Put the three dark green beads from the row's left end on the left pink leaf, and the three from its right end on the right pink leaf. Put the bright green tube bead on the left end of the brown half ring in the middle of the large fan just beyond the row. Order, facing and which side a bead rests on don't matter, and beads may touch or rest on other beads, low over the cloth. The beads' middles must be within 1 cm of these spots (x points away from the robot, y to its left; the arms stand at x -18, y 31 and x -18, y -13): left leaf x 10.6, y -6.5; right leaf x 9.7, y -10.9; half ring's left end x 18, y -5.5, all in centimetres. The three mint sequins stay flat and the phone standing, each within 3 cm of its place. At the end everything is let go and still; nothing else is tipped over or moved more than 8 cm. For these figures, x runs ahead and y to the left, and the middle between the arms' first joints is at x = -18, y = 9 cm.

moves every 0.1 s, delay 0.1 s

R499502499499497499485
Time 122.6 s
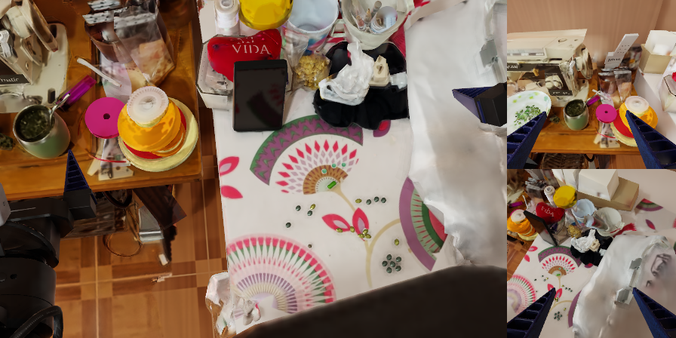C571 R563630326468580550586502552104e632575249 L426660312485524596599503515104e451657183

R497504497499495498485
R495510494498490496477
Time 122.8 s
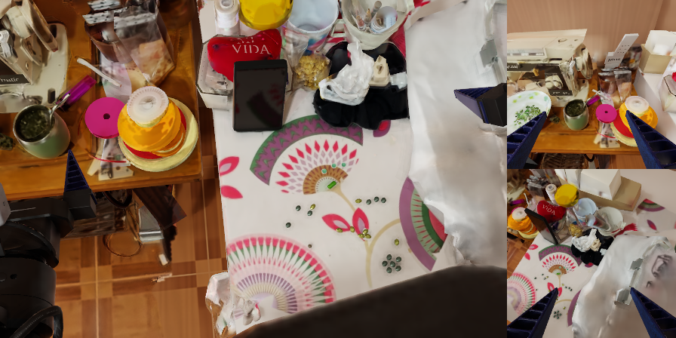C571 R563631326468581549584501555090e631575250 L426660312485524596599503515104e451657183

R492515491497485494484
R491522489495482492476
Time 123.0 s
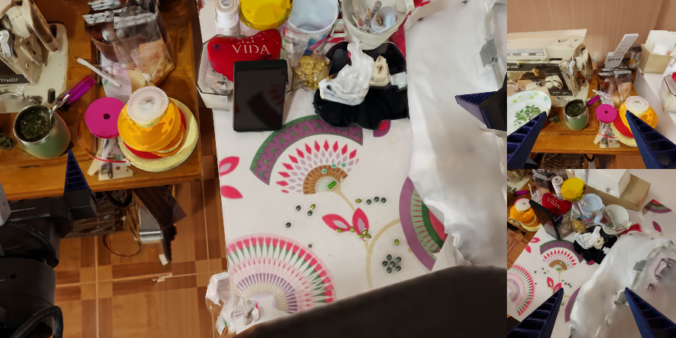C571 R562633324466583545579499562079e631574251 L426660312485524596599503515104e451657183

R490527488495478490483
R489533486494476490477
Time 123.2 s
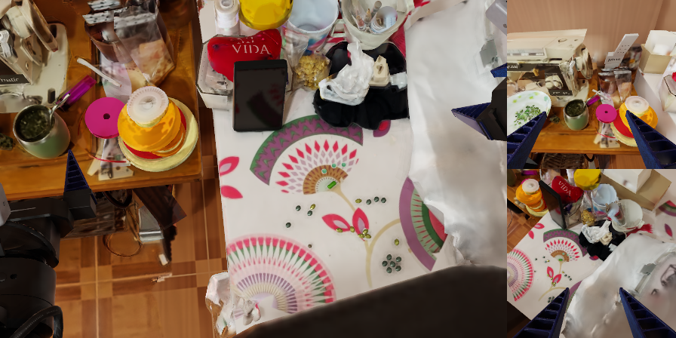C571 R560638322466586537568496573064e629572255 L426660312485524596599503515104e451657183

R488538485494475489484
R488543484494474489477
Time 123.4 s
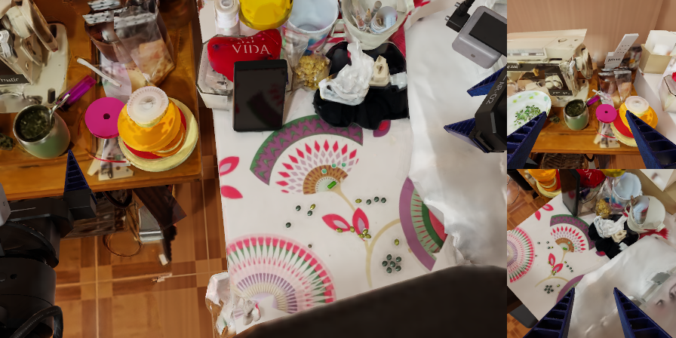C571 R556647318467591525549493587046e625568261 L426660312485524596599503515104e451657183

R488546484494473488483
R490548485494476489476
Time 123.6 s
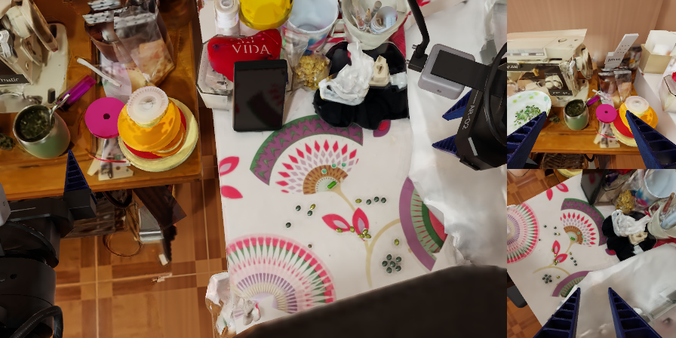C571 R554654316470594518534493594035e621565267 L426660312485524596599503515104e451657183

R490550486494476489484
R492550487495479490492
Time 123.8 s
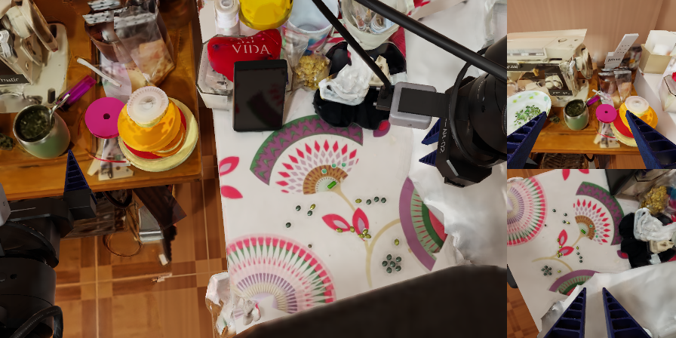C571 R552664313475596510516494599020e614563276 L426660312485524596599503515104e451657183

R493549488496482492500
R496547491496487494500
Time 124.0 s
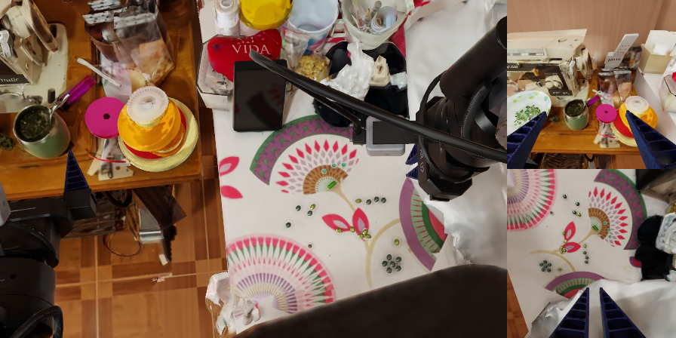C571 R550674310481598504501496600016e606564284 L426660312485524596599503515104e451657183

R497544494497490495500
R499538497499495497500
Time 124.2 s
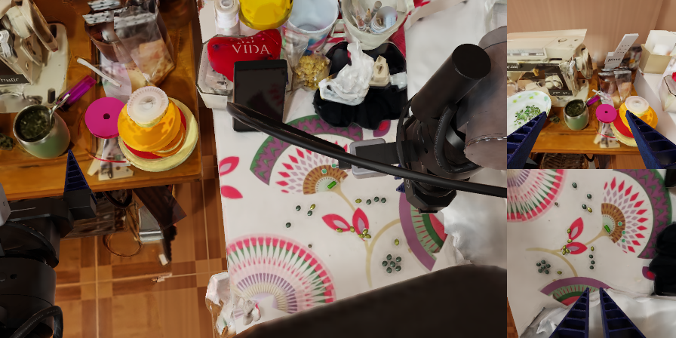C571 R549683309484599500491499600016e600567290 L426660312485524596599503515104e451657183

R501532498
R502523499
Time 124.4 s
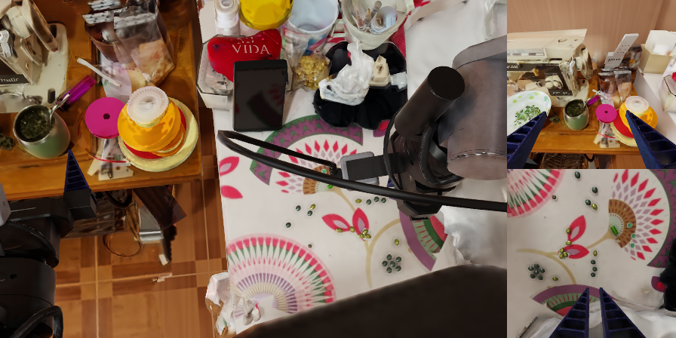C571 R548692308486599499489499599016e595571294 L426660312485524596599503515104e451657183

R501515499
R501507500
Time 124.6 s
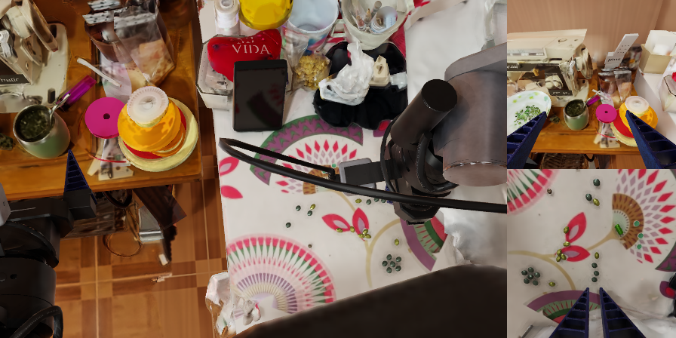C571 R548695308486599499489499599016e594572295 L426660312485524596599503515104e451657183

R501502500
hold
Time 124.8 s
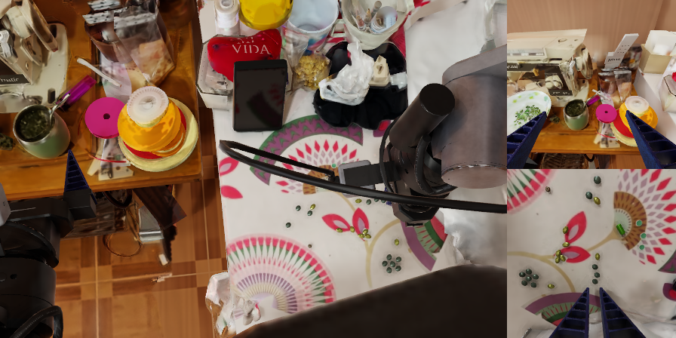C571 R548696308486599499489499599016e593573296 L426660312485524596599503515104e451657183

hold
R500502501
R500504501
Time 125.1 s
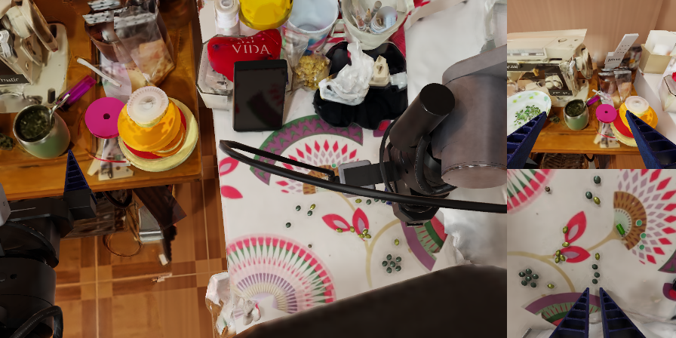C571 R548696308486599499489499599016e593573296 L426660312485524596599503515104e451657183

R500505500
R501504500
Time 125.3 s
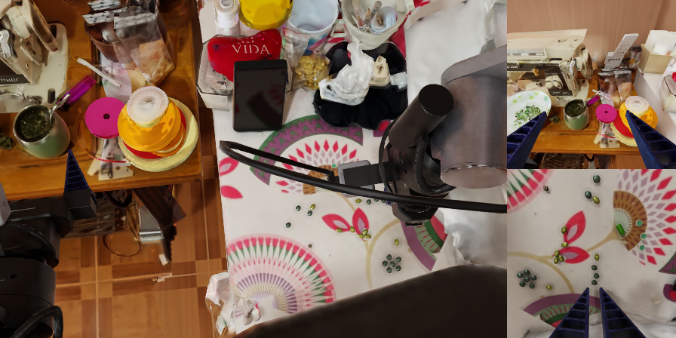C571 R548697308486599499489499599016e593574296 L426660312485524596599503515104e451657183

R501503500
R500503501
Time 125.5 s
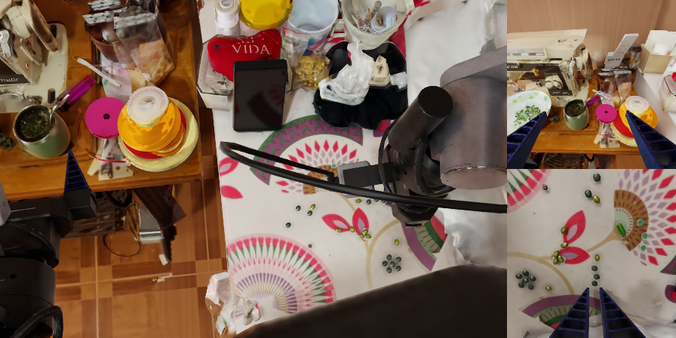C571 R549697308486599499489499599016e593574296 L426660312485524596599503515104e451657183

R500504501
R500504500
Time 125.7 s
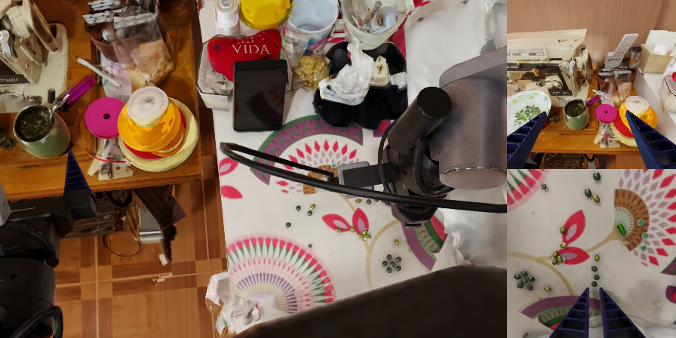C571 R548698308486599499489499599016e593574296 L426660312485524596599503515104e451657183

R500504500
R501504500
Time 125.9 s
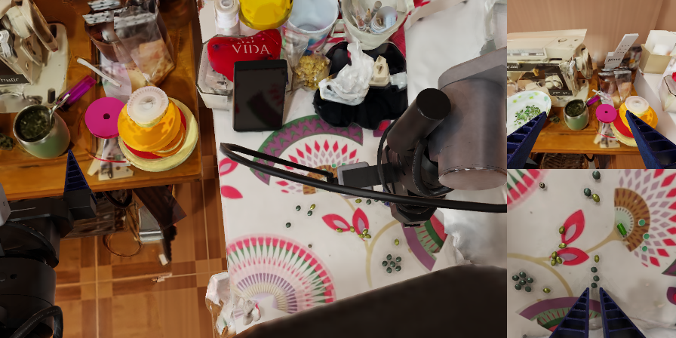C571 R548699308486599499489499599016e592575297 L426660312485524596599503515104e451657183

R501504500
R500504500
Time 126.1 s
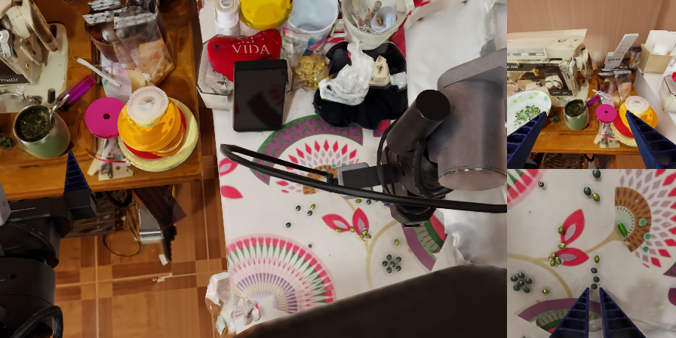C571 R549699308486599499489499599016e592575297 L426660312485524596599503515104e451657183

R500504500
R500503500
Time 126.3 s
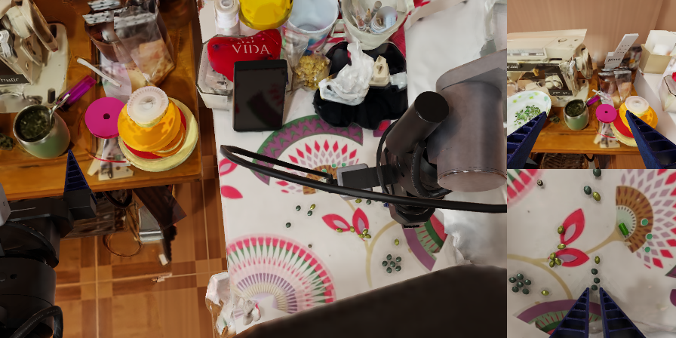C571 R548700308486599499489499599016e592576297 L426660312485524596599503515104e451657183

hold
hold
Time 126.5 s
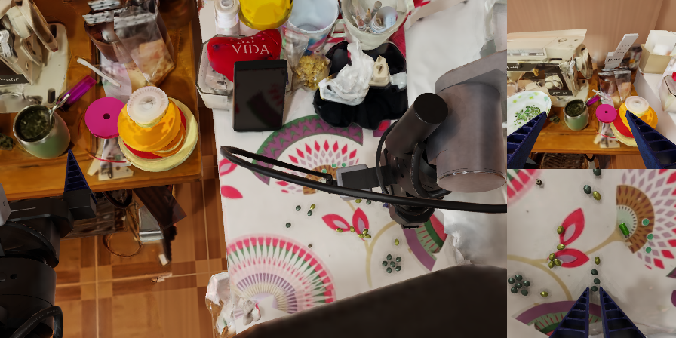C571 R548701308486599499489499599016e592576297 L426660312485524596599503515104e451657183

hold
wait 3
R500500500500500500490
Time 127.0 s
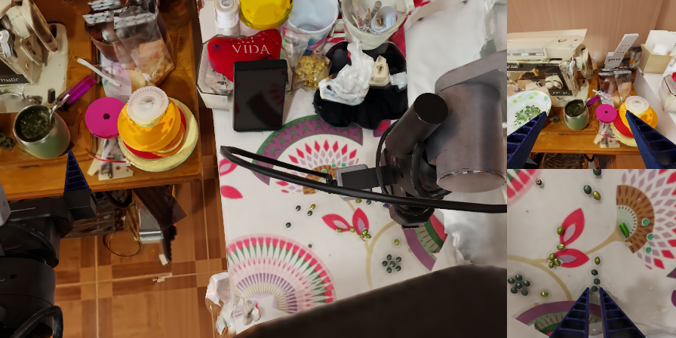C571 R548701308486599499489499599016e592576297 L426660312485524596599503515104e451657183

R500500500500500500490
R500496500
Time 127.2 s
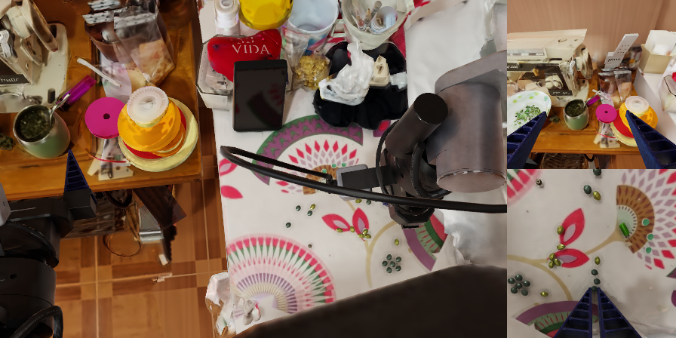C571 R548701308486599499489499599007e592576297 L426660312485524596599503515104e451657183

R500493500
R500490500
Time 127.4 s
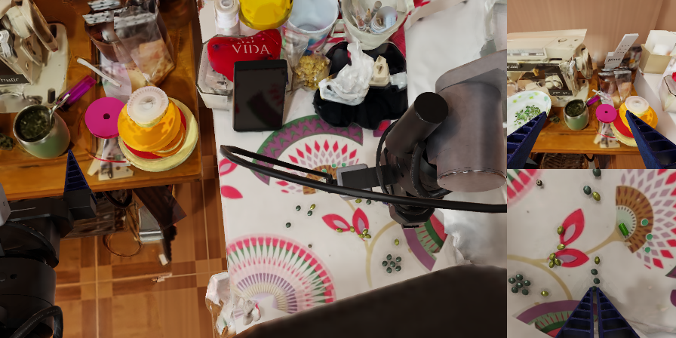C571 R548700308486599499489499599007e592576297 L426660312485524596599503515104e451657183

R500490500
R499494500
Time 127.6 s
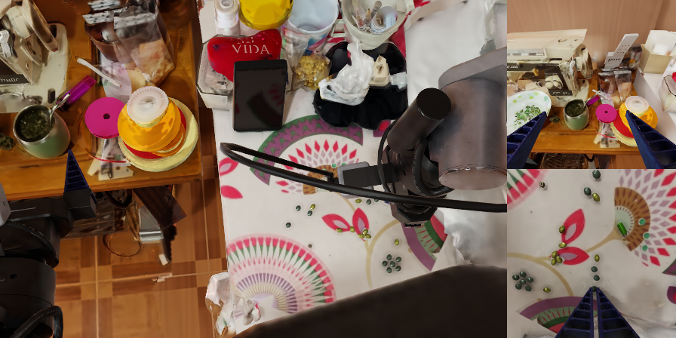C571 R549698308486599499489499599007e593575296 L426660312485524596599503515104e451657183

R499498499
hold
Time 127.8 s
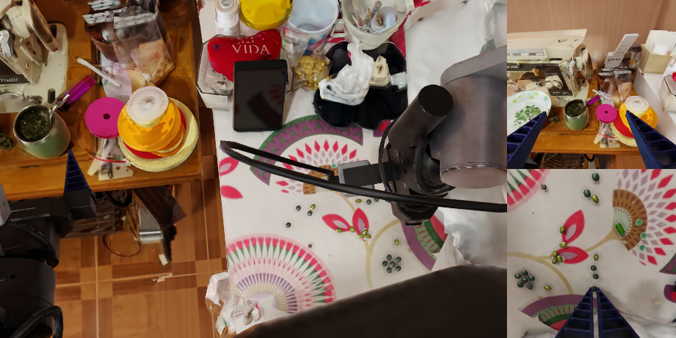C571 R549697308486599499489499599007e593574296 L426660312485524596599503515104e451657183

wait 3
R494499496
R488499492500501500500
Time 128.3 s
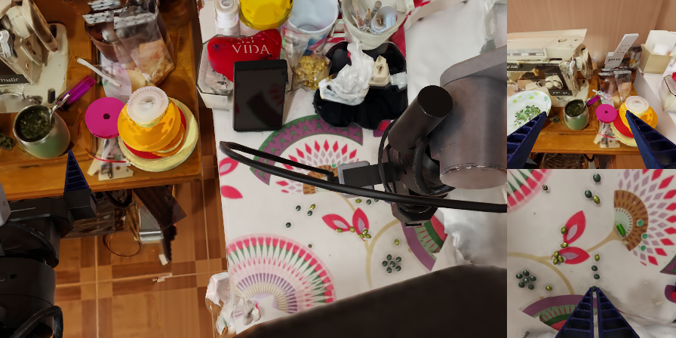C571 R548697308486599499489499599007e593574296 L426660312485524596599503515104e451657183

R480502485500502500500
R476504482500502500500
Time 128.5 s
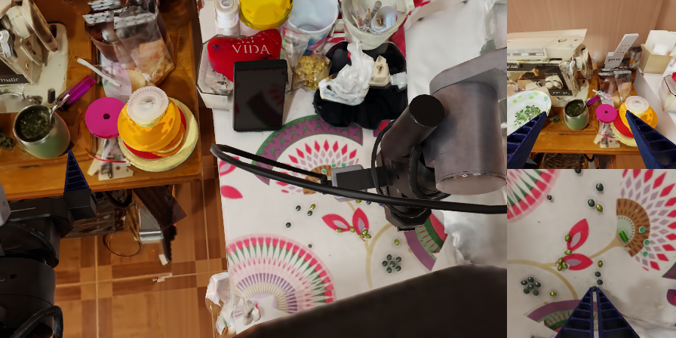C571 R545697306486599500491499600007e591574297 L426660312485524596599503515104e451657183

R480505483
R487506488499501500500
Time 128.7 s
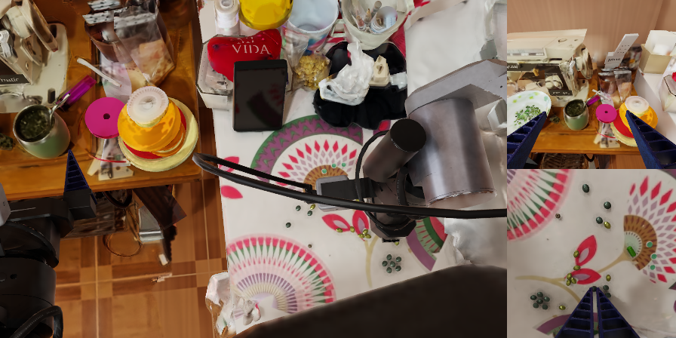C571 R540698302486599500492499600007e587575299 L426660312485524596599503515104e451657183

R494506494
R498505498
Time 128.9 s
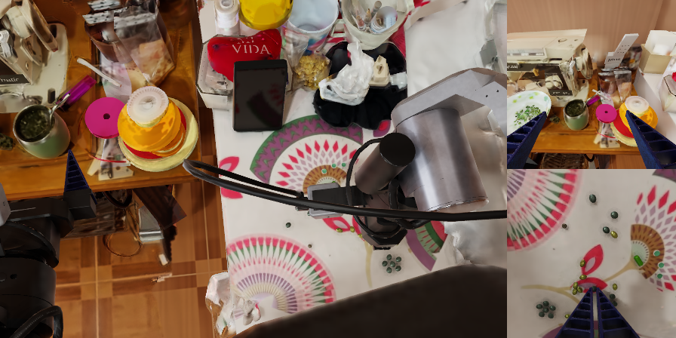C571 R538699300486599499493500600007e585576300 L426660312485524596599503515104e451657183

R500504500
R500502500
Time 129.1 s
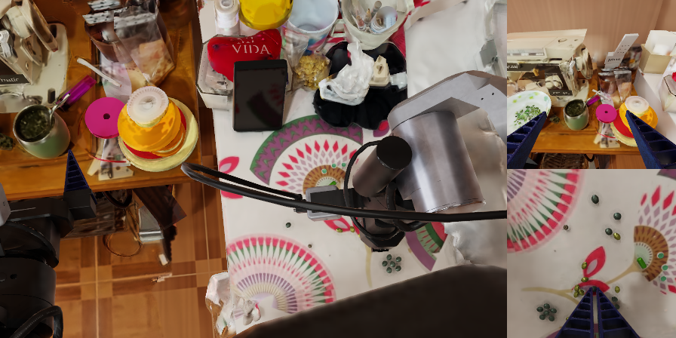C571 R538700300486599499493500600007e585577300 L426660312485524596599503515104e451657183

hold
hold
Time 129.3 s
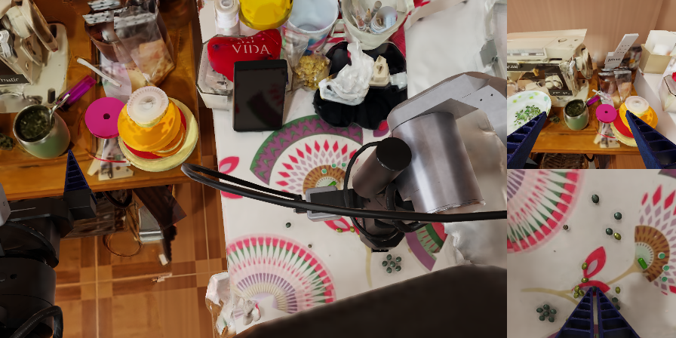C571 R538700300486599499493500600007e585577300 L426660312485524596599503515104e451657183

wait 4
R500500500500500500508
R500500500500500500508
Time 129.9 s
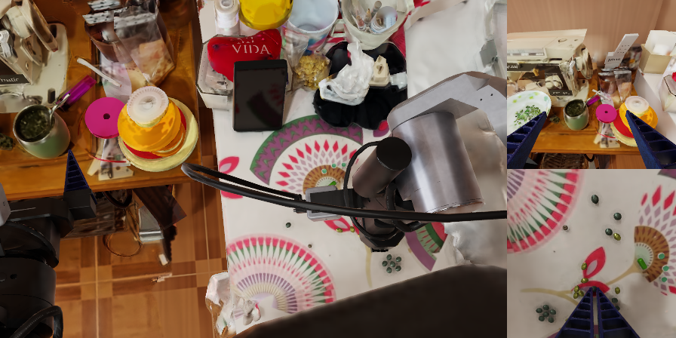C571 R538700300486599499493500600008e585577300 L426660312485524596599503515104e451657183

R500495500500500500506
R500489500
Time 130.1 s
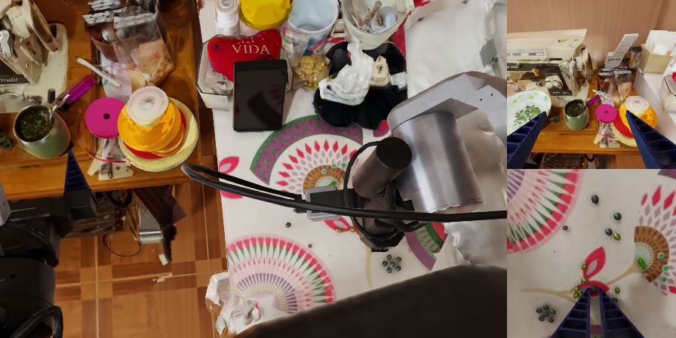C571 R538700300486599499493500600014e585577300 L426660312485524596599503515104e451657183

R504485504
R508484508
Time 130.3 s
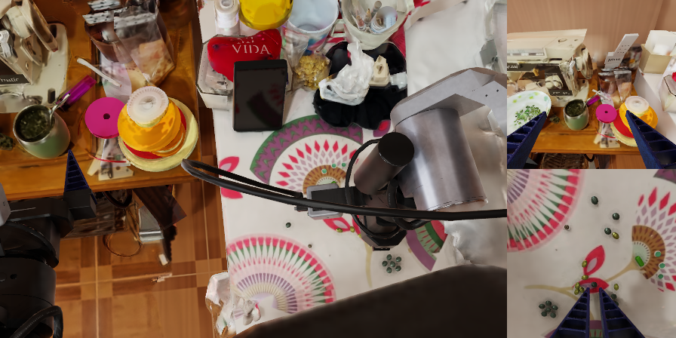C571 R538697300486599499493500600014e586575299 L426660312485524596599503515104e451657183

R514493515
R518503519
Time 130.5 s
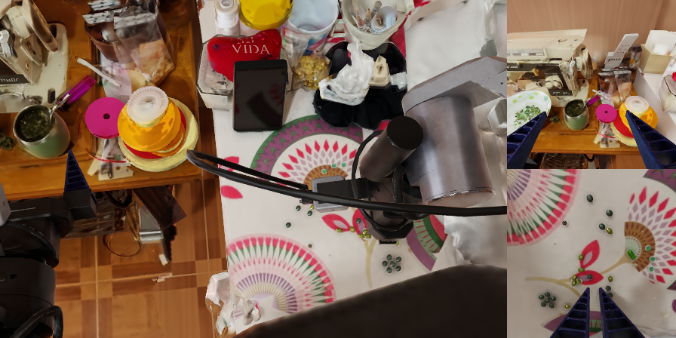C571 R541694303486599499492500600014e589573298 L426660312485524596599503515104e451657183

R516507517
R512508512
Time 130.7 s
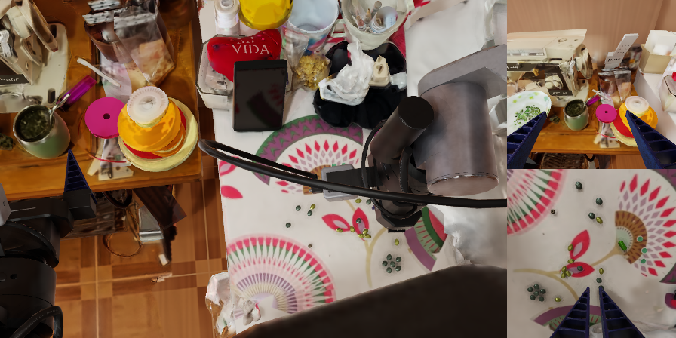C571 R544696306486599499493500600014e590574297 L426660312485524596599503515104e451657183

R506505506
R503502502
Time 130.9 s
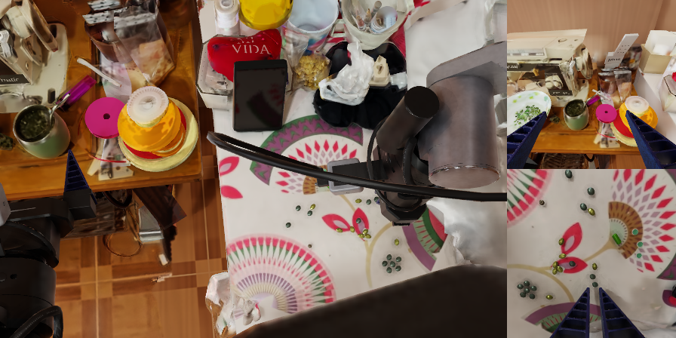C571 R545697308486599499493500600014e591574297 L426660312485524596599503515104e451657183

hold
hold
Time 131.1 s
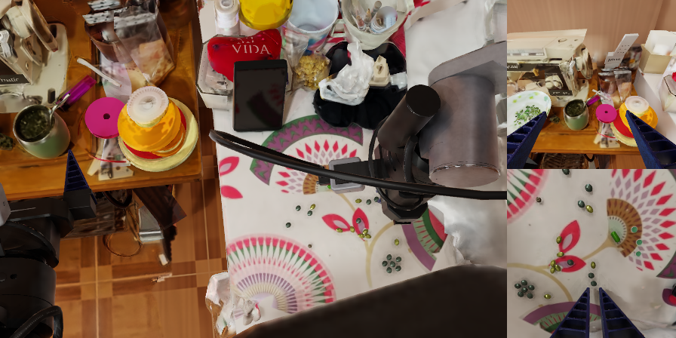C571 R546697309486599500493500600014e591575297 L426660312485524596599503515104e451657183

R501504500
R501508500
R501508500
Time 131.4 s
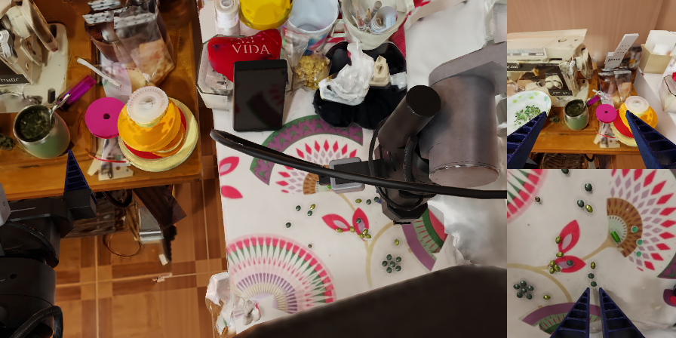C571 R546698309486599499493500600014e591575297 L426660312485524596599503515104e451657183

R500507500
R500504500
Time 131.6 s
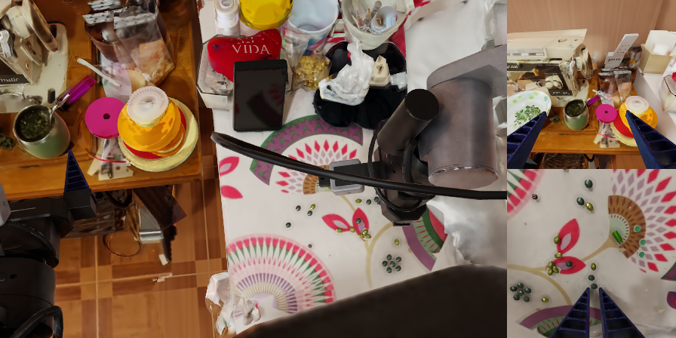C571 R546700309486599499493500600014e590576298 L426660312485524596599503515104e451657183

hold
R500500500500500500491
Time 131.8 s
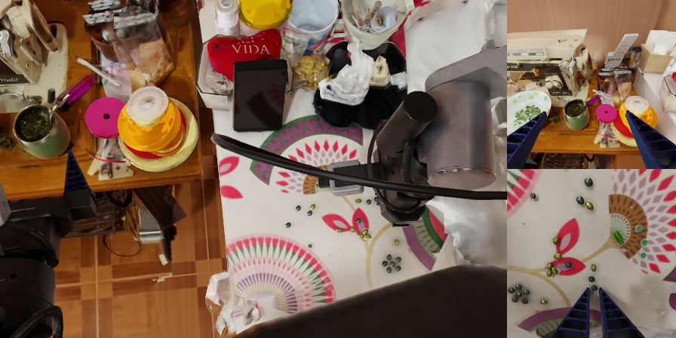C571 R546700309486599499493500600014e590577298 L426660312485524596599503515104e451657183

R500500500500500500491
hold
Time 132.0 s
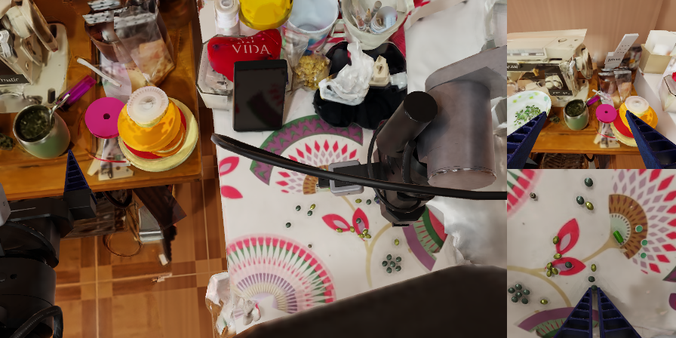C571 R546700309486599499493500600008e590577298 L426660312485524596599503515104e451657183

hold
hold
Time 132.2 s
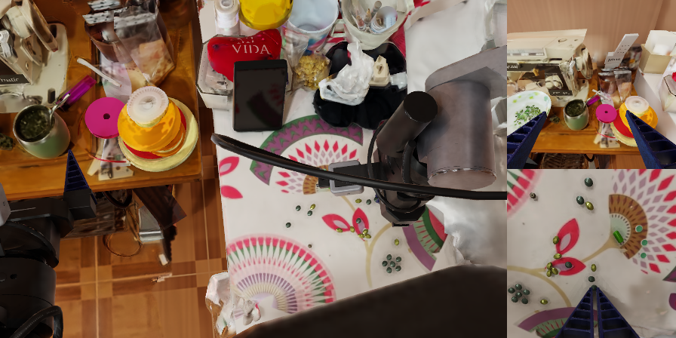C571 R546700309486599499493500600007e590576298 L426660312485524596599503515104e451657183

hold
R500497500
R500493500
R500490500
R499490500
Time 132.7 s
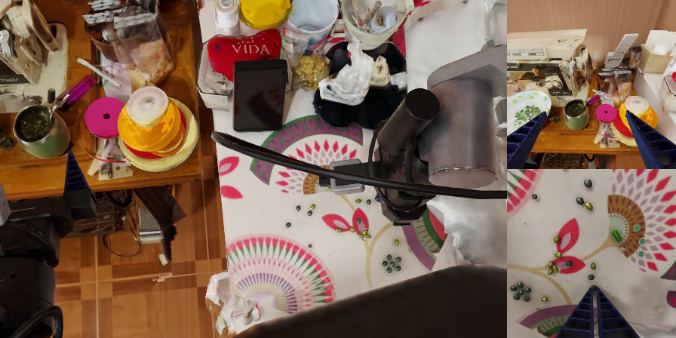C571 R546699309486599499494500600007e591576297 L426660312485524596599503515104e451657183

R499494500
R499497499
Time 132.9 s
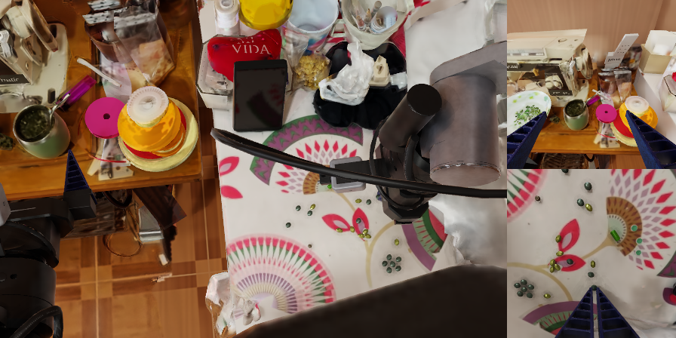C571 R546697309486599499494500600007e591575297 L426660312485524596599503515104e451657183

hold
hold
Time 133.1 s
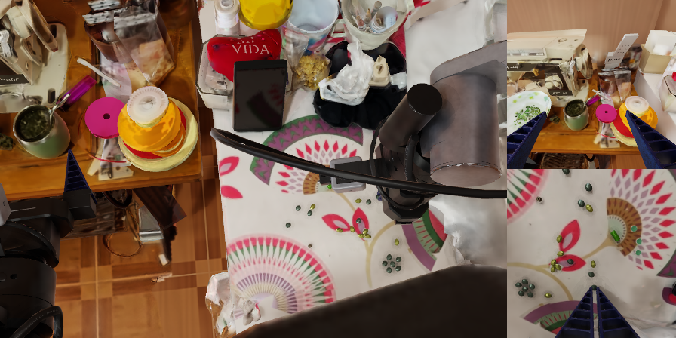C571 R546697309486599499493500600007e591574297 L426660312485524596599503515104e451657183

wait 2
R495500494
R490501488
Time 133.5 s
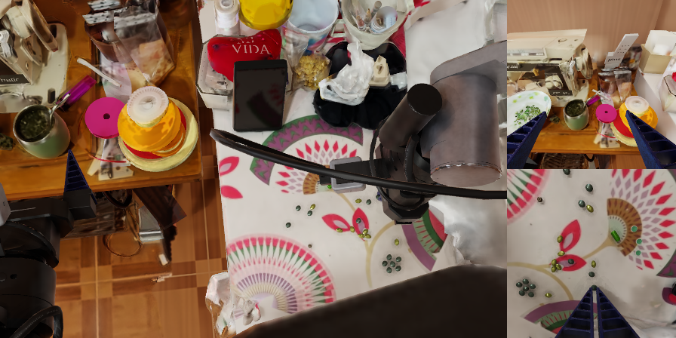C571 R546697308486599500494500600007e591574297 L426660312485524596599503515104e451657183

R486505483
R485507482
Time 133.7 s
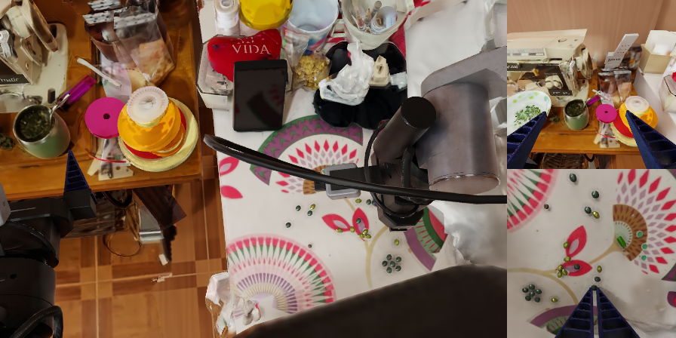C571 R543697306486599500494499600007e590575298 L426660312485524596599503515104e451657183

R491508487
R497506495
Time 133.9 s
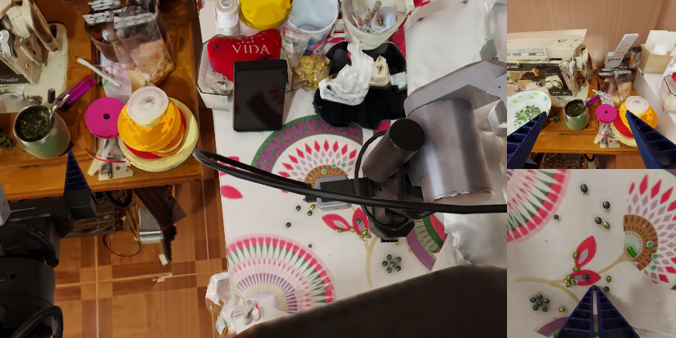C571 R541699302486599500494499600007e587576299 L426660312485524596599503515104e451657183

R500504499
R500503500
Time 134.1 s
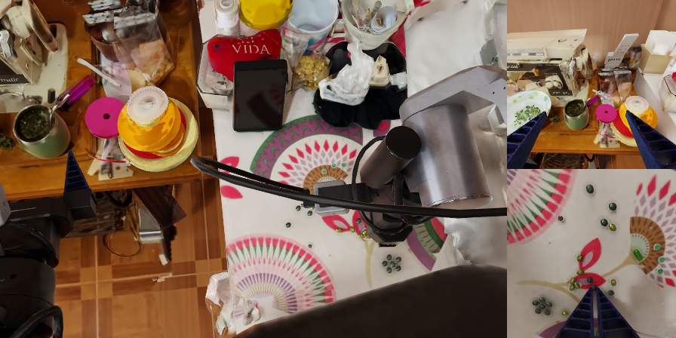C571 R541700302486599499493500600007e587577299 L426660312485524596599503515104e451657183

R500502500
hold
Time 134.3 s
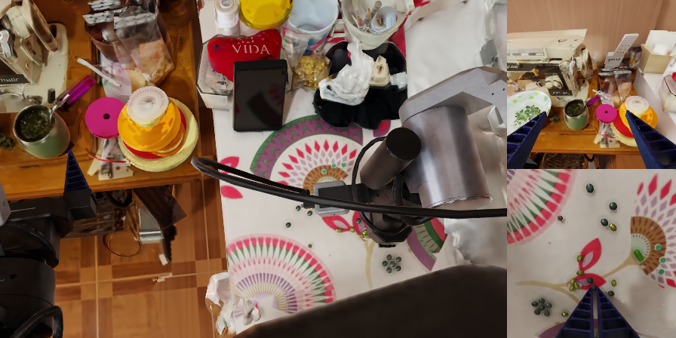C571 R541700302486599499493500600007e587577299 L426660312485524596599503515104e451657183

hold
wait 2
R500501500500500500508
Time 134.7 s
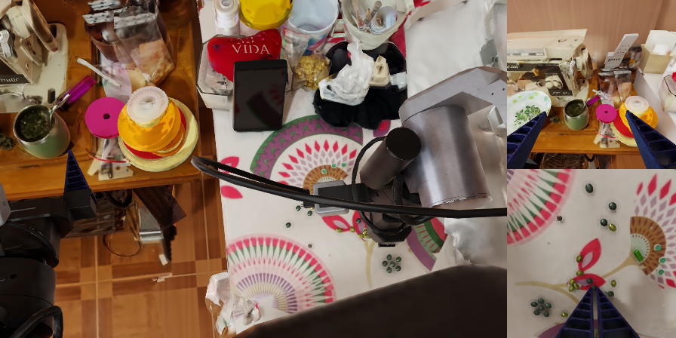C571 R541700302486599499493500600007e587577299 L426660312485524596599503515104e451657183

R500500500500500500508
R500494500500500500506
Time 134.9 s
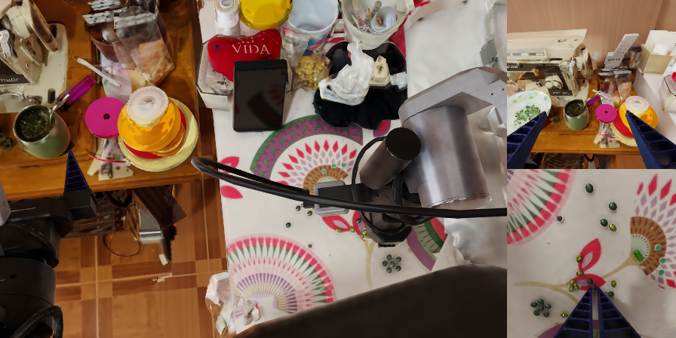C571 R541700302486599499493500600011e587577299 L426660312485524596599503515104e451657183

R500487500
R502487506
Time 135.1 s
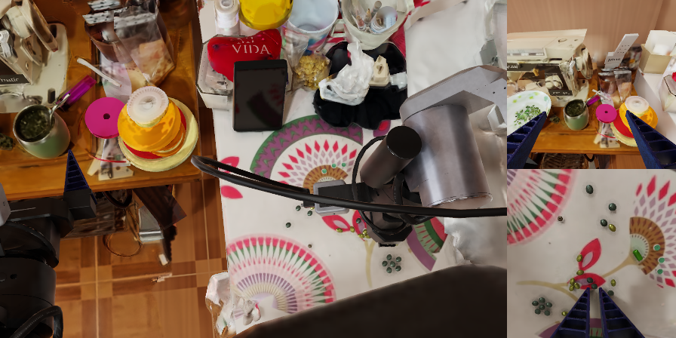C571 R541698302486599499493500600014e587575299 L426660312485524596599503515104e451657183

R504490513
R506498516
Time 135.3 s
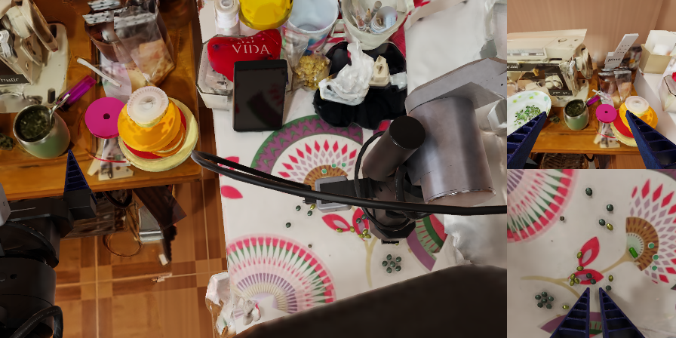C571 R541696303486599499493500600014e588574298 L426660312485524596599503515104e451657183

R506505515
R504505508
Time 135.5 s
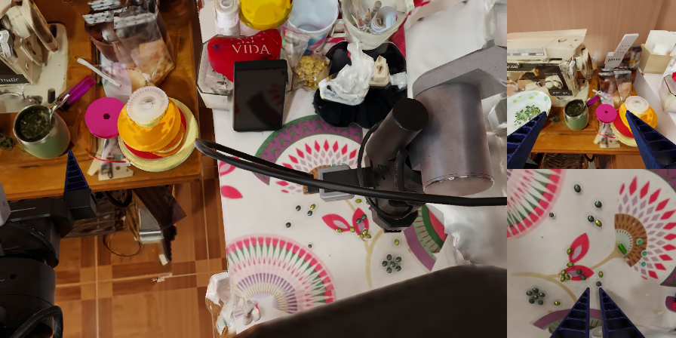C571 R542697307486599499493500600014e589574298 L426660312485524596599503515104e451657183

R502502502
hold
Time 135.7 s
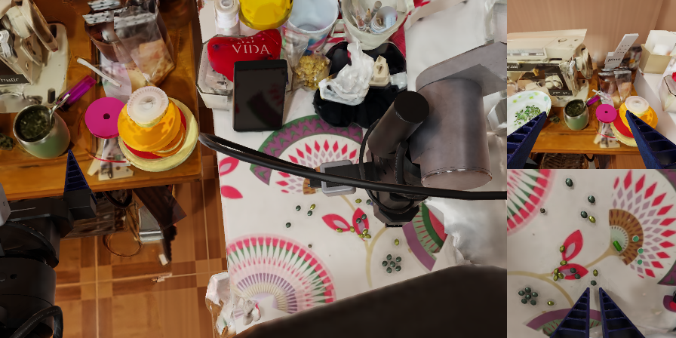C571 R543697308486599500493500600014e589575298 L426660312485524596599503515104e451657183

hold
R500504499
R500508499
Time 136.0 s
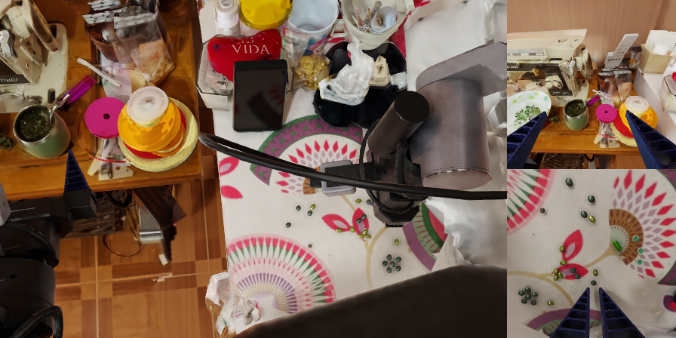C571 R543697308486599499493500600014e589575298 L426660312485524596599503515104e451657183

R500508500
R500507500
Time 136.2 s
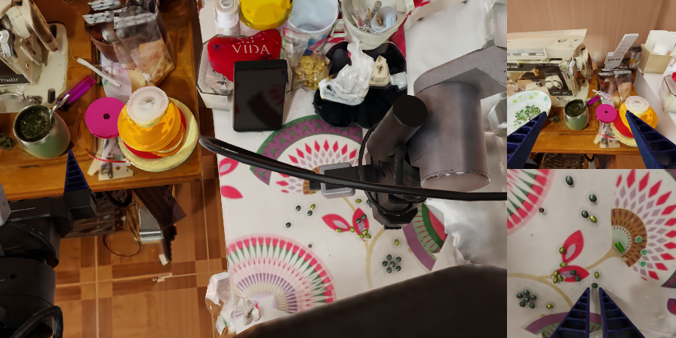C571 R543699307486599499493500600014e588576298 L426660312485524596599503515104e451657183

R500504500
hold
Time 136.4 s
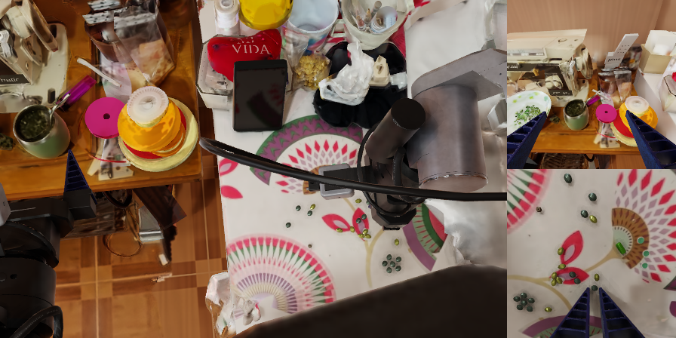C571 R543700307486599499493500600014e588577299 L426660312485524596599503515104e451657183

R500500501500500500491
R500500501500500500491
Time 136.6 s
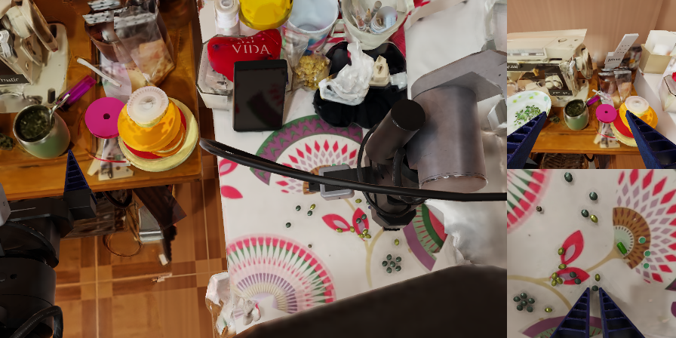C571 R543700307486599499493500600012e588577299 L426660312485524596599503515104e451657183

hold
hold
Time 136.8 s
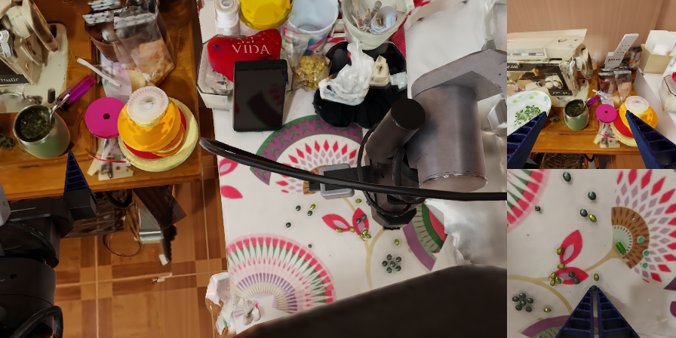C571 R543700307486599499493500600007e588577299 L426660312485524596599503515104e451657183

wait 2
R500496500
R500493500
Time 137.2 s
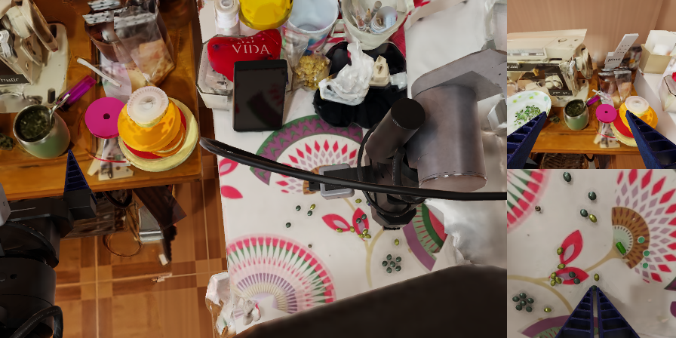C571 R543700307486599499493500600007e588577299 L426660312485524596599503515104e451657183

R500490501
R500490501
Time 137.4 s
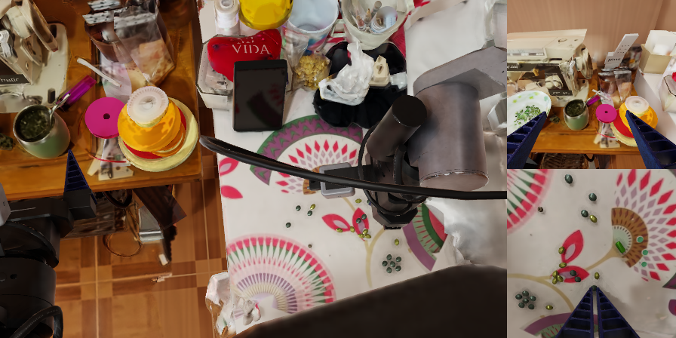C571 R543699307486599499493500600007e588576298 L426660312485524596599503515104e451657183

R500493501
R500497500
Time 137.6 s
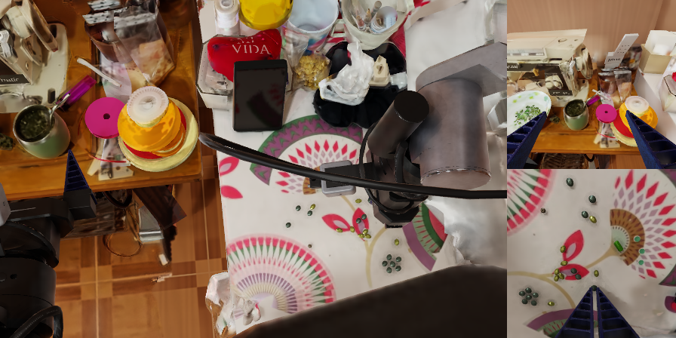C571 R543697307486599499493500600007e589575298 L426660312485524596599503515104e451657183

hold
hold
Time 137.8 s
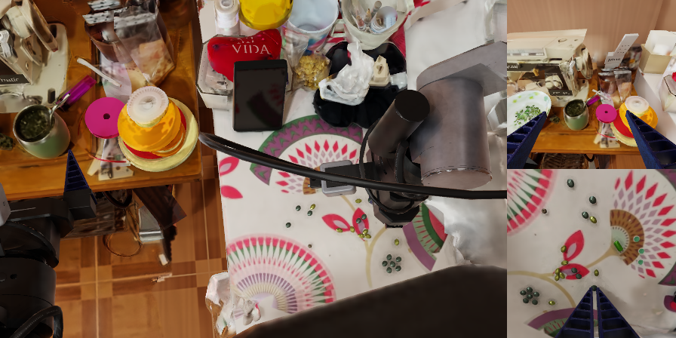C571 R543697307486599499493500600007e589575298 L426660312485524596599503515104e451657183

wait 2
R498500493
R496501486
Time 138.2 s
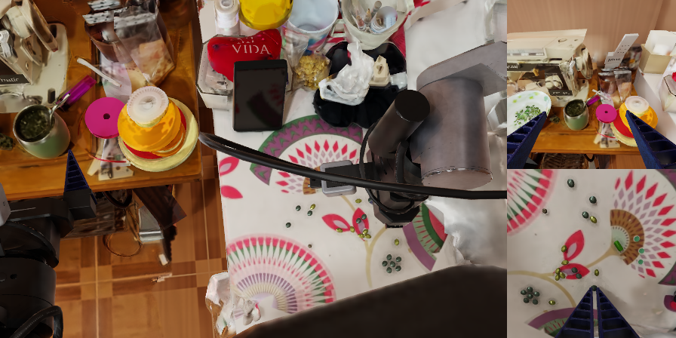C571 R543697307486599499494500600007e589575298 L426660312485524596599503515104e451657183

R495503479
R495505478
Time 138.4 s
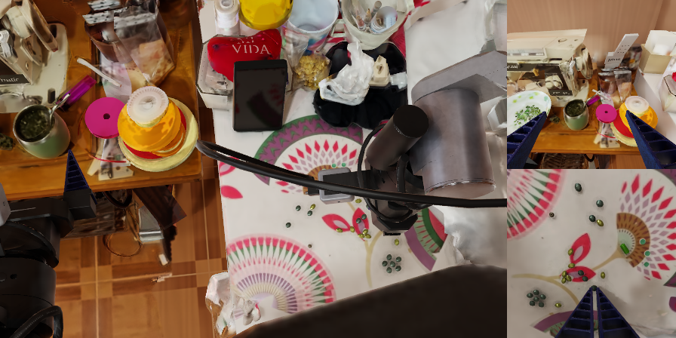C571 R542697304486599500494499600007e589575298 L426660312485524596599503515104e451657183

R497505484
R499504493
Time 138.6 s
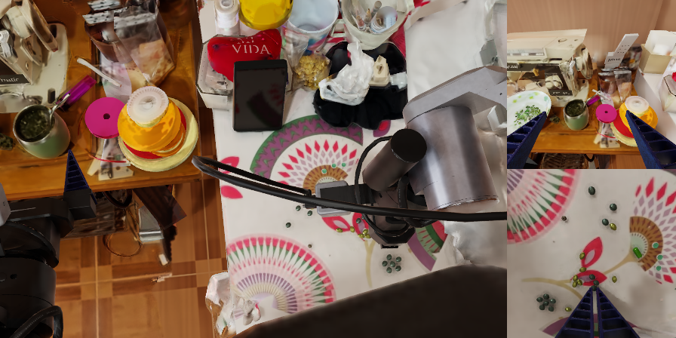C571 R541698299486599499493500600007e588575298 L426660312485524596599503515104e451657183

R500503499
R500503500
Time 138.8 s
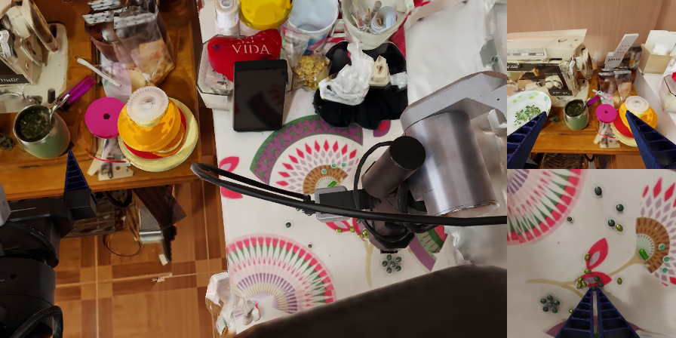C571 R541698299486599499493500600007e588576299 L426660312485524596599503515104e451657183

hold
hold
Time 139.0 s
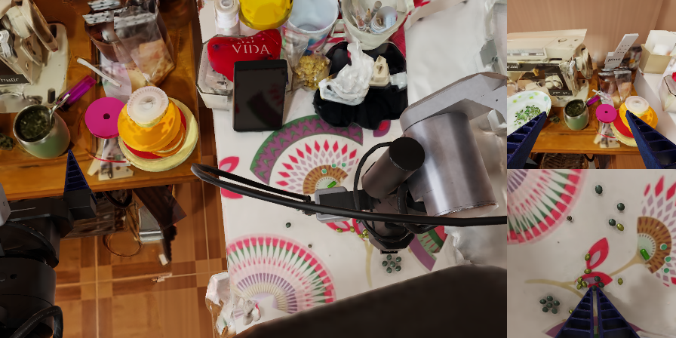C571 R541699299486599499493500600007e587576299 L426660312485524596599503515104e451657183

hold
hold
R500500500500500500508
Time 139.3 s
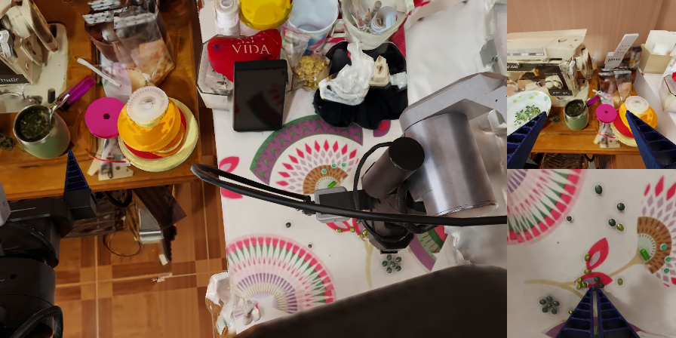C571 R541699299486599499493500600007e587576299 L426660312485524596599503515104e451657183

R500500500500500500508
R500495500500499500506
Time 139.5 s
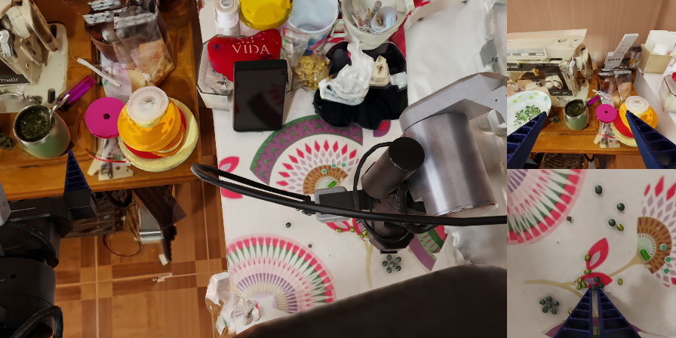C571 R541699299486599499493500600013e587576299 L426660312485524596599503515104e451657183

R500490500
R493487510500490500505
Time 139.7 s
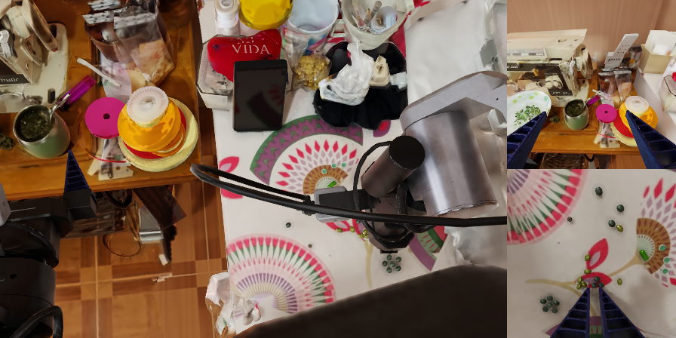C571 R541698299486599499493500600014e587575299 L426660312485524596599503515104e451657183

R486487519500481500505
R479495531501473500500
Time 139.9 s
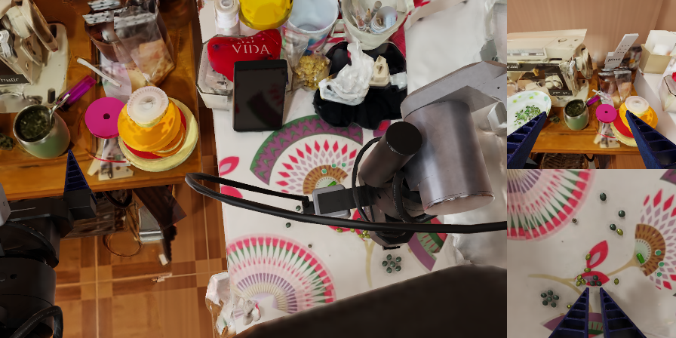C571 R539695301486599497482501598017e586574299 L426660312485524596599503515104e451657183

R476504535501468500500
R481507531501475500500
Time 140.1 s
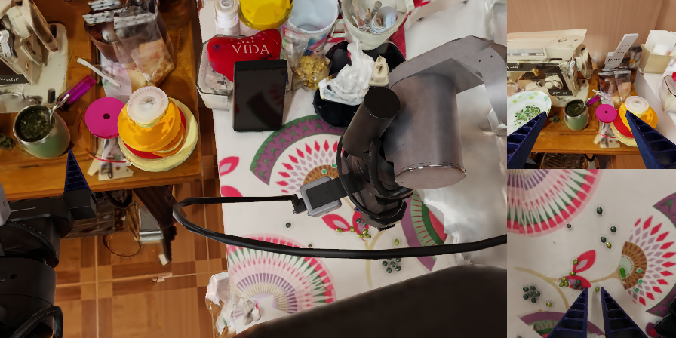C571 R534695307487599494460500592019e582574300 L426660312485524596599503515104e451657183

R486507523501482500500
R493505511500491500500
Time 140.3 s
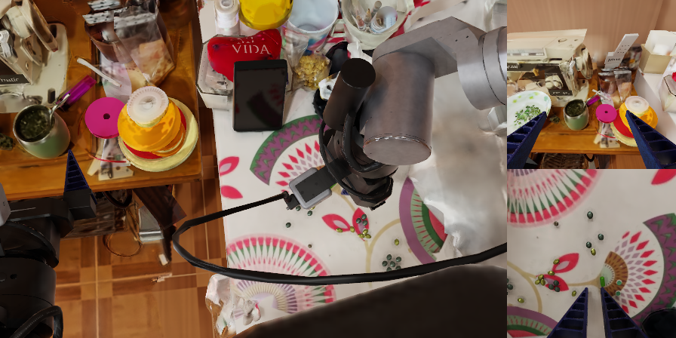C571 R530696313488599493444499583019e578577301 L426660312485524596599503515104e451657183

R498502503
hold
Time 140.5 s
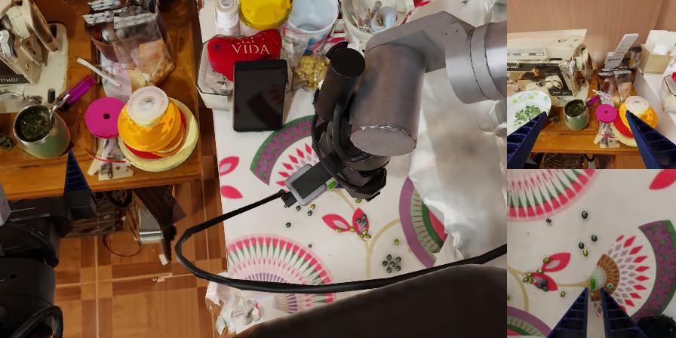C571 R528697315488599492441499581019e577579302 L426660312485524596599503515104e451657183

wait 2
R501503499
R501507500
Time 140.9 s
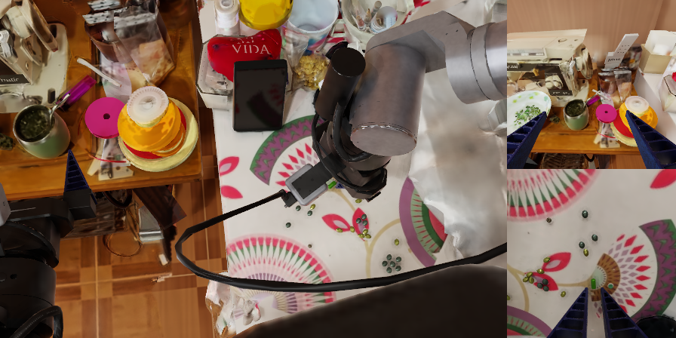C571 R529697314488599492441499581019e577579302 L426660312485524596599503515104e451657183

R500508500
R501507500
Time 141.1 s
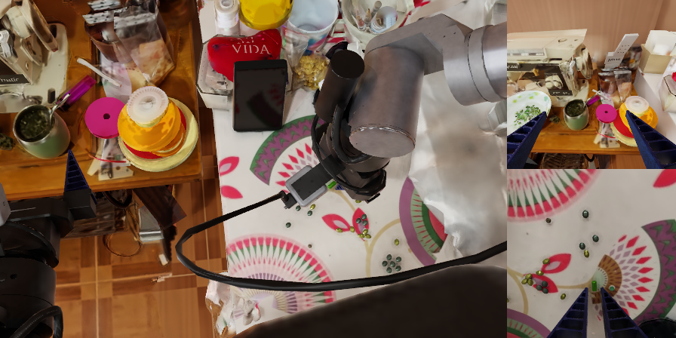C571 R529699314489599492441500580019e576580302 L426660312485524596599503515104e451657183

R501504501e505509500
R501502501e507508500
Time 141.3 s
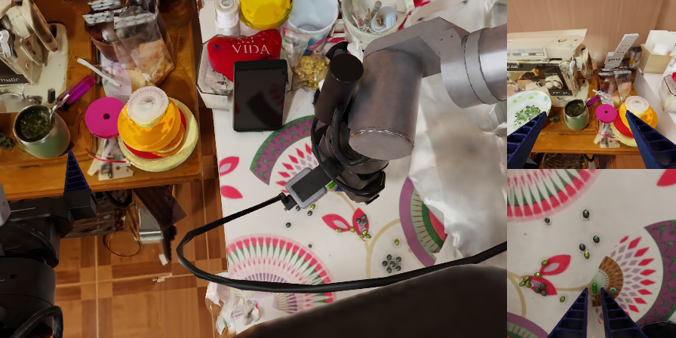C571 R529700314489599492440500580019e576581302 L426660312485524596599503515104e451657183

R499500501500500500486
R500500501500500500486
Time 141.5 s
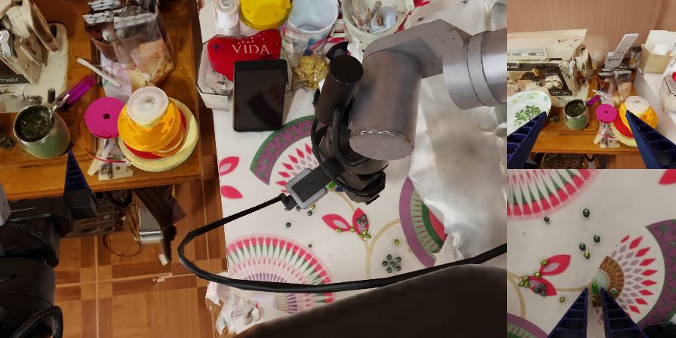C571 R529700314489599492440500580015e577582302 L426660312485524596599503515104e451657183

R500500501500500500494
hold
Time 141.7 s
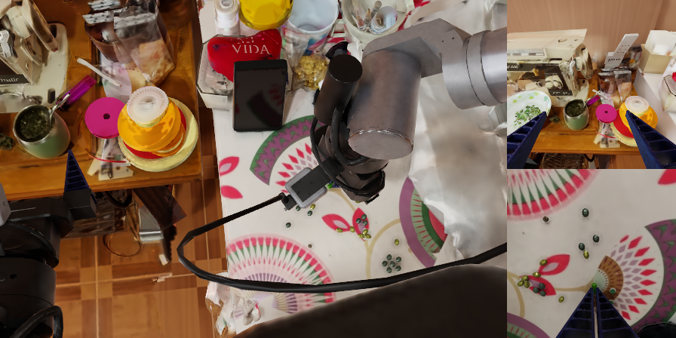C571 R529700314489599492440500580006e577582302 L426660312485524596599503515104e451657183

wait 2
R500496500500500500506
R500493500
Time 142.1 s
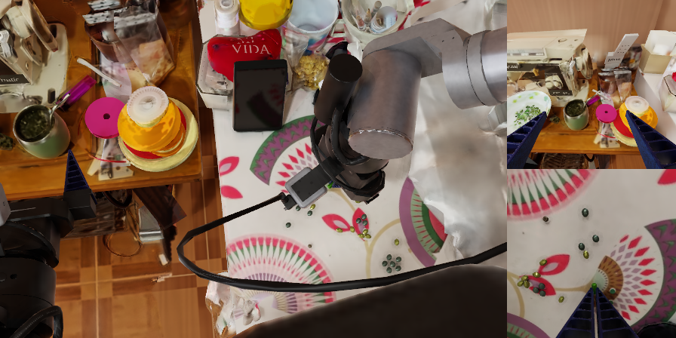C571 R529700314489599492440500580006e578582302 L426660312485524596599503515104e451657183

R500490500
R500490500
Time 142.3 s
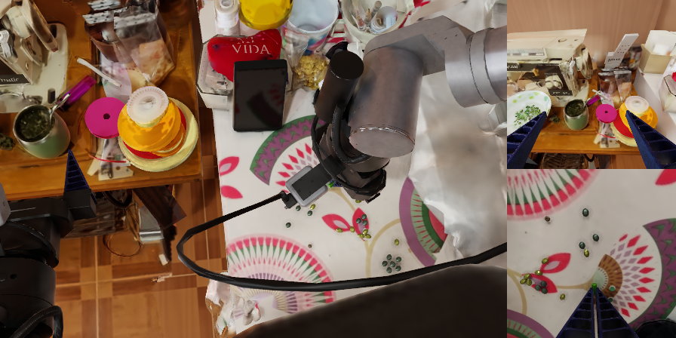C571 R529699314489599492441500580006e578581302 L426660312485524596599503515104e451657183

R499494500
R499497500e504502499
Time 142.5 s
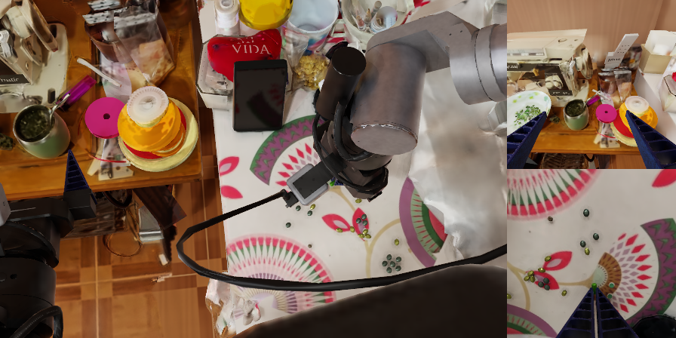C571 R529697314489599492441500580006e579580302 L426660312485524596599503515104e451657183

Re504503499
hold
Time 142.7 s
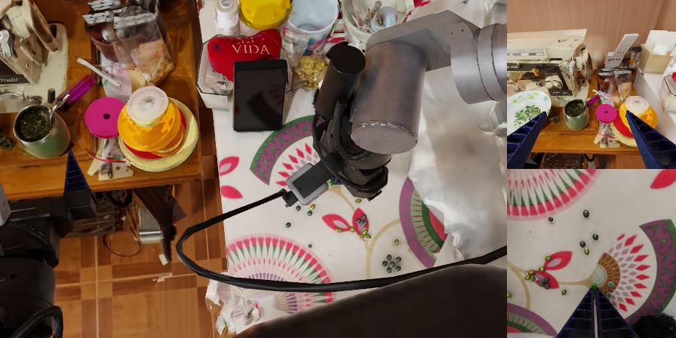C571 R529697314489599492440500580006e579581302 L426660312485524596599503515104e451657183

hold
hold
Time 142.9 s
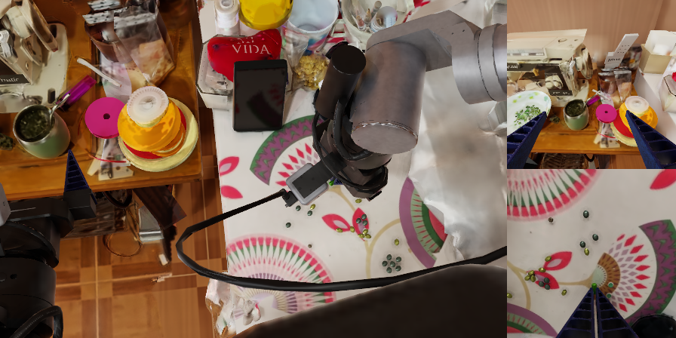C571 R529697314489599492440500580006e579581302 L426660312485524596599503515104e451657183

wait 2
R493501502500508500500
R486501504500517500500
R480504506500520500500
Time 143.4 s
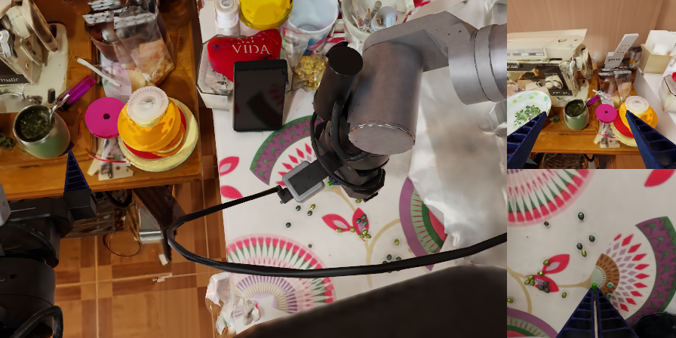C571 R527697315488599493448500585006e578581302 L426660312485524596599503515104e451657183

R479507507501520501500
R487507504501511501500
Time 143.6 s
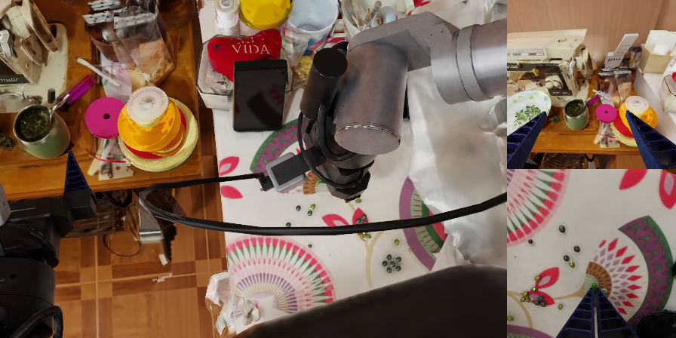C571 R523698316487599495462500592006e575582303 L426660312485524596599503515104e451657183

R498506502e501510501
R501505501e505510500
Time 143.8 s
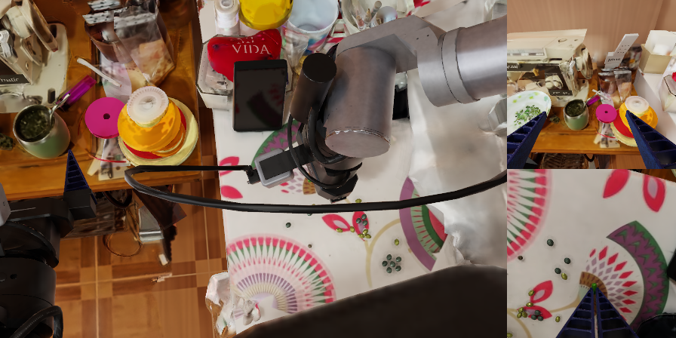C571 R521699316487599496467499594006e573583303 L426660312485524596599503515104e451657183

R500503500
hold
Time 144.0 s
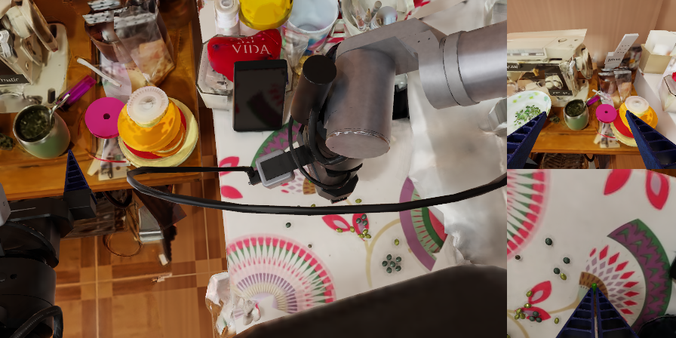C571 R521700316487599496467499594006e574585303 L426660312485524596599503515104e451657183

hold
hold
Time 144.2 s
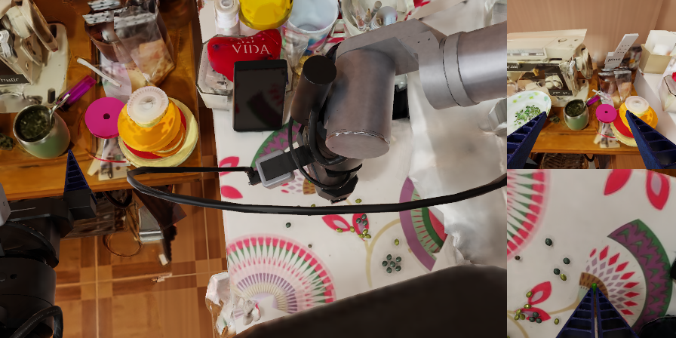C571 R521700316487599496467499594006e574585303 L426660312485524596599503515104e451657183

hold
R500500500500501500514
R500500500500500500509
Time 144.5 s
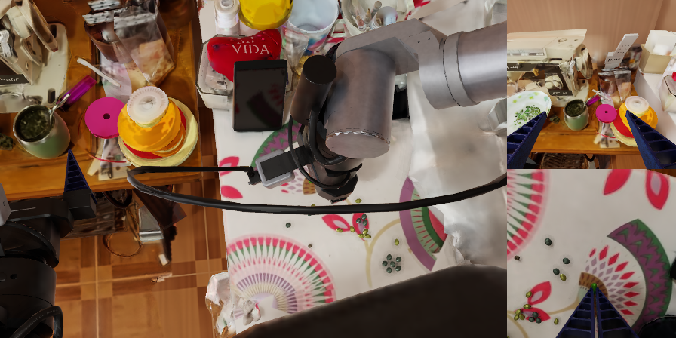C571 R521700316487599496467499595008e574585303 L426660312485524596599503515104e451657183

R500494500500500500505
R500489500
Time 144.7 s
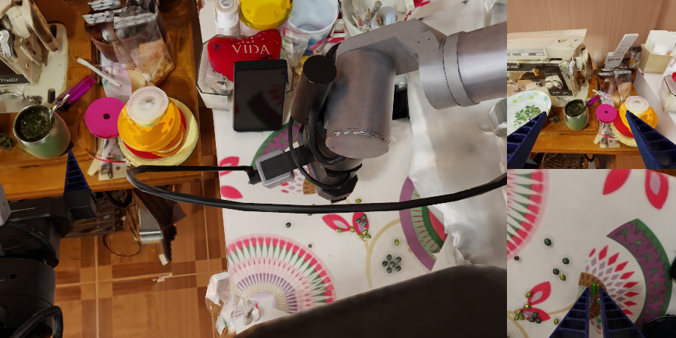C571 R521700316487599496467499595015e574585303 L426660312485524596599503515104e451657183

R497485492499496500500
R496485484499492500500
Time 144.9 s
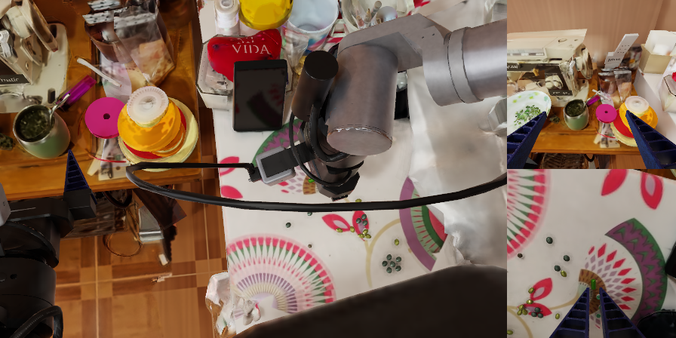C571 R521697316487599496466499594015e575584303 L426660312485524596599503515104e451657183

R495493476500487500500e505499499
R496503471500484500500e503505500
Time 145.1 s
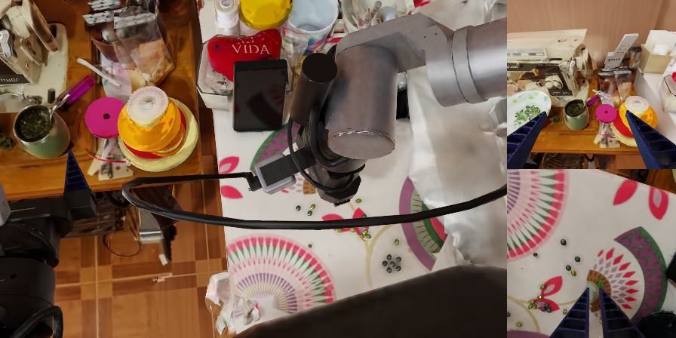C571 R521695313487599495460499592015e575582303 L426660312485524596599503515104e451657183

R496508471499487500500
R497508478499489500500
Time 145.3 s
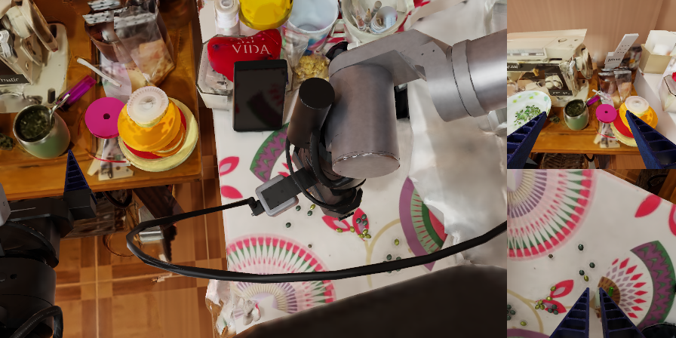C571 R520696306488599494448499586015e576583303 L426660312485524596599503515104e451657183

R499505488499494500500
R500502496
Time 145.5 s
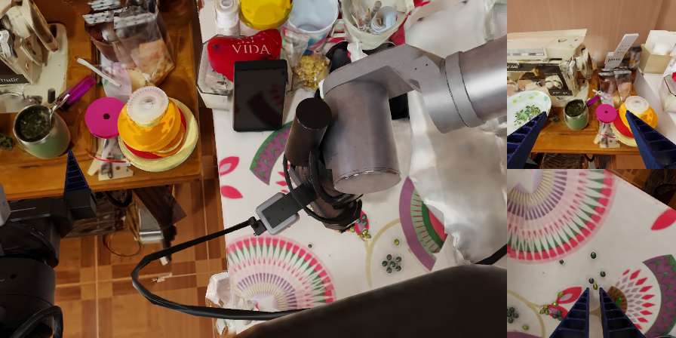C571 R520697304488599493445500583015e575584303 L426660312485524596599503515104e451657183

hold
hold
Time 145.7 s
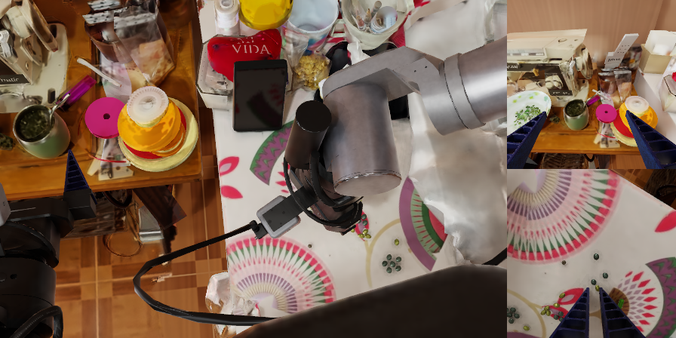C571 R520697303489599492444500583015e575584303 L426660312485524596599503515104e451657183

R499504499
R499509499
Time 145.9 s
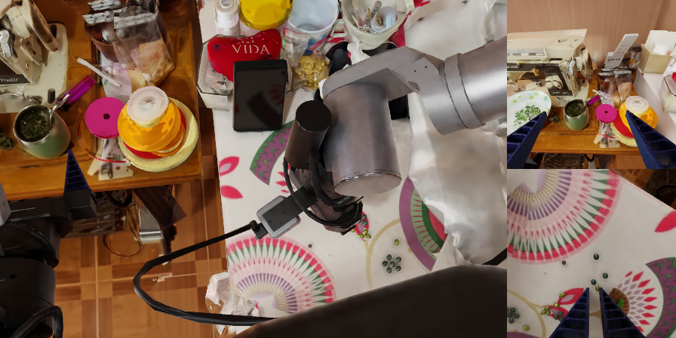C571 R520697303488599492444500583015e575584303 L426660312485524596599503515104e451657183

R500509499
R501507499
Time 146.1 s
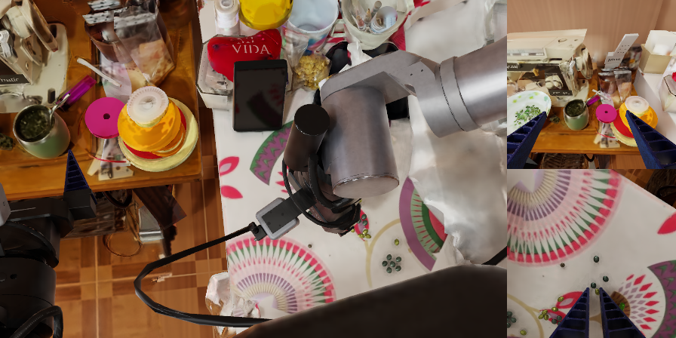C571 R520699303488599492444500583015e574585303 L426660312485524596599503515104e451657183

R500504499
R500502499e505507499
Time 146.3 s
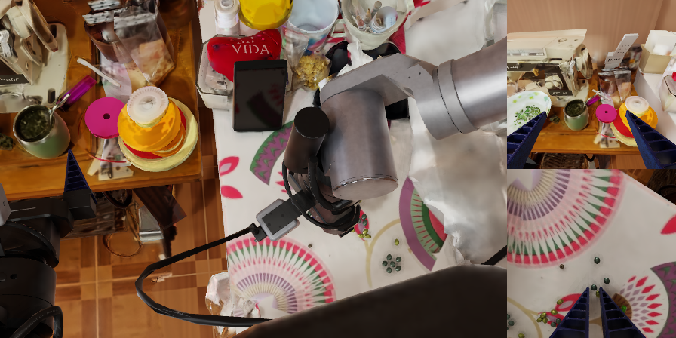C571 R520700303488599492444500583015e574586303 L426660312485524596599503515104e451657183

R500501500500501500491e505506499
R500500500500501500491
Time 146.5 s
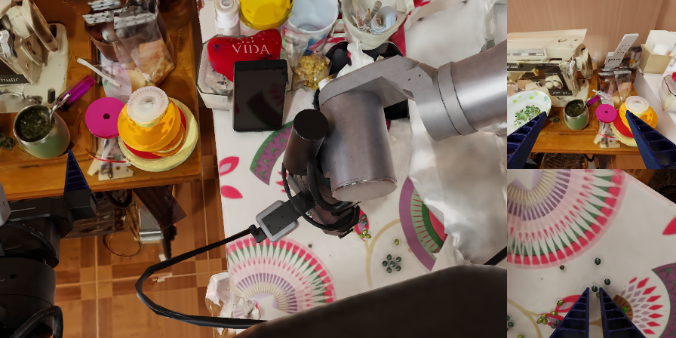C571 R519701303488599492444500583010e575587303 L426660312485524596599503515104e451657183

hold
hold
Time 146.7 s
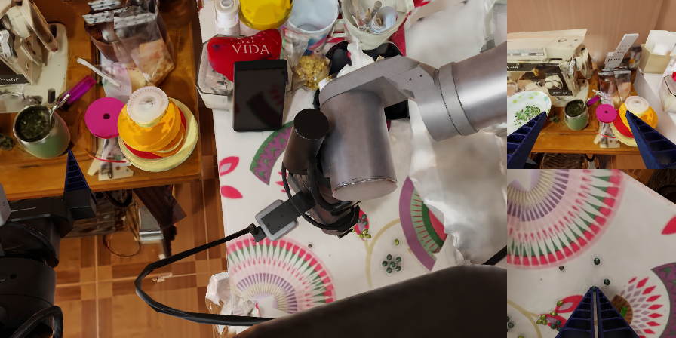C571 R520701303488599492444500583006e575588303 L426660312485524596599503515104e451657183

hold
hold
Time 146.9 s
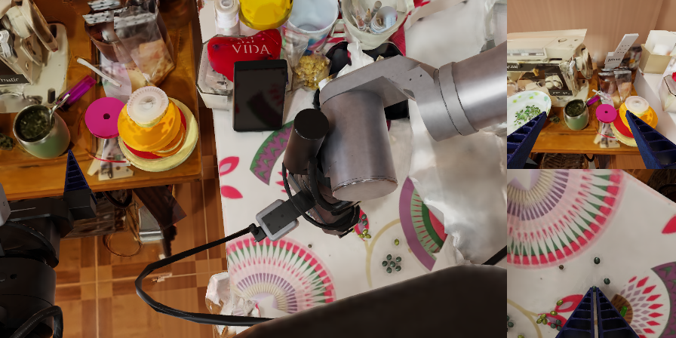C571 R520701303489599492444500583006e575587303 L426660312485524596599503515104e451657183

R500496500
R500493500
R500490501
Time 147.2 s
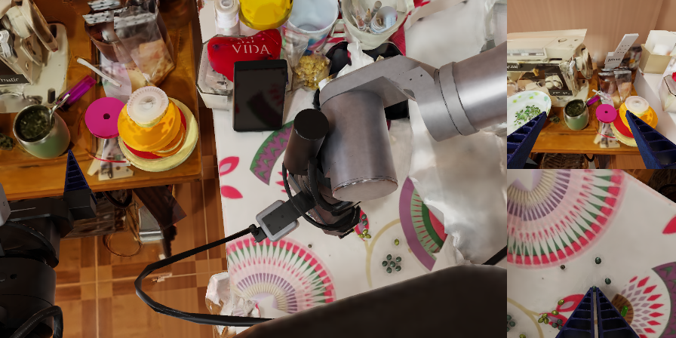C571 R520700303489599492444500583006e575587303 L426660312485524596599503515104e451657183

R500490500
R499494501
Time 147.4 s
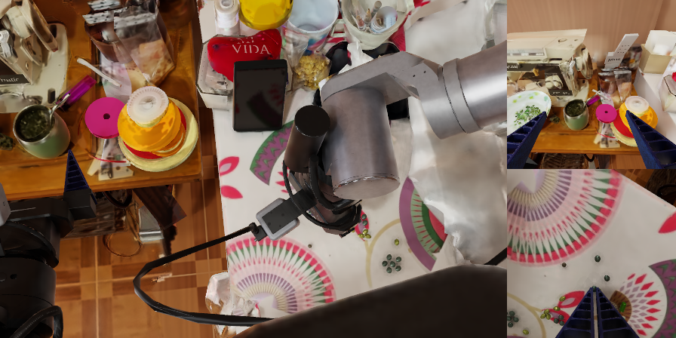C571 R520698303489599492444500583006e576586303 L426660312485524596599503515104e451657183

R499497501
hold
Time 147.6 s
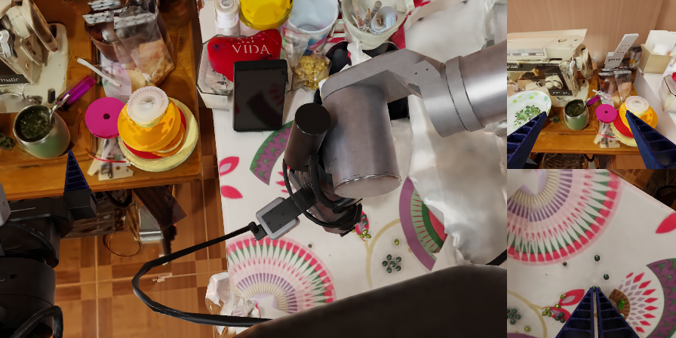C571 R520697303489599492444500583006e576585303 L426660312485524596599503515104e451657183

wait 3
R505500497500506500500
R510500494500512500500
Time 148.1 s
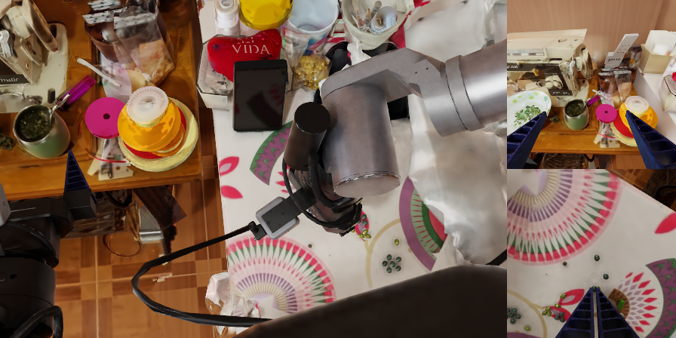C571 R520697303488599493447500585006e577585303 L426660312485524596599503515104e451657183

R516503488500518500500
R520506485500523501500
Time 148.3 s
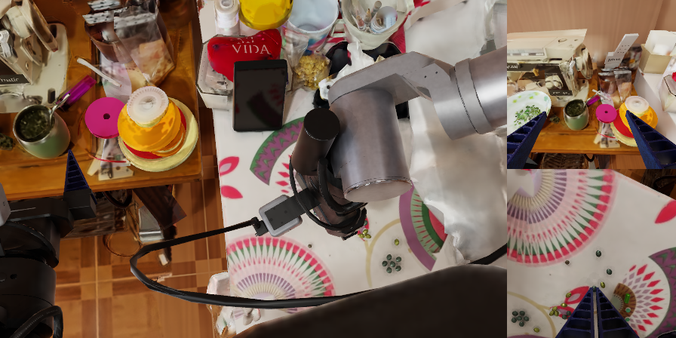C571 R522697302488599495456499590006e579585302 L426660312485524596599503515104e451657183

R516507487499516500500
R510507491499509500500
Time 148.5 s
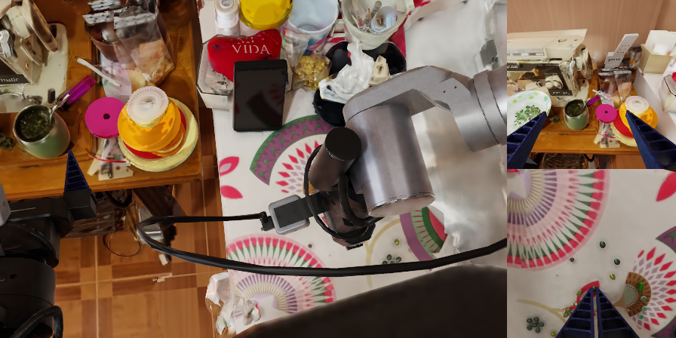C571 R526698299487599497470499595006e582585302 L426660312485524596599503515104e451657183

R503506496500504500500
R502505497
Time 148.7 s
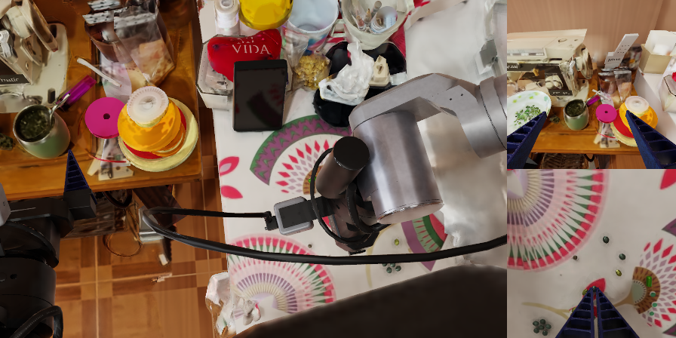C571 R528699298486599497475499597006e583585301 L426660312485524596599503515104e451657183

R500503499
R500502500
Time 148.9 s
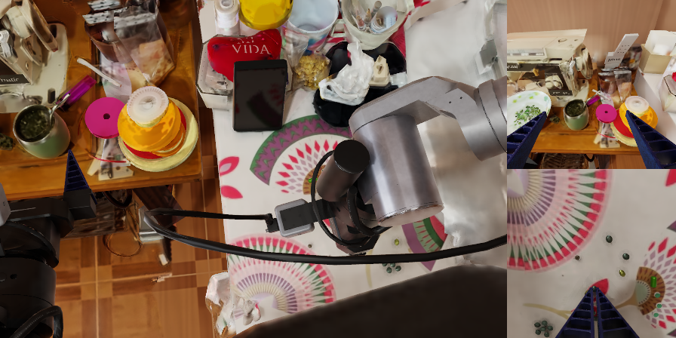C571 R528700298487599497476500597006e583586301 L426660312485524596599503515104e451657183

R500502499e503505499
Re503505499
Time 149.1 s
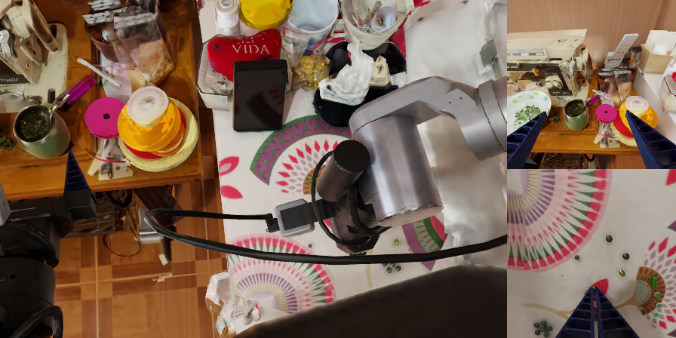C571 R528700298487599497476500597006e583586301 L426660312485524596599503515104e451657183

hold
hold
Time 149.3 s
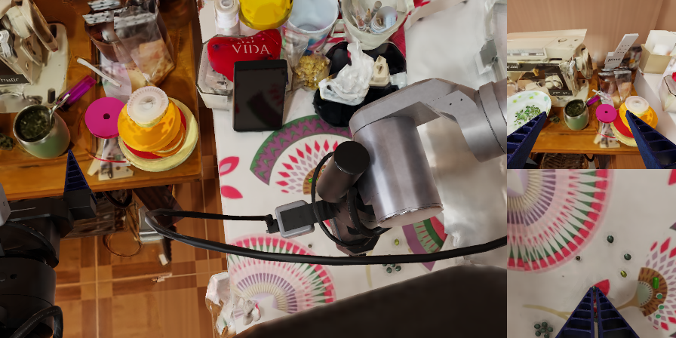C571 R528700298487599497476500597006e584587301 L426660312485524596599503515104e451657183

hold
R499500500500500500509
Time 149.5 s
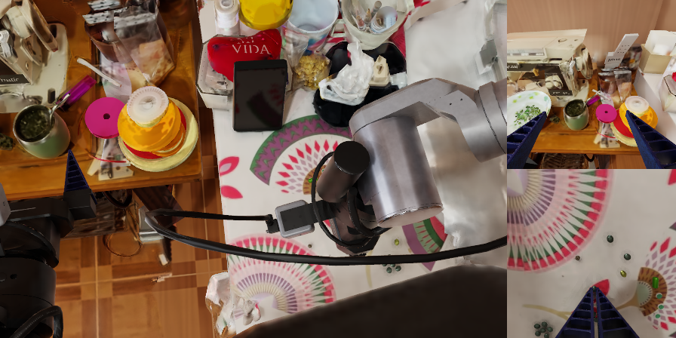C571 R528700298487599497476500597006e584587301 L426660312485524596599503515104e451657183

R500500500500500500509
R500494500500500500506
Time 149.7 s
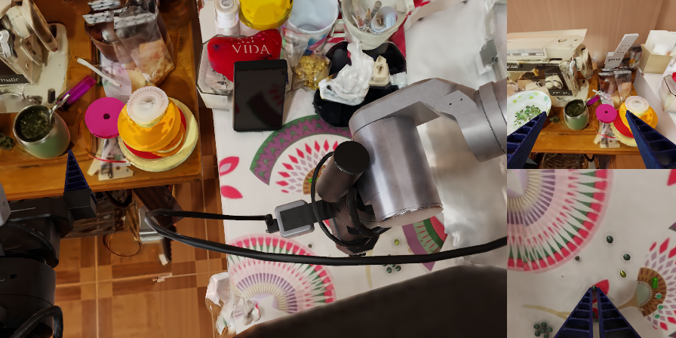C571 R528700298486599497476500597011e584587301 L426660312485524596599503515104e451657183

R500488500
R492484504
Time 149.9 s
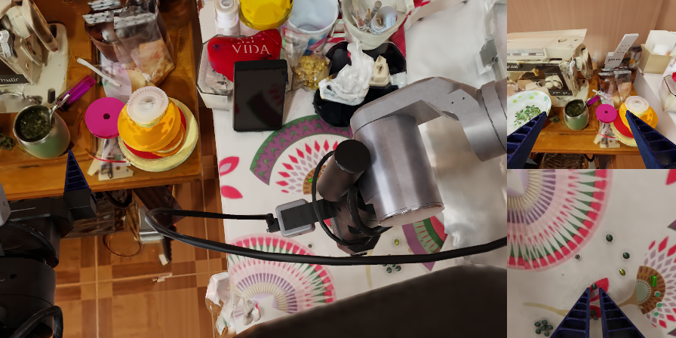C571 R528699298487599497476500597014e584586301 L426660312485524596599503515104e451657183

R485484508
R477493514
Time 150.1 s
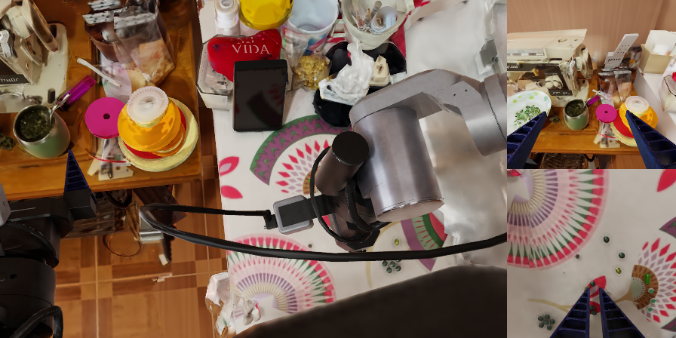C571 R525695299487599497476500597014e583585301 L426660312485524596599503515104e451657183

R473503517
R477507515
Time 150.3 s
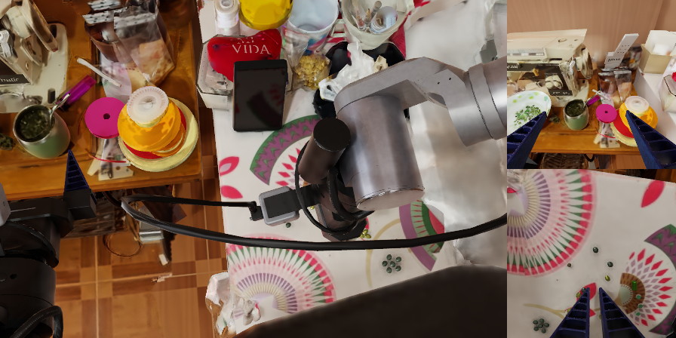C571 R521695301486599497475500597014e580585302 L426660312485524596599503515104e451657183

R482507512
R491505505
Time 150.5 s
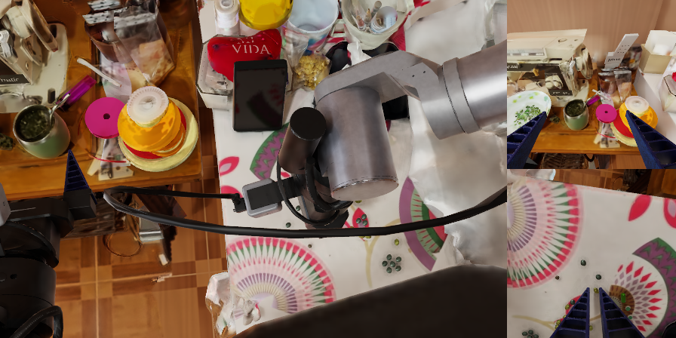C571 R517696304486599497475499597014e575587303 L426660312485524596599503515104e451657183

R497502501
hold
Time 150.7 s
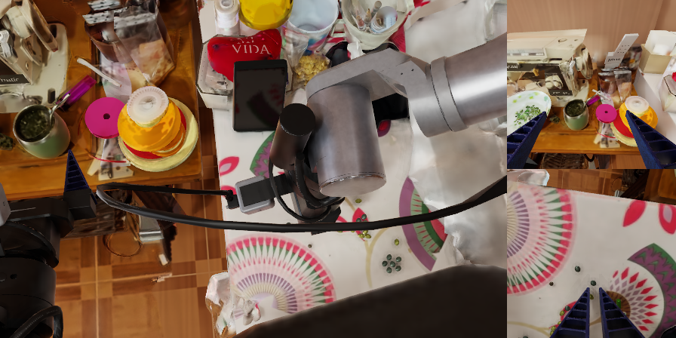C571 R515697305486599497476499597014e574588303 L426660312485524596599503515104e451657183

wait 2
R500504499
R500508499
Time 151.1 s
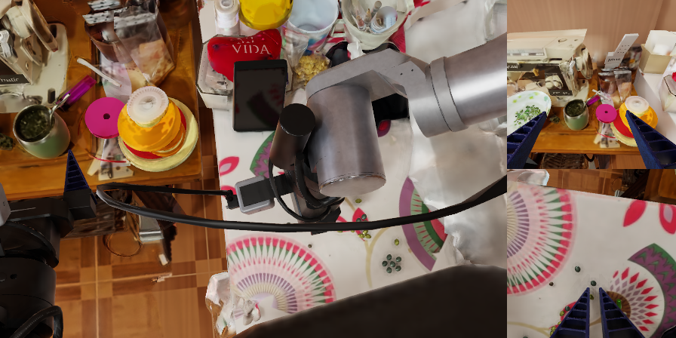C571 R515698305486599497476500597014e574588303 L426660312485524596599503515104e451657183

R500508499
R500507500
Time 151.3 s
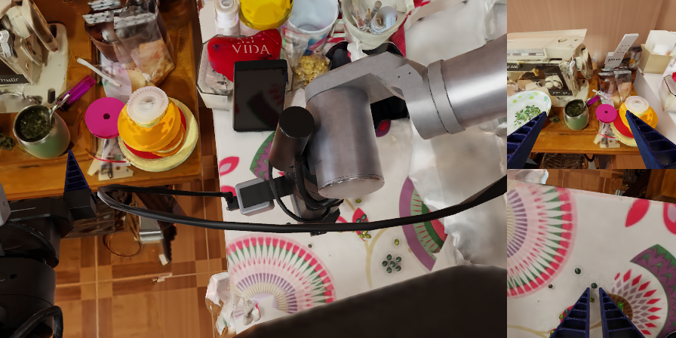C571 R515699305487599497476500597014e573589303 L426660312485524596599503515104e451657183

R500504500
hold
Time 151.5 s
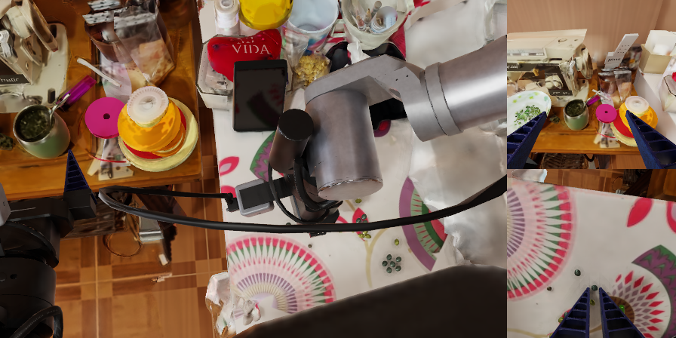C571 R515700305487599497476500597014e573589303 L426660312485524596599503515104e451657183

R500501500500500500491e504506499
R500500500500500500491e504506499
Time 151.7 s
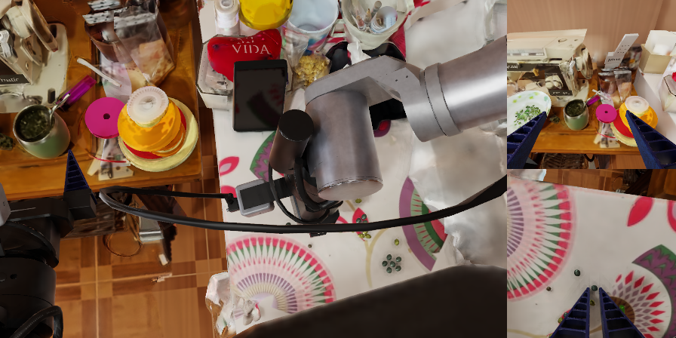C571 R515700305487599497476500597012e573590303 L426660312485524596599503515104e451657183

hold
hold
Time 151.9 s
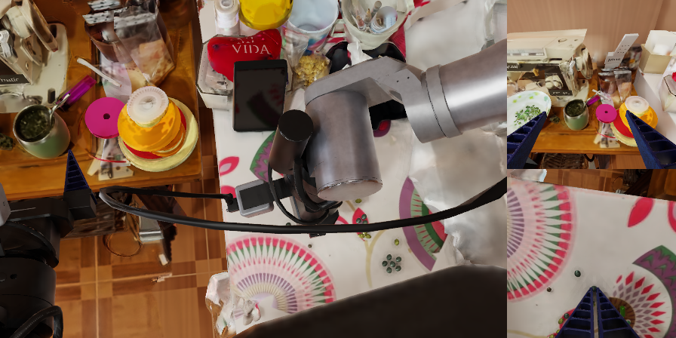C571 R515701305487599497476500597007e574591303 L426660312485524596599503515104e451657183

hold
hold
R500496500
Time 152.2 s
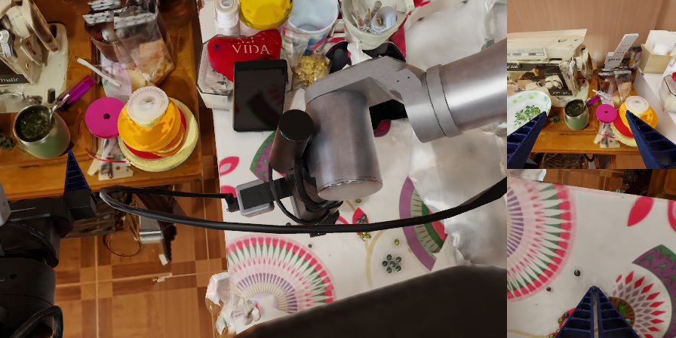C571 R515701305487599497476500597007e574591303 L426660312485524596599503515104e451657183

R500493500
R499491500
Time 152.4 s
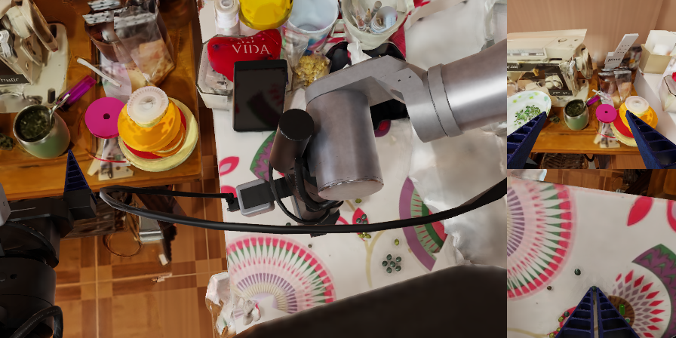C571 R515700305487599497476500597007e574591303 L426660312485524596599503515104e451657183

R499490500
R500494500
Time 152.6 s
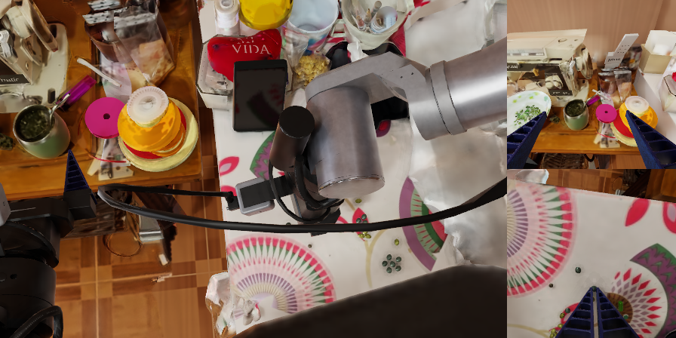C571 R515698305487599497476500597007e574590303 L426660312485524596599503515104e451657183

R500498500
hold
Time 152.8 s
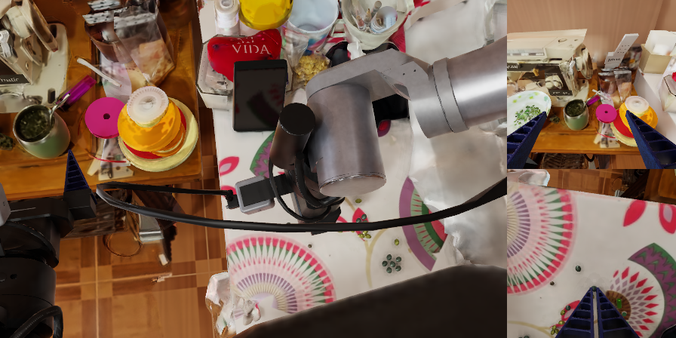C571 R515697305487599497476500597007e575589303 L426660312485524596599503515104e451657183

hold
R507499496
R515499493
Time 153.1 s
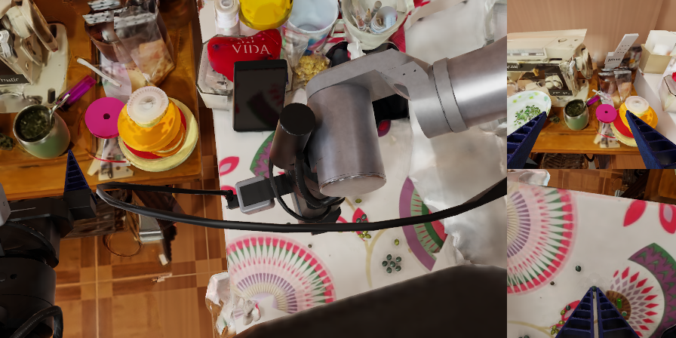C571 R516697305487599497476500597007e575589303 L426660312485524596599503515104e451657183

R525502489
R531503486
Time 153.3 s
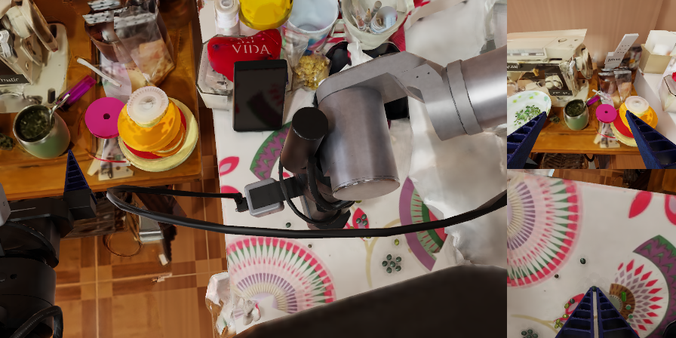C571 R520697304486599497476499597007e579588302 L426660312485524596599503515104e451657183

R527505487
R519505490
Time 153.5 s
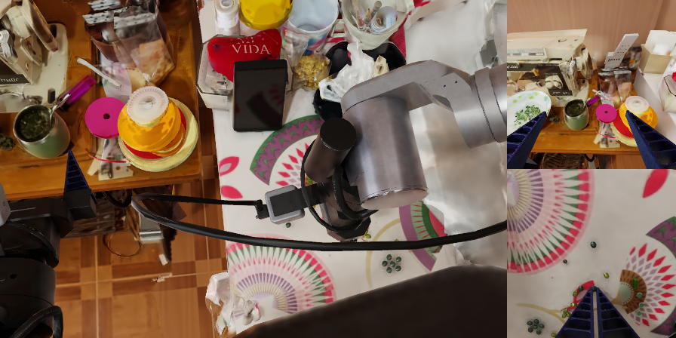C571 R526697301487599497476499597007e584587301 L426660312485524596599503515104e451657183

R509504495
R503504498
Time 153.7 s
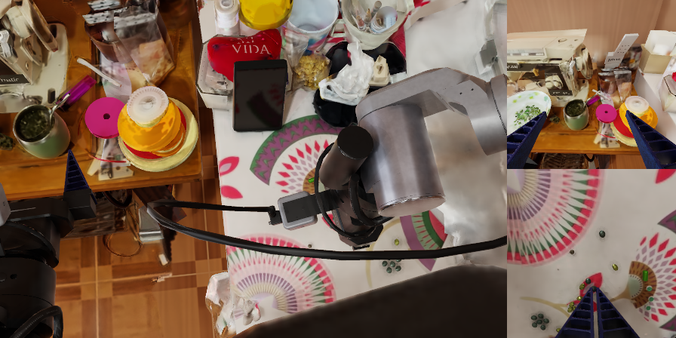C571 R530698300487599497476500597007e587587300 L426660312485524596599503515104e451657183

R499503500
R500502500
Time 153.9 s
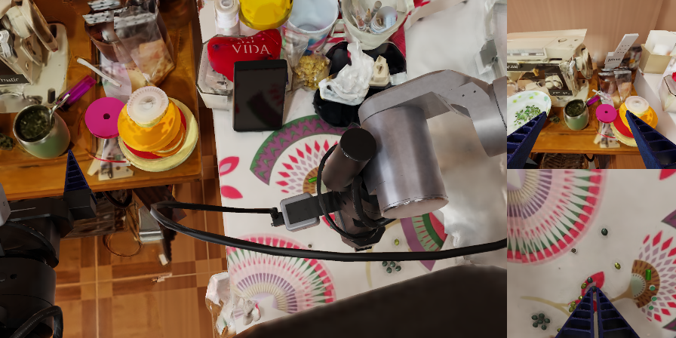C571 R530699300487599497475500597007e587587300 L426660312485524596599503515104e451657183

hold
hold
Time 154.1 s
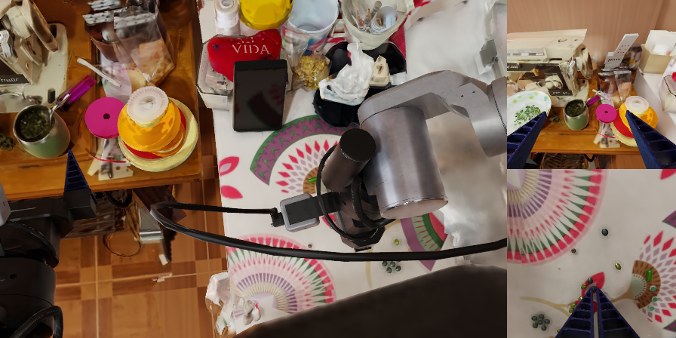C571 R530699300487599497475500597007e587587300 L426660312485524596599503515104e451657183

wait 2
R500500500500500500508
R500500500500500500508
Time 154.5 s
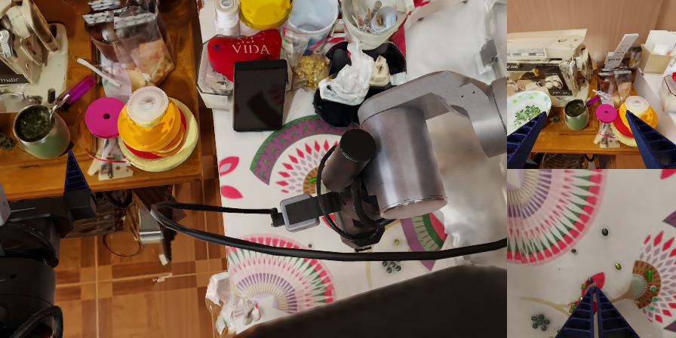C571 R530699300487599497476500597008e587587300 L426660312485524596599503515104e451657183

R500495500500500500506
R499490500
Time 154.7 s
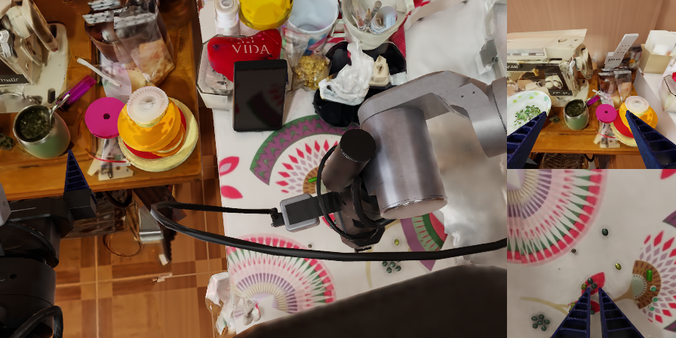C571 R530699300487599497476500597014e587587300 L426660312485524596599503515104e451657183

R488487500
R477487499
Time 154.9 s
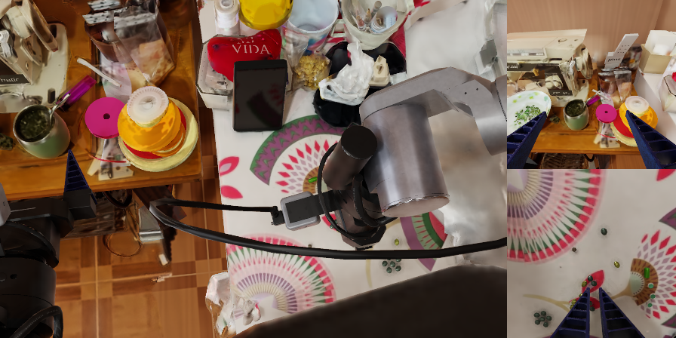C571 R529697299487599497476500597014e586586300 L426660312485524596599503515104e451657183

R466495499
R461503499
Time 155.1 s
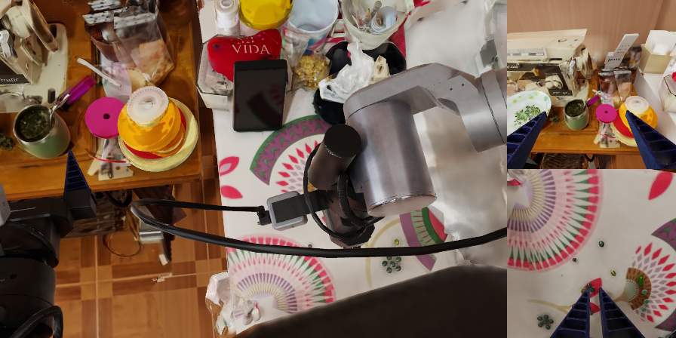C571 R524695299487599497476500597014e582586302 L426660312485524596599503515104e451657183

R467507499
R475506500
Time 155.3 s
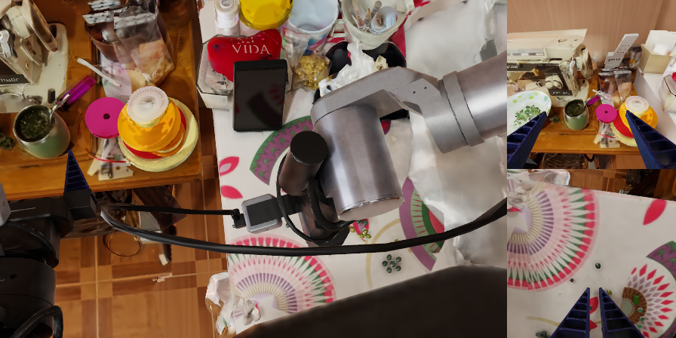C571 R516696298487599497475500597014e576588303 L426660312485524596599503515104e451657183

R488504500
R496501500
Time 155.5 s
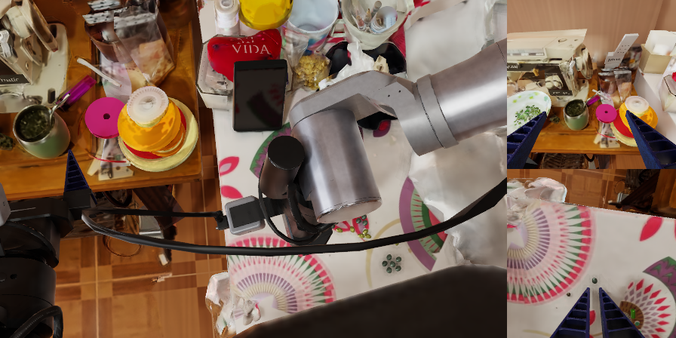C571 R511697298486599497475500597014e571590304 L426660312485524596599503515104e451657183

hold
hold
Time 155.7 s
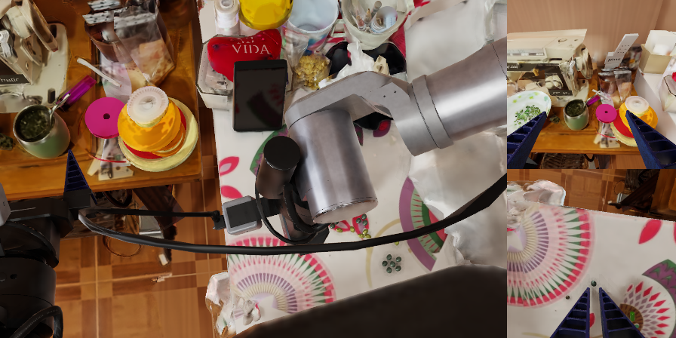C571 R511697298486599497476500597014e571590304 L426660312485524596599503515104e451657183

hold
R500504499
R500508499
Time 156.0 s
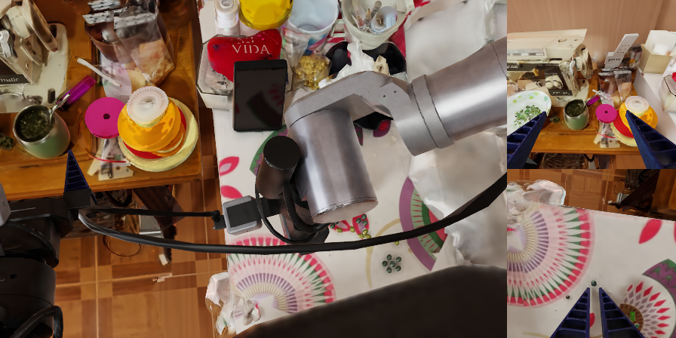C571 R511698298487599497476500597014e571590304 L426660312485524596599503515104e451657183

R500508500
R500506500
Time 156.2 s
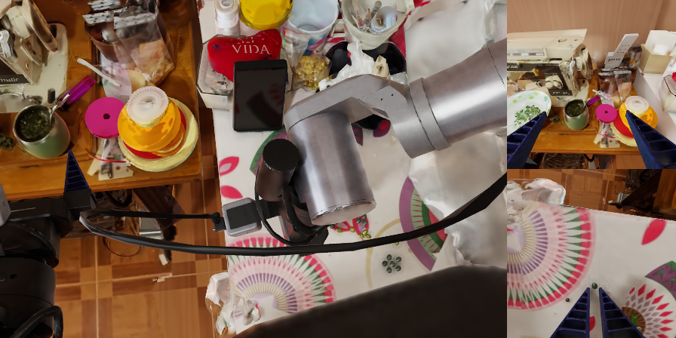C571 R511699298487599497475500597014e570591304 L426660312485524596599503515104e451657183

R500504500
R500502500e505507499
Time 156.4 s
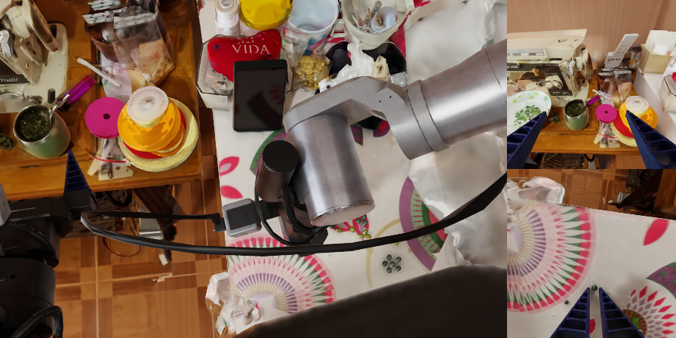C571 R511700298487599497475500597014e570592304 L426660312485524596599503515104e451657183

R500501500500500500492e505506499
R500500501500500501492
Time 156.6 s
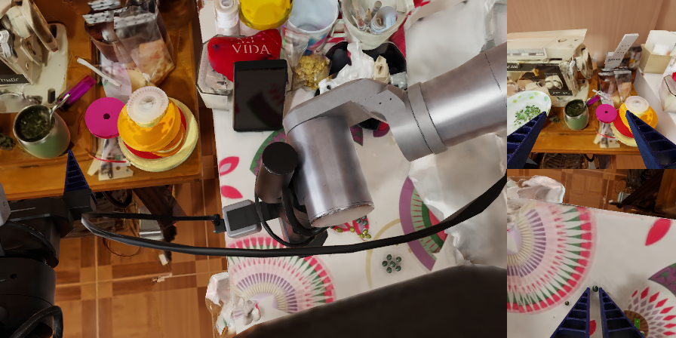C571 R511701298487599497476500597012e571593304 L426660312485524596599503515104e451657183

hold
hold
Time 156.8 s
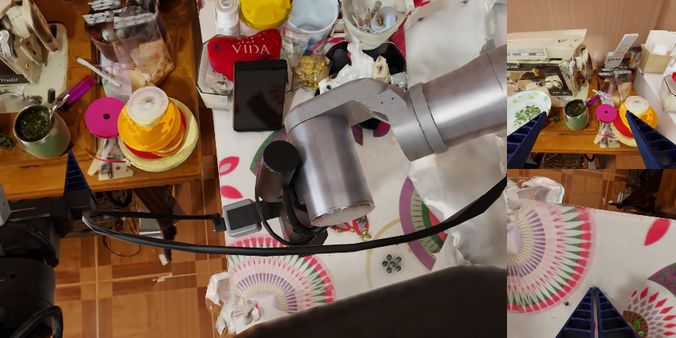C571 R511701298486599497476500597006e571593303 L426660312485524596599503515104e451657183

hold
hold
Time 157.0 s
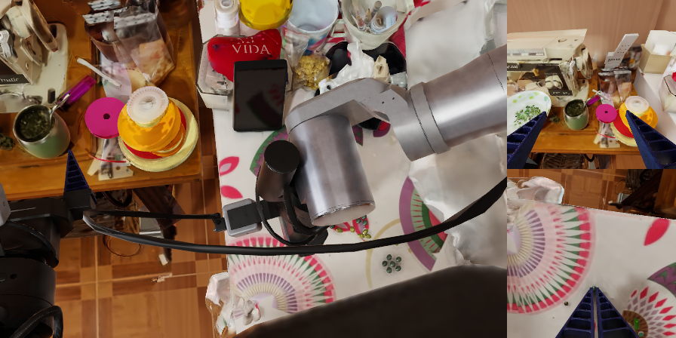C571 R511701298486599497476500597006e571593303 L426660312485524596599503515104e451657183

R500496500
R500493500
R499490500
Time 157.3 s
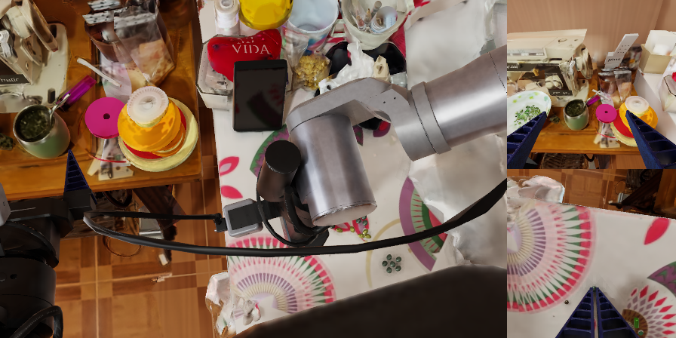C571 R511699298486599497475500597006e572593303 L426660312485524596599503515104e451657183

R499490500
R499493500
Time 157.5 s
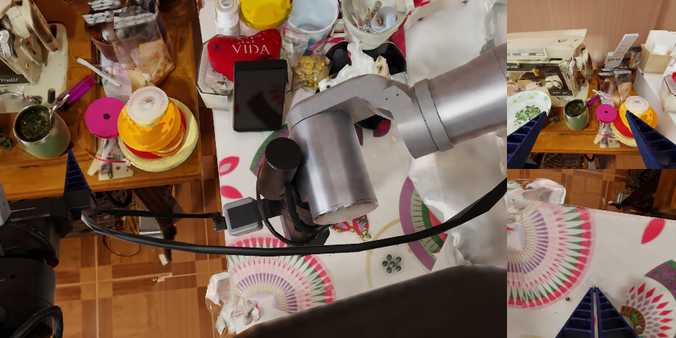C571 R511698298486599497475500597006e572592303 L426660312485524596599503515104e451657183

R500497500
hold
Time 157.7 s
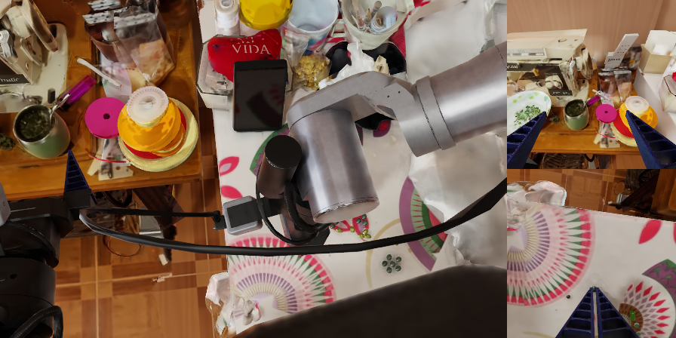C571 R511697298486599497475500597006e572591303 L426660312485524596599503515104e451657183

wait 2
R508500500
R516500501
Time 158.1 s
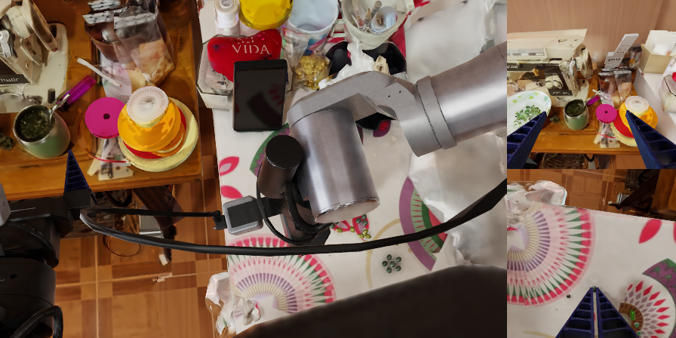C571 R512697298486599497475500597006e573591303 L426660312485524596599503515104e451657183

R528502502
R535502502
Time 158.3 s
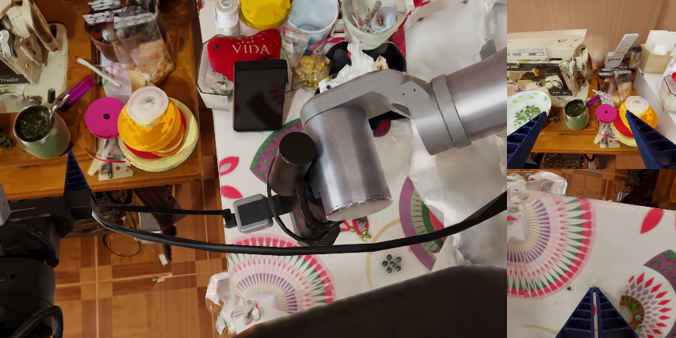C571 R516697299486599497475500597006e577590303 L426660312485524596599503515104e451657183

R531504500
R522506499
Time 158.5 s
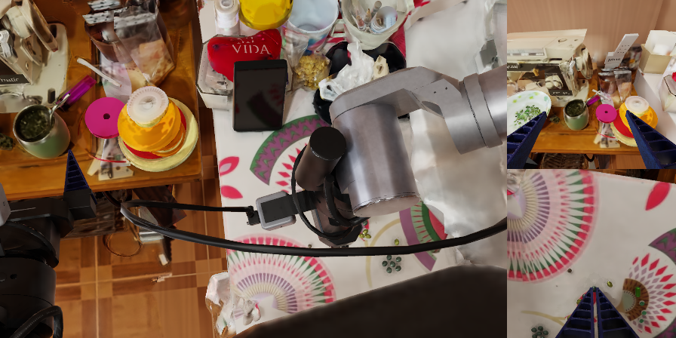C571 R523697300486599497475499597006e583589302 L426660312485524596599503515104e451657183

R510505499
R503504500
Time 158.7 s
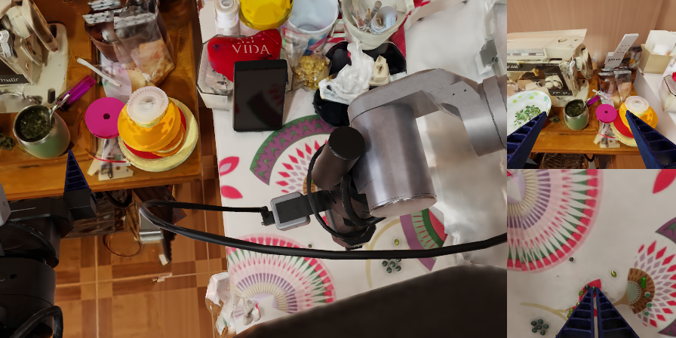C571 R527698300486599497476500597006e586589301 L426660312485524596599503515104e451657183

R499503500
R500502500
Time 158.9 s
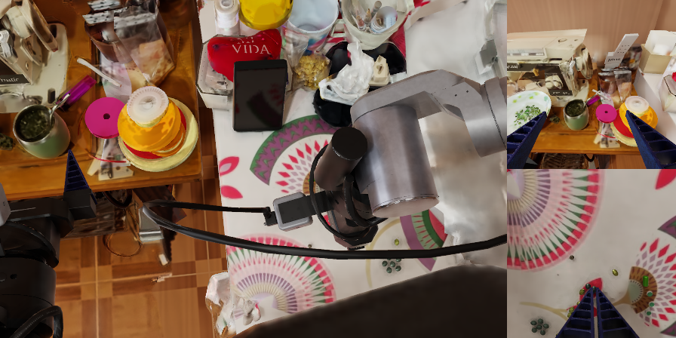C571 R527699300486599497475500597006e586589301 L426660312485524596599503515104e451657183

hold
hold
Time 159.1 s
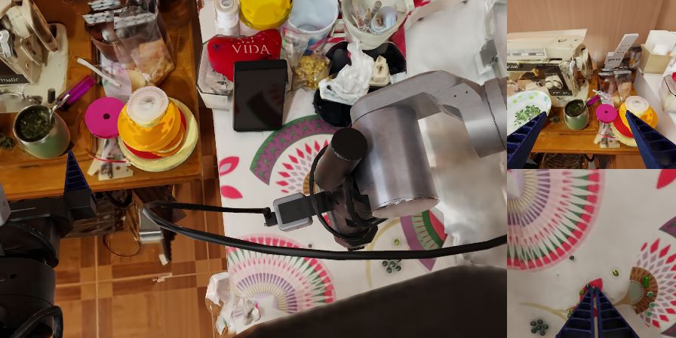C571 R527699300486599497475500597006e586589301 L426660312485524596599503515104e451657183

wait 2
R500501500500500500509
R500500500500501500509
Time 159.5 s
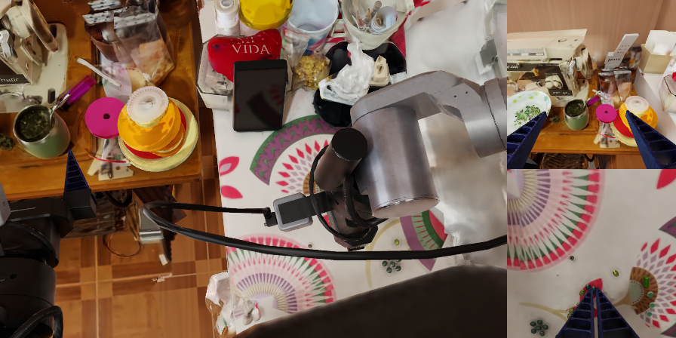C571 R527699300486599497475500597009e586589301 L426660312485524596599503515104e451657183

R500496500500501500506
R500492500
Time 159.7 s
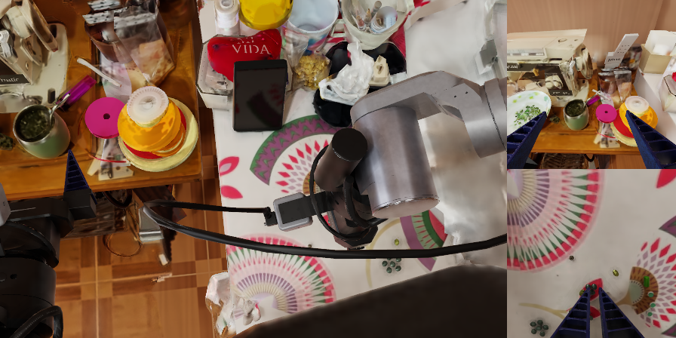C571 R527699300486599497476500597014e586589301 L426660312485524596599503515104e451657183

R504482503
R509475505500502500500
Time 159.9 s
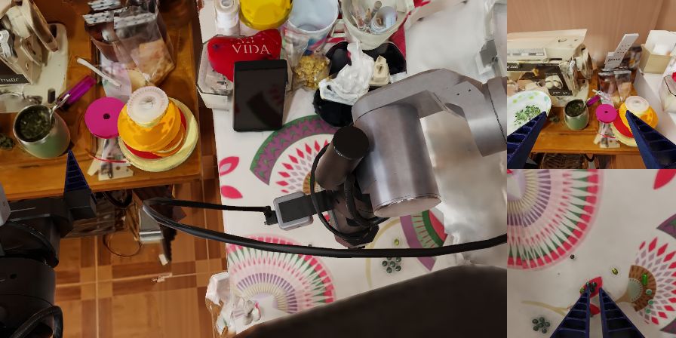C571 R528697300486599497476500597014e587588300 L426660312485524596599503515104e451657183

R519471509501505500500
R527469511500506500500
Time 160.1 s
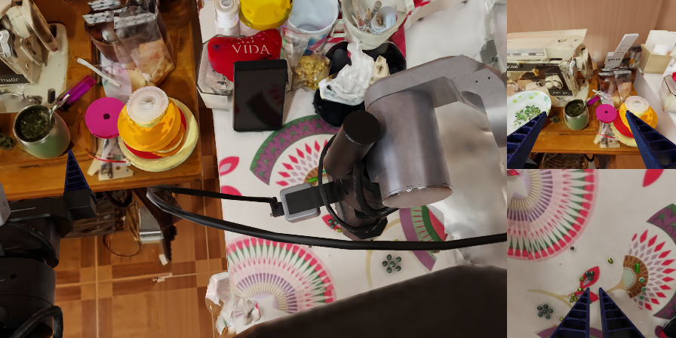C571 R530691301486599497479500598014e591584299 L426660312485524596599503515104e451657183

R528472512500506500500
R525476512501506500500
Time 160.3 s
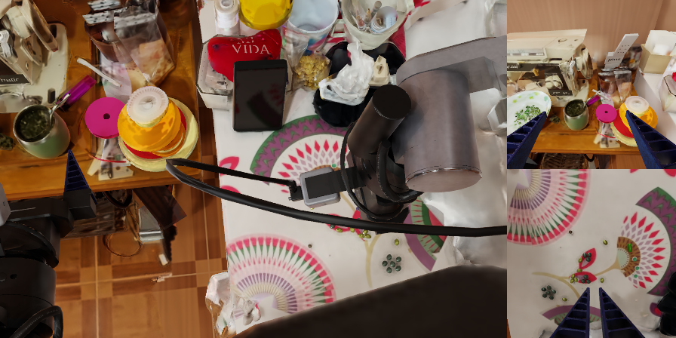C571 R536685304486599498483500599014e597580295 L426660312485524596599503515104e451657183

R518484507500504500500
R511489504500503500500
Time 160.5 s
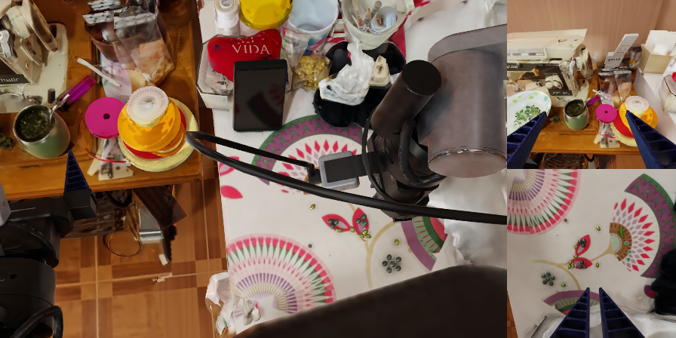C571 R541681306486599498487500599014e601577292 L426660312485524596599503515104e451657183

R505494502
R501497501
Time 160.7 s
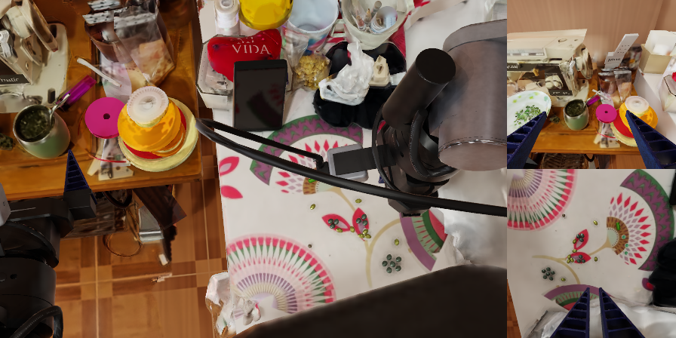C571 R543680307486599499489500599014e603576291 L426660312485524596599503515104e451657183

hold
hold
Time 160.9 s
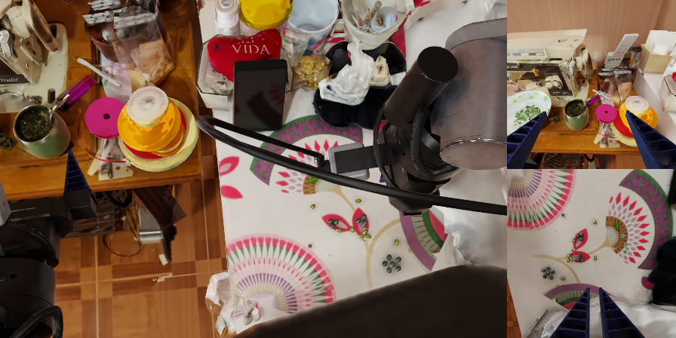C571 R543679307486599499489500599014e603576291 L426660312485524596599503515104e451657183

hold
hold
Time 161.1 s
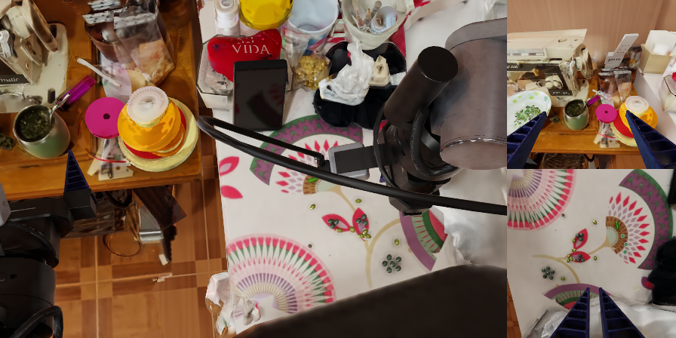C571 R543679307486599499489500599014e603576291 L426660312485524596599503515104e451657183

hold
hold
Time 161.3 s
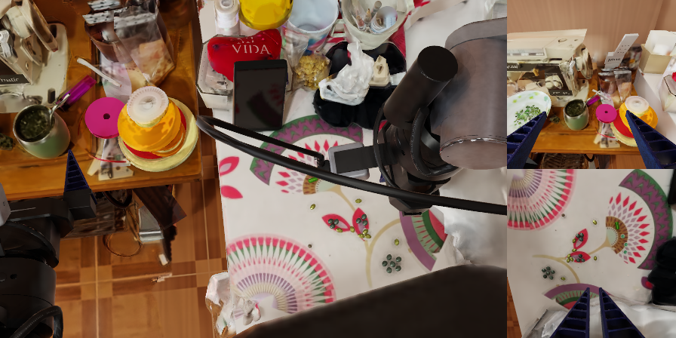C571 R543679307486599499489500599014e603576291 L426660312485524596599503515104e451657183

hold
hold
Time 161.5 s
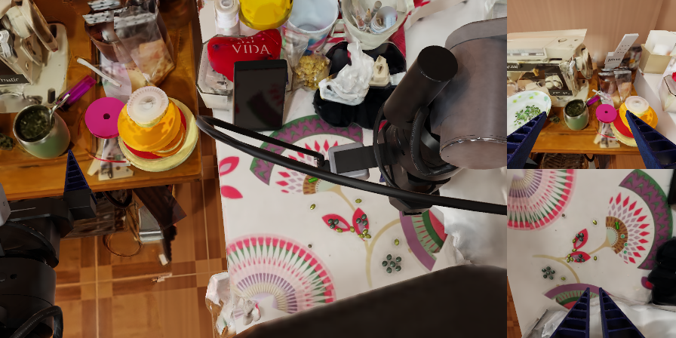C571 R543679307486599499489500599014e603576291 L426660312485524596599503515104e451657183

hold
hold
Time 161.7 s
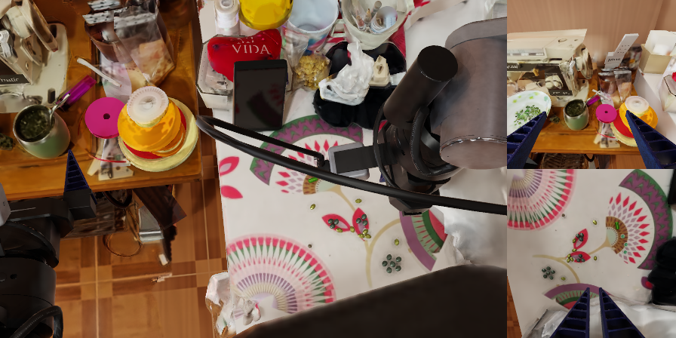C571 R543679307486599499489500599014e603576291 L426660312485524596599503515104e451657183

hold
hold
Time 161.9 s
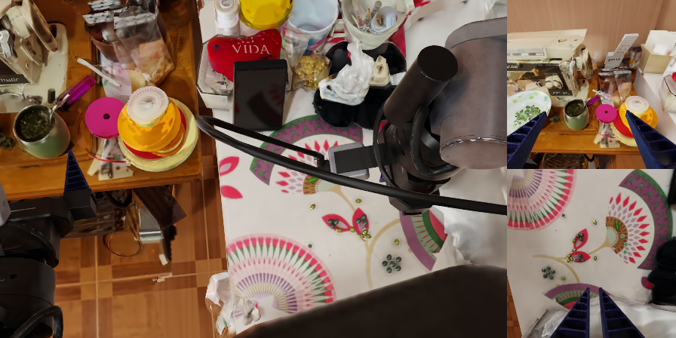C571 R543679307486599499489500599014e603576291 L426660312485524596599503515104e451657183

done
